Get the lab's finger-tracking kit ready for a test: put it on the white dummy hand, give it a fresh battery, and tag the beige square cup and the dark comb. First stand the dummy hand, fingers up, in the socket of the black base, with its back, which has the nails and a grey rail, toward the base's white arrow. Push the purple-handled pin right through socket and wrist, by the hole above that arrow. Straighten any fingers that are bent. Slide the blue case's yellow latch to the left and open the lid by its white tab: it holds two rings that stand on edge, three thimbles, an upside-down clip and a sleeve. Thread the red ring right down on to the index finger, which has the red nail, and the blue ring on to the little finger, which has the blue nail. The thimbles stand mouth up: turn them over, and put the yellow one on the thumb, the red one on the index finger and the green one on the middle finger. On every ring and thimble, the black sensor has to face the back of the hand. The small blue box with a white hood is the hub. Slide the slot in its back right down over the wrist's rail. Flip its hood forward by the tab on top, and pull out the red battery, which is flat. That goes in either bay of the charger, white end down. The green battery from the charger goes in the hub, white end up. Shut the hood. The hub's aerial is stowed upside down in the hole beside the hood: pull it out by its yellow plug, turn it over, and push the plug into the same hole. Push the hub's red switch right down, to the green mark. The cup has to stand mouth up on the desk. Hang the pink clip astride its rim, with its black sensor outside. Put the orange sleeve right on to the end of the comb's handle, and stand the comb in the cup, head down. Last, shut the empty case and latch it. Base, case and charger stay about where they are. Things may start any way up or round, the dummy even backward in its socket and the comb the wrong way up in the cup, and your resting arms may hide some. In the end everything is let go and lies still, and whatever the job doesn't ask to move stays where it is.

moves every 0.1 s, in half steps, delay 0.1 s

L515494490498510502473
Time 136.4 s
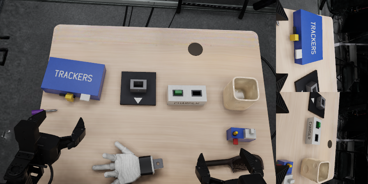C570 R554692283490557582599500512108e567620150 L443698311517558580598499480108e423646176

L529488480495518505473
L552478464492530511476e421482511
L570472456490540514487e404480522
L583468448488550514500
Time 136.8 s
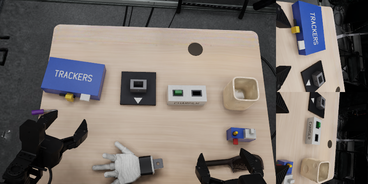C570 R554692283490557582599500512108e567620150 L450696306525563573594503466083e414645178

L589466445488552514500
L589474447490554516500
L593486444488554516500
L591508445488554516500
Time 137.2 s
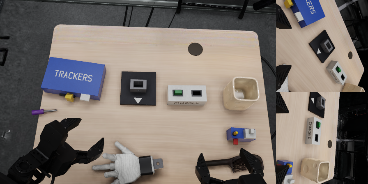C570 R554692283490557582599500512108e567620150 L467692294541574554575506434081e397643190

L591520447490554516500
L587544443488554516500
L587556445488554516500
L580562448488550516500
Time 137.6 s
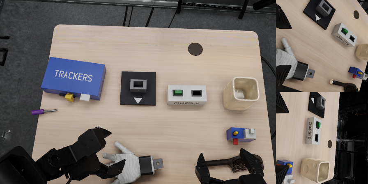C570 R554692283490557582599500512108e567620150 L485698282549582529544505410081e391644213

L574560451488548516500
L557548464492536513500
L543536476495526509500
L520520487497514505500
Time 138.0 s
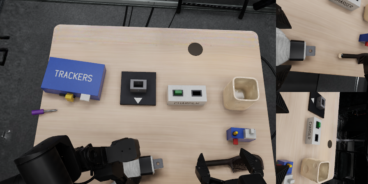C570 R554692283490557582599500512108e567620150 L498709273547588509516501401081e396646233

L506506497
hold
hold
hold
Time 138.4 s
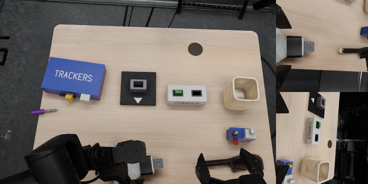C570 R554692283490557582599500512108e567620150 L500710272546589506512500401081e398646236

L508514501
L516530502502500498500
L520540501504500497500
L520546497502500498500
L520542495
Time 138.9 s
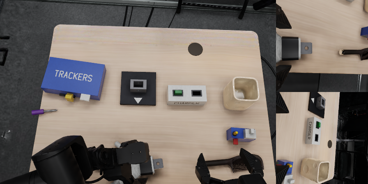C570 R554692283490557582599500512108e567620150 L503715273547588508512502401081e400647235

L516538498
L510520499500500500464
L504508497500500500464
L500502498500500500469
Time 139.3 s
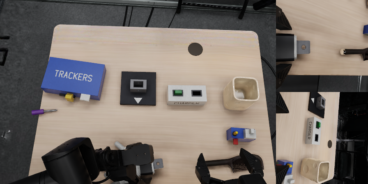C570 R554692283490557582599500512108e567620150 L506721273547588508512502401068e403649235

L500502498500500500486
L500502498500500500487
L500502498500500500487
L500502498498500500487
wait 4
R490494499503494492460 L500482498
R480490501508488485460 L500464498
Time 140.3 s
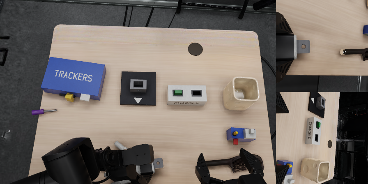C570 R554692283490557582599499513106e568620150 L506721273547588507512502401059e403649235

R462482499513480476460e568486513 L503440508500498498490
R453482495516474469468e583486518 L502430516502494498490
R436478493517466463485 L501426534495480495490
R436480493517466461494 L503426548487468494490
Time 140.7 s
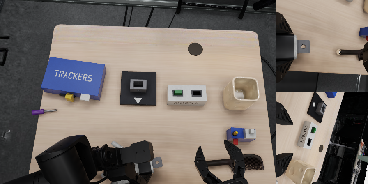C570 R548687284489550586594477525063e578619152 L505711273546588507516499401059e404649236

R435474495519466461500 L497422563483456494490
R437474499521466461500 L495420567482454484490
R461486497511480478500 L499446547489468495490
R461486497511480478500 L487448554487462506490e490458600
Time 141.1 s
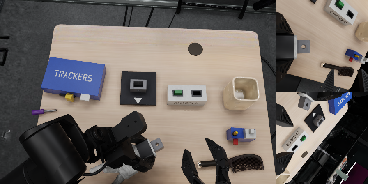C570 R537682283482542589577450540060e586619156 L505699282551586509540486409059e410652236

R451476499517474465500 L487426564479452507490e497454609
R439470500521468461500 L479390592472434502490e491448606
R437468501521468461500 L473360611465420497490e477436606
R439470500521468461500 L465348622461412497490e468430600
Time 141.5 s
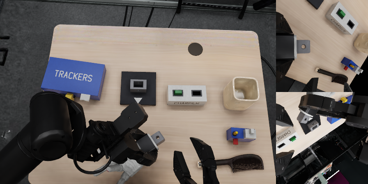C570 R528678283475537589553428545060e590620160 L506696285549586511551481416059e409648244

R437468499519466463500 L454346630455408498490e463428592
R439468499521466461500 L448370614456416502490e465432580
R441468500523468460500 L445398595458430506490e467438563
R441470500521468461500 L456440561473456506490e474452544
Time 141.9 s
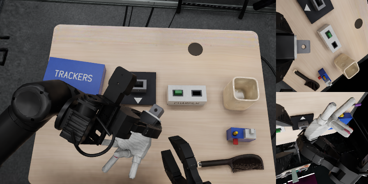C570 R516672282464533587518411541060e594623165 L505677299548586514576466445059e405642254

R441470500521468461500 L480478529492486503490
R443466500521470465500
R448470501520472467500 L502494502
R460476502514476474500 L502492502e487482510
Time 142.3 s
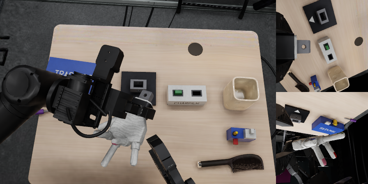C570 R505667282455533583484405528060e597626171 L501673304544589513583465458059e402636258

R468478503511482480500 L502492502e484480512
R482486501507492489500 L500494502
R492492501
hold
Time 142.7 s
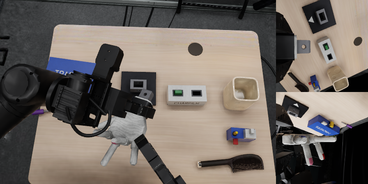C570 R500664282451533580470407520060e598628174 L501672305544589513583465457059e401634260

hold
hold
hold
hold
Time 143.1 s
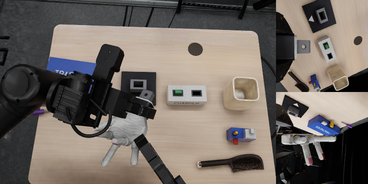C570 R500664282451533580470407520060e597629174 L501672304545588513583464457059e400634260

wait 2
R492506513
R484514527500502498500
R479518537501504496500
R477518540501504496500
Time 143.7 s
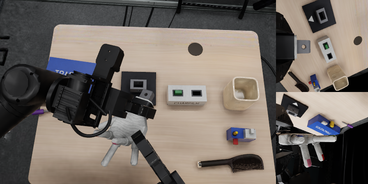C570 R498665286452534581469407520060e594632176 L501672305545588513583464457059e400634260

R479516537
R482514533
R491508520500502500460
R497504507500502500460
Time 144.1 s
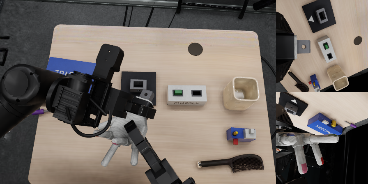C570 R494668292453534582469407520056e588639179 L501672305545588513583464457059e400634260

R500504500500500500465
R502506500500500500483
R502502500500500500491
R502502500500500500491
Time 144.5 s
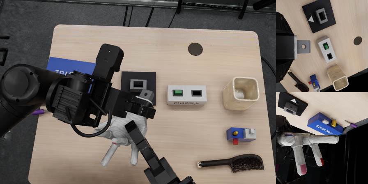C570 R493668293454534582469407521026e587639179 L501672305545588513583464457059e400634260

R502502500500500500491
L500500500500500500523
L500500500500500500523
L496494499500500500520
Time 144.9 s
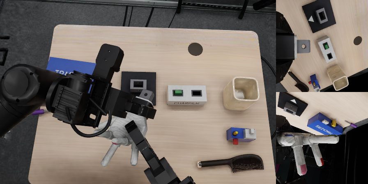C570 R493668292453534582469407521026e587639179 L501672305545588513583464457066e400634260

L492488499500500500509
L478464499e469468508
L465440497e455452512
L444438502505504503500
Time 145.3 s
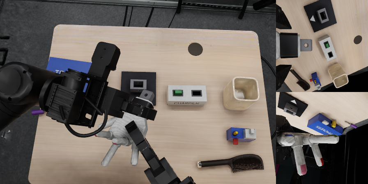C570 R494669292453534582469407521026e587639179 L499667303546588512583463458080e397630260

L428450504507510505500
L396478523511518505500
L377502534513526504500
L361522544513526508500
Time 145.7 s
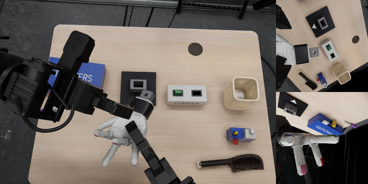C570 R494668292453534582469407521026e587639179 L483659304546588511577467446080e387621259

L364526539513528508500e471482478
L367540533513530506460e452466460
L364548527513532506460
R501500504496500501490 L351570519515540508462e414412417
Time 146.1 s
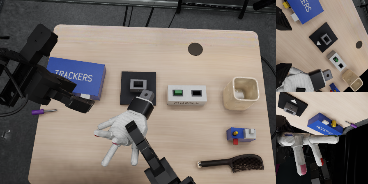C570 R494668292453534582469407521026e587639179 L462664311545589511568474431066e380616255

R501502508494500503490 L327586518518550512479e412402405
R501504524483498508490 L309604509520562513492e422410404
R503510536474498514490 L301620490519572518500e437428412
R508504557466498519490 L296634468515576522500e455452426
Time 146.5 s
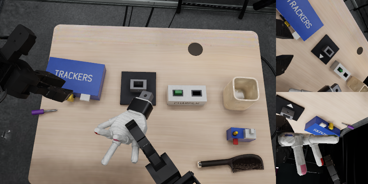C570 R494671294451540577473409530026e587641182 L445674320546587516560483422037e371608246

R509508565457498522490 L300644456511574523500e474478447
R513506575455498523490 L322638457507560521500e492504471
R511508577455498523490 L349620473506544515500
R511510579455498523490 L395586489503524508500
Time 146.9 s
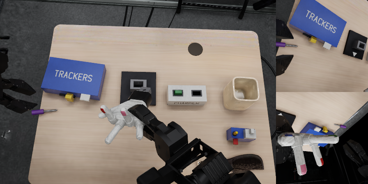C570 R494674305442555560486421559026e586646196 L415695318542590508523498403037e367605238

R511510579453500525490 L432556502505516503500
R513510579453500525490 L462530501503508504500
R511508577453498525490 L482514499
R511510577451498525490 L498504500
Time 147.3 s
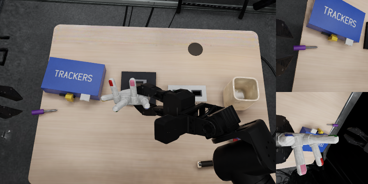C570 R496678317430561537497445584026e581651215 L403704318540591506512501401037e369609240

R511510577451500525490 L498504500
R511508577451500523490 L496502501
R508508574453498525490 L496502499
R507504564461498522490
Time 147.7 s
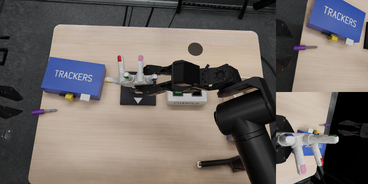C570 R498681330419558514502479598026e575649235 L403705318540591506512501401037e369609240

R506504554466498517490e489460590
R501512534479498511490e497468563
R503524520488498504490
R499518504494498503490
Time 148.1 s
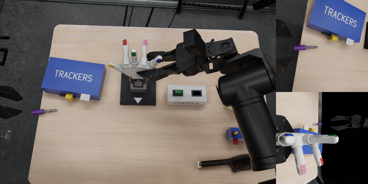C570 R499684339414551503503499600026e572644250 L403705318540592506512501401037e369609240

R496502499
R496494499
R496496499
R496496499
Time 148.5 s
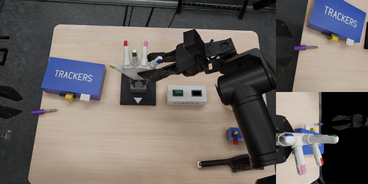C570 R499685340414550502503500600026e571643251 L403705318540592506512501401037e369609240

R496496499
hold
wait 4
R502502498500500498490
R502504498501500496490
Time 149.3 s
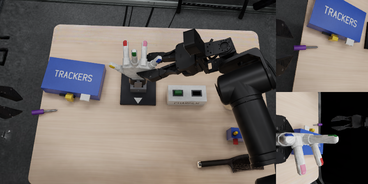C570 R499685339413550501502501600026e571643252 L403705318540592506512501401037e369609240

R504506497
R504510497
R502512500e513494504
R502512500e515492506
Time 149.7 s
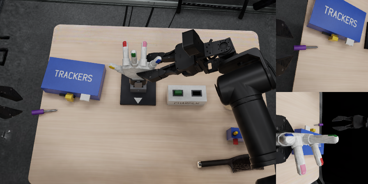C570 R498685339414551502502500600026e571643251 L403705318540592506512501401037e369609240

R504510499
R504508499
R502508502
R502508502
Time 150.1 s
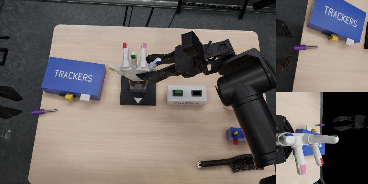C570 R499687339414551501502500600026e573642252 L403705318540592506512501401037e369609240

R500512500
R500518500
R500522500e505492509
R500522500e505492509
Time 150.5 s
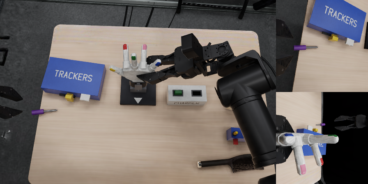C570 R499690339414551502502500600026e573642252 L403705318540592506512501401037e369609240

R500522500
R500522500
R500514500
R500506500
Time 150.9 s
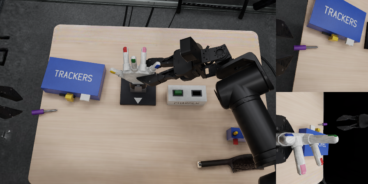C570 R499693339414551502502500600026e573641253 L403705318540592506512501401037e369609240

hold
hold
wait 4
R500504500500500500533 L508520499500498500500
R500502500500500500533 L516538500
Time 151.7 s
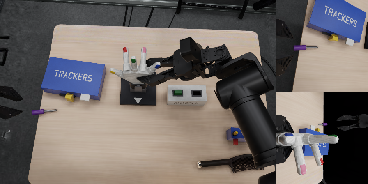C570 R498693339414551502502500600028e572641254 L403705318539592506513501401037e370610240

R502504500498500498528 L525550494498498498500
R502504500498500498512 L523550495500496498500
R514494500 L514530496
R526488498 L505512495
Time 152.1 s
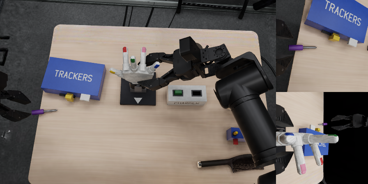C570 R499693339414551501501500600058e573641254 L406714317540591507515501401037e371614241

R552472497502502500500
R572462494502504498500
R587474472508520485500e590504423
R586488451516534471500e607508374
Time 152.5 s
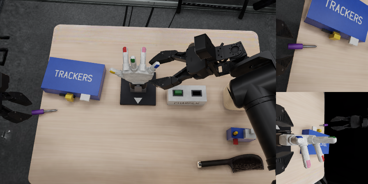C570 R509688339416553506505498600058e581640248 L407715317540591507515501401037e372614241

R585500417519536465500
R582500412519538465500
R592498406518536471500
R599498399517532475500
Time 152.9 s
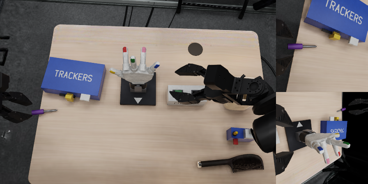C570 R527686327435567536530480593058e599639221 L407715317540591507515501401037e372614241

R607502398512524488500
R604500396510516499500
R608504404507510505500
R600506409506504511500
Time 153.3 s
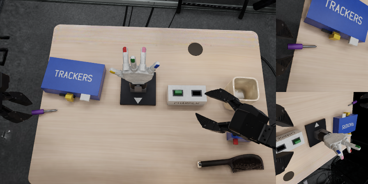C570 R546684309445565552542468585058e606630192 L407715317540591507515501401037e372614241

R585510431503502510500
R570512450501504506500
R537504475
R517506490
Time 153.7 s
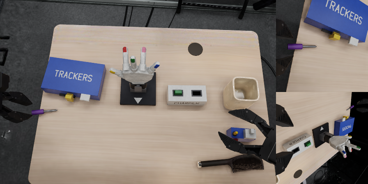C570 R559684297442560555545467583058e605623177 L407715317540591507515501401037e372614241

R504500497
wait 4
L504510501
L508520503
L514528502
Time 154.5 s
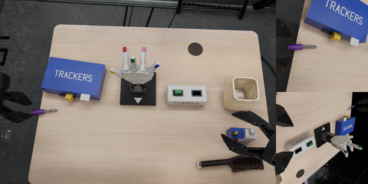C570 R561684297442560555545468583058e605622176 L407716317540591507515501401037e372615241

L512530500
L512528498
L510526499
L506516499498500500470
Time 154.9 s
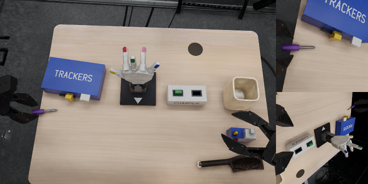C570 R561684297442560555546468583058e605622176 L410721318540591507515501401037e375618243

L502508498498500500470
L498500500500500500477
L500500498500500500492
L500500498500500500492
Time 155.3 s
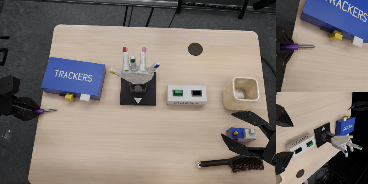C570 R561684297442560555546468583058e605622176 L410722318540591507515501401016e375619243

L500500498500500500492
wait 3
L500482498
L500462498
L520452495500492500490
L543452490502482500490
L583460474504470497490
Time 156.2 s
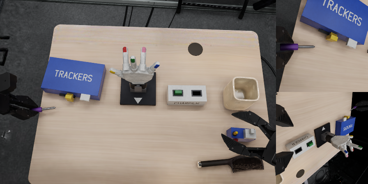C570 R561684297442560555546468583058e605622176 L412716317539592509521501402016e372615240

L610466462503458495490
L628468451501454494490
L628466451501452496490
L630472461503452495490
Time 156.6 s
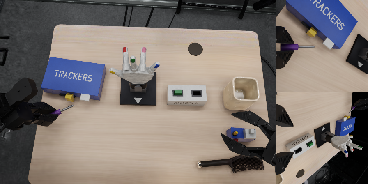C570 R561684297442560555546468583058e605622176 L432709311535590524552502415016e369611235

L635478471505452495490
L633492485503450495490e569628486
L586498494501468496490e557598486
L589504498501466492490
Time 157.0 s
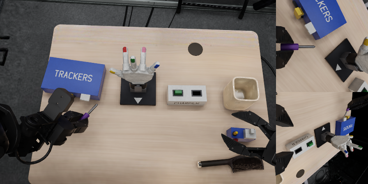C570 R561684297442560555546468583058e605622176 L456707306526589537578503437016e378627234

L596516521506452497490
L637530513503448492490
L626538519501448494490
L624540519499450494490e668582474
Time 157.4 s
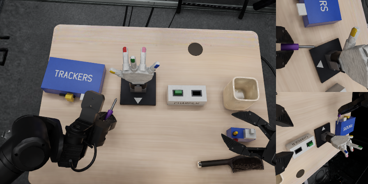C570 R561684297442560555546468583058e605622176 L477710310514587548594503467016e399647231

L603536516499458496490e645554480
L586530510499466494490
L547520520500480498490
L526512525500490498490
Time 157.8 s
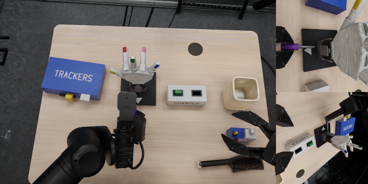C570 R561684297442560555546468583058e605622176 L496716314503586550600500494016e424658228

L504500526
L502496512e498496514
L499498504e493498511
L499500504
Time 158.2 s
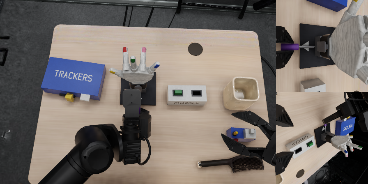C570 R561684297442560555546468583058e605622176 L498717316502586551600499497016e428658230

hold
L501498504
L501498504
hold
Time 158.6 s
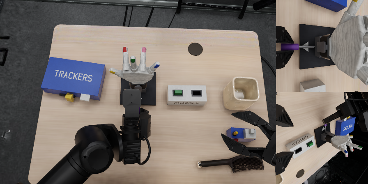C570 R561684297442560555546468583058e605622176 L498717317502586551600500497016e428658230

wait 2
L501498506
L501498510498500502490
L501498510
L499498508
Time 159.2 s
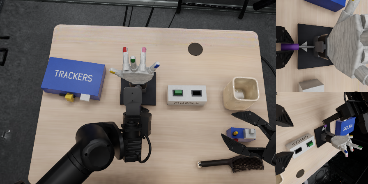C570 R561684297442560555546468583058e605622176 L498717318501586551600500497016e428657232

L497500505e484494518
L499500506e483494521
L497500508
L501500506
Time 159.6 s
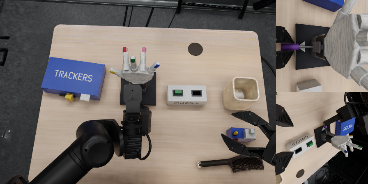C570 R561684297442560555546468583058e605622176 L498717319501587550600500497016e427657235

L499500506
L501500508
L501498510e491494520
L502498514e491492521
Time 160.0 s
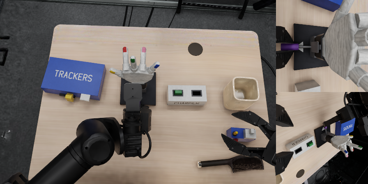C570 R561684297442560555546468583058e605622176 L498717320501587550600500498016e427656236

L500498514
L500498514
L500498514
L502498514
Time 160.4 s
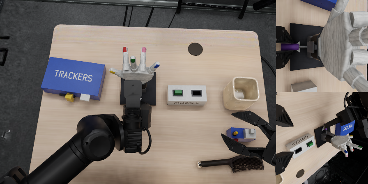C570 R561684297442560555546468583058e605622176 L498717323501586550600501497016e426655239

L502500514
L500500516e493492521
L500498514e491490521
L500498514
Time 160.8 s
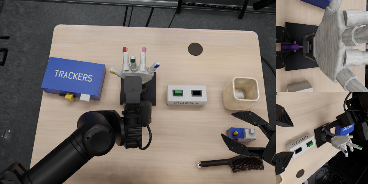C570 R561684297442560555546468583058e605622176 L498717326501587550600500498016e427654242

L500500514
L500500512
L502500512
L502498514
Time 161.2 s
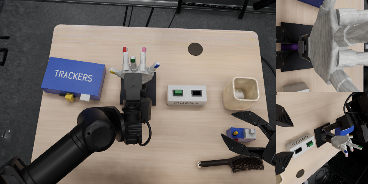C570 R561684297442560555546468583058e605622176 L498717328501586550600501497016e426653244

L500498514e495490519
L501500508e492492515
L500500500
L500500500
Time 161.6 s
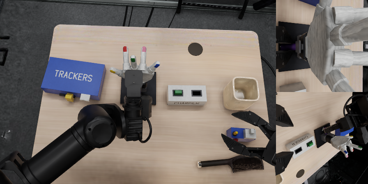C570 R561684297442560555546468583058e605622176 L498717330501587550600501497016e426652247

hold
hold
L500500500500500500521
L500500500500500500521
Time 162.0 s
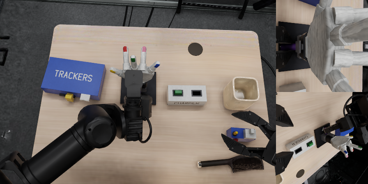C570 R561684297442560555546468583058e605622176 L498717330501587550600501497017e426652247

L499494496500500500518
L499488492500500500508
L499460478498500500493
L496438468496500499492e477498497
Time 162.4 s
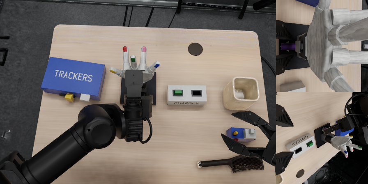C570 R561684297442560555546468583058e605622176 L498715329500587550600501498034e425652247

L495402480493502493493e475490512
L485378496489502492500
L484356512490502489500
L482356513490502489500
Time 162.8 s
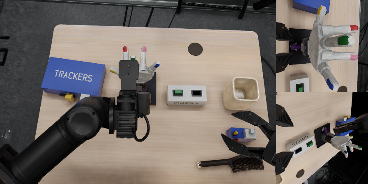C570 R561684297442560555546468583058e605622176 L497695324505590542600496496028e420648251

L479356511488502490500e382342638
L466356517492502497500
L478360527489504493500
L480368543484504488500e473390554
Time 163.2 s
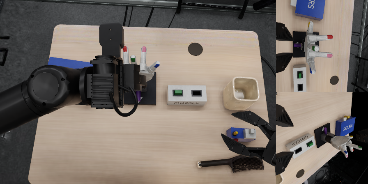C570 R561684297442560555546468583058e605622176 L494668325513594532599487496027e405625271

L474418590482500486500
L471468625482500486500
L470532613482498490500
L468566591487498494500e532470526
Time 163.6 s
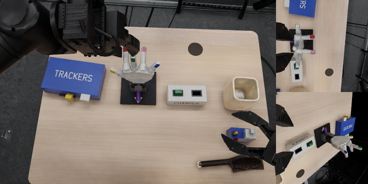C570 R561684297442560555546468583058e605622176 L490655341524595519597477496027e405610280

L473576552490498497500e523482517
L473556536
L490528516
L498510502
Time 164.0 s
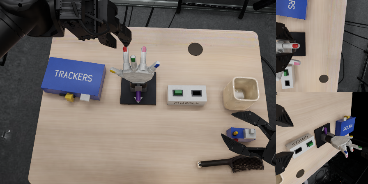C570 R561684297442560555546468583058e605622176 L486667352526596514597474498027e410606283

hold
hold
L506516501
L510534503
L512550502498502498500
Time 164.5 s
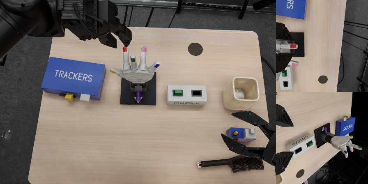C570 R561684297442560555546468583058e605622176 L486669353526595515597474498027e411607283

L512556500
L508548501
L508542499
L506524499498500500483
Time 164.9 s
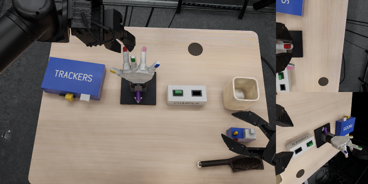C570 R561684297442560555546468583058e605622176 L489678354527595514596473497027e414609284

L501512496498500500483
L500504498498500500486
L500502498498500500494
L498492488506500499494
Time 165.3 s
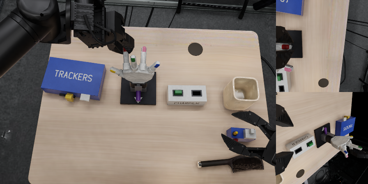C570 R561684297442560555546468583058e605622176 L489680355526595514596474498016e415610284

L495482478514500500494
L494472473514498498504
L494468475512498498500
L496472470510498499500
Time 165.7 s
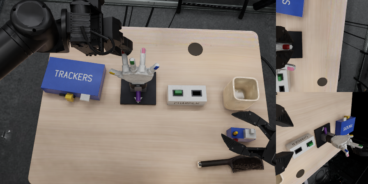C570 R561684297442560555546468583058e605622176 L487676351526594521597474497016e407612280

L496474468510498499500
L497478464510500499500
L499482462510500499500e467522468
L500490460510498499500e471524466
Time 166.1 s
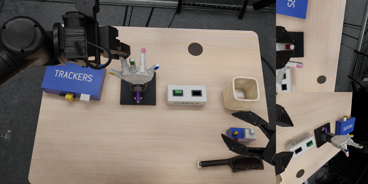C570 R561684297442560555546468583058e605622176 L486672345526592529597474497016e400615275

L502494457510498499500
L502502455510500499500
L504506455508500499500
L503508467
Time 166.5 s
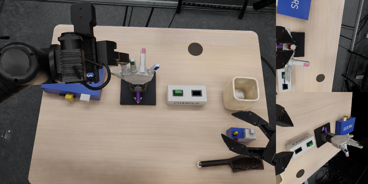C570 R561684297442560555546468583058e605622176 L485670339525589538597474497016e395618269

L505510479
L504510487
L503510490
L503510490
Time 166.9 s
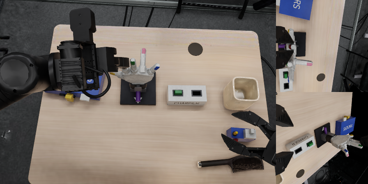C570 R561684297442560555546468583058e605622176 L486670337525589539596474497016e393619267

L503510490
L503510490
L503510490
L503510481
L502510473
L503510477
L504510485
L502510488
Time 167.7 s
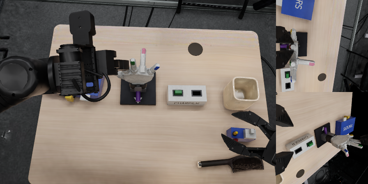C570 R561684297442560555546468583058e605622176 L486670335525589539596474497016e392619266

L502510488
L502510488
L503510490
L503510490
L503510490
R497482505494506501466 L503510490496502501514
R493462507490512501466 L502510488496502501511
R484426514486518500472 L500502488498502500509
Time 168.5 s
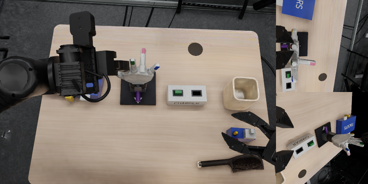C570 R561683297444562555548471582044e605622176 L486670334526589538596474496021e392619266

R482406517480522499489 L497490494
R466384531478528499500 L488462488
R456378547478532499500 L481438480
R433394568476534499500e495596761 L457466480510500503508
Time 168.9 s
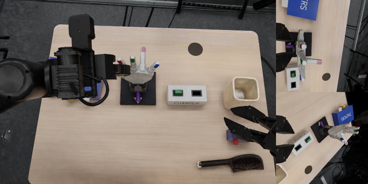C570 R558668300453571553563485576025e606625183 L485667331525590536597474496026e390619265

R414400581480528505500e521534790 L435512481519500505508
R427428567481524497500e535474774 L453528480511500505506
R424450573472526488500e542414783 L449550479513502506500
R407458586464530485500e528378797 L427576482524502511500
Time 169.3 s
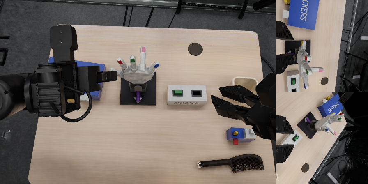C570 R547659311456572554575496566025e608632210 L475668328523586546597477493033e381616256

R397460601453538482500e489370811 L404606467522500515500
R397462618445550482500e445372811 L414604462522502511500
R405468631434562477500e405368802 L410604464524502511500
R409478640427570472500e369362787 L406608461522502513500
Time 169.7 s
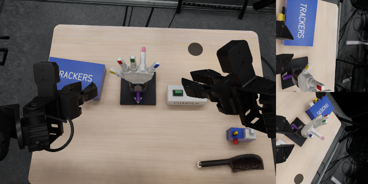C570 R528657322456575549581508559025e605626239 L458685325518576562598487488033e373615242

R415496641423572469500e340360755 L410604464518502514500
R420508637425570468500e320362715 L415596468518502512500
R433530614440560472500e330384653 L432574477516500510500
R444546591457550480500e350414598 L447560479509498509500
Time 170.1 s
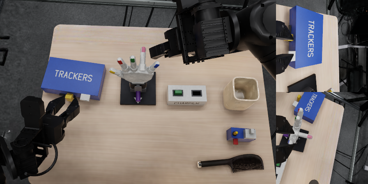C570 R511658342475593527596519522025e585613272 L442702320514566574599497484033e370615233

R465548555476530489500 L475528493505500503500
R482542529485518496500 L489512495
R496522513494510499500 L496500503
R499506506 L496498503
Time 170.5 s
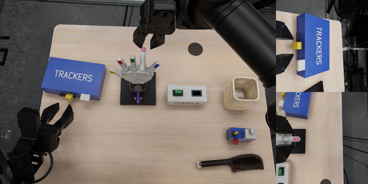C570 R503667351485598514599515499025e566603284 L438708318512565575599500484033e370616231

R503500504e503490504 L496498503
L496498503
R507498503
hold
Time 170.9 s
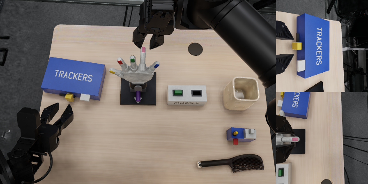C570 R503667352485598514599515498025e565602284 L437708318512565575599500484033e370616231

hold
hold
hold
hold
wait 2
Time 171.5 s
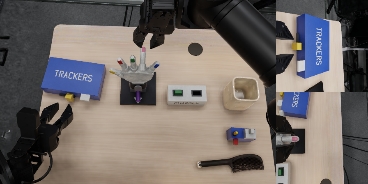C570 R504667352486598515599515498025e565602284 L437708318512564575599500484033e370616231

R498516502
R495532505
R497548505
R494554503
R496550501
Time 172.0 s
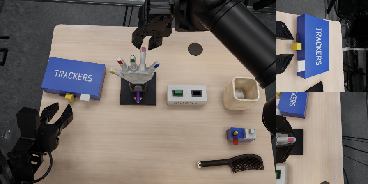C570 R502673354485598515599515498025e563603284 L437708318512564576599500484033e370616231

R496542501
R500526498498498498485e490494503
R502512498498498498485
R504500501500500498488
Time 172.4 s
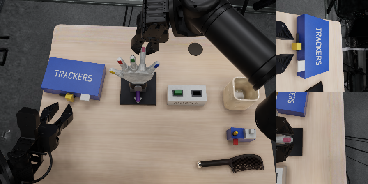C570 R501679354485598514599515499019e561604284 L437708318512564576599500484033e370616231

R502498502500502500494
R501490492506500499494
R502480484510500499494
R503474477508500501504
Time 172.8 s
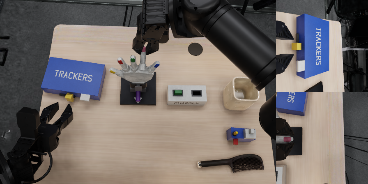C570 R502678353486598516599514499016e563604284 L437708318512564576599500484033e370616231

R503472479506500501500
R501474478
R498474474504500501500
R500478472e537496491
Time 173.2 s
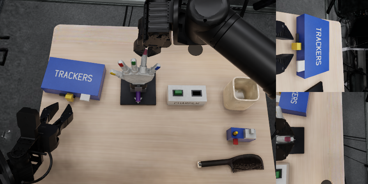C570 R503673349487597521599514499016e571606281 L437708318512564576599500484033e370616231

R500482470e535492493
R501486467504500499500
R499488466
R499494462
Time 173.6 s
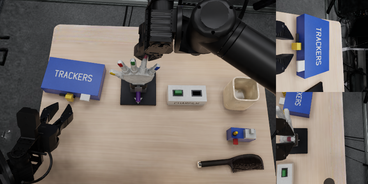C570 R503670343487596523599514498016e577606279 L437708318512564576599500484033e370616231

R499498462502498500500
R498504460e529494490
R496508460502500502500e527492492
R498510472
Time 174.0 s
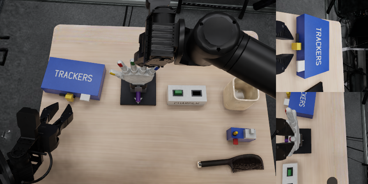C570 R503668337486596526599515498016e582607277 L437708318512564576599500484033e370616231

R498510484
R499510490
R499510492
R499510492
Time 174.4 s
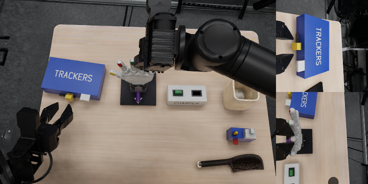C570 R503668335486595527599515498016e584606277 L437708318512564576599500484033e370617231

R499510492
R499510492
R499510492
R499510492498498498514 L502510512
R499508490498498498508 L503520524
R501500492498500498506 L506526531
R503486495e509478505 L506526531
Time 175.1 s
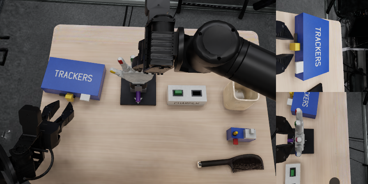C570 R503669334486596525599514499024e584606277 L437710321512564576599500484033e371618232

R505456489e517462506 L505516518
R512428488 L503506506
R544448471511498505500
R573478457519496507500 L504502499
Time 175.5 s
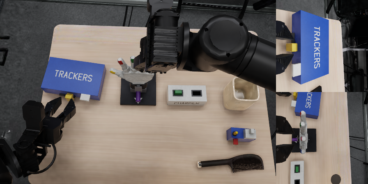C570 R505661331486596526599515499024e589601275 L438713324512564576599500485033e373621233

R604516439521496509500 L504502497
R609528430524494511500 L504502497
R621536424523496509500
R618536423521498509500
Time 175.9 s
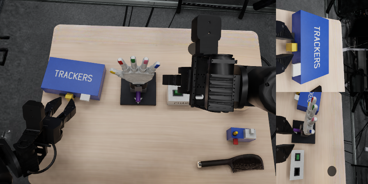C570 R524663320478588541597522506024e612600255 L438713324512564576599500484033e373621233

R620538422521498509500
R622540420521496507500
R616542421519498505500
R609540426517498506500
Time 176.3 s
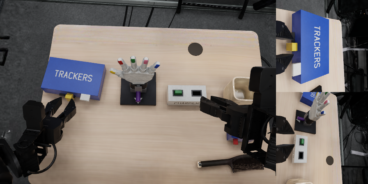C570 R546669308469577556595528514024e628587223 L438713324512564576599500484033e373621233

R584534438511498505500
R568530452506502501500
R535516477
R516512488e498488502
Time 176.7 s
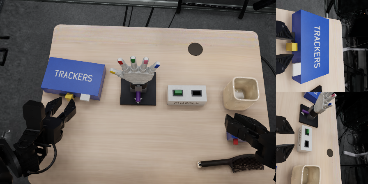C570 R561674298466570562594529518024e629574208 L438713324512564576599500484033e373621233

Re499492508
hold
hold
R503496506
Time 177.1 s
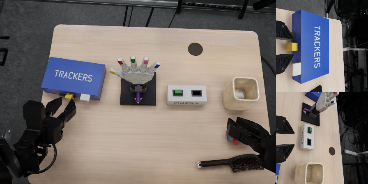C570 R561675296466571562594530518024e629573208 L438713324512564576599500484033e373621233

R503498504
hold
hold
hold
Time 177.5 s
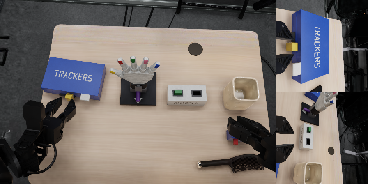C570 R562674297466571562594529518024e629573208 L438713324512564576599500484033e373622233

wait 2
L502514516
L504526530
L491522536
L478512531
L467504521
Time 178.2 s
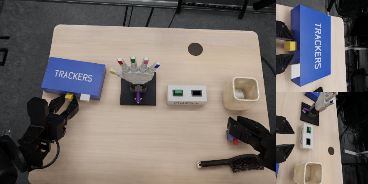C570 R562674297466571562594529518024e629573208 L438718328513565575599499484033e375624235

L464498515
L458496514
L457496512
L471496510
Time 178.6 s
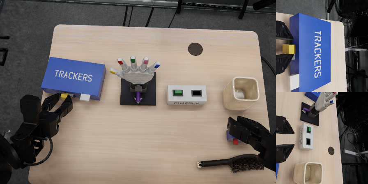C570 R562674297466571562594529518024e629573208 L433718330513565575599499484033e375623235

L483496506
L493496505
L493496505
L495496505
L495496505
L495496505
L496498503
L496498503
L498498502
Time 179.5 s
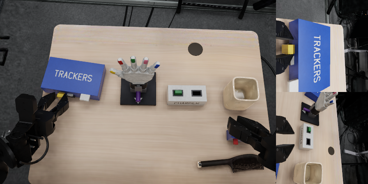C570 R562674297466571562594529518024e629573208 L430718331512565575599500484033e374622234

hold
L501490492
L505482479
L531474465504500499513
L556472454506500497513
L589482455505502495510
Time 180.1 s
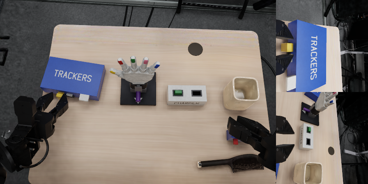C570 R562674297466571562594529518024e629573208 L432712328510562578599501486039e373621233

L606490467508502497500
L598494476507504495500
L572498478503504495500
L532502485
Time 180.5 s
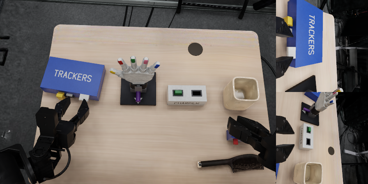C570 R562674297466571562594529518024e629573208 L448709323512557581599500486045e377627233

L519504489e507512491
L507506491e503508490
L509504493
L509504493
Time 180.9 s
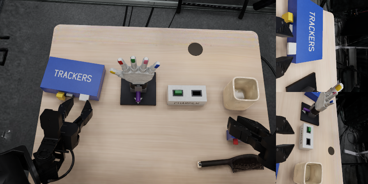C570 R562674297466571562594529518024e629573208 L450709323512557582599500485045e378629233

L509504493
L507502495
L505502495
L502502498
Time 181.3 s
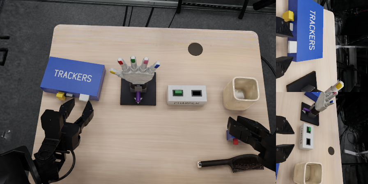C570 R562674297466571562594529518024e629573208 L451709322513557581599500485045e378629233

hold
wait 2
L500510512
L501518524500502502500
L501520532
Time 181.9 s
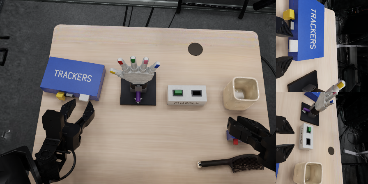C570 R562674297466571562594529518024e629573208 L452711323513557581599500484045e379630233

L499516536
L499510522500500500484
L495502511500500500484
L497498505502498500487
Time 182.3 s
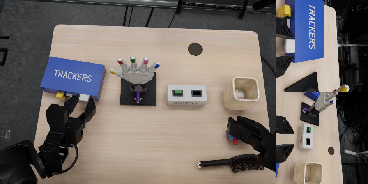C570 R562674297466571562594529518024e629573208 L453714327514557581599500483039e381632235

L497496505502498500494
L499478506496500501500
L499460510492500501500
L503440524492500501500
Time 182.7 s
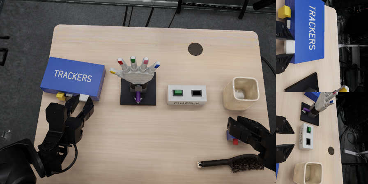C570 R562674297466571562594529518024e629573208 L452713327513560579599500483032e380630235

L504430532490500501507
L506426540490500501500
L507426548492500501500
L507432551492500501500
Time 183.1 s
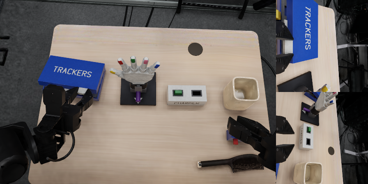C570 R562674297466571562594529518024e629573208 L453703331512568573599500483032e377624240

L506434556492500501500
L507440562492498503500e515496536
L508444568492498503500e522502541
L508452570490498501500
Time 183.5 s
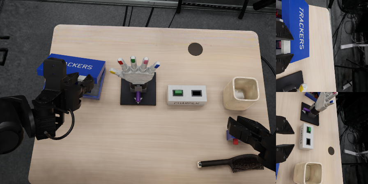C570 R562674297466571562594529518024e629573208 L455693339511574566599500483032e379621247

L506456572490498501500
L506464574490498501500
L506472572490498503500
L506482572490498503500
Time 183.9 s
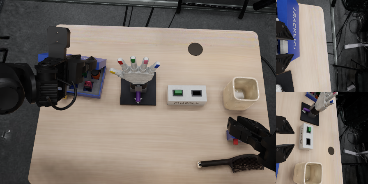C570 R562674297466571562594529518024e629573208 L457686352510580559599500483032e385621258

L506490572488498502500
L506500570486500502500
L506506568486500504500
L504512558488498504500e564488552
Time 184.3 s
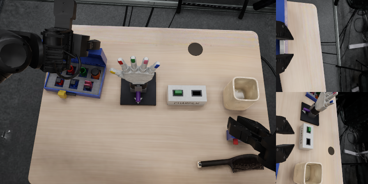C570 R562674297466571562594529518024e629573208 L459685365509585552599500483032e396618270

L503514550490498503500e561488544
L500510528494498501500
L495504509
L494502501
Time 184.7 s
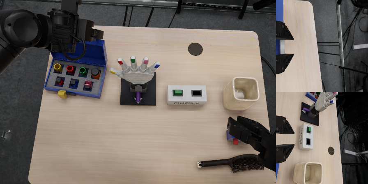C570 R562674297466571562594529518024e629573208 L461687373508588547599500483032e405616277

L496502501
L496502501
L496502501
L496502501
L496502501
L496502501
L496502501
L496502501500500500514
L498500500500500500514
L500496498500500500512
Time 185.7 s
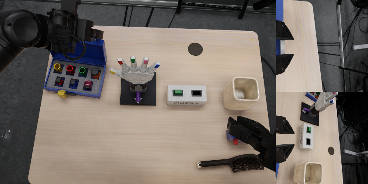C570 R562674297466571562594529518024e629573208 L460687373508588547599500484037e405616277

L505492495500500500505
L502474486
L498456474498502498500
L468474458486502500481
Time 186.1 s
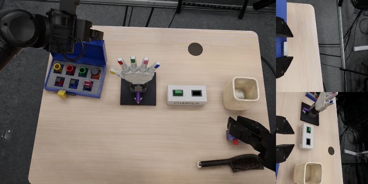C570 R562674297466571562594529518024e629573208 L459685371506588546599501484045e404616276

L440500446474500502481
L417530443466498505485
L417546443466498505493
L423566444468498504500
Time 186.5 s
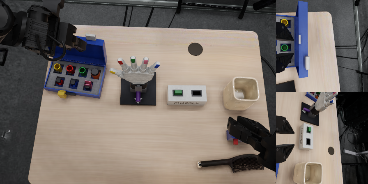C570 R562674297466571562594529518024e629573208 L446687359504596528599500483028e400613276

L428578448471498506500
L441578456473500506500
L454572462476500503500
L466552473484498502500
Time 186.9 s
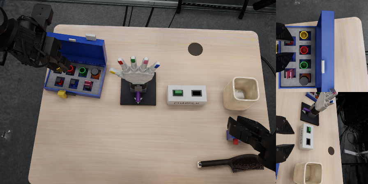C570 R562674297466571562594529518024e629573208 L432703348501600508599501484026e402612277

L473538478488498502500
L491518491
hold
L507496505
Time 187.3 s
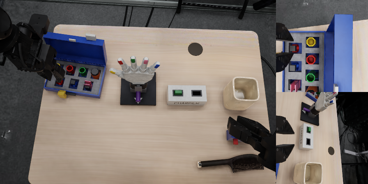C570 R562674297466571562594529518024e629573208 L427710344499600500599501485026e405612279

L509496505
L508496503
L506498501
L504498501
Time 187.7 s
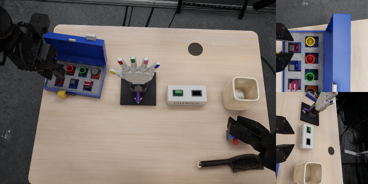C570 R562674297466571562594529518024e629573208 L427710345499600500599501485026e405612279

hold
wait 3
L500514500
L500530500
L499540496
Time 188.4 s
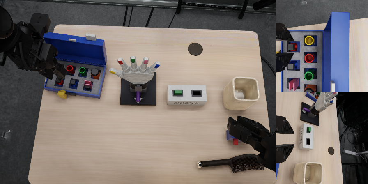C570 R562674297466571562594529518024e629573208 L428711346500600501599500485026e406612279

L499544492
L497528494498500500480
L497514494498500500480
L496504499498500502485
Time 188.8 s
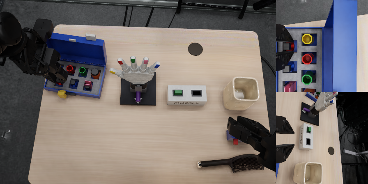C570 R562674297466571562594529518024e629573208 L428717345500600500599500485018e409614280

L498502498500500502492
L498502498500500502492
L500502498500500500492
hold
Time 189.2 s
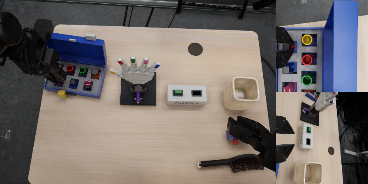C570 R562674297466571562594529518024e629573208 L428717345500600500599500485014e409614280

hold
hold
L500480498
L500460498
L502440502
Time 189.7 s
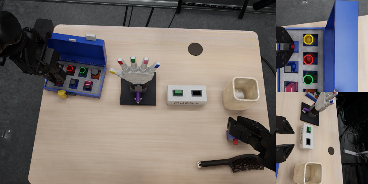C570 R562674297466571562594529518024e629573208 L428715344499600500599501484014e407613279

L505430505504498497490
L525422505521496493490
L542418498535494491490
L562414483547494487490
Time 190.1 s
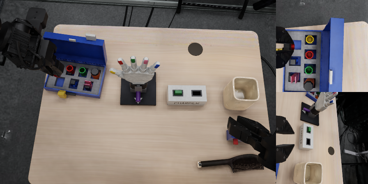C570 R562674297466571562594529518024e629573208 L430701345501600509599501488014e397613273

L578402483555492486490
L580398479557492486490
L583400474555494486490
L581414474555492486490
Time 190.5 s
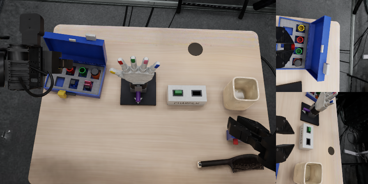C570 R562674297466571562594529518024e629573208 L444681345506588547600496495014e381618254

L581426474555492486490
L581446470553492486490
L579458473550492485490
L582480468548492485490
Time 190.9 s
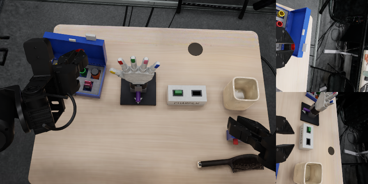C570 R562674297466571562594529518024e629573208 L458665343508560580599488499014e379625243

L579490471550490485490
L577502471548490485490
L571510474547490487490
L560512479539492490490
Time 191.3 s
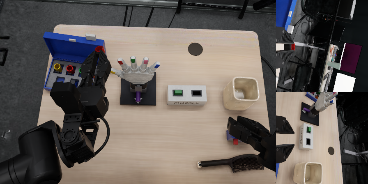C570 R562674297466571562594529518024e629573208 L474659339506523597598479499014e392642236

L550514485533492491490
L531520494522494495490e568540478
L522536495508498499490e548526481
L502524500
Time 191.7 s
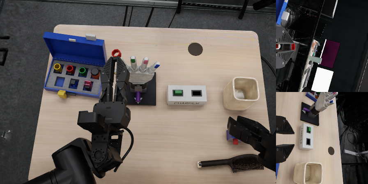C570 R562674297466571562594529518024e629573208 L484661337503501600596474497014e407652231

L496508503
L496498503
L496498503
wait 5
L500504500
L502508500500498498490
L504510499
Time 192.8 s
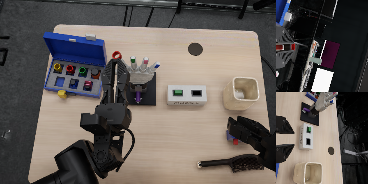C570 R562674297466571562594529518024e629573208 L483663337502501600596474498014e409653230

L506510499
L504510499
L504510497
L504508497
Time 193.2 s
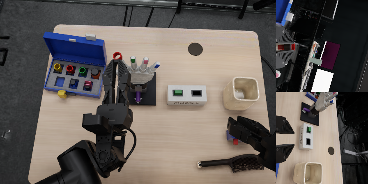C570 R562674297466571562594529518024e629573208 L484664337501501600596473499014e411654230

L506508497
L506508497
L506508497
L506508497
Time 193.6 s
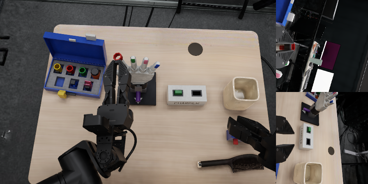C570 R562674297466571562594529518024e629573208 L484666337501501600596473499014e412654230

L506510497
L506514497
L508518497
L508516497
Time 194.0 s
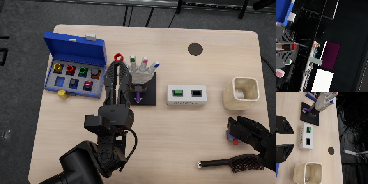C570 R562674297466571562594529518024e629573208 L485667337501501600596473499014e413654230

L506514497
L506516497
L506514497
L508514497
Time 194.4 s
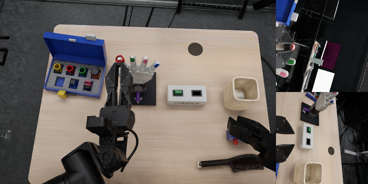C570 R562674297466571562594529518024e629573208 L485670337501501600596473499014e415655230

L508516497
L506514497
L506516497
L506516497
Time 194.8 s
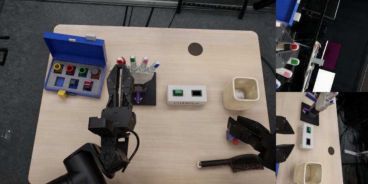C570 R562674297466571562594529518024e629573208 L486672337501501600596473499015e416655230

L506514497
L506514497
L508516497
L508514497
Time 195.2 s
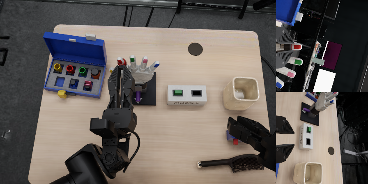C570 R562674297466571562594529518024e629573208 L487674337501501600596473499015e418656230

L506514497
L506516497
L506514497
L506508497
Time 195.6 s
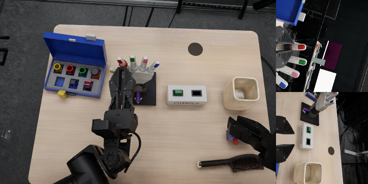C570 R562674297466571562594529518024e629573208 L487677337501501600596473499015e420656230

L504504497
L504502497
L504502497
L504502497
hold
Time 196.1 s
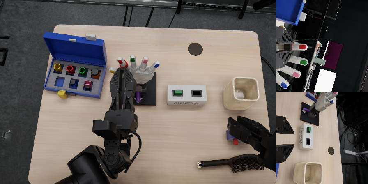C570 R562674297466571562594529518024e629573208 L488677337501501600596473499015e420657230

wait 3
L500500498502500500514
L500500498502500500512
L501502494500498500510
L500500488
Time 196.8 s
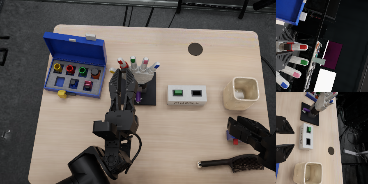C570 R562674297466571562594529518024e629573208 L488678337501500600596473499023e420657229

L493500465492502501500
L484502446486504504500
L464506457469508506500
L452508476453512509500
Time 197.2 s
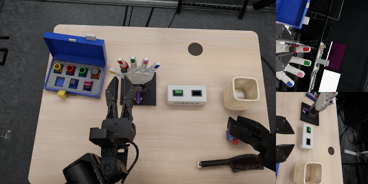C570 R562674297466571562594529518024e629573208 L485679330502510599597476500025e412654226

L440490488451512511500
L442486490451512511500
L441490500451512511500
L439494509451512511500e434434536
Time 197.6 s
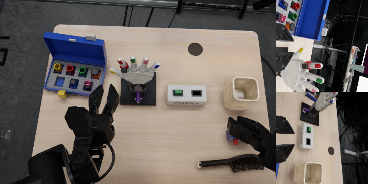C570 R562674297466571562594529518024e629573208 L474684325508549587599484500025e391643229

L437504523453512513500e454440545
L434512532453512513500
L428524547454510515500
L425534557452510515500
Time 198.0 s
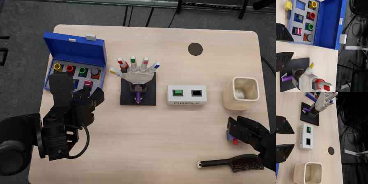C570 R562674297466571562594529518024e629573208 L463690325511580560599491494025e382631239

L427548567450508515500
L428552573452508515500
L433556566452508515500
L434556564453506513500
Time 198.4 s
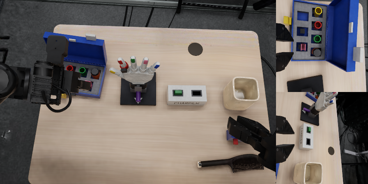C570 R562674297466571562594529518024e629573208 L450701334506597525599497486025e390626258

L449542552463504509500
L453530539471502510500
L473512524487498506500
L488498514
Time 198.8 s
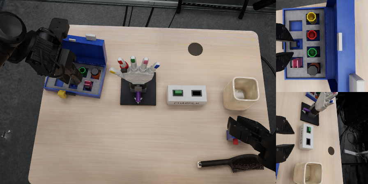C570 R562674297466571562594529518024e629573208 L442710342501600501598499482025e408618277

L495500505
L497498505
L497498505
L499498504
L499498504
hold
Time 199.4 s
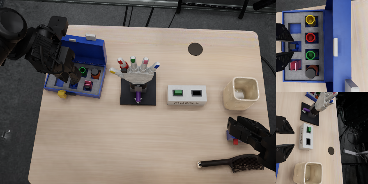C570 R562674297466571562594529518024e629573208 L441710342500600500599500483025e409617279

hold
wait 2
L500516500
L500530500500496500500
L501538496
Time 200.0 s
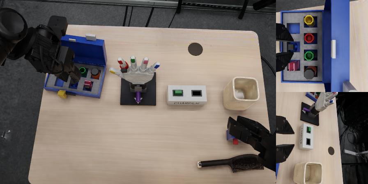C570 R562674297466571562594529518024e629573208 L441711343501600501599500484025e410617279

L501542494
L501528494498502500481
L499512494498500500481
L500502498500500502485
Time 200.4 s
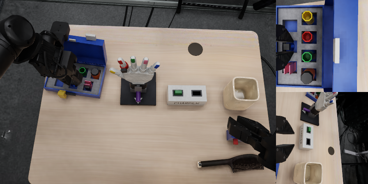C570 R562674297466571562594529518024e629573208 L441717343501600500599499485018e412618279

L500500500500500502492
L502502498500500500492
L502502498500500498492
hold
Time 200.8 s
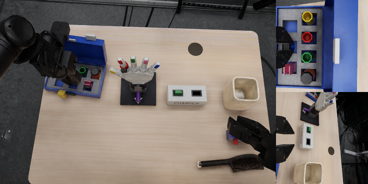C570 R562674297466571562594529518024e629573208 L441717343500600501599500485015e412618279

hold
hold
hold
L500480500
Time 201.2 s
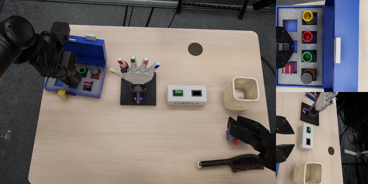C570 R562674297466571562594529518024e629573208 L441717343500600501599500485015e412618279

L500458500
L502440500
L502432500502502500490
L508420485514506496490
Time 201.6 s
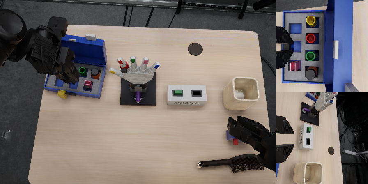C570 R562674297466571562594529518024e629573208 L440709342500600500599500485015e407618277

L514414470525508492490
L517402449535510491490e378502406
L528386441541514488490e385484401
L531378435543518490490
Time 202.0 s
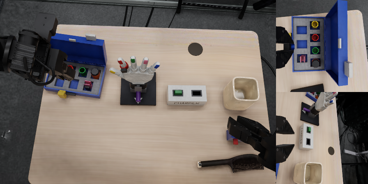C570 R562674297466571562594529518024e629573208 L442690337505598520598499481015e389618264

L537380434541516490490
L560392441541514490490
L583404448541516490490
L617442459533514491490
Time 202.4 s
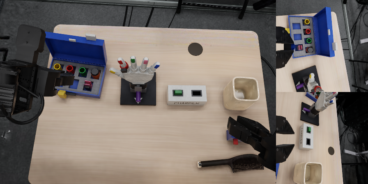C570 R562674297466571562594529518024e629573208 L451667326514587547596500472015e375614248

L632472475527510494490
L647494481532506497490
L643500486541502502490
L638506478545502504490
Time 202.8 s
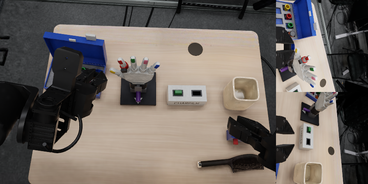C570 R562674297466571562594529518024e629573208 L475660325516571569595508470015e385626250

L626508478549498507490e614606480
L613512484550496509490e613594468
L605518487548496509490
L594524509548496511490
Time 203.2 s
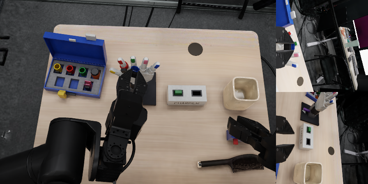C570 R562674297466571562594529518024e629573208 L497658325509539592595524481015e407645248

L592530525548496513490e597538488
L569534547542494512490e588528492
L550542554530494510490
L520542544517496508490
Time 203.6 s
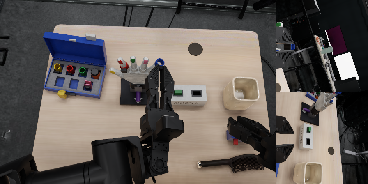C570 R562674297466571562594529518024e629573208 L513661332503507600594534495014e423652246

L507534523509500505490
L501522508
L504506501e505504491
L504498501e505504491
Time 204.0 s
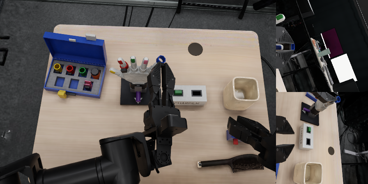C570 R562674297466571562594529518024e629573208 L514667337502501600593537498015e428652247

hold
hold
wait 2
L500504500
L498508500
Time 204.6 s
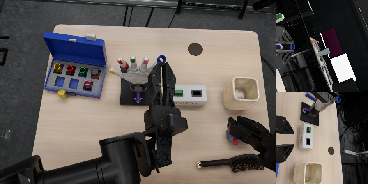C570 R562674297466571562594529518024e629573208 L514667337502501600593537498015e428653246

L498510498498498500490
L497512496
L498512498
L494512501
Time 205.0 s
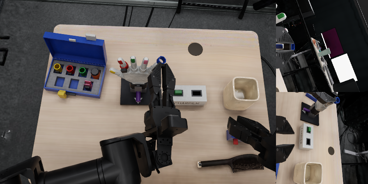C570 R562674297466571562594529518024e629573208 L514668336501502600593537498015e428653246

L496510499
L496508499
L496508499
L496510499e500506488
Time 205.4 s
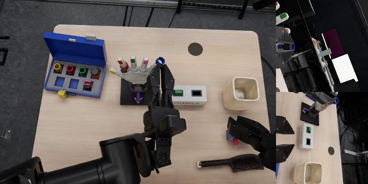C570 R562674297466571562594529518024e629573208 L513670337501502600593537498015e428653245

L496510499e500506488
L494510501
L496506501
L496506501
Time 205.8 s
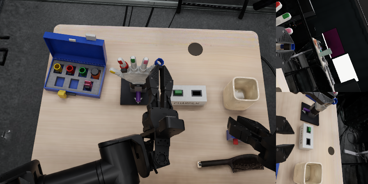C570 R562674297466571562594529518024e629573208 L513671337501502600593537498015e428654244

L496510501
L494514501
L494516499
L494516499
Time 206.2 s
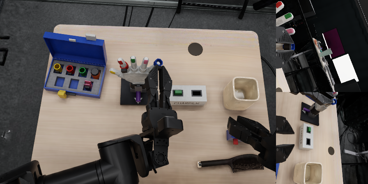C570 R562674297466571562594529518024e629573208 L512673337501502600593537498015e428654243

L494516499
L494516499
L494516499
L492518499
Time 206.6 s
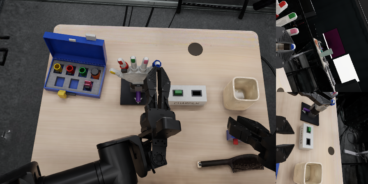C570 R562674297466571562594529518024e629573208 L511675337501502600593537498015e428654243

L492518497
L493518497
L494516499
L494514499
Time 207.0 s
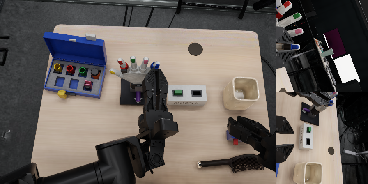C570 R562674297466571562594529518024e629573208 L510678337501502600593537498015e428654243

L498510498
L498506498
hold
hold
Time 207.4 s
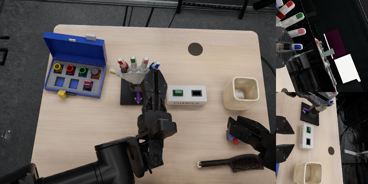C570 R562674297466571562594529518024e629573208 L510679337501502600593537498015e428654242

hold
L500502498498500500514
L500502498498500500512
L499500494500500500510
L498500488
L491504465496500499510
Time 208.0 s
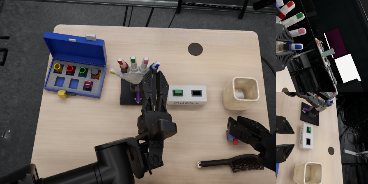C570 R562674297466571562594529518024e629573208 L509679336501502600593537498024e427654241

L482506444492500497510
L438524450473498496508
L402538465456496492500
L378534479450494491500e398480448
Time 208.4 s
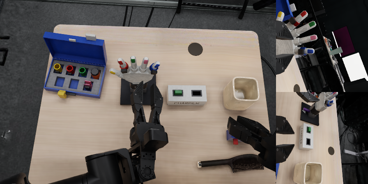C570 R562674297466571562594529518024e629573208 L501684327500516599594535494033e418654236

L380530479450494489500e406474449
L373532490450492491500
L373532504450494491500
L375526530454494490500
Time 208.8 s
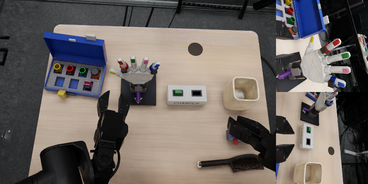C570 R562674297466571562594529518024e629573208 L477694323499553585596524486034e399648230

L375526548457492494500
L383522573459492496500e472464544
L388520591461494495500e493472562
L391518600463492493500
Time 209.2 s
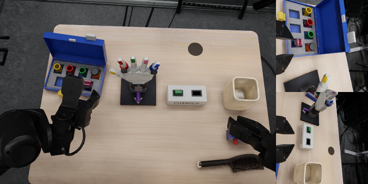C570 R562674297466571562594529518024e629573208 L454702330501579562597513482034e389639236

L395520600463492493500
L402518595465492495500
L407518588465494497500
L431516568471496496500
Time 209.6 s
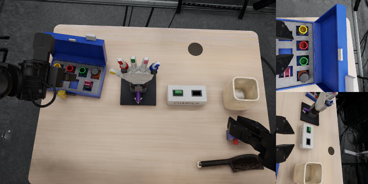C570 R562674297466571562594529518024e629573208 L435708347503593538598503483034e392632254

L443508555479494497500
L471504526490498499500
L491498509
L504500499
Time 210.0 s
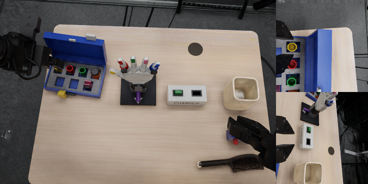C570 R562674297466571562594529518024e629573208 L425710356504596527599500485034e398624267

hold
L502498502
L504496501
hold
hold
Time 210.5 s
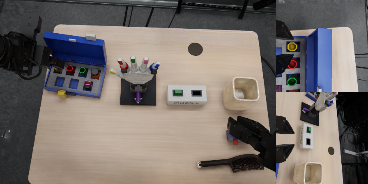C570 R562674297466571562594529518024e629573208 L425710356504596526599500485034e398624268

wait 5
L501514506
L501528510498500500500
L499538508
L497538508
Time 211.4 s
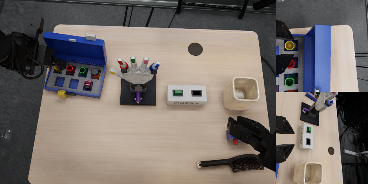C570 R562674297466571562594529518024e629573208 L426713357505596526599499484034e400624269

L497524505498498500477
L496510499498498500477
L496502501500500500481
L496502499500500500488
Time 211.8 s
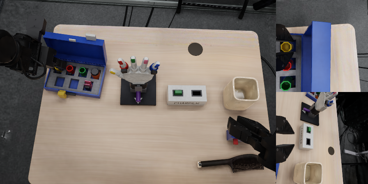C570 R562674297466571562594529518024e629573208 L427717358505597525599499485023e403624271

L494502499500500502488
L494502499500500502488
hold
hold
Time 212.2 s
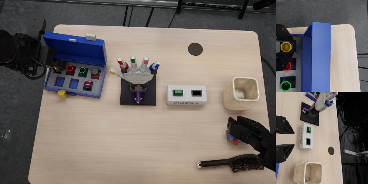C570 R562674297466571562594529518024e629573209 L426717358504597525599500485023e402624271

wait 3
R484496498493506505517 L500480500
R467490497485512508517 L500460500
R437474501478520513514 L502440502
R423466501470526516506 L503430504
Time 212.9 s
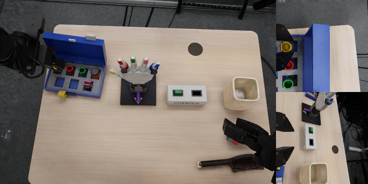C570 R559674296469575558594534507037e629575211 L426713357504597524599500485023e401623270

R405460501467528521500 L516432496512512502490
R400456504465532521500 L526438486523522505490
R396456505465532523500 L541448464531534508490
R395454503465532523500 L550448455536540509490
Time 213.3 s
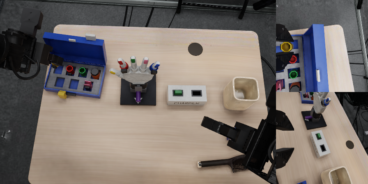C570 R543669294471586543587542474041e628586222 L429700355504594535597505475023e393623264

R399458500465534523500 L555446448538544511490
R397456500465532523500 L559446447538544511490
R399460498463532523500 L559448445536544511490
R399458502463534523500e419586596 L559448443536542511490
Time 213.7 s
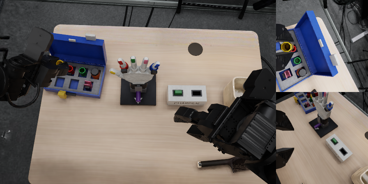C570 R524662293467591526569542441041e620601241 L438689347510581557585523452023e379620249

R405462501465534521500e413574587 L557448443536542511490
R409466497465532521500 L556450442536544511490
R431474498474522516500 L555452444536542511490
R448478503482516513500 L554456442534542511490
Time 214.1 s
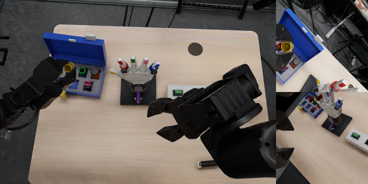C570 R507656292459590511547531418041e605614257 L448677338523564573565546439023e370612239

R474488502491510505500e477494525 L554462442534542511490
R490492503e494484515 L553466444534540511490
R500496502 L552474442534540511490
L551476444534542511490
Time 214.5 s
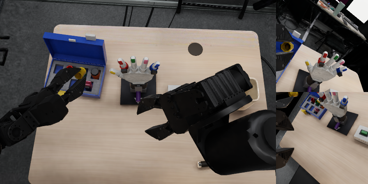C570 R502654292456589508541528413041e600614262 L459667328541546579541568439023e366604233

L547484445532540512490
L543488449534538511490
L545494449534540511490
L544498451536540511490
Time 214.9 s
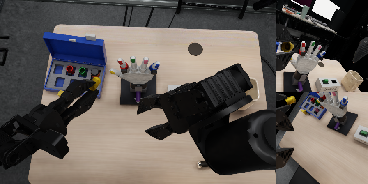C570 R502654292456589508541528413041e600614262 L470662318561530573518585450023e364602230

L542500454536538511490
L544500455534538511490
L546498455536540511490
L547494459538540509490
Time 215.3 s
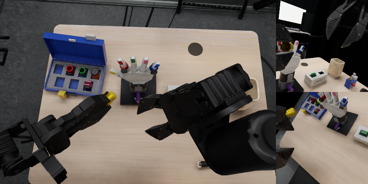C570 R502654292456589508541528413041e600614262 L480662307579518558498596472023e365605230

L547494459538538509490
L545492459538538511490
L545492461536538511490
L544490466536536509490
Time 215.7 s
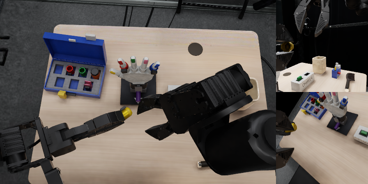C570 R502654292456589508541528413041e600614262 L490661296592513537486599501023e367609233

L535488475529528506490
L528488482523522505490
L515492494512512502490
L507492503
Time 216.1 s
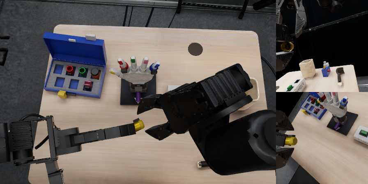C570 R502654292456589508541528413041e600614262 L496660290597512521483596522023e370612237

L501494506
L501494506
L501494506
L501494506
L501496504
hold
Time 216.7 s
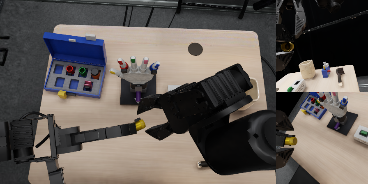C570 R502654292456589508541528413041e600614262 L496660290597512520483596523023e370613237

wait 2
R494514501500502500500
R488530500498506502500
R484538498
R484540498
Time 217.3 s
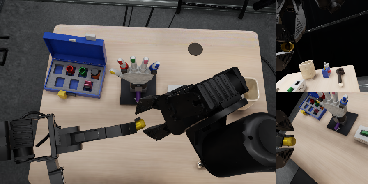C570 R501657293455589509539529412041e599615262 L496660290597512520484596523023e370613237

R490524501500500500475
R498512498500500500475
R500502500500500500480
R500502500500500500489
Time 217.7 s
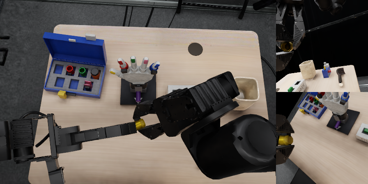C570 R499661293455589509538529412028e598618261 L496660290597512520483596523023e370613237

R500502500498500500489
R500502500498500500489
hold
hold
hold
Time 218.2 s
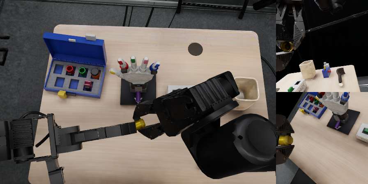C570 R499661293455589509539528412028e598618261 L496660291597512520483596523023e370613237

L500498500500500500514
L500498500500500500512
L496498499500500500510
L490500497
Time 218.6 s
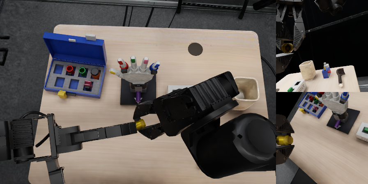C570 R499661293455589508538528412028e598618261 L496659290597512520484596523031e370612237

L463498493
R498498502502498500490 L438498489
R490500516506488499490 L428512502486486500500
R484500527512480498490 L432526518471474498500
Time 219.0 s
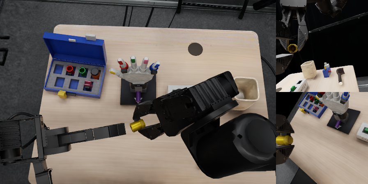C570 R499661293455589508540528413028e598618261 L488658290597511522484596522033e367607234

R481500535518468497490 L439540527463466497500
R477498536520458499490 L442548534460464500500
R481500539522454499490 L444552534458462500500
R484500541524452499490 L443550536457462498500
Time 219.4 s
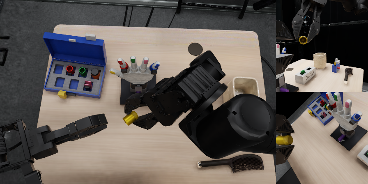C570 R494661299453588507561538430028e598615263 L476664297590516541485599493033e364601230

R483500539526448496490 L444550532457462498500
R483500539526448496490 L442548534459462498500
R481498539526450498490e479494521 L446546532459464498500
R481498539526450498490e473496522 L446548534457464498500
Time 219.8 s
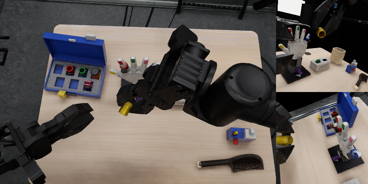C570 R490661305452588505582546466028e596611266 L465673305577528558495592461033e363599228

R479498537524450501490 L446546534457464498500
R479496539526448498490 L446542534459462498500
R482498541526448496490 L447540536459462498500
R477498540526448498490 L448540536459464498500
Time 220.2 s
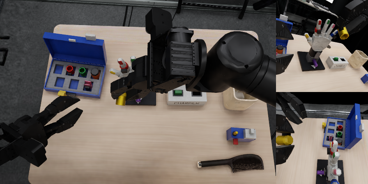C570 R485661312451587503587549507028e590609272 L454682313560546565512575435033e363598228

R479498539526450498490 L447536540461464497500
R481498537524450499490 L449536540463464497500
R479496537524450497490 L453532539465466497500
R481496537526448496490e434478532 L455530537465466497500
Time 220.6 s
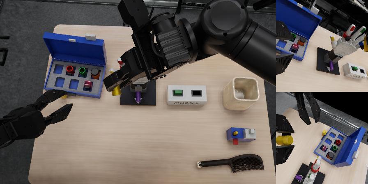C570 R481661318451587500577543547028e580603279 L443690320545564563533553422033e364599230

R477494536526448498490e437478525 L462522532473474498500
R475490536524450501490 L471516526482482499500
R477490536526448498490 L484510514492490499500
R476490534526448498490 L495502507
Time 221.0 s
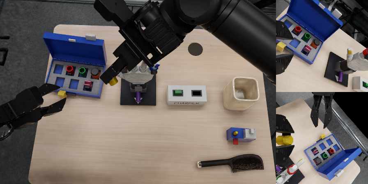C570 R477662325453588497554531578028e569597284 L437695325536574558547539421033e365602232

R476500532526446498490e484440514
R478510531528444496490e485444510
R485538536527448492490 L498502498
R481558535525452494490
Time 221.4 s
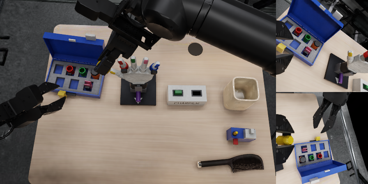C570 R472663333453588496520515597028e565590287 L437695325535573558548539421033e365602232

R488576528516466496490
R495580523510480497490
R506564511504490497490
R516546500
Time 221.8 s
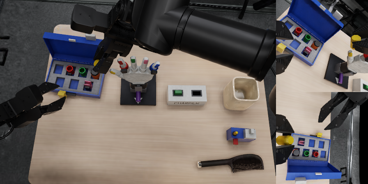C570 R469675338456590496498504600028e560592287 L437695325535574558548539421033e365602232

R512522502
R508510501
hold
hold
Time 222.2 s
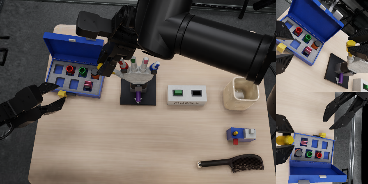C570 R470679339456590496497504600028e560594287 L437695325535574558548539421033e365602232

hold
R506504499
R510506501500500498490
R510508499
R506506499
R506506499
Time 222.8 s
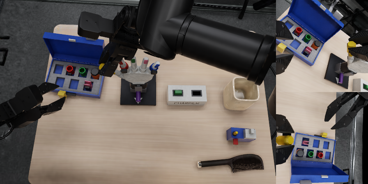C570 R472680339457590495497504600028e560594287 L437695325535574558548539421033e365602232

R506506499
R506506499
R504506497
R504506497
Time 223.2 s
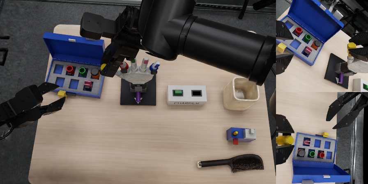C570 R473681339457590495498504600028e561594286 L437695325535574558548539421033e365602232

R506506499
R508510499
R510512499
R508510499
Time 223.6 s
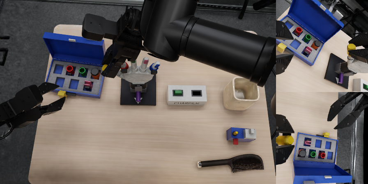C570 R474682339457590495498504600028e562595286 L437695325535574558548539421033e365602232

R508508499
R508510499
R508510499
R506510499
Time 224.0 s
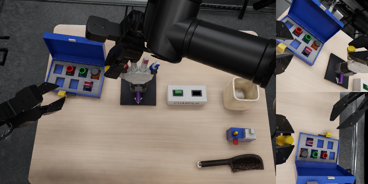C570 R475684339457590495498504600028e563596286 L437695325535574558548539421033e365602232

R508510499
R508510499e505514495
R504506499e504514497
R504506497
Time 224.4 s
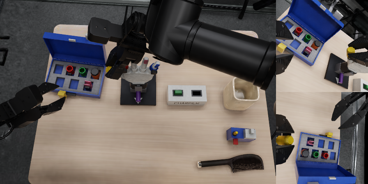C570 R476685339457590496497503600028e563597286 L437695325535574558548539421033e365602232

R504506497
R504504497
R504504499
R504504499
R504504499
R500500500
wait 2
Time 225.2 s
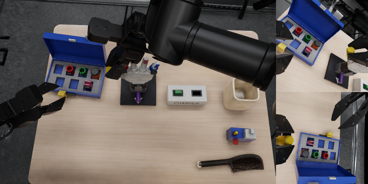C570 R476685339457590496497504600028e563597285 L437695325535574558548539421033e365602232

hold
hold
R500500500500500500514 L501504504501510506500
R502500500500500500514 L501506510502518512500
R502494500500500500512 L501506522505530520500
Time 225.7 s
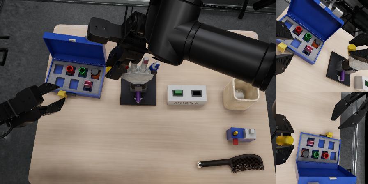C570 R476685338457590495498504600033e563597286 L436696325536575556543540419033e365603233

R500486502500500502506 L502506526505538523500
R500458502 L501508532506542525500
R503432504 L503510534508546525500
R499402504 L503510534508546527500
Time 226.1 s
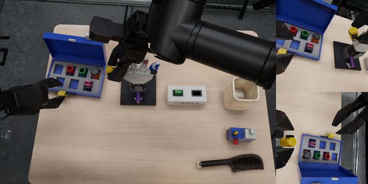C570 R478682338458590494498505600041e565595286 L437698329538580547510547413033e368607237

R496392501 L499510535506546529500
R492404501 L503508536508548527500
R492424503 L501508536508548527500
R494458503e504492499 L499510535506546527500
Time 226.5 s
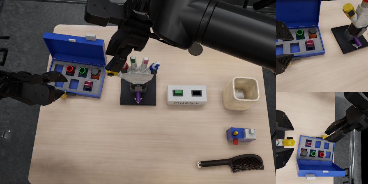C570 R478665337457590495498505600041e568588286 L437701335536585538469549418033e373612245

R494478503e502502500 L499508536508546527500
R494494499 L499508536508546527500
R496496499 L501510536506546529500
R496494501 L501508538508548529500
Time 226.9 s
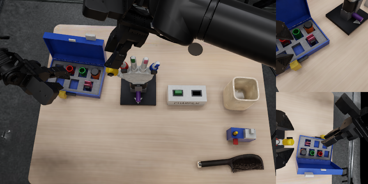C570 R478662338457590495498504600041e568587286 L437704340529591530435542437033e380614255

R496494501 L501508536508548527500
R496494499 L499508535506546527500e555500557
R498496500 L501508536506546529500e558498556
L503506538508548527500
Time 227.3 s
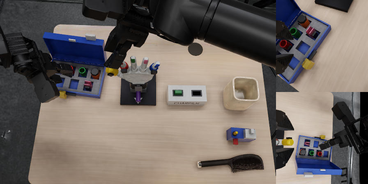C570 R478662337457590495498504600041e569587286 L437707346519595525410527467033e390614267

L503504536508548527500
L501506532506544527500
L502506530506542525500
L502504526505534520500
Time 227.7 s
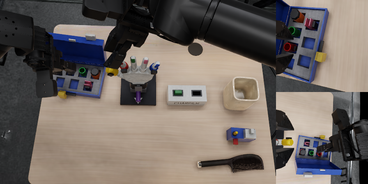C570 R478662337457590495497504600041e569587286 L437709351509596525400510500033e401612277

L501502520504526516500
L500498512501514510500
L503496506
L501496504
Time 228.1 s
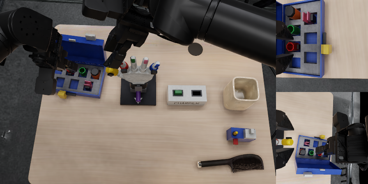C570 R478661338457590495497504600041e569587286 L437710354504597525401500515033e407610281

L503498504
L503498504
L503498504
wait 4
L501514504
L501530508500498500500
L501540506
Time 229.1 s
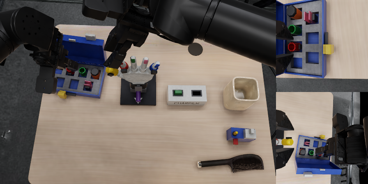C570 R478661338457590495498504600041e569587286 L437711356504597526401500515033e409610282

L499542504
L496526501498500500477
L498512498498500500477
L495504497498498500481
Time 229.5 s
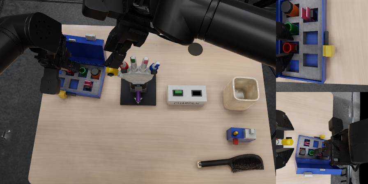C570 R478661338457590495498504600041e569587286 L438717357504597525401501515026e414611283

L499502496500500500488
L499502496500500500488
L499504496500500500488
hold
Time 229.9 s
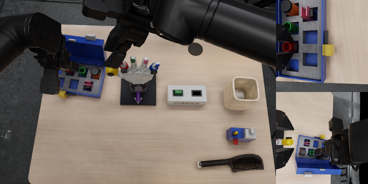C570 R478661338457590495498504600041e569587286 L437717357504597526401500515023e414611283

hold
hold
hold
R501488496497506505500 L500482498
R503478492491512509500 L500462498
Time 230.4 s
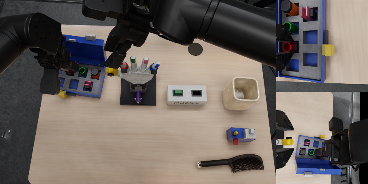C570 R478661338456590495498504600041e569587286 L437717357504597525401500515023e414611283

R508462483484520514500 L500440502
R511454476478526519500 L503430504500500498490
R516454471475532526500 L508428501494490489490
R521466465472536528500 L512430498487480482490
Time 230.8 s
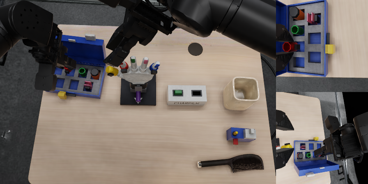C570 R479653335445583493513517598041e576588284 L438706355505597523401502513023e410608283

R528482456470538529500 L509430495480470475490
R527490452470538529500 L513426492477464469490
R531498449468538529500 L517428490475462467490
R533502447468536529500e567580430 L520432483475462467490
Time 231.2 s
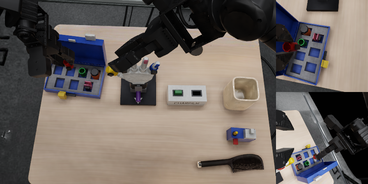C570 R484648327428569495533540585041e590599276 L441693352521597510403522490023e410604284

R538506442469536527500e573574413 L531444473475462467490
R539508434470538529500 L533458463473462465490e444542463
R550510424469538527500 L545478447471464466490
R558514411467536527500 L558484439473466465490
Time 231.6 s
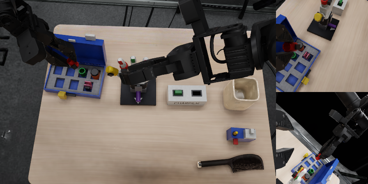C570 R491646316415552504542564564041e605610258 L448682346543590501418539458023e405608280

R553528418467536527500 L564494426473468467490
R544546425467536525500 L568498424473466467490
R530564439467536525500 L566500426473466465490
R521574451467536527500 L563502429473468465490
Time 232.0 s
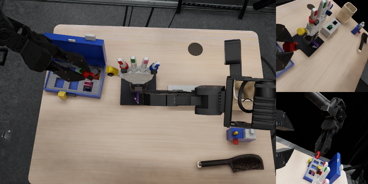C570 R501650305409536520541583537041e620609235 L461680334564577499444546431023e390616266

R512584460465536527500 L557502435473466467490
R507590463463536527500 L554502438471466468490
R504582469467532527500e487546451 L548500441471466466490
R502580473469530525500e481552452 L547502445471466468490
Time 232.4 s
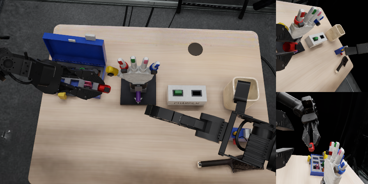C570 R504664300410524537529595510041e622611223 L473679323581559505476541412023e381620253

R504560485476526518500 L543502447471466468490
R502546486482518513500 L543500447473466465490e486522441
R498524488489508508500 L541502448473466465490e490524441
R499514490494502503500 L543502447471466466490
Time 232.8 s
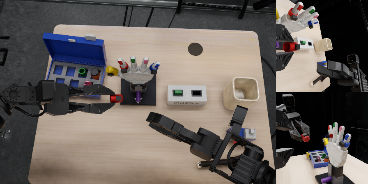C570 R505674298415520548518598492041e619618217 L481679314590539519509524403023e377623242

R497504494 L545500447471466466490
R497504494 L545500445471466466490
R497504494 L544502443473470469490
R497504494 L545500445476474471490
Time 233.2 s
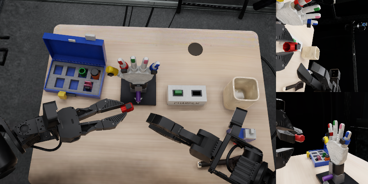C570 R505675298415520549518598491041e619618217 L490679306590523537538500407023e377628233

R497502496 L537498458481480477490
L529498466485484482490
L516496484493492491490
L509498491
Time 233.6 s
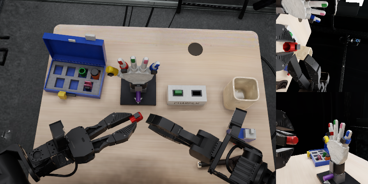C570 R505675298415520548518598491041e618619216 L496679299587515547549483415023e379632227

hold
L502496500
L500496500
L500496500
L500496500
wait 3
R487504506502500498500
R473508512
R468506519
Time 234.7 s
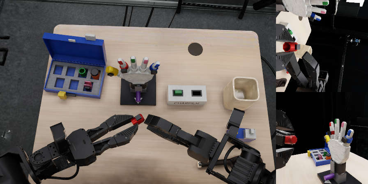C570 R503676298415521548518598491041e618620217 L496679298587515547549482415023e380633226

R471506522502500498500
R482504517502500498474
R493498511502500500474
R503500506502500500480
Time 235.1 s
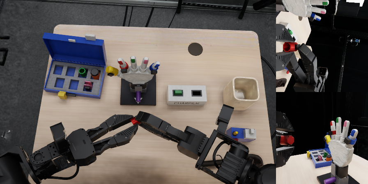C570 R498677300415521548519598491033e614625218 L496679298587515547549482415023e380633226

R503502504502500500489
R503502504502500500489
R503502504502500498489
R503502504
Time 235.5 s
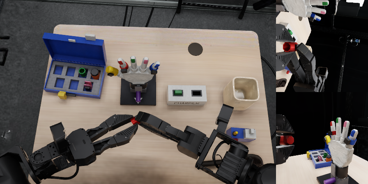C570 R498677300415520548519598492028e614625218 L496679298587515547549482415023e380633226

R503502504
R503500504
R502500502
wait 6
L502500500500500500514
L500500500500500500512
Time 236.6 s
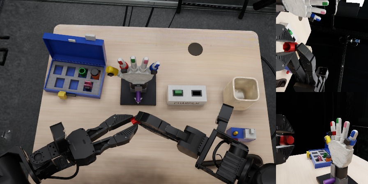C570 R498677300415521548520598492028e614625218 L496679298587515547549482415023e380633226

L495500497500500500510
R495498497 L489500495
R495496497 L465500483
R496496501 L443496472
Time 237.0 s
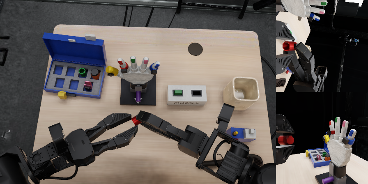C570 R499677301415521548520598492028e614625218 L495678297587514547549482415033e378631226

R493482509508492497490 L431514500486490512500
R490472516517484490490 L430526532475482524500
R489456534528476482490 L433528558470478531500
R486446540533472479490 L437530571466476531500
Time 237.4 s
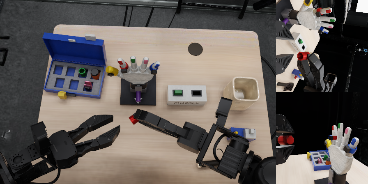C570 R497674302412522542525597501028e614624222 L481682299580530552558477422033e371621226

R485434551539468478490 L442528575466476531500
R483434551541466476490 L440528577466476533500
R484434557541466476490 L439524579466474533500
R484436555541466476490 L439522583466474533500
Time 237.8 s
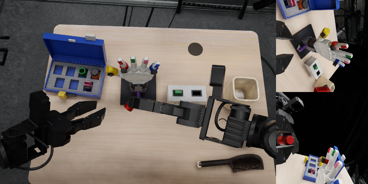C570 R493663309408528527536588532028e613622234 L468691313560561552577474442033e369614231

R481444553541466476490 L441524585468476533500
R481454549541466476490 L436524588468474533500e548546570
R478466547541466476490 L434526588466474533500e564548584
R479472549539466476490 L436524588466472533500
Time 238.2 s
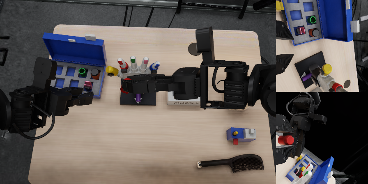C570 R490655318409538513538567564028e607618249 L456698327533585541591482463033e376619244

R478482546539464476490 L437524586468474531500
R478488547539464474490 L442524575470476529500
R480500545539466474490e452476561 L451522555475480522500
R478504544539466476490e453476553 L465516541482486517500
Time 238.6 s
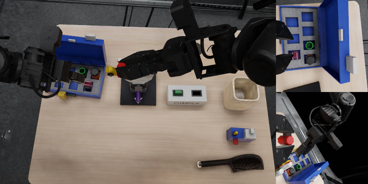C570 R486652327415552503527539588028e599613263 L445703341509597524598496482033e391623262

R477512540537466477490 L477510521489492510500
R478514542537466475490 L493502507
R483512537531470477490 L494502499
R486510530528476482490 L497502496
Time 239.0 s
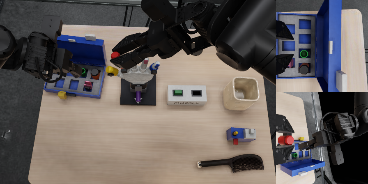C570 R482655335424565499509511599028e590608272 L442704346503598518599500487033e398622269

R497518519516486488490
R501528508507492493490 L498502498
R505522503
R502510500
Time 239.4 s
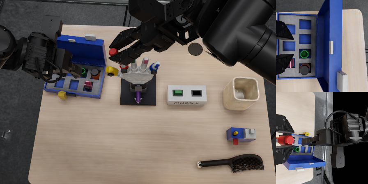C570 R481658339429571500500500600028e587605276 L441705345502598517599500487033e398622269

hold
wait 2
R502506500
R506510501
R508514501502498500490
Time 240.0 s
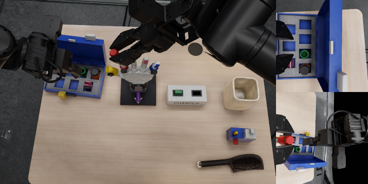C570 R481659339429571499499500600028e587606275 L441705345502598517599500487033e398622269

R510516501
R508514501
R506510501
R504508499
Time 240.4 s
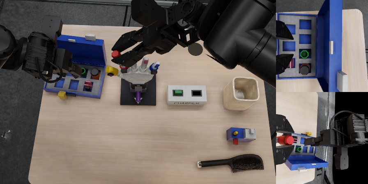C570 R483661339429571499498499600028e587606275 L441705345502598517599500487033e398622269

R504508499
R504508499
R504508501
R504508501
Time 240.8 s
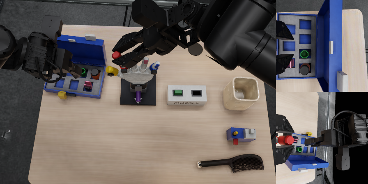C570 R483662339429571499498499600028e587607275 L441705345502598517599500487033e398622269

R504510501
R504512499
R504516499
R504512501
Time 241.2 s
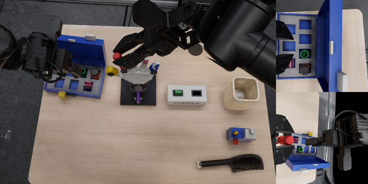C570 R483664339429571499498499600028e587608274 L441705345502598517599500487033e398622269

R504512501
R504514501
R502512500
R502514500
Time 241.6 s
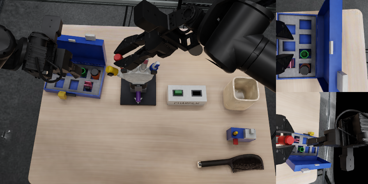C570 R484666339429571499498499600028e587608274 L441705345502598517599500487033e398622269

R502514500
R502512500
R502506500
R502506500
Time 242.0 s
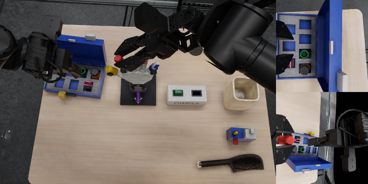C570 R484667339429571499498499600028e587609274 L441705345502598517599500487033e398622269

R502506500
R502506500
R504506499
R504506499
R504506499
R504506499
R504506499500502498515 L514510512506500499500
R504504499498502498515 L526520525512500498500
R504500497498500500512 L538528525512500496500
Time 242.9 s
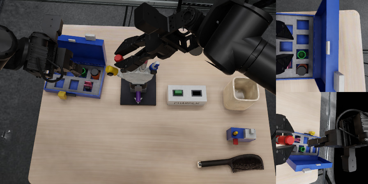C570 R484668339430571500499499600033e587609274 L442705348502598521599501487033e399622269

R500486502500500502505 L538530523510500499500
R508464503 L524520511
R512440500 L508510499
R507428503 L498504498
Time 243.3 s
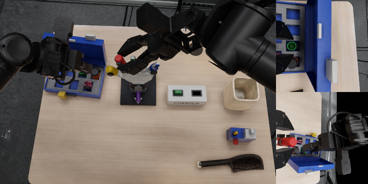C570 R486666338430571499499501600041e589608273 L448709352503596526599501487033e402625270

R500436502
R496460501
R496478503
R496490501
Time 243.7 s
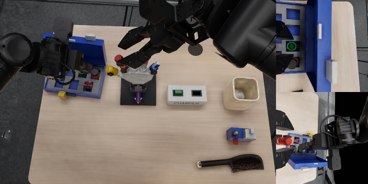C570 R487658338430571499499500600041e591605274 L448710352503596526599500487033e402625270

R496490501
R498490502
R498494502
hold
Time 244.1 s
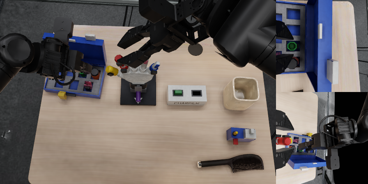C570 R486657338430571500499500600041e591604274 L448710352503596526599500487033e402625270

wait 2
L499514504
L499528508498500498500
L503534508
L504530512
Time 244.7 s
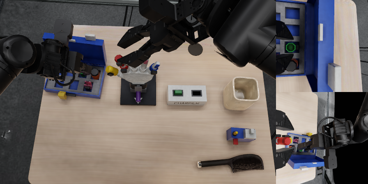C570 R486657338430571500499500600041e591604274 L448714352504597525599500487033e404625270

L503518508500500500477
L503504504500500500477
L503496506500500500482
L505496505500500500488
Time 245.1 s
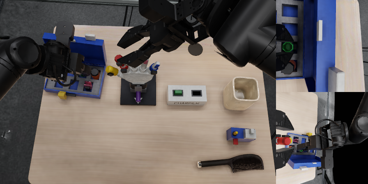C570 R486657338430571500499500600041e591604274 L448718353504597525599500487023e406626271

L505496503500500500488
L502496502500500500488
L502496502
hold
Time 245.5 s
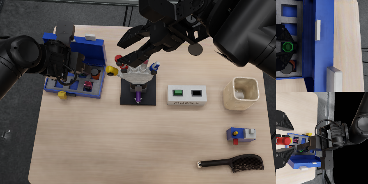C570 R486657338430571500499500600041e591604274 L448717353503597525599500487023e406625272

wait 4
R501488496492504503500 L500480500
R503478492485508506500 L500458500
R507460489473514510500 L498442500
R512452486465520511500 L498436498
R516454484459526512500 L513440476509506491490
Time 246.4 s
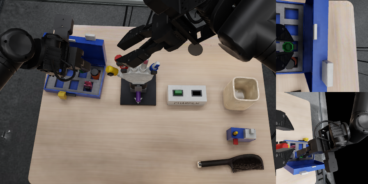C570 R486651335426567494506515599041e591604274 L449708353503597524599500487023e403624270

R519462477454528515500 L526446454516508484490
R522478471452528517500 L539454416519512475490
R524488470452528515500 L558450397522516469490
R525498466452528515500 L557446387524518468490e414506379
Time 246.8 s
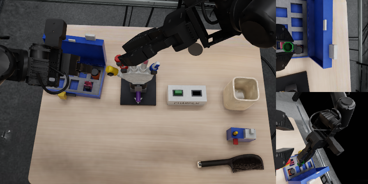C570 R489644329418556489520547586041e593605272 L455696344519591536597487481023e390625258

R523500464452528517500e514546468 L562446384525518466490e425494381
R529506460450528515500e518550459 L565450386527518464490
R528506454450528517500 L567454386527520462490
R537508444450528517500 L574468393529520460490
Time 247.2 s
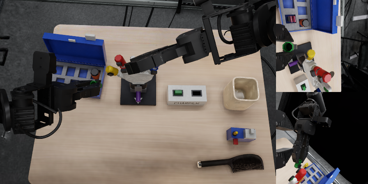C570 R493642321410542488527575560041e597612265 L468683325546574550588469465023e375623236

R543512429450526515500 L573480403529520460490
R544526425449526513500 L574498411525520460490
R542542423449528513500 L572508423525520460490
R532564441449528513500 L568516436525518462490e546574443
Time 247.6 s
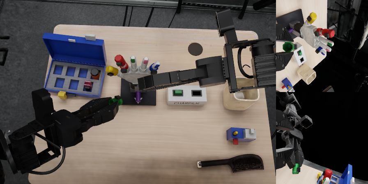C570 R500642308404527494525594525041e607618250 L484676309572543555570456443023e373623222

R522576456449526513500 L561520445523514464490e559580447
R514582472447526514500 L545518459514510472490
R510586474447526514500 L532516469509508480490
R510590482447526514500 L514510484507504491490
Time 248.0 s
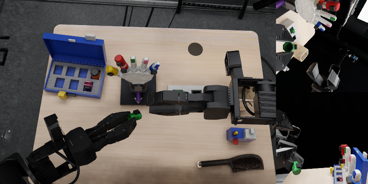C570 R504654302401516506515598487041e612621236 L495676300584515552552452430023e382636214

R508588485448526515500 L505510491
R506584487452526515500 L501508494
R504580485453524513500 L501506494
R504566485463518509500 L501504494
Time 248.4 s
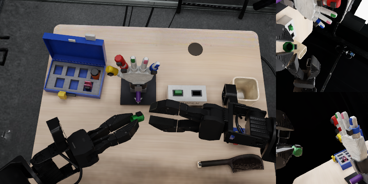C570 R505669300402509520499589454041e611626230 L497677299585512551550452428023e384639214

R502554488473514506500e486524474 L501504494
R503530493486508502500e489516481 L501504494
R503514495494502501500 L499502496
R504504501
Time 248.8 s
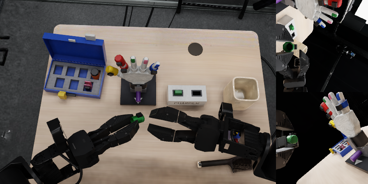C570 R505677298404508526491580441041e609630226 L497677299585512551550452428023e384639213

R502504502
R502504500
R502504500
R502504500
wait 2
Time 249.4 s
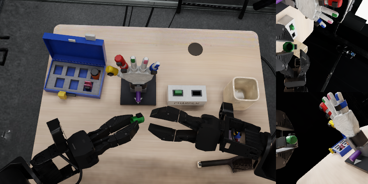C570 R506677299404508526491580440041e609630226 L497677298585512551550452428023e384638213

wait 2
R484502504502502500500
R471500508
R461496508
R461498508
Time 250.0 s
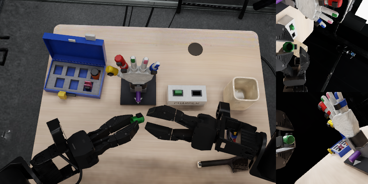C570 R503678300404509527491580441041e608631226 L497677298585512551550452428023e384638213

R475498506500500502475
R488496502500500502475
R498498500502500500480
R500500500502500500488
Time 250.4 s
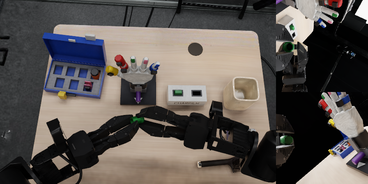C570 R499677301404508527490580441028e606633227 L497677298585512551550452428023e384638213

R500500500500500500488
R500500500500500500488
L500500502500500500514
L500500500500500500512
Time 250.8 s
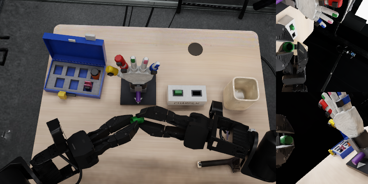C570 R499678301404508527490580441028e606633227 L496677298585512551550452428023e384638213

L498500498500500500510
L495500497
R500498502 L474498486
R500496502502498500490 L454496474
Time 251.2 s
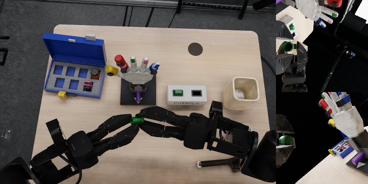C570 R499678301404508527490580441028e606633227 L496677298585512551550452428033e383637213

R497484510514492496490 L438496462
R497472519523486491490 L433494457
R496454531537480489490 L442496464
R497448537544476486490 L456498472
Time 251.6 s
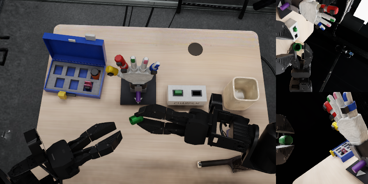C570 R498675301402510520498587450028e605632231 L484675291585512551550452428033e376629210

R496440545548476485490 L477500483
R494436545550474485490 L493504493
R494434543550472485490
R494434545550472483490
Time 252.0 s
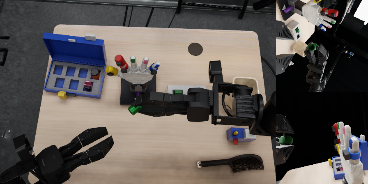C570 R497665307402517505515597482028e603629242 L480675288585512551550452428033e373624210

R494438545550474483490
R494440545552474485490e473472564
R494448541550472485490e471470563
R492450544550472485490
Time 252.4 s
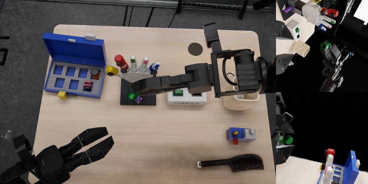C570 R496656314405529493528594521028e599623255 L480675288585512551550452428033e373624210

R492460544550472485490
R491466540550472485490
R491478534550472483490
R488486532550472483490
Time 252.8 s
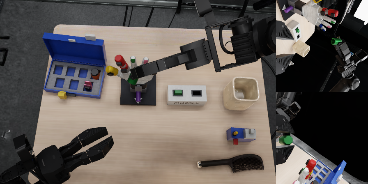C570 R495650322411543488530577557028e594616265 L480675288585512551550452428033e373624210

R488494532548470483490
R490500530548470481490
R492504529550470481490
R492504529550470483490
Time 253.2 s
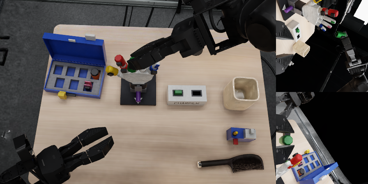C570 R494650330419558489523548584028e593609270 L480675288585512551550452428033e373624210

R494508531548472481490
R494508529546472481490
R493504525540474484490
R495506521535478487490
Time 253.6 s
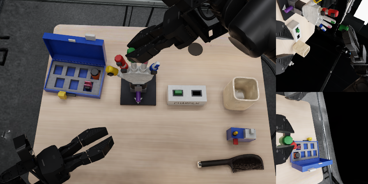C570 R493651337429570496509515598028e592604273 L480675288585512551550452428033e373624210

R497516510521486491490
R498526502512492496490
R500518500
R504512499
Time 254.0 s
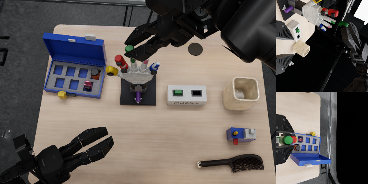C570 R492654339432574500500500600028e592603273 L480675288585512551550452428033e373624210

R502504502
R502502500
R502502500
hold
R504506499498502498490
R506510499
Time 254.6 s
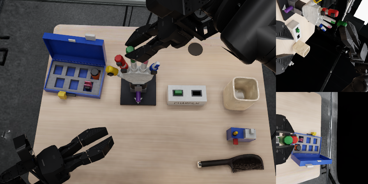C570 R492655339433574500501500600028e592604273 L480675288585512551550452428033e373624210

R506512499497502496490
R508514499
R504510501
R502506502
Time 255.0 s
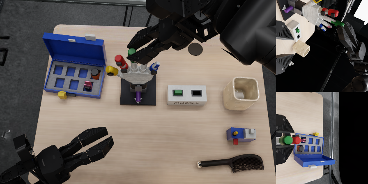C570 R493657339434575500502502600028e592604273 L480675288585512551550452428033e373624210

R502508500
R500508500
R500508502
R502508502
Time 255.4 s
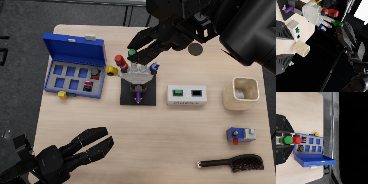C570 R493658339434575500502502600028e592604273 L480675288585512551550452428033e373624210

R500508500
R500510500
R502514500
R500516500
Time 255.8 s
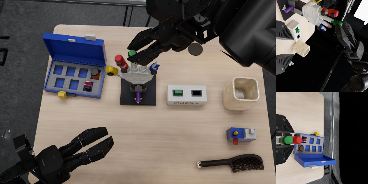C570 R493659339434575500502501600028e592605273 L480675288585512551550452428033e373624210

R500512500
R500512500
R500514500
R500512500
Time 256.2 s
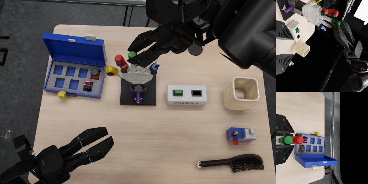C570 R493662339434575500502501600028e592606272 L480675288585512551550452428033e373624210

R498512500
R498514500
R498512498
R500508498
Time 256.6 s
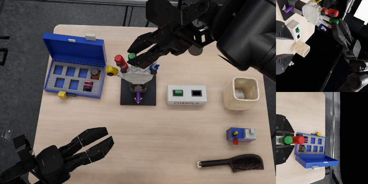C570 R493663339434575500502501600028e592607272 L480675288585512551550452428033e373624210

R502508498
R502508498
R502508498
R500500500
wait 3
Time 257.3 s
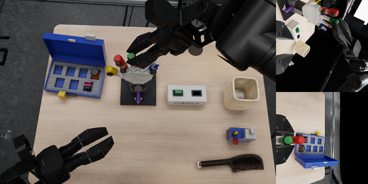C570 R493663339434575500502501600028e592607272 L480675288585512551550452428033e373624210

hold
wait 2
R500500500500500502514 L479500507497498507500
R500500500500500502514 L457500512494496513500
R502494500500500500512 L426498523489494522500
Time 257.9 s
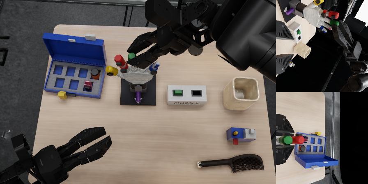C570 R493664339434575500502502600033e592606272 L477676289584516552552452430033e371620211

R504486501502500500506 L407498525486494528500
R512456500 L389498532485494534500
R522432501 L381500531483492537500
R547428491505508503540 L387500528485492536500
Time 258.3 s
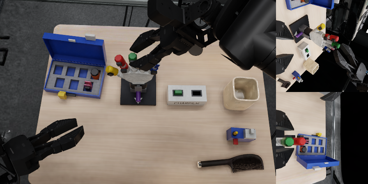C570 R495660338434576499502503600041e594605271 L456676296575538554566457438033e363595224

R567444474507518505540 L396502523484494533500
R590472453509536507540 L420502517487494524500
R598490440509548509528 L439498515491496520500e523430535
R602500433507552507517e595500361 L471500506495498509500e515464520
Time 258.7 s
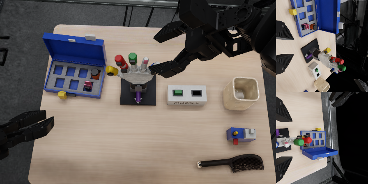C570 R509651333433572516521498598083e609601258 L436676301563558553577466446033e366571239

R596500436509554507509e581478359 L492496503
R592500436509554509500
R594504434507554507500
R594508434507554505500
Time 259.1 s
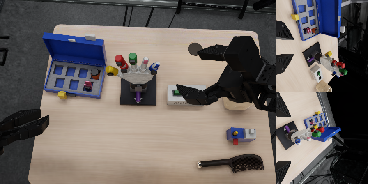C570 R529650322441566547559494581096e625593232 L434676301561560552578467446033e367567241

R591508433507554507500
R593516426503552508500
R593516426503554508500
R591514429505554507500
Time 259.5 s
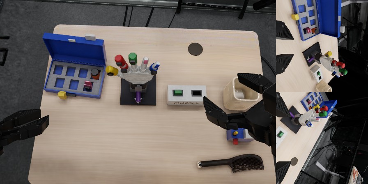C570 R548650312462558572586493551096e628570215 L434676301561560552578468446033e367567241

R587516429503554510500
R587540431504554512500
R585560433506554511500e510558515
R569600442501540508500e511598523
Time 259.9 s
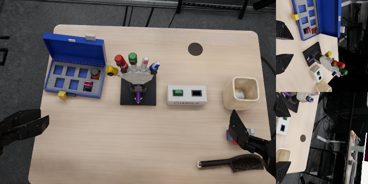C570 R567653300490551586599496514096e628568212 L434676301561560552578467446033e367567241

R548624455499526506500
R532634471499516504500
R520636481498508502500
R516634488500506502500
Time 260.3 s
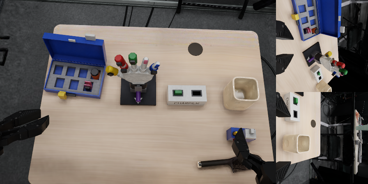C570 R577677293503550586600500496096e628589215 L434676301561560552578467446033e367567241

R515634490
R514628488500504502500
R514620488500506500500
R513596490
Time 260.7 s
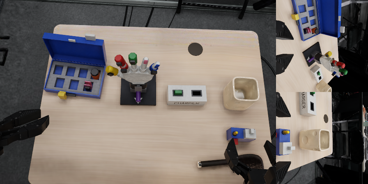C570 R580703291506550586600501493096e623610215 L434676301561560552578467446033e367567241

R509574493e469558480
R508536497e481530482
R506510499
R503496506
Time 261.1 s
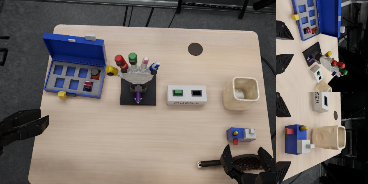C570 R581716289506551586600500492096e618620213 L434676301561560552578467446033e367567241

R501496506
R501496504
hold
hold
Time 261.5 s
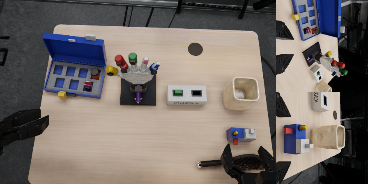C570 R582715289507550586600500492096e618620213 L434676301561560552578467446033e367567241

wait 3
R502506514
R502514528502502500500
R504518542
R502518544
R506516540
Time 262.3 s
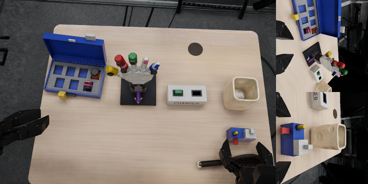C570 R582718294507550586600501491096e616623214 L434676301561560552578467446033e367567241

R505514536
R503508522500500500468
R501502510500500500468
R503500504500500500472
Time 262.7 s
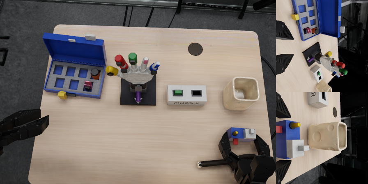C570 R582720299508550586600501491085e614625215 L434676301561560552578467446033e367567241

R502500502500500500487
R500500502500500500488
R500500502500500500488
R502480502500500500488
R502458500
R491442505
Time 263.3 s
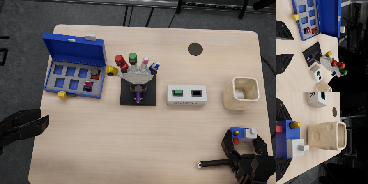C570 R583718299508550586600501490076e615623216 L434676301561560552578467446033e367567241

R477440509
R437452525502496500490
R405464540
R376466552
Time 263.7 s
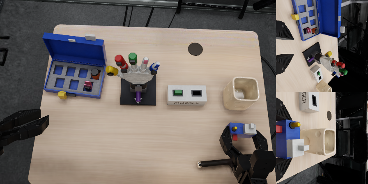C570 R576710302508551586600499491076e618620217 L434676301561560552578467446033e367567241

R371464557503498504490
R367462557503496504490e452558521
R369462557e445562522
R370464555503498504490
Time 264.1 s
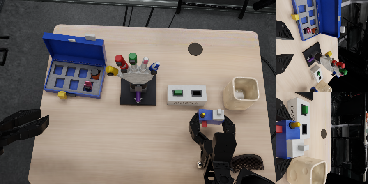C570 R551705312506551586600499493076e610629223 L434676301561560552578467446033e367567241

R370466555
R371462559
R371464557502498502490
R372464554e402546538
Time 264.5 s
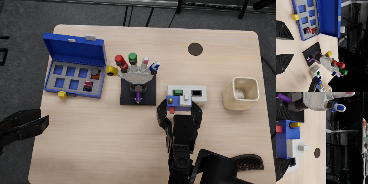C570 R526700321505551586600499495076e595641231 L434676301561560552578467446033e367567241

R375464556502496502490e396542533
R396470547
R413476539
R447494526
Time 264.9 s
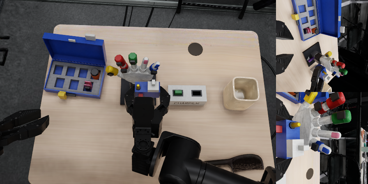C570 R503694331503551586600499497076e577648238 L434676301561560552578467446033e367567241

R472512514
R495514505
R496504501
R496498499
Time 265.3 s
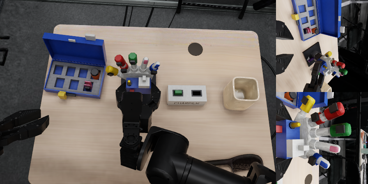C570 R498696333503550586600499497076e571649240 L434676301561560552578467446033e367567241

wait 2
R497502496500498500490
R497506492498498502490
R499508494
R499508496
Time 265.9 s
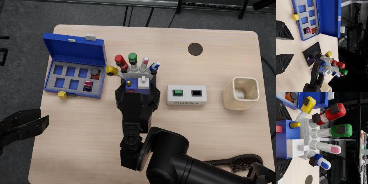C570 R498696333502551586600500498076e571649240 L434676301561560552578467446033e367567241

R500508498
R500508498
R497508496
R500508498
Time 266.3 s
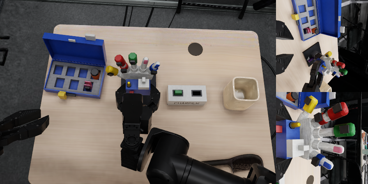C570 R498697333502551586600501497076e571649239 L434676301561560552578467446033e367567241

R500508498
R500506498
R498510498
R498516498
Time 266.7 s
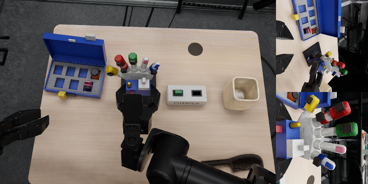C570 R498699333502551586600501497076e570649239 L434676301561560552578467446033e367567241

R499514496
R499514496
R497516496
R497514496
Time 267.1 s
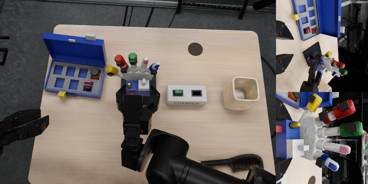C570 R498701333502551586600501497076e569649239 L434676301561560552578467446033e367567241

R497514496
R497516496
R499514496
R499514496
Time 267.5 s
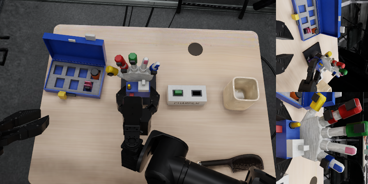C570 R498703333502551586600501497076e568650238 L434676301561560552578467446033e367567241

R498516498
R498514498
R500512498
R500514498
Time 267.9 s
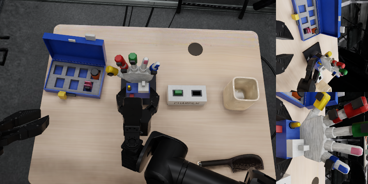C570 R498706333502551586600501498076e568650238 L434676301561560552578467446033e367567241

R499514496
R497508496
hold
Re503496508
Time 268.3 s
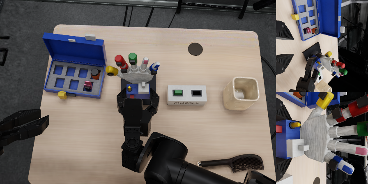C570 R498708333502551586600500497076e567650238 L434676301561560552578467446033e367567241

Re505496507
hold
hold
hold
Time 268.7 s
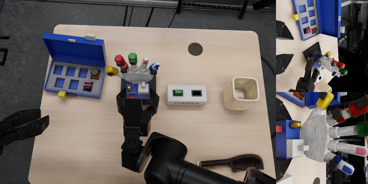C570 R498708333502551586600501497076e567650239 L434676301561560552578467446033e367567241

R500500498500498500520 L520504509497496505490
R500500498500498500520 L541506516493492509490
R501496494500500500518 L581506527490488512491
R501490490500500500508 L602510534486484516500
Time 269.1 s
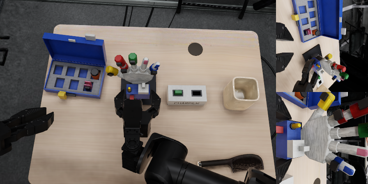C570 R498708332501551586600501498091e568650238 L438678304554565553583470452026e368568243

R501476462 L616504536486484514500
R503484465 L588498524491490507500e507546535
R499480454 L591502528489488510500e537534578
R504484471 L561508520491490509500
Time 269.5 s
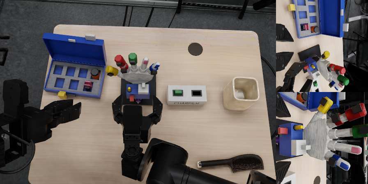C570 R498704327501551586600501498096e572650237 L455680311539575553591476466024e371575251

R539480464499496504500 L598502522489492510500
R587472457497496507500 L606518533482480519500
R622470448493494507500 L644508544484482518500
R624466450493492507500 L640514545482480519500
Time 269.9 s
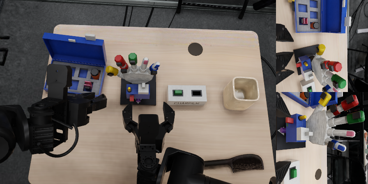C570 R508699319497553585600504501096e585645232 L472683317523585548597485480024e389576273

R633462453493494507500e632418437 L630508548484482518500
R630464451493494507500e624400434 L622506547486482518500
R632464449493494507500 L592506537490486514500e605532532
R632466449493494507500 L571504528493490507500e573534516
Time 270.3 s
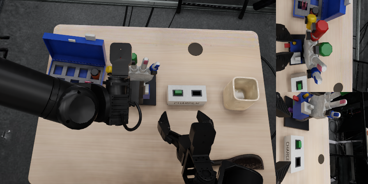C570 R532692309489556582599511506096e610628222 L496685326504592540600498494024e418579289

R625468454495494505500 L533506516494492503500
R617470455495494505500 L515500506
R590478463494494503500
R568486470494496501500
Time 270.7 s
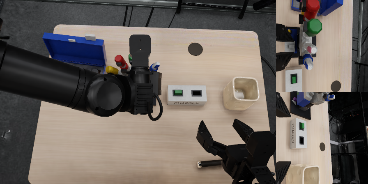C570 R555686301482558579598517510096e626601217 L502685329500593537600500498024e425583291

R534494483 Le494514499
R513500492 Le494514499
R499500496
hold
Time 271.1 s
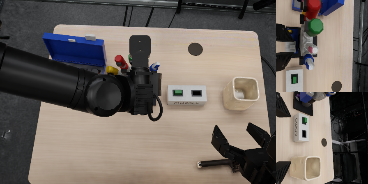C570 R562684298481560578598517511096e628591216 L502686328500593537600500498024e425584291

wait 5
L501516504502500500500
L501530510504502499500
L499538508
L497536510
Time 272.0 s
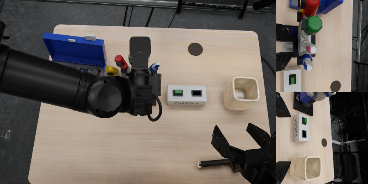C570 R562684298481560578598517511096e628591216 L502689330501592539600500498024e425586291

L499522506500500502484e500528498
L500510500500500502484e496524499
L502502498500498498488
L500498500
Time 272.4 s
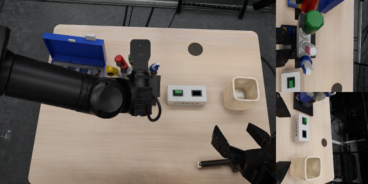C570 R562684298481560578598517511096e628591216 L502693331500592539600501498011e426591291

L499498494510500501500
L500498488518500499500
L500502474526502500500
L499502468532502499500e507546495
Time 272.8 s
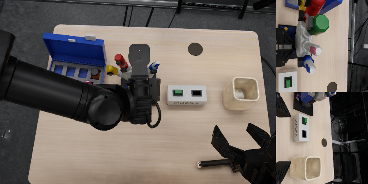C570 R562684298481560578598517511096e628591216 L502691331501587548600500498010e426593290

L500506460534502499500e517556492
L500512458532500499500
L500516458532502499500
L499518462532502499500
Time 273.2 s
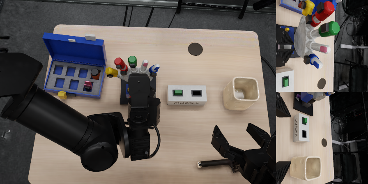C570 R562684298481560578598517511096e628591216 L502690326501571570600500499010e430602289

L499524462533502501500
L499532466528506500500e520578471
L499530476512504500500e559518490
L494522485
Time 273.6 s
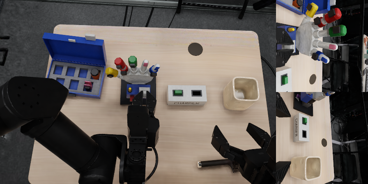C570 R562684298481560578598517511096e628591216 L502692321503554584600499497011e439612286

hold
hold
hold
hold
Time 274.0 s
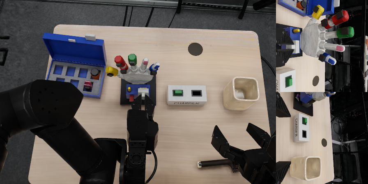C570 R562684298481560578598517511096e628591216 L502694320503554584600500497010e444611286

L502500500500510500500
L502500500500520500500
L499502494508520499500e453516497
L499506490516516498500e458542486
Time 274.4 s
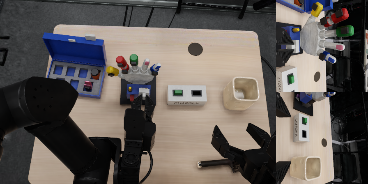C570 R562684298481560578598517511096e628591216 L502694320510553584599500488011e441611286

L499518482520506495500
L499524482522502497500
L499532482520498495500
L496536486520496495500
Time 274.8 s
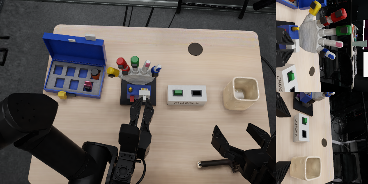C570 R562684298481560578598517511096e628591216 L503695318517538591598500482011e432624280

L497536490518498497500
L493540493516498500505
L492526499508498501500e494540460
L492516499e486522476
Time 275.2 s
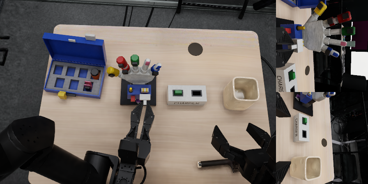C570 R562684298481560578598517511096e628591216 L503700317518525595598499482012e430636270

L490508501
L496504501
L494504501
L494504501
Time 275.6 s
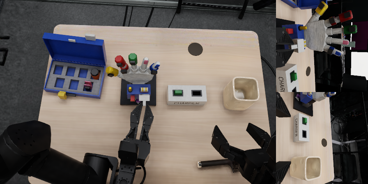C570 R562684298481560578598517511096e628591216 L503701317517525595598499482011e429639268

L496504501
L496504501
L496504501500498500514
L496502501500498500512
L497500494500500500509
L498494486500504500500e467514478
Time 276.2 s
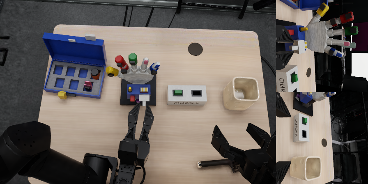C570 R562684298481560578598517511096e628591216 L502702317516526595599500484020e428639267

L498484472492510501500e440498488
L491478463480510501500
L504460483464510501500
L507452509450508503500e430414548
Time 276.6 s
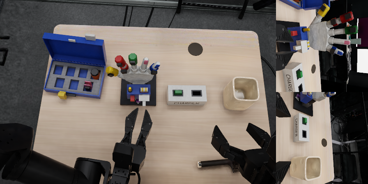C570 R562684298481560578598517511096e628591216 L500700311520537591598500478022e418635268

L514442526448504503514e442406549
L515444532446498504514
L519454546450488505511
L516464558454480506505
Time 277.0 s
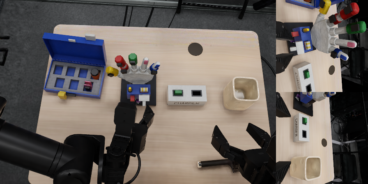C570 R562684298481560578598517511096e628591216 L500695315516572568598496480032e410619277

L518474558459478508500
L515478561463478509500
L513482551473484506500
L508484541482488505500
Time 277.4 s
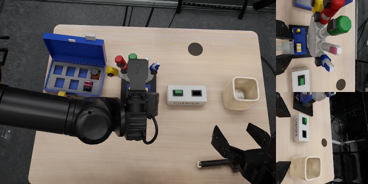C570 R562684298481560578598517511096e628591216 L502693323502590543600499496035e416609284

L503492522492492503500
L506494511e511486508
L505498503e505488505
L503498504
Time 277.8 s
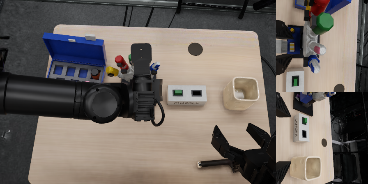C570 R562684298481560578598517511096e628591216 L503691327499593537600501501035e419606286

hold
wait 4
L501512506500500498500
L500524512
L498534512
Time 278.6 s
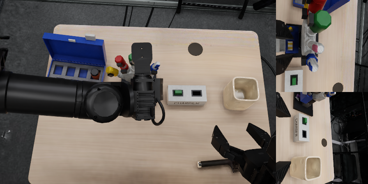C570 R562684298481560578598517511096e628591216 L503692328500593538600500501035e420606286

L499538508
L499524504498500500477
L498512498496500501477
L500502498498500500481
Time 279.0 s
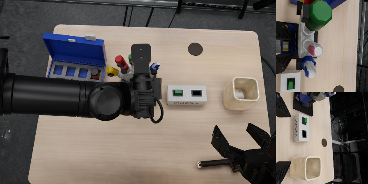C570 R562684298481560578598517511096e628591216 L503698330500593537600500501027e421608286

L500500498500500500489
L500502498500500500489
L500502498498500500489
hold
hold
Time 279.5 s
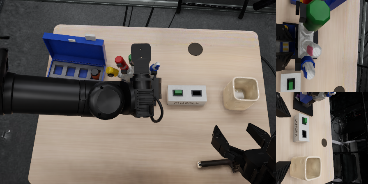C570 R562684298481560578598517511096e628591216 L503698330500593537600500501023e421608286

hold
hold
L500480498
L499460496
L502440500
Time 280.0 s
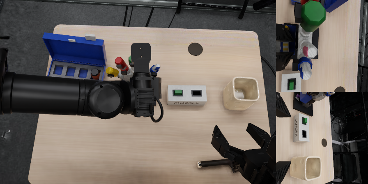C570 R562684298481560578598517511096e628591216 L503696330499593536600501501023e421607286

L504432501
R488500502502492502460 L501434496501502492490
R478498501507486505460 L499438492500502484490e457462498
R464496501509476509460 L492454483496500468490e426476480
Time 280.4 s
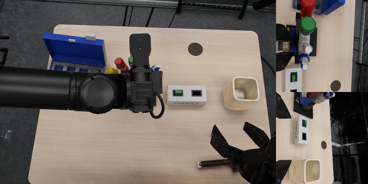C570 R560684298477558578597519515083e628591216 L503684328503594535600497500024e416602286

R447498497512466512460 L489464477494498458490
R435494499516458514464 L479474467489498451490
R429496498516454516474 L484472460488500447490
R428492502517454518486 L481476462488498447490
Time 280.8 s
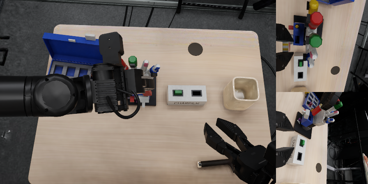C570 R547682296450547573587526542033e628594216 L501677323532590530594466501024e398601278

R428488508519454518495 L484480460488498447490
R429486510521454519500 L480490460488498447490
R427488512521454519500 L481494462488498447490
R427488512521454517500 L477504463486498447490
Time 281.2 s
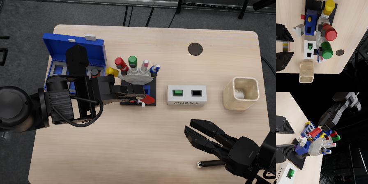C570 R530680295422530554562529573024e625604217 L499673315565572524573432505024e381603264

R427486512521454517500 L477512465486498447490
R431488514519456518500 L473524463487498449490
R435490515518460516500e449582527 L474528461487498451490
R452490517514470512500e455564523 L475530465488498455490
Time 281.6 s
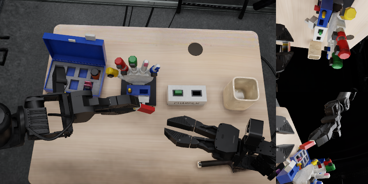C570 R515678294405513527529525592024e618618222 L497672307589542519540409512023e375606254

R466490517509480509500 L477530469488498457490
R484496512507492503500 L482526476491498467490
R495498511 L487524480493500477490
R501500506 L492512489497500490490
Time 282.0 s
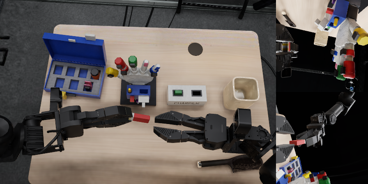C570 R509677295401507515516521596024e612627225 L493676302597516518513403519023e376612252

R501500504 L495508497
hold
hold
hold
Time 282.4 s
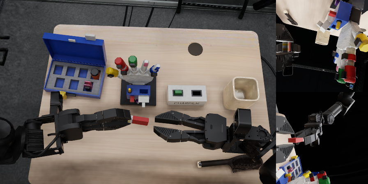C570 R509677296401507515516520597024e611627225 L493677301597514517511403520024e377613252

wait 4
R486502504498494502500
R473502508499490504500
R465500509499494504500
R464502505
R478504499500498500476
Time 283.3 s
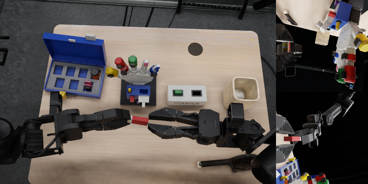C570 R504677297401505512512521597024e608630228 L493677301597514518511403520024e377613252

R492502497500498500476
R500504498500498500483
R499504496500500500489
R499502496498500498489
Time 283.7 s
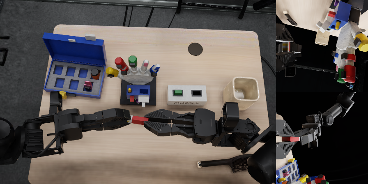C570 R502677298401505511512521597012e607631229 L493677301597514518511403520024e377613252

R499502496498500498489
R499502496
hold
hold
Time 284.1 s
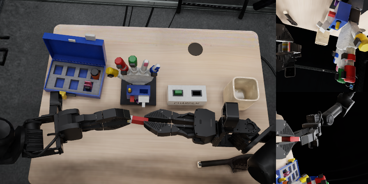C570 R502677298401505511512521597012e608631228 L493677301597514518511403520023e377613252

hold
L500500500500500498514
L500500500500500498513
L498500500500500500511
L494502499500500500505
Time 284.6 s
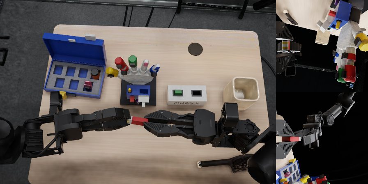C570 R502678297401506511512522597012e608631228 L493677301598514517510403520033e377613252

R501498504 L469498494
R503498504 L448494489
R512498512502498488490 L428494490
R521498519503496475490 L423492485
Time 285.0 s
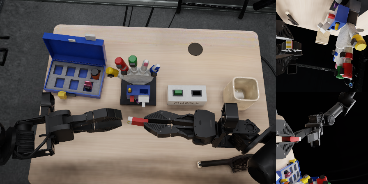C570 R502678297401508510512522597012e608629229 L486675299598513517510402520035e374610249

R537492533505494463490 L432496489
R544492538504492455490 L448498491
R551488547505492449490 L473498494
R551486549506490445490 L490502497
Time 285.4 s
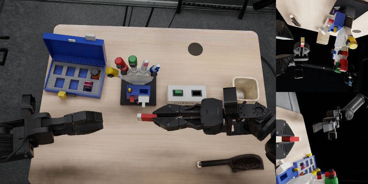C570 R510680302407536505513519597012e615619233 L474674297598513518510402520035e370606244

R552488551506490445490
R550488552507490447490
R550496552507490447490
R545502548507490447490
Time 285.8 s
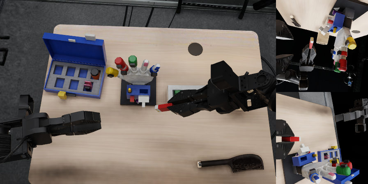C570 R522682310429570501512512599012e617610241 L473674297597513518510402520035e370606244

R543510546504490445490
R541516545504490445490e454502571
R541522545505488447490e446502572
R540530543503490447490
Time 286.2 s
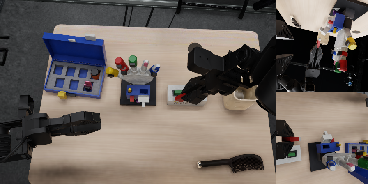C570 R534686319463593499509505599012e609608255 L473674297598514518510402520035e370606244

R547536544502492445490
R546536542502490445490
R541530535502490455490
R534526529501494464490
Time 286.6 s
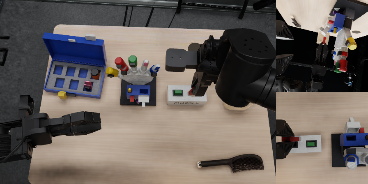C570 R543693327499600499504501600012e598606268 L473674297598514517510402520035e370606244

R523528519501498476490
R508530511500498488490
R505518503
R502508500
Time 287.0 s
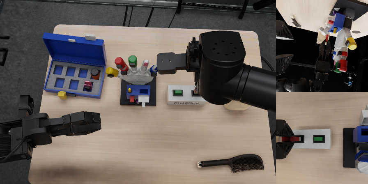C570 R547698331514599500502500600012e590606273 L473674297598514517510402520035e370606244

hold
hold
R498506500
R496508501
R496508501
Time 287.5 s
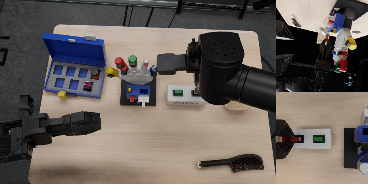C570 R547699331514599500502500600012e590606273 L473674297598514517510402520035e370606244

R498508500
R500506500
R500506500
R498506500
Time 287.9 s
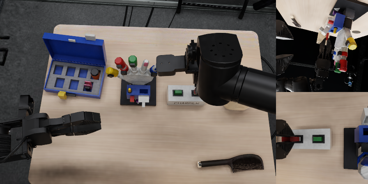C570 R547701331514599500502500600012e589607273 L473674297598514517510402520035e370606244

R498506500
R498506500
R498506502
R498510502
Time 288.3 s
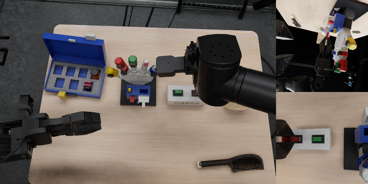C570 R547702331514599500501500600012e589608273 L473674297598514517510402520035e370606244

R498514500
R498512500
R498510500
R498512502
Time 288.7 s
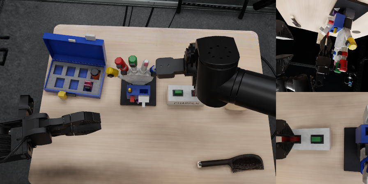C570 R547705331514599500501500600012e588609273 L473674297598514517510402520035e370606244

R498512500
R500512500
R500512500
R498510500
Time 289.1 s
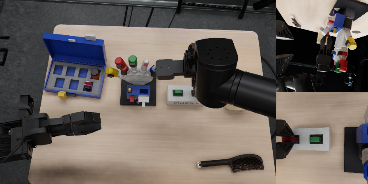C570 R547707331514599500501500600012e588610273 L473674297598514517510402520035e370606244

R498512500
R498514502
R500512500
R500510500
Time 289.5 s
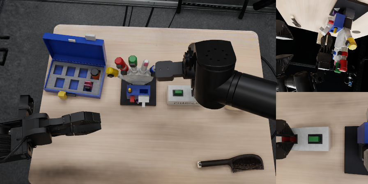C570 R547710331514599500501500600012e587612273 L473674297598514517510402520035e370606244

R500512500
R500512500
R500506500
hold
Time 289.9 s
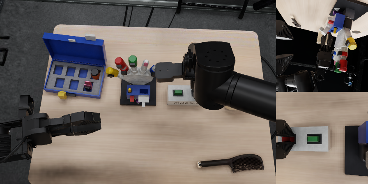C570 R547711331514599500501500600012e587612272 L473674297598514517510402520035e370606244

R500500500
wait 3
R500500500500500500514
R500500500500500500513
R498494500500500500511
R498486500500500500505
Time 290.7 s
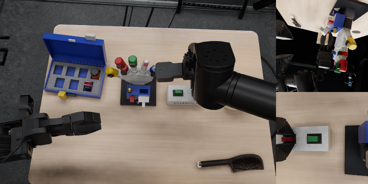C570 R547711331514599500502500600021e587612272 L473674297598514517510402520035e370606244

R492462501502494500513
R490442501502486498513
R484448502505468495510
R482464503509452493500
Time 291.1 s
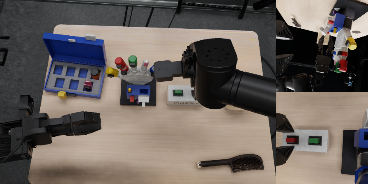C570 R546704331515599502494499600033e589608273 L473674297598514517510402520035e370606244

R483476494509444491500
R485476496509442491500
R485480496509442491500
R485482496508444489500
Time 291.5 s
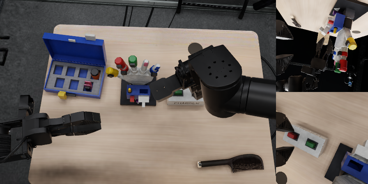C570 R542699330518597515456494589035e593602273 L473674297598514517510402520035e370606244

R483490496509444491500
R484494498509442491500
R488502498509444491500
R484508498509444491500e513492492
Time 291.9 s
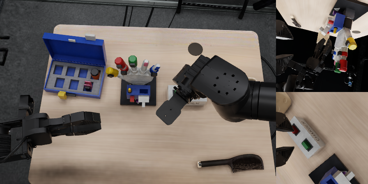C570 R538698330515595528423494563035e597597272 L473674297598514517510402520035e370606244

R485514496509444491500e509496495
R485520494509446491500
R489522495508448489500
R488518500509450491500
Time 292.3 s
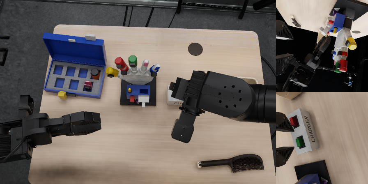C570 R534701329507592539404496527035e598595272 L473674297598514517510402520035e370606244

R490514501507462493500
R494510501505472493500
R496504501502486498500
hold
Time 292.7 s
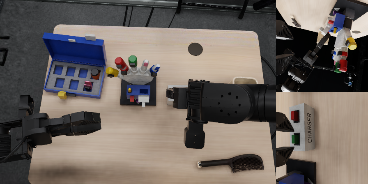C570 R532704329501590544400500502035e597593273 L473674297598514517510402520035e370606244

R501498504
R501498504
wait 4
R499512506
R500526512502500500500
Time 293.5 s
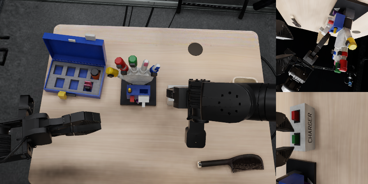C570 R532704330501590544400500502035e597593273 L473674297598514517510402520035e370606244

R502536512
R503540510
R503524506500502498476
R502512500500500498476
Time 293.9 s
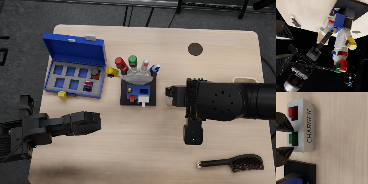C570 R532710333501589545400500502033e594596274 L473674297598514517510402520035e370606244

R500504498500500500481
R500504498500500500489
R502504498500500500489
R502504498500500500489
R502504498
R502504498
R502504498
R502504498
R501484496 L512502502
R501464496 L527502502496500501500
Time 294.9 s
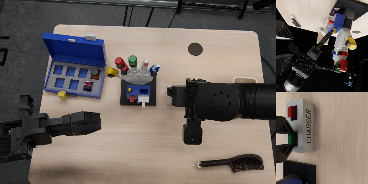C570 R532710333501589545400500502024e594596274 L474674297598514517510402520035e370606244

R500444500 L545504502492500499500
R497434505 L555504502490500497500
R494430501499500506490 L550506499490500497500
R489430495500502512490 L538506499492500499500
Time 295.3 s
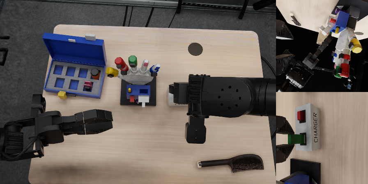C570 R532700332501590544400500502024e598591272 L482675298598514517509404525035e372608247

R480436485500506528490 L518504499
R472442474498506543490 L506500499
R473442465495508549490
R471436464495510553490e566508422
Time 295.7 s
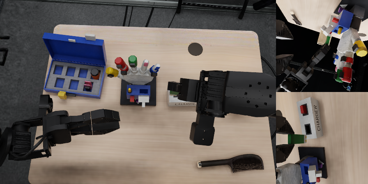C570 R528689327482589542403478506024e607588265 L486676298598514516509404527035e374610249

R466438462495510553490e559514421
R470448458493510553490
R468458458493508553490
R472468458495510553490
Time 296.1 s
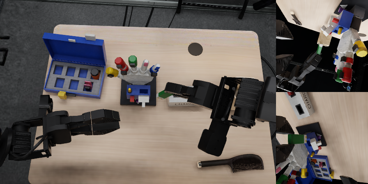C570 R520677320452577542419442513024e618589250 L486676298598514516509404528035e374610249

R471482456493510553490
R471492454491508552490
R473508453491508552490
R473516455493510551490
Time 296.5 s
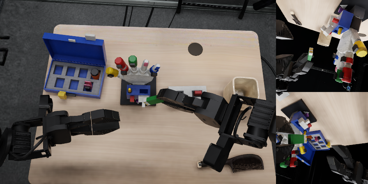C570 R513671313428554543449416519024e622593243 L486676298598514516509404528035e374610249

R475530453491510550490
R471534452491508552490
R473536455491508548490e473568510
R473536455490506544490e469572508
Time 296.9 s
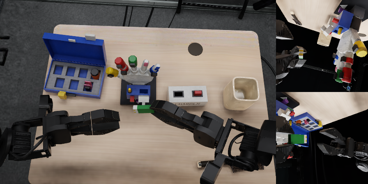C570 R507673305415525547485404524023e619601243 L486676298598514516509404528035e374610249

R479526467493504535490
R482522476495504525490
R492512489498502512490
R497506494
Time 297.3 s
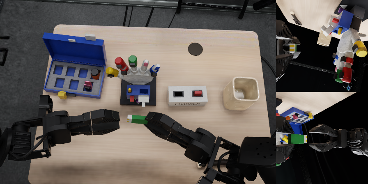C570 R503677299413507549508404528023e614612245 L486676298598514516509404528035e374610249

hold
hold
hold
L516502500500496500500
L531506502500494502500
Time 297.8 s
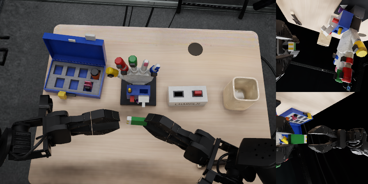C570 R503678299413506549509404528023e613612245 L486676299597514517509404528035e374610249

L540504498
L541502502
L525500503500500498476
L510500499500502498476
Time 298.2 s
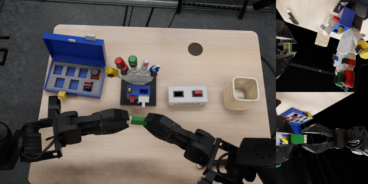C570 R503678299413506549509404528024e613612245 L492677299597515519509404528033e376612251

L502502500500500500481
L502502500500500500489
L500502500500500500489
L500502498500500500489
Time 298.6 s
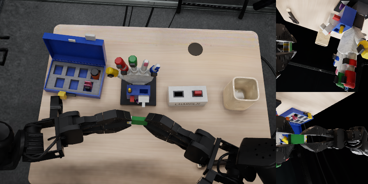C570 R503678299413506549509404528024e614612245 L493677299597515519509404528024e376613251

hold
R498500498500500500514
R498500498500500500513
R502500498500500500511
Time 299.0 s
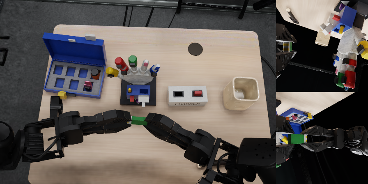C570 R503678299413506549509404528028e614612245 L493677299597515519509404528024e376613251

R506500497
R526500484 L500498502502502502490
R547498473
R565502462 L504488512504502514490
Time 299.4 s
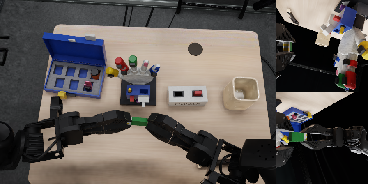C570 R506677297413506549509404527035e615611243 L493677299597515519509404528024e376612251

R573502457 L507480519506502525490
R561502463 L513458535509504537490
R549504473 L518452540510506545490
R524502484 L521444546515506548490
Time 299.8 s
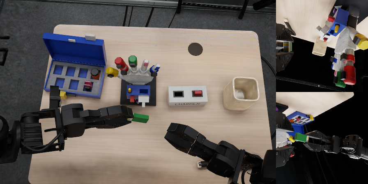C570 R518676291413506549509404527035e620606237 L494676303591537517532409525024e374607252

R509504493 L520446544515508552490
R502504498 L522456543515508552490
R502504498 L525466545515508552490
R502504498 L522486543514508553490
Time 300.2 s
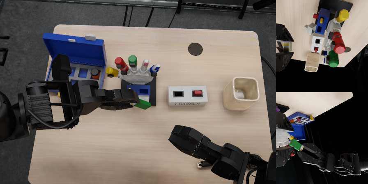C570 R520676290413506549509404527035e621605236 L496670311571568518567427516024e377601259

R502504498 L523496545514508553490
R502504498 L519516548514508555490
L519528548514508555490e601472587
L517542546512506555490e612474579
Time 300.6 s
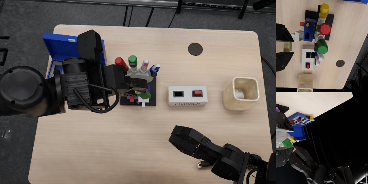C570 R520676289413506549509404528035e621605236 L500672319540589521590458506024e392598275

L513546547514506555490
L512540541511506547490
L509534533509504537490
L503530524505502523490
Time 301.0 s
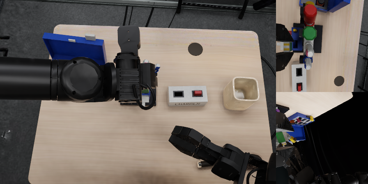C570 R520676289413506549509404528035e621605235 L502681327508596527600492500024e413595287

L500532514504502512490
L497520508
L500510500
hold
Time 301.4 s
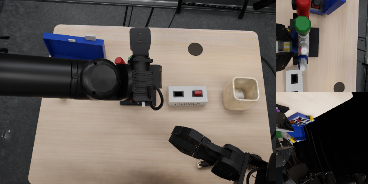C570 R520676289413506549509404528035e621605235 L503686329501596529600500499024e420596289

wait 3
L499502496
L499504492504502499490
L497506490508502499490
L496506488506502499490
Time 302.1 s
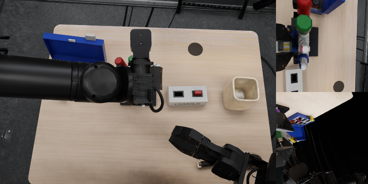C570 R520676289413506549509404528035e621605235 L503686329501595532600499498024e420596289

L497504490
L497502496
L496504501
L498506500
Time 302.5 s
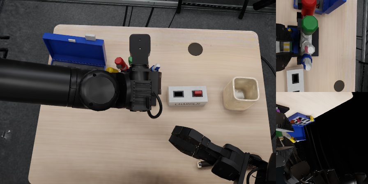C570 R520676289413506549509404528035e621605235 L503687328502594533600499497024e419597289

L498506500
L498506502
L500506502
L500506500
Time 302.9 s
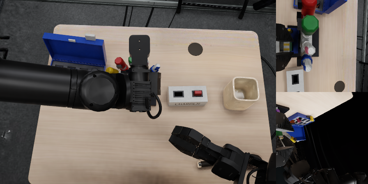C570 R520676289413506549509404528035e621605235 L502688328502594533600499498024e419597288

L500508500
L500508500
L498510500
L500514500
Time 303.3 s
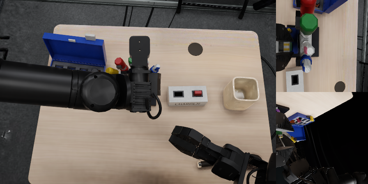C570 R520676289413506549509404528035e621605235 L503689328502594533600499498024e419598288

L500512500
L500512500
L500514502
L500514500
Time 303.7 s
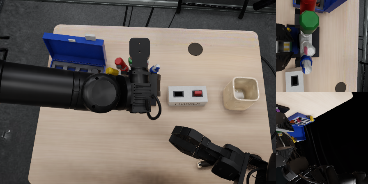C570 R520676289413506549509404528035e621605235 L503692328502594533600499498024e420599288

L498512500
L498514502
L500512502
L500512500
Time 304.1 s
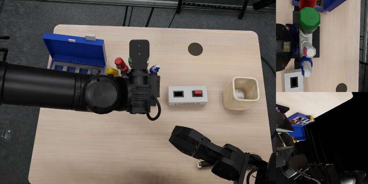C570 R520676289413506549509404528035e621605235 L502694328502594533600499498024e420600288

L500514500
L500514500
L500512502
L500512502
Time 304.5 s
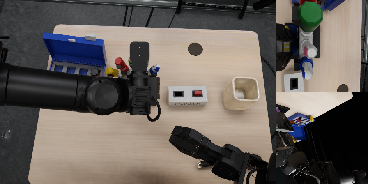C570 R520676289413506549509404528035e621605235 L503697329502594533600499498024e421601288

L498512500
L500508500
L500502500
hold
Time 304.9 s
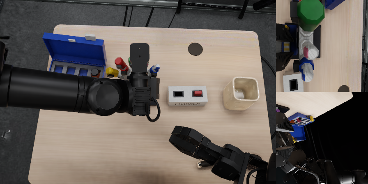C570 R520676289413506549509404528035e621605236 L503698329502594533600499498024e422602288

hold
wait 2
R497504505495506507481 L500500500500500500514
R493506509492512513481 L498500500500500500513
R484512514487520522485 L500492498500500500511
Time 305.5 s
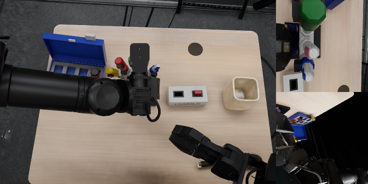C570 R520677290415505552513405529027e620607236 L503698329502594533600499498028e422602288

R478516519482524529494 L499486496500500500505
R473520520478528533500 L488462488504504497490
R473520524479532535500 L479442477507510495489
R471520522477532538500 L446444463516526488491
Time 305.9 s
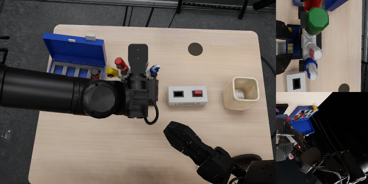C570 R517680295426496568538415536017e614616239 L501694326503594535600498495031e416600286

R471520524477532538500 L419456453522542483500
R471520524477532538500 L391470441522546483500
R471520524479532539500 L397466440523548481500
R471518526479532539500 L394468438523546481500
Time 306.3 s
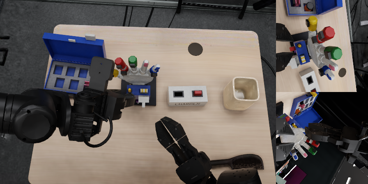C570 R513684301447491584567435536017e604629240 L486685318527585546593489465025e389593273

R471518526477532538500e440562474 L393468440523546481500
R473518526477534538500e439560466 L397468446522542483500
R477520525477536540500 L403470455520536485500
R476518528477534540500 L429476468516528488500
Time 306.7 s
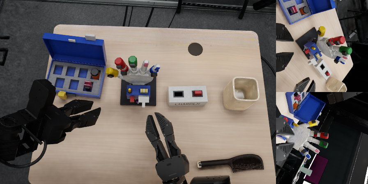C570 R508688306470495595588461525017e591641237 L466678306555571545573486433025e365591240

R476518530477534540500 L445484480511518490500
R478516527481532535500e430542461 L471492492505508495500
R477516523482530533500e431538455 L486498504
R490516518484526527500 L499498504
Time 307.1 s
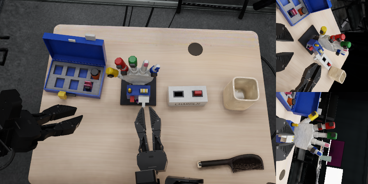C570 R504692312492505600599487508017e578649233 L457675302563565542564487424025e362593221

R490510516489518520500 L499498504
R497502510495510511500 L498498502
R499498504499504504500e490506487
Re498504486
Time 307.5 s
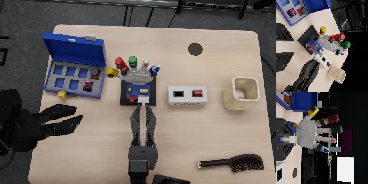C570 R502694314502511599600499499017e571652229 L457675302564564542564487424025e362593221

hold
R498496502
R498496502
R500496502
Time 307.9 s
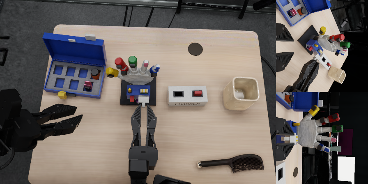C570 R502694314502512599600499498017e570652228 L457675302564564542564487424025e362593221

hold
hold
hold
hold
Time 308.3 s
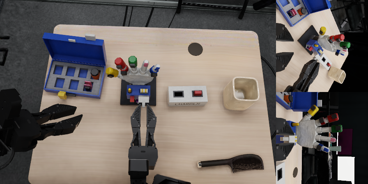C570 R502694314502511599600499498017e570652228 L457675302563564543564487424025e362593221

hold
R500506514502500502500
R500510530
R501500532496500499500
R502486526490500499500e514496500
R499478522486500502500e522496497
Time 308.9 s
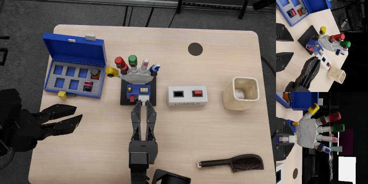C570 R502695318502513599600499498017e570652229 L457675302563564543564487424025e362593221

R505482520484502502500
R503482522484502500500
R502482526484500500500
R500484530484500502500
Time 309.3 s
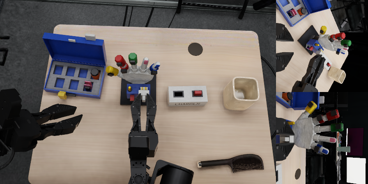C570 R502692322502525597600500498017e574651230 L457675302563564543564487424025e362593221

R500490530484500502500
R503496532484500500500
R502502530484500500500e499498510
R502510526486500500500e495500507
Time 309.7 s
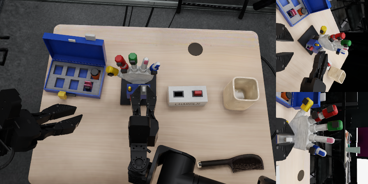C570 R502691328502536593600500498017e576649234 L457675302563564543564487424025e362593221

R503514520486502500500
R499512510492500499500
R501508504
R502510498
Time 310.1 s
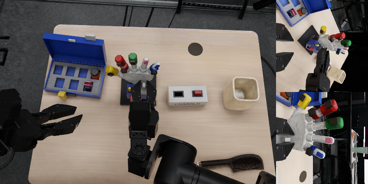C570 R502692331502542591600501498017e575649236 L457675302563564543564487424025e362593221

R502510498
R502510498
R502510498
R502508498
R502508498
R501496492
R502484486
R488464471
R474450461
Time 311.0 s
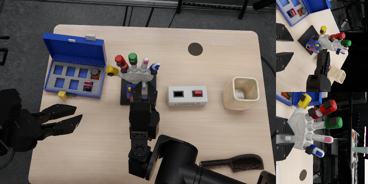C570 R503690330503543590600499497017e575649235 L457675302563564543564487424025e362593221

R451482465505498503500
R436518473507498503500e443524470
R448548475e445524465
R469550482500500500500
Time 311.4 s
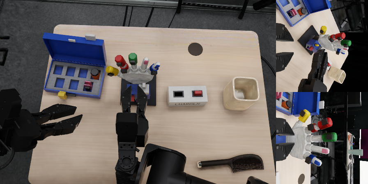C570 R494688324501540592600501498017e571651233 L457675302563564543564487424025e362593221

R491528495
R493512497
R496502499
hold
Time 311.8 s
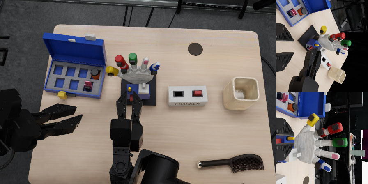C570 R491693323502539592600500498017e566653230 L457675302563564543564487424025e362593221

hold
hold
R498506512
R498512527
R501512536
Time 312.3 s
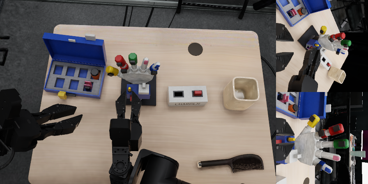C570 R491694324501540592600500499017e565653231 L457675302563564543564487424025e362593221

R504510540
R504504526500502500483
R504500514500502500483
R501498506500502500488
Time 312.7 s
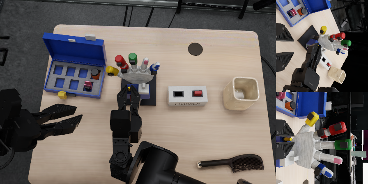C570 R491696329501540592600500498010e563653233 L457675302563564543564487424025e362593221

R503498504500502500492
R505498503500500500492
R505498503500500500492
R505498503
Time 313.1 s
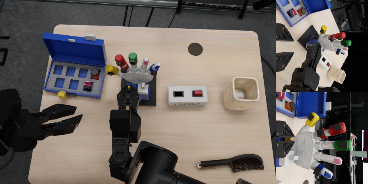C570 R490696329501540592600501498008e563653233 L457675302563564543564487424025e362593221

R503500504
R503500504
R503500504
R503500504
R503500504
R504480501 L506500499495496493495
R504460501 L514500496490490485495
R500438502 L523504491481482477500
R498432500 L528506486474478471500
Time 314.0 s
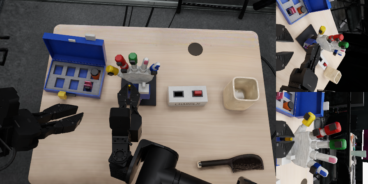C570 R491691329502540591600500498008e565652234 L459674303566561543567479429022e362593222

R501442494498500512492 L532508483469476468500
R504456487495500523492 L536508483469474464500
R509478477489500536492 L538510483469472464500
R510494468484498547492 L535512479467474464500
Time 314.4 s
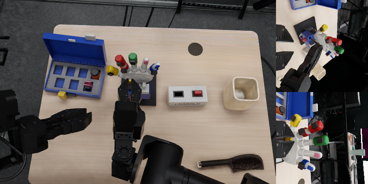C570 R492681328498543590599511497008e570651233 L466673301572553545569449449021e362594227

R515500464483498551492 L537510477467474464500
R515500464483500551492e545498433 L539508478467474464500
R515498462483500553492e543496431 L541508476466474462500
R517500461481500553492 L541506476466474462500
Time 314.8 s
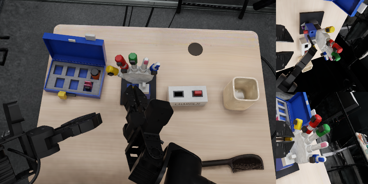C570 R493680322479549585589546496008e579651224 L472674300575543549559423477021e365596236

R519500463483500551492 L541508474466474462500
R517496463483500551492 L541504478468474462500
R517500461481500551492 L542504480468474462500
R517498463483500551492 L542502480468474462500
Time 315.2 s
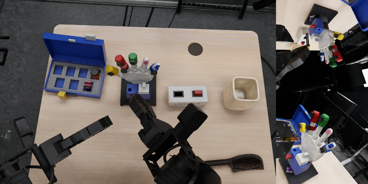C570 R496679315460548578566574488008e588647213 L480674297575534556538408506021e369603245

R517498463483500551492e541472444 L540502480469476466500
R519500463483500551492e539470448 L538500483471478468500
R519500463483500551492 L531498488478482473500
R519500465481500549492 L525498488485486480500
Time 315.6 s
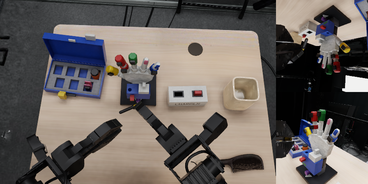C570 R498678309443538573533592479008e597642204 L486674295572529563512405530021e374611249

R517500465482500545492 L513500492493492491500
R516498469486500542492 L509500493
R512504474488500532492 L504502497
R511506480491500523492 L504502497
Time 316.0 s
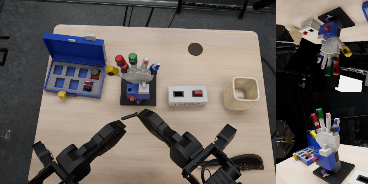C570 R501677303432525569502595468008e604635200 L488674294571527565505406534021e376615250

R504504487496500513492 L501502496
R503506493 L501502496
L501502496
hold
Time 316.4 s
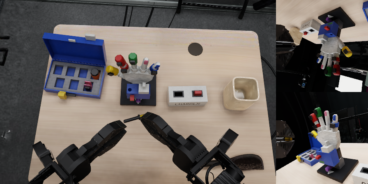C570 R502678301431521569495594466008e605634199 L488674294571527565504406534021e376615250

hold
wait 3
L510506515
L520512527
L527510535
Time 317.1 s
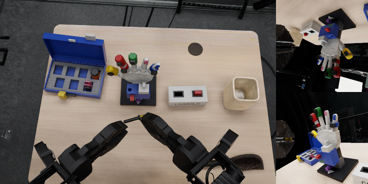C570 R502678301431521569495594466008e605634198 L490675295571528565505407536021e378616251

L527510533
L517504520502500500479
L506500511502500500479
L499500504500500500486
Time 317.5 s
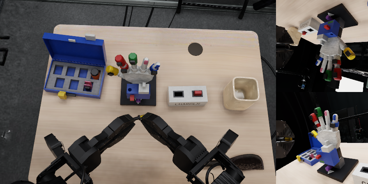C570 R502678301431521569495594466008e605634198 L494677299571527564504406535012e381619254

L499500504500498502492
L498500502500498502492
L498500502500500500492
hold
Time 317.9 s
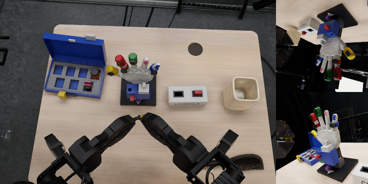C570 R502678301431521569495594466009e605634198 L494677299571528565505406535008e382619254

hold
hold
hold
R500498500500498500514
R500498500500498500511
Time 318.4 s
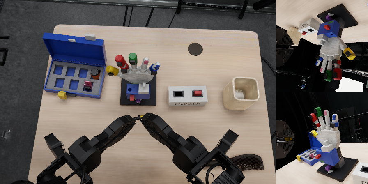C570 R502678301431521569495594465009e605634198 L494677299571528564505407535008e381619254

R502498498500500500509
R510500501
R526496482 L502498500
R542492468 L502500502500500502492
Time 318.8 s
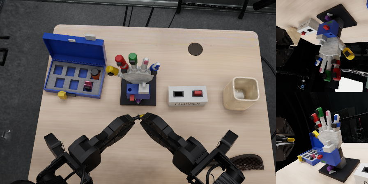C570 R502677300430521568494594466018e607632198 L494677300571528565505407535008e381618255

R556492452 L501502510502504514492
R561490445 L502502516501510524492
R552494452 L502500526501514536492e502466530
R539496462 L501502534502518544492e510456541
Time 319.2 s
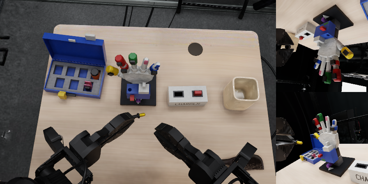C570 R512674291430520569494594466018e615620195 L493679302569538561519408535008e382615258

R522500481 L503498538505520548492
R511504492 L502500542505520552492
R506502501 L502500542505520552492
R505502503 L500500544506522554492
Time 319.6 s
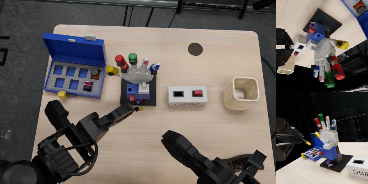C570 R515673287430521568494594465018e619614195 L493681309559561553555422529008e387604269

R505502503 L500500544506522554492
R505502503 L501498548506522554492
R505502503 L499502547504520554492
L499500549506520554492e568438541
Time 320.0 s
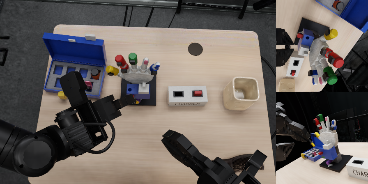C570 R516673287430521569494594465018e619614195 L492683317538580546584450518008e398590281

L501500546506522554492e574446534
L503500548503520552492
L502498544504518544492
L503498538505516536492
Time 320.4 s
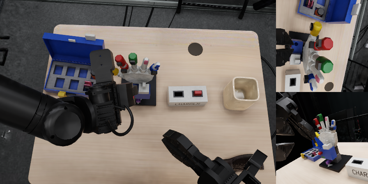C570 R516673288430521569495594465018e619614195 L491685325512589544599485504008e413579288

L499512524503508524492
L500524514502504512492
L496522503
L499512496e498514500
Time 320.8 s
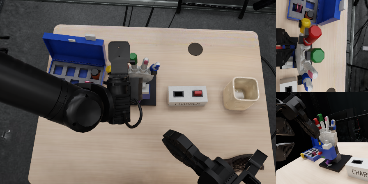C570 R516673288430521569495594465018e619614195 L491686330501589545600499498008e422576290

L501504496e496512501
L501504496
L502502498
hold
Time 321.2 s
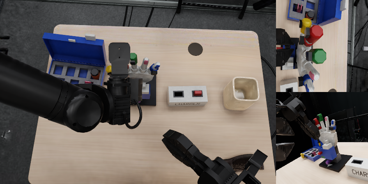C570 R516673288430521569495594465018e619614195 L491687329501589545600500498008e422577290

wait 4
L500502502498500500492
L500506502494502501492
L500506502
L499504504
L498504502e492514499
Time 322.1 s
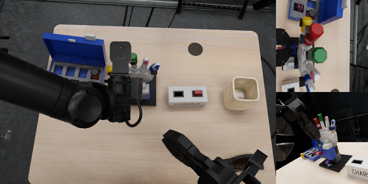C570 R516673288430521569495594465018e619614195 L491688329501590543600500497008e421578290

L500508498e490518499
L500510498
L500508498
L500506500
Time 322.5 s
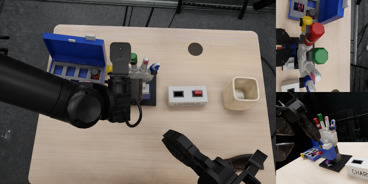C570 R516673288430521569495594465018e619614195 L491690329501590543600500497008e421580290

L500508500
L500512502
L500514500
L498514500e496518499
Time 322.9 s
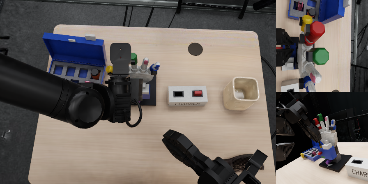C570 R516673288430521569495594465018e619614195 L491691330501590543600500497008e421581290

L498514500e494520499
L498516500
L500512500
L500506500
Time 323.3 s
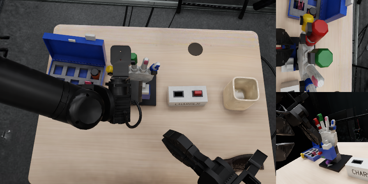C570 R516673288430521569495594465018e619614195 L491694330501590543600500497008e420584290

hold
L500500500
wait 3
L500500500500500500514
L500500500500500500512
L500498498500500500511
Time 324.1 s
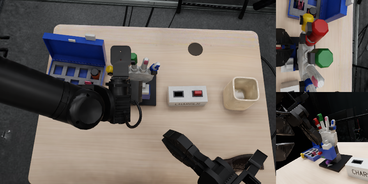C570 R516673288430521569495594465018e619614195 L491694330501590543600500497012e420584290

L500496498500500500505
L499478490
L497462482
L504478455504500499487
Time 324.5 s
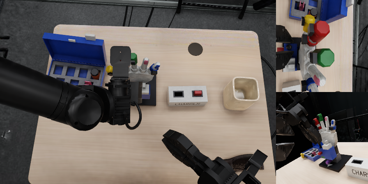C570 R516673288430521569495594465018e619614195 L491692328501591543600500497019e420584290

L506504430506500499487
L507546436504502499490e506556501
L507566467504502499500e512570498
L502558500504500499500
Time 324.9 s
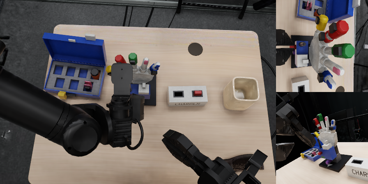C570 R516673288430521569495594465018e619614195 L493694320502588547600499496005e420587290

L503540518
L501516520
L499506506
hold
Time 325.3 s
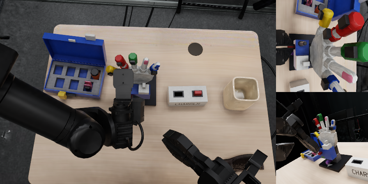C570 R516673288430521569495594465018e619614195 L493700322502587549600499496004e422594290

hold
L500506500502500500496
L500512502
L500512500
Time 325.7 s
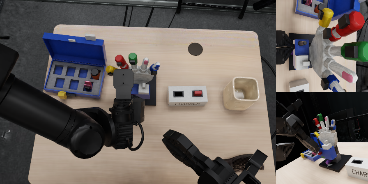C570 R516673288430521569495594465018e619614195 L493701322503587549600499496001e423594290

L500510502
L500512502500498502500
L498510500e493522495
L498512500e489524493
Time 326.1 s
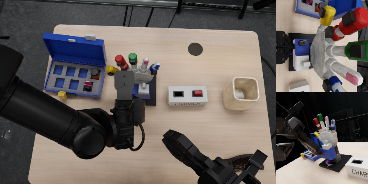C570 R516673288430521569495594465018e619614195 L493703322502587549600500497000e424596290

L498514500
L498510500
L500510502
L500512502
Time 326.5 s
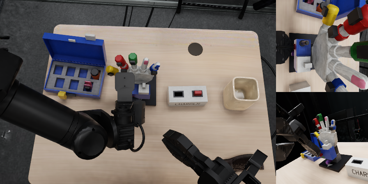C570 R516673288430521569495594465018e619614195 L493705322501587549600500497000e423599289

L498510500
L498512500e491518493
L498514500e491522493
L498512500
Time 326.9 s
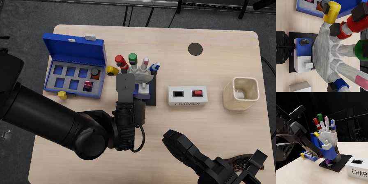C570 R516673288430521569495594465018e619614195 L494707322501587549600500497000e423601288

L500500500
L500500500
hold
hold
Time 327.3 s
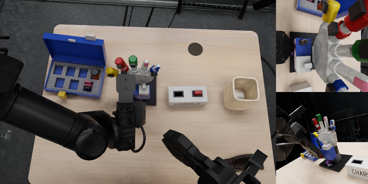C570 R516673288430521569495594465018e619614195 L494707322501587549600500497000e422602288

L499488496
L499476490
L490458483498502498534
L479446481498502498534
L439448486492504501529
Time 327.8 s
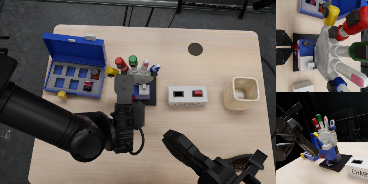C570 R516673288430521569495594465018e619614195 L492703319502588548600500496013e418599288

L410456493484508502512
L388480524482506503500e391442461
L391498546484506500500e413456460
L399526569486504502500
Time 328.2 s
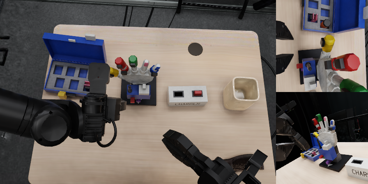C570 R516673288430521569495594465018e619614195 L475697318504593537600500490033e402588283

L411540583490504503500
L423548582492502503500
L432546576492500503500
L450538558492500503500
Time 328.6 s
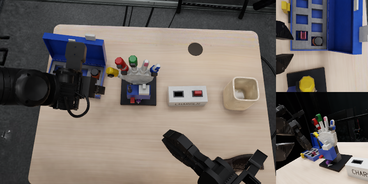C570 R516673288430521569495594465018e619614195 L460705333505596529599499487033e398585281

L460530542
L479516521
L491506505
hold
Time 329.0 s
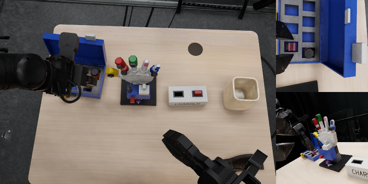C570 R516673288430521569495594465018e619614195 L454710340504596527599500487033e402587283

hold
L500516502498502500500
L501530506496504501500
L497538508
L495536509
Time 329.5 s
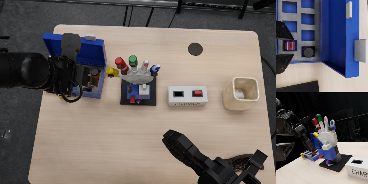C570 R516673288430521569495594465018e619614195 L454714341504597525599499485033e404589284

L497524505500500502477
L496510503500500502477
L498500502500500500482
L498500500500500500489
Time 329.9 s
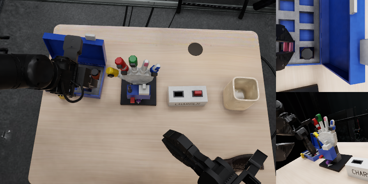C570 R516673288430521569495594465018e619614195 L454717341504597525599500485022e406591285

L498500500500500500489
L498500502500498500489
hold
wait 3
R493502505502492502517 L500480500
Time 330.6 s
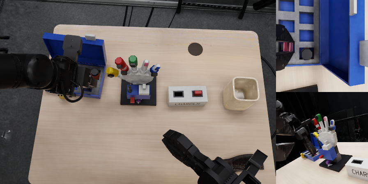C570 R516673288430521569495594465018e619614196 L454717341503597524599500486022e406591285

R487502510505486503517 L500460500
R481504525509476507513 L509442493499500492490
R472506530509468509505 L520440481498500484490
R475508540511468508500 L534450455491496467490
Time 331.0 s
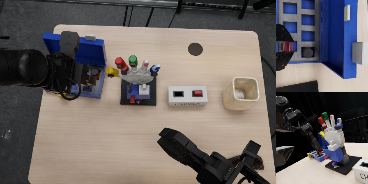C570 R512675289421517559496594467034e618617200 L454710340506597524599497486022e401587283

R473506540513468508500 L550456436487494453490
R478504533511474507500 L550460424485492448490
R484500531509482507500 L555458419484494446490
R490498516505490503500 L556458423484492446490
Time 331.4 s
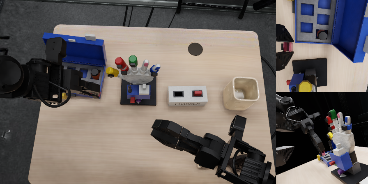C570 R507676294410509542497596473034e614625210 L464701327537592516593464493022e389586275

R495500509 L556462423484492444490
L555462432484492444490
L554464436482494446490
L555462446482494446490
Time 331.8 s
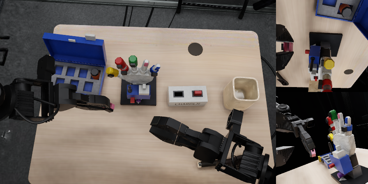C570 R507676296408507540497597474034e613627213 L476693313570571510571430503022e380591266

L552464454482492446490
L549466463484492446490
L550468465484492446490
L550470469483494450490
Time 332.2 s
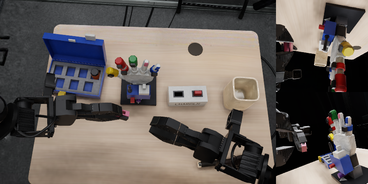C570 R507676296408507539497597474034e613627213 L487684305592538508537408515022e380598264

L546472469483494454490
L537478479489496463490
L528486482490498473490
L515492492496498486490
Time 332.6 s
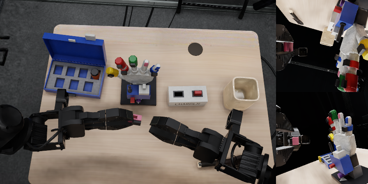C570 R507676296408507539497597474034e613627213 L495678300599510510507403525022e385606266

L505498495
hold
hold
hold
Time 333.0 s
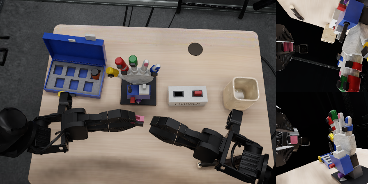C570 R507676296408507539497597474034e612628213 L496677299599506510503404526022e386608267

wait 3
R487502506500496502500
R471506512503494504500
R466504519
R466502517
R479500509500500500476
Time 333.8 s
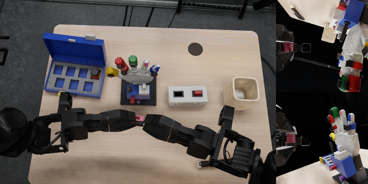C570 R501677298407506537496597475034e609632216 L496677299599506510503404526022e386608267

R493500505500500500476
R501500504500500500480
R500500502500500500489
R500500502500500500489
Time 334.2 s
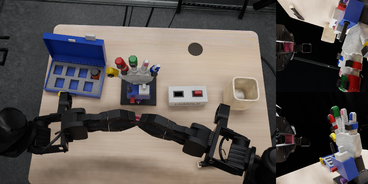C570 R499677298407505537496597475022e607633217 L496677299599506510503404526022e386608266

R500500502500500500489
R502500502 L502500500500500500514
R502500502 L500500500500500500513
R500500500 L498500498500500500511
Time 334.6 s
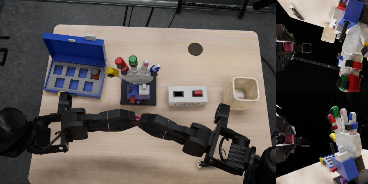C570 R499677298407505536496597474022e607633217 L496677299599506510503404526026e386608266

R500500500 L494500499500500500505
L469500498
L447500497
R519496503501498490490 L425502498
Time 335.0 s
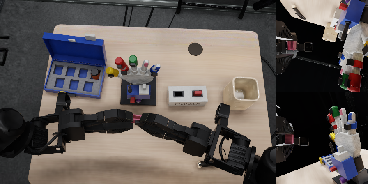C570 R500677299407506537496597474022e608632217 L493676298599505510502404526033e384608265

R538496509501496480490 L417500496
R566488521503496465490 L427500498
R580486523504494457490 L445502500
R595480527505492451490 L472500500
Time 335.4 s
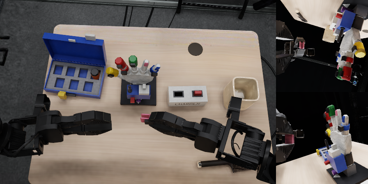C570 R509677300409523534514596474022e614625218 L479676297599505510503404526033e379604260

R601482528504492445490 L488504502
R603482532506492445490 L496502503
R601484530505490447490
R601492530505490447490e515456518
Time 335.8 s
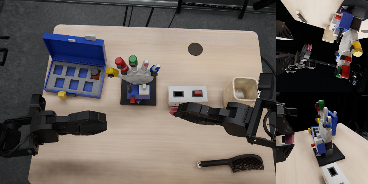C570 R529676305422555529551583477022e623608222 L477676297599506510503404526033e378604259

R602494534504490445490
R602502534504492445490
R602504536507492447490
R602516532505492447490
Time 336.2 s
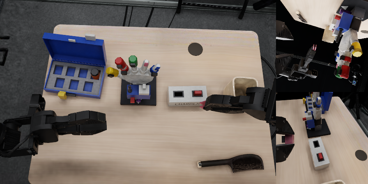C570 R550677310448582526581556483022e624603226 L477676297599506510503404526033e378604259

R600522532503492447490
R595522531503492449490
R591522532503492451490
R576520526502492459490
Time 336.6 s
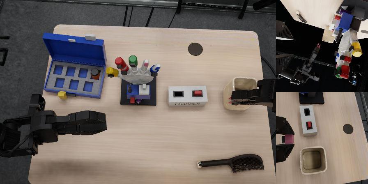C570 R572682316482595525597522489022e622605231 L477676297599506510503404526033e378604259

R559518520501494467490
R536522511501496480490
R515528504501498490490
R504520499
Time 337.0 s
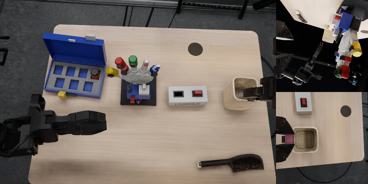C570 R582686319500597526600501493022e620608235 L477676297599506510503404526033e378604259

R500510498
R502504498
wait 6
R500502500498500502490
R500506500
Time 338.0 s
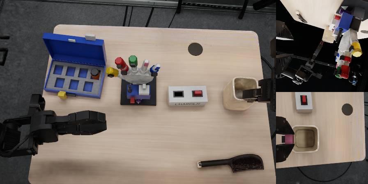C570 R583688319501597526600501493022e620609235 L477676297599506510503404526033e378604259

R500506500
R498506500
R498506500
R498508498
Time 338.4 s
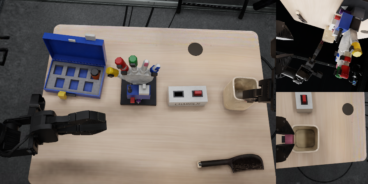C570 R583689319501597525600501493022e619609235 L477676297599506510503404526033e378604259

R498508498
R500508498
R498508500
R498508500
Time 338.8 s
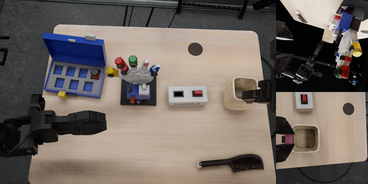C570 R583691319501597525600501493022e619610235 L477676297599506510503404526033e378604259

R498512498
R500514498
R498516498
R498516500
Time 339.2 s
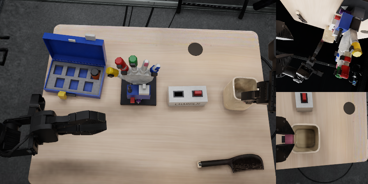C570 R583693319501597525600501493022e619610235 L477676297599506510503404526033e378604259

R498516498
R498516498
R498512498
R498506498
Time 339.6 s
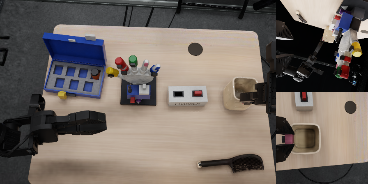C570 R583695319501597525600501493022e618611235 L477676297599506510503404526033e378604259

hold
hold
R498500500498500500514 L496508501503500510507
R500500500498500500514 L492516503507502521507
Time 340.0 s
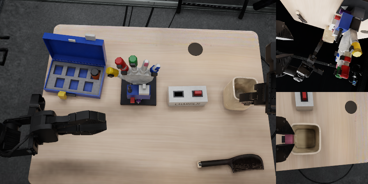C570 R583696319500597525600501493022e618612235 L476677297599507510505403526034e377603259

R500492500500500500512 L488522504513502533506
R500488498500500500505 L487528506518500542500
R496466488500496500500 L483532508521500546500
R495446480500490500500 L485532508521502550500
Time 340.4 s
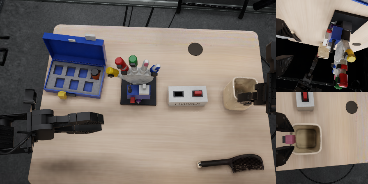C570 R582694318500597524600502494034e619611235 L473684298594533512531406516040e373599254

R492456469499470496500 L484532518523502551500
R484476462499454492500 L486530526523502549500
R477484455499446492500 L486532542521502550500
R477484453499444492500 L487532554521502552500
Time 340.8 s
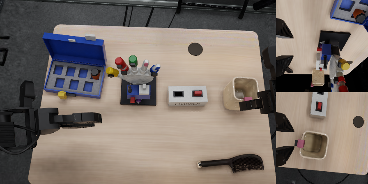C570 R580688311497597523598499517034e622605234 L468693303574564519565424502040e371595251

R479488452497444492500 L491532576523504551500
R477492455497444492500 L491532590523504551500
R477502455499444492500 L487534611523502551500
R477508453499444494500 L489536621521502552500
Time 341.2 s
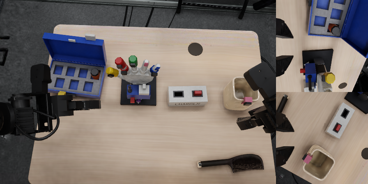C570 R575687301493598519584495555034e623602232 L463702319545584530589455491040e378593262

R476524445497444492500 L489534621521502550500
R478536443497444490500 L488534613521502548500
R473550437495442493500 L490530586516502538500
R473556439495442493500 L493524564510502529500
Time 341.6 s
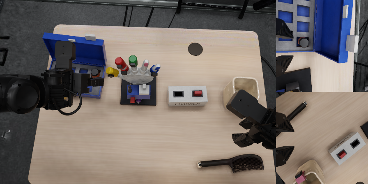C570 R571692292492599515555492583034e624600230 L460708343515589543599490486040e393594277

R475566437493444493500 L494516529504500516500
R475572437493444493500 L499510506
R477570441495448493500 L499506496
R478566443495452495500 L503504495
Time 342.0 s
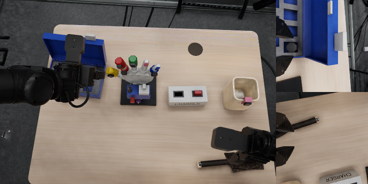C570 R566705282492599509517492598034e625601228 L459710350506589546599501486040e400595282

R484554456495464495500 L503504493
R491542467495474495500 L503504495
R494522487498486498500 L503504495
R502508498 L502502498
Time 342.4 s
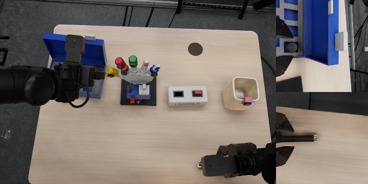C570 R562714273493600505492495600034e624604227 L459710349506589546599500486040e400595282

R503500506
R503500506
R503500504
R503500504
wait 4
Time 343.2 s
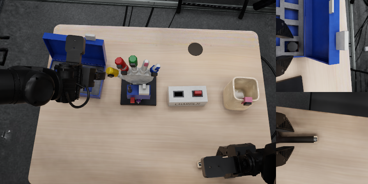C570 R563715273494600505491495599034e623604228 L459711349506589546599500486040e401595282

hold
R500510502
R500522502
R500530502
R500534498
R498532498
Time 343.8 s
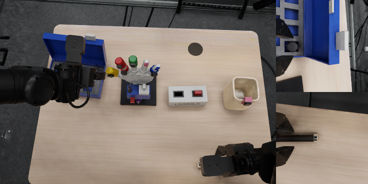C570 R563719275494600505492494599034e623606228 L459711349506589546599500486040e401595282

R495530497
R497518496500500502473
R499508496498500502473
R501502496498500500480
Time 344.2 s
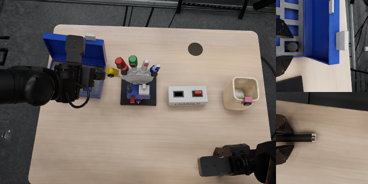C570 R562723275493600505492494599024e621609229 L459711349506589546599500486040e401595282

R502500500500500500490
R502500500500500500490
R502500500500500500490
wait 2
L501514506
L502528512
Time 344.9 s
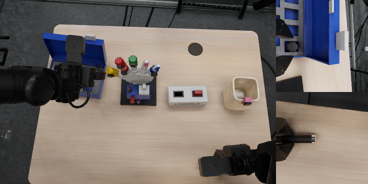C570 R562724274493600505491495599018e622609229 L459711349506589546599500486040e401596282

L504536514
L502534514
L501520510500500500476
L500508502500500500476
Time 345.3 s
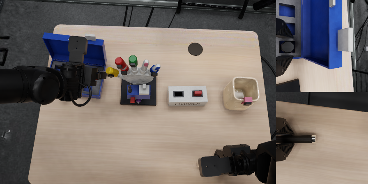C570 R562724274493600505491495599018e622609229 L460717352506589546599500486038e405599283

L502502500500500500481
L504502497500502500489
L504502497500502500489
L502502498500500500489
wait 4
R500480500 L502484498
R500462500 L502464498
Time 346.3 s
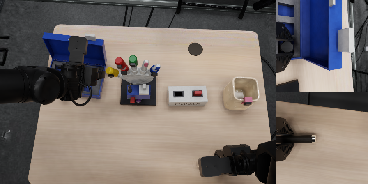C570 R563723274493600504492495600019e622608228 L460717352506589546599500486028e404599283

R495444507502500502490 L501442496502504498490
R491436509503502504490 L503432492503506495490
R471430520509506519490 L508432458505518493490
R450426531513510533490 L512434430507530489490
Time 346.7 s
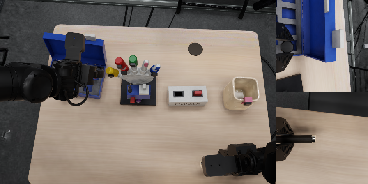C570 R561713274489599504493495600019e624602227 L460707349510588546598499481028e398593280

R441420537514516540490 L515432407506536487490
R433414538516518544490 L516424401508538485490
R429420540517518546490 L525416404508540483490
R427428539515516548490 L528412409508542485490
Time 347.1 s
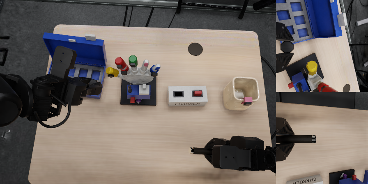C570 R547697281462591517508485599019e628591222 L464694330530584545589492456028e384585270

R427442539515518548490 L537402422510544484490
R427452539515518546490 L545398431510544482490
R418464532513518547490 L550394442510546482490
R414470534511518549490 L554392452512546482490e473488455
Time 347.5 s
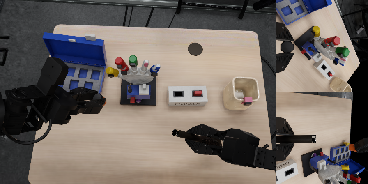C570 R531684290436570533526479594019e628590221 L472676313553577535569485429028e373579257

R417476530510516545490 L559390459512546482490e484488472
R425480529510514541490 L565390460512546482490
R440486519506510531490 L579408471512540484490
R456492514505508523490 L591432475510534486490
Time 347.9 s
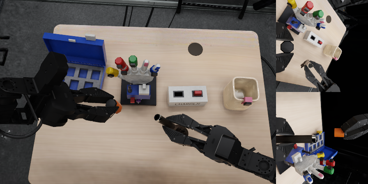C570 R516678297423544546542482589019e625603223 L485656303571568518540483410028e371576253

R477496507504504512490e487534494 L584462482507524491490
R490500499e495516491 L571482490503514493490
L546506496502506498490
R498498500 L528522500
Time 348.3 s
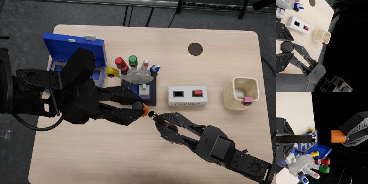C570 R512678298421538549546484587019e623609223 L500650299577563509524485404028e378572263

R496496499 L512518500
R496496501 L504504501
R496496501 L503494504
L503494504
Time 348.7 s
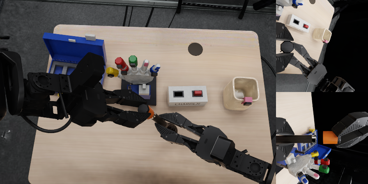C570 R512678298421538548546484587019e623609223 L502653299577564509524485404028e381573266

L503494504
L501496504
L501496504
L501496504
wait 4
L502506500500502498490
L504512499
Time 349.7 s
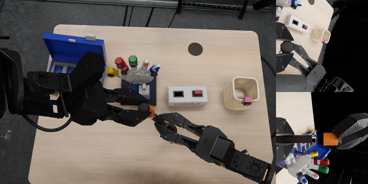C570 R512678298421538548546484587019e623609223 L503652299577563509524485404028e381573266

L504520497500500498490
L504520497497498496490
L502518498
L500514498
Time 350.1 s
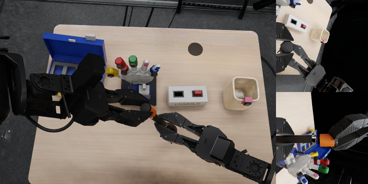C570 R512678298421538548546484587019e623609223 L504654300579561509524484404028e381575267

L502510498
L502510498
L501510496
L501510496
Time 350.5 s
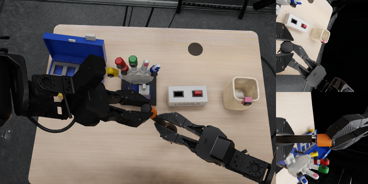C570 R512678298421538548546484587019e623609223 L504655300579561509524484404028e382576268

L501512496
L502512498
L502514498
L504518497
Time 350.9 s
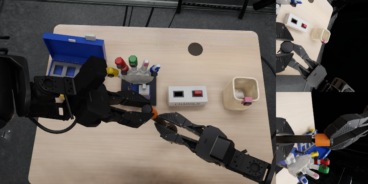C570 R512678298421538549546484587019e623609223 L505657299579561509524484404028e383576268

L500500500
R496494499 L500500500
R495494497
R497498496 L500500500
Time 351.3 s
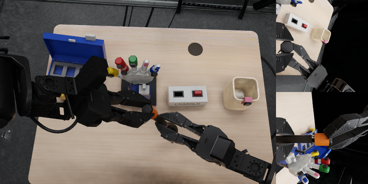C570 R512678298421538549546484587019e623609223 L505657300579561509524484404028e383576269

R497498496 L498500498
R497498496 L496498499
L496498499
hold
hold
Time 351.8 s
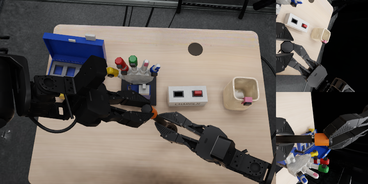C570 R512677298421537549546484587019e623609223 L505657300579561509524484404028e382576268

hold
L496496499
L494490499
R502504502 L492486501
R504506501 L492486501
R505506503 L496492499
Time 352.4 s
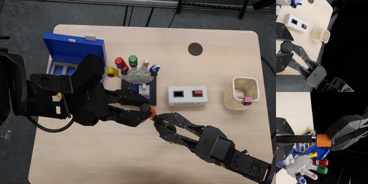C570 R511677298421537548546484588019e623609223 L503655300579561509524484404028e381575267

R505506503
R505504503
hold
hold
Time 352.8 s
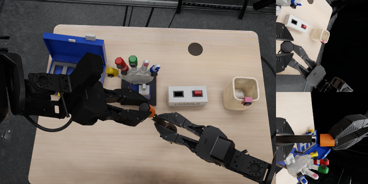C570 R512677298421538548546484587019e623609223 L503654300579561509524484404028e381575267

hold
L500504498
L500506498
L502508498
L502508498
L504510497
L504508499
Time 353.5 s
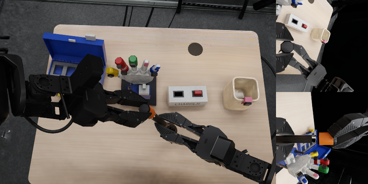C570 R512678298421538548546484587019e623609223 L503655299579561509524484404028e381575267

L504510499
L502508500
L502508500
L504508499
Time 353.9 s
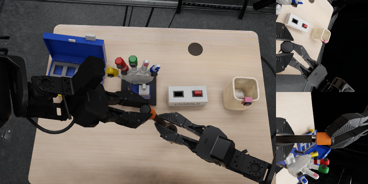C570 R512677298421538548546484587019e623609223 L504656299579561509524484404028e382576268

L506512499
L506516499
L506514499
L506514499
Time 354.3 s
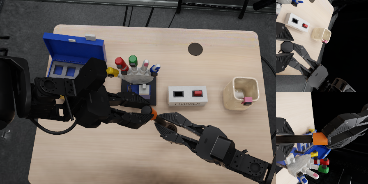C570 R512677298421538548546484587019e623609223 L505658299579561509524484404028e383577269

L506514499
L506512499
L506512499
L506514499
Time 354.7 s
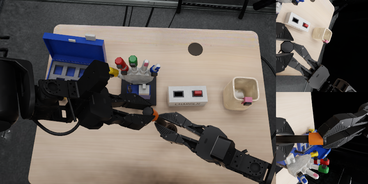C570 R512677298421538548546484587019e623609223 L506660299579561509524484404028e384578270

L506514499
L506514497
L508514499
L506512499
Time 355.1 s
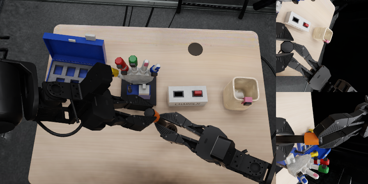C570 R512677298421538548546484587019e623609223 L507662299579561509524484404028e385579271

L504508499
hold
hold
hold
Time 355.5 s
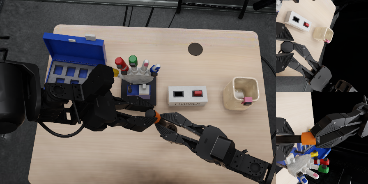C570 R512678298421538548546484587019e623609223 L507664299579561509524484404028e386580272

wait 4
L500498500500500500514
L500498500500500500514
L494496499500500500512
L490492497500500500505
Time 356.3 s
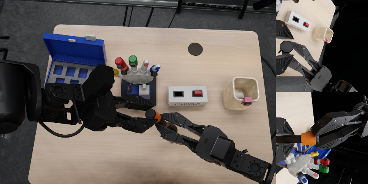C570 R512678298421538549546484587019e623609223 L507663299579561509524484404037e385580271

L467474497
R498498500 L447460495
R504476501499502504490 L435462529499484504500
R511454505497504508490 L434472560495470511500
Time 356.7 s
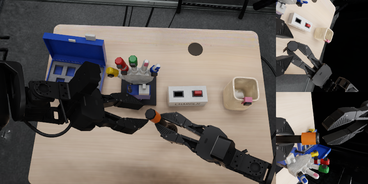C570 R512677298421537549546485587019e623608223 L500659299578562510526483405040e380577266

R522420511498508512490 L434484588494458515500
R526400514498510514490 L434490606493450519500
R544390524497510519490 L433500614493448519500
R559392530497510521490 L438502616495448519500
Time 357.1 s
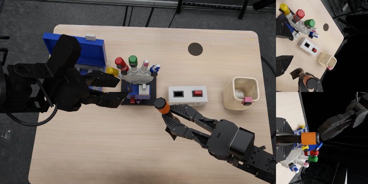C570 R517661300421531552553493585019e626598221 L486657316564571529556482419040e377573261

R585422545497512519490 L435516612493448519500
R600448550496512517490 L435524612491450520500
R618480560496512513490 L435538612491448520500
R622496560496510513490 L437548610491448520500
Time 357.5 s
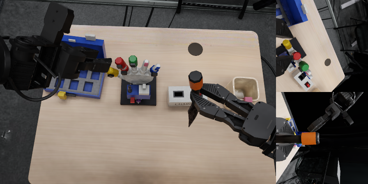C570 R533646309421521558560504580019e629586219 L473661339539581544584488447040e383570267

R624506561496512515490 L441550599492454517500
R622508562494512517490 L444548593492456517500
R620508560495512519490 L457538571494466513500
R620504560495514519490 L469528555495476509500
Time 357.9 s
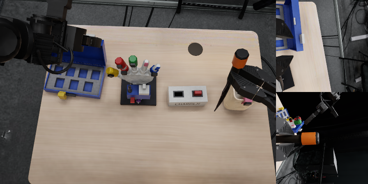C570 R557645321423513563564515575019e628586219 L461670358513587547597497477040e394571277

R620506560495516521490 L482514529499486504500
R618508562495516521490 L493504511
R609528557493514521490
R601542554495514521490
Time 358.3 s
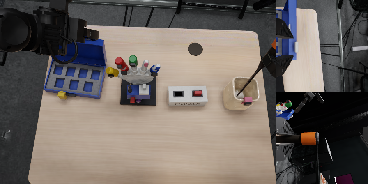C570 R581647333429504570568529567018e627593221 L458673364507588547599500485040e398572280

R572554540496512517490e478582513
R548558527498508512490e473578510
R528552510497504508490
R512544502
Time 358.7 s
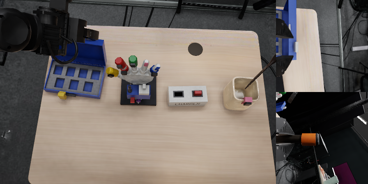C570 R594657340433498574568538562018e623606224 L458673364507588547599500485040e398572280

R504518501
R500506502
R500502500
hold
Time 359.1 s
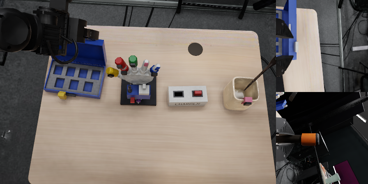C570 R595661341434498575568539562018e621611225 L458673364507588547599500485040e398572280

hold
R497514496
R495526495500502498490
R493542493
R493556491
R491566491
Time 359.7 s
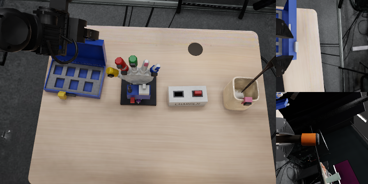C570 R594666340434498575569538561018e619615225 L458673364507588547599500485040e398572280

R491566493
R493566493
R493566493
R493560495
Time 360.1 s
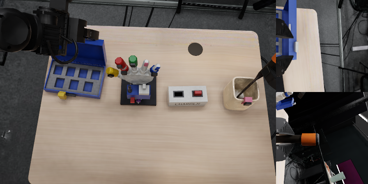C570 R592679338434499575569538561018e613624228 L458673364507588547599500485040e398572280

R493552497
R498536498
R498524498
R500510500
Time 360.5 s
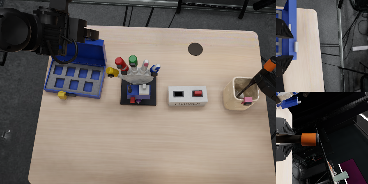C570 R591688337434499575569539561018e606632231 L458673364507588547599500485040e398572280

R498504500
hold
hold
R500502500500500500532 L501514506500500500506
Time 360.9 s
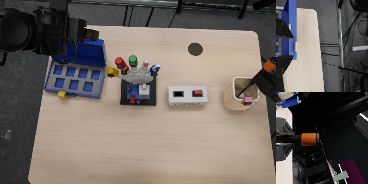C570 R591688337434499575569538561018e605633232 L458673364507588547599500485040e399573281

R500502498500500500532 L504528514498500500506
R500502498500500500527 L505536518498500500505
R500502500500500500511 L503536518
R503502493 L500522512
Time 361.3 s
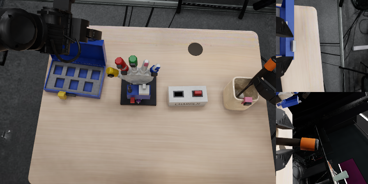C570 R591689337434499575569538561048e604633232 L459678366508588546599499486045e401575282

R509500491 L499508504
R526500470
R542500456
R540498438493504493531
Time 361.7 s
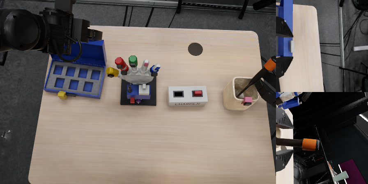C570 R594689333434498575569538562049e607631229 L459680367507588546599499486045e403576283

R530494427488508486531
R498488411478510475524
R468490405469512466509
R451482398465512465500
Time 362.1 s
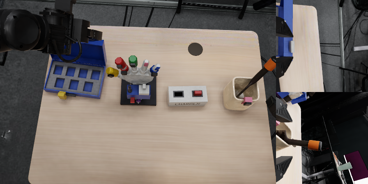C570 R598687321442516580579533551078e620615218 L459680367507588546599499486045e403576283

R453482398465514465500
R457484407467512468500
R460484419472510472500
R471486439479508479500
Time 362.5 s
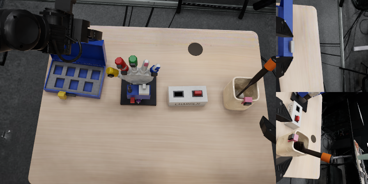C570 R591684304460546579591521535079e629584217 L459680367507588546599500486045e403576283

R477490455484506484500e494438527
R488496475491502491500e495468521
R488500490
hold
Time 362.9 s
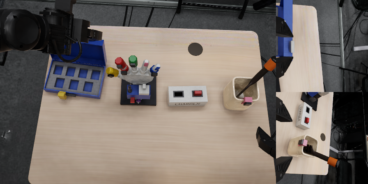C570 R588682296467557575594515530079e628572221 L459680367507588546599500486045e403576283

hold
hold
L501516508
L503530518498500500500
L501540518
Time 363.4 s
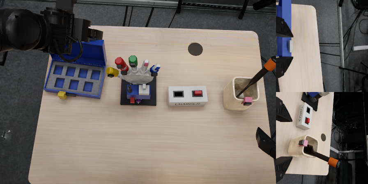C570 R588682296467557575594515530079e628572221 L460681369507588546599500485045e404577284

L498538516
L497524508498498500484
L497510505498498500484
L498502502500500500487
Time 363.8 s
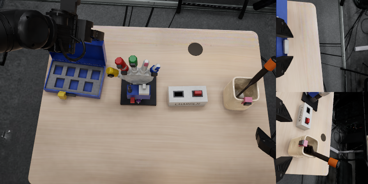C570 R588682296467557575594515530079e628572221 L460686371507589545599500486039e408580286

L500502500500500500494
L497500480504500499500
L495496464508500499500
L492496445510500499500
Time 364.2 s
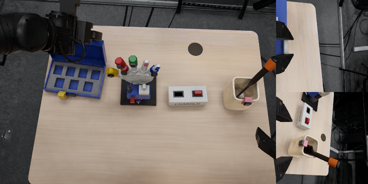C570 R588682296467557575594515530079e628572221 L459686370507588548599500486032e405580285

L491498437512500498500
L490504433512500496500
L490510433512500496507
L491516435510500497500
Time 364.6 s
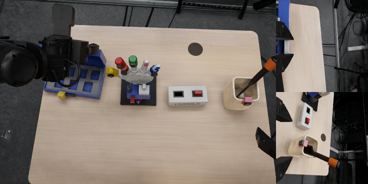C570 R588682296467557575594515530079e628572221 L458685359508582556599500486032e395581279

L492524432510500497500
L493532434510500499500
L492538432510500499500
L493544434510500497500
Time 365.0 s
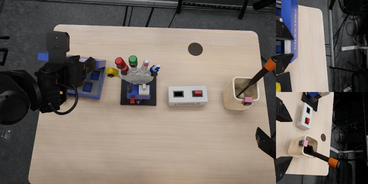C570 R588682296467557575594515530079e628572221 L456688348509576564599501486032e388587274

L493550436510500497500
L492556441508500499500
L492560445508500499500
L493562452510500499500
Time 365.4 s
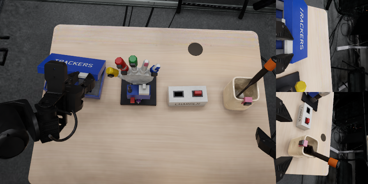C570 R588682296467557575594515530079e628572221 L455695338510569571599500486032e386596271

L494564458510500499500
L493566465510500499500
L494568471512500498500
L495562477510500499500
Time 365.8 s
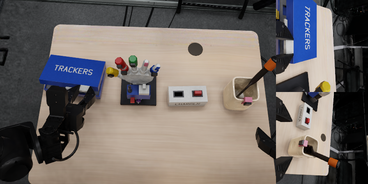C570 R588682296467557575594515530079e628572221 L454706331511562577599500485032e389608270

L495556482508498499500
L497530492
L497512496
hold
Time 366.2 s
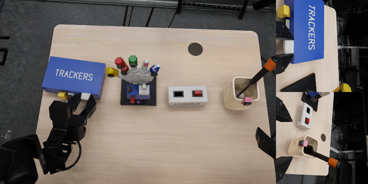C570 R588682296467557575594515530079e628572221 L454714329512558580599500486032e393617268

hold
hold
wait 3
L498502498500500500514
L498502498500500500514
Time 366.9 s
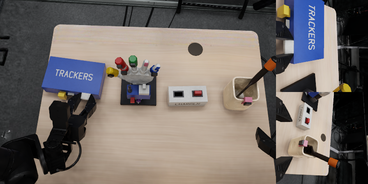C570 R588682296467557575594515530079e628572221 L454714329511558580599500486033e393617268

L497500496500500500512
L499496494500500500505
L493482477
L488466461
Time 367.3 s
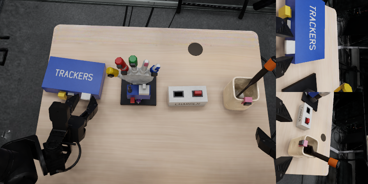C570 R588682296467557575594515530079e628572221 L453714327511558580599500486045e392616268

L454456476496500501489
L425450498492500501489
L409482517492498501491
L422520517492500499500
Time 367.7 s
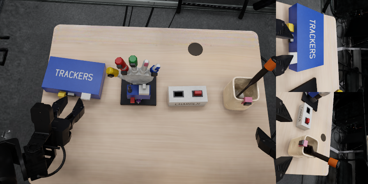C570 R588682296467557575594515530079e628572221 L443707324512562578599500485037e383608263

L435538509
L451532509
L478520503
L490508501
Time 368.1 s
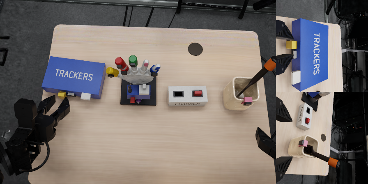C570 R588682296467557575594515530079e628572221 L432713326512564576599499485035e379606260

hold
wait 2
L502510516
L504524532
L514522530
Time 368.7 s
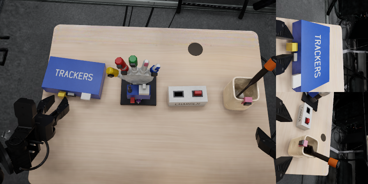C570 R588682296467557575594515530079e628572221 L432715328511564576599499486035e380608261

L521518519
L529510506
L532502497
L536498495
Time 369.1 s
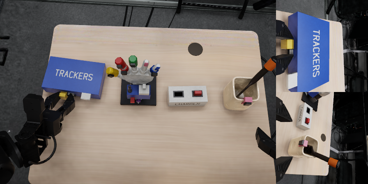C570 R588682296467557575594515530079e628572221 L436718331511564576599500486035e384611264

L540498494
L526500496
L514498498
L502498498
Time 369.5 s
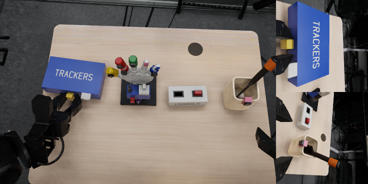C570 R588682296467557575594515530079e628572221 L441718330511564576599500486035e386612265

L502500498
L502500500
L496490488
L489480477
L488456457500512500540
L492436443500522500540
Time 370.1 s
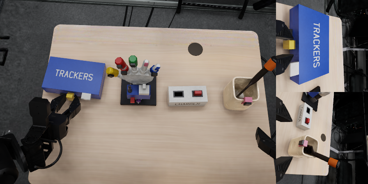C570 R588682296467557575594515530079e628572221 L440714327513564576599499483038e383609262

L494414432502538500538
L500400429504552499520
L493402436506550499509
L502420455506540497500
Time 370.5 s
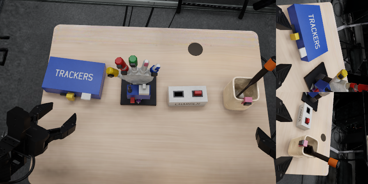C570 R588682296467557575594515530079e628572221 L441698312537563569588500453078e369594249

L497442476504524497500e488442473
L498448484504520497500e510426541
L490458473502522502500
L493480479500512502500
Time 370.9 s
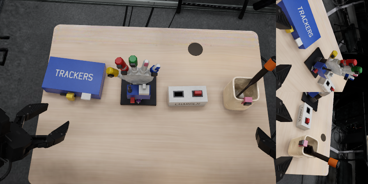C570 R588682296467557575594515530079e628572221 L441686305551560561577499436079e365582240

L495494495
hold
hold
hold
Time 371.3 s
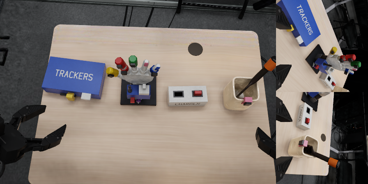C570 R588682296467557575594515530079e628572221 L440685304553560560575500434079e366578242

hold
hold
hold
hold
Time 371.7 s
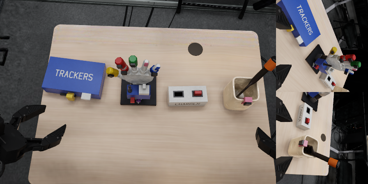C570 R588682296467557575594515530079e628572221 L440685304553560560575500434079e366578242

hold
hold
hold
hold
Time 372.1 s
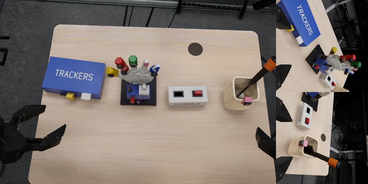C570 R588682296467557575594515530079e628572221 L440685304553560560575500434079e366578242

hold
hold
hold
hold
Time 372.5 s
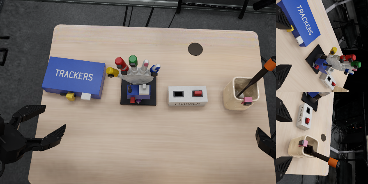C570 R588682296467557575594515530079e628572221 L440685304553560560575500434079e366578242

done
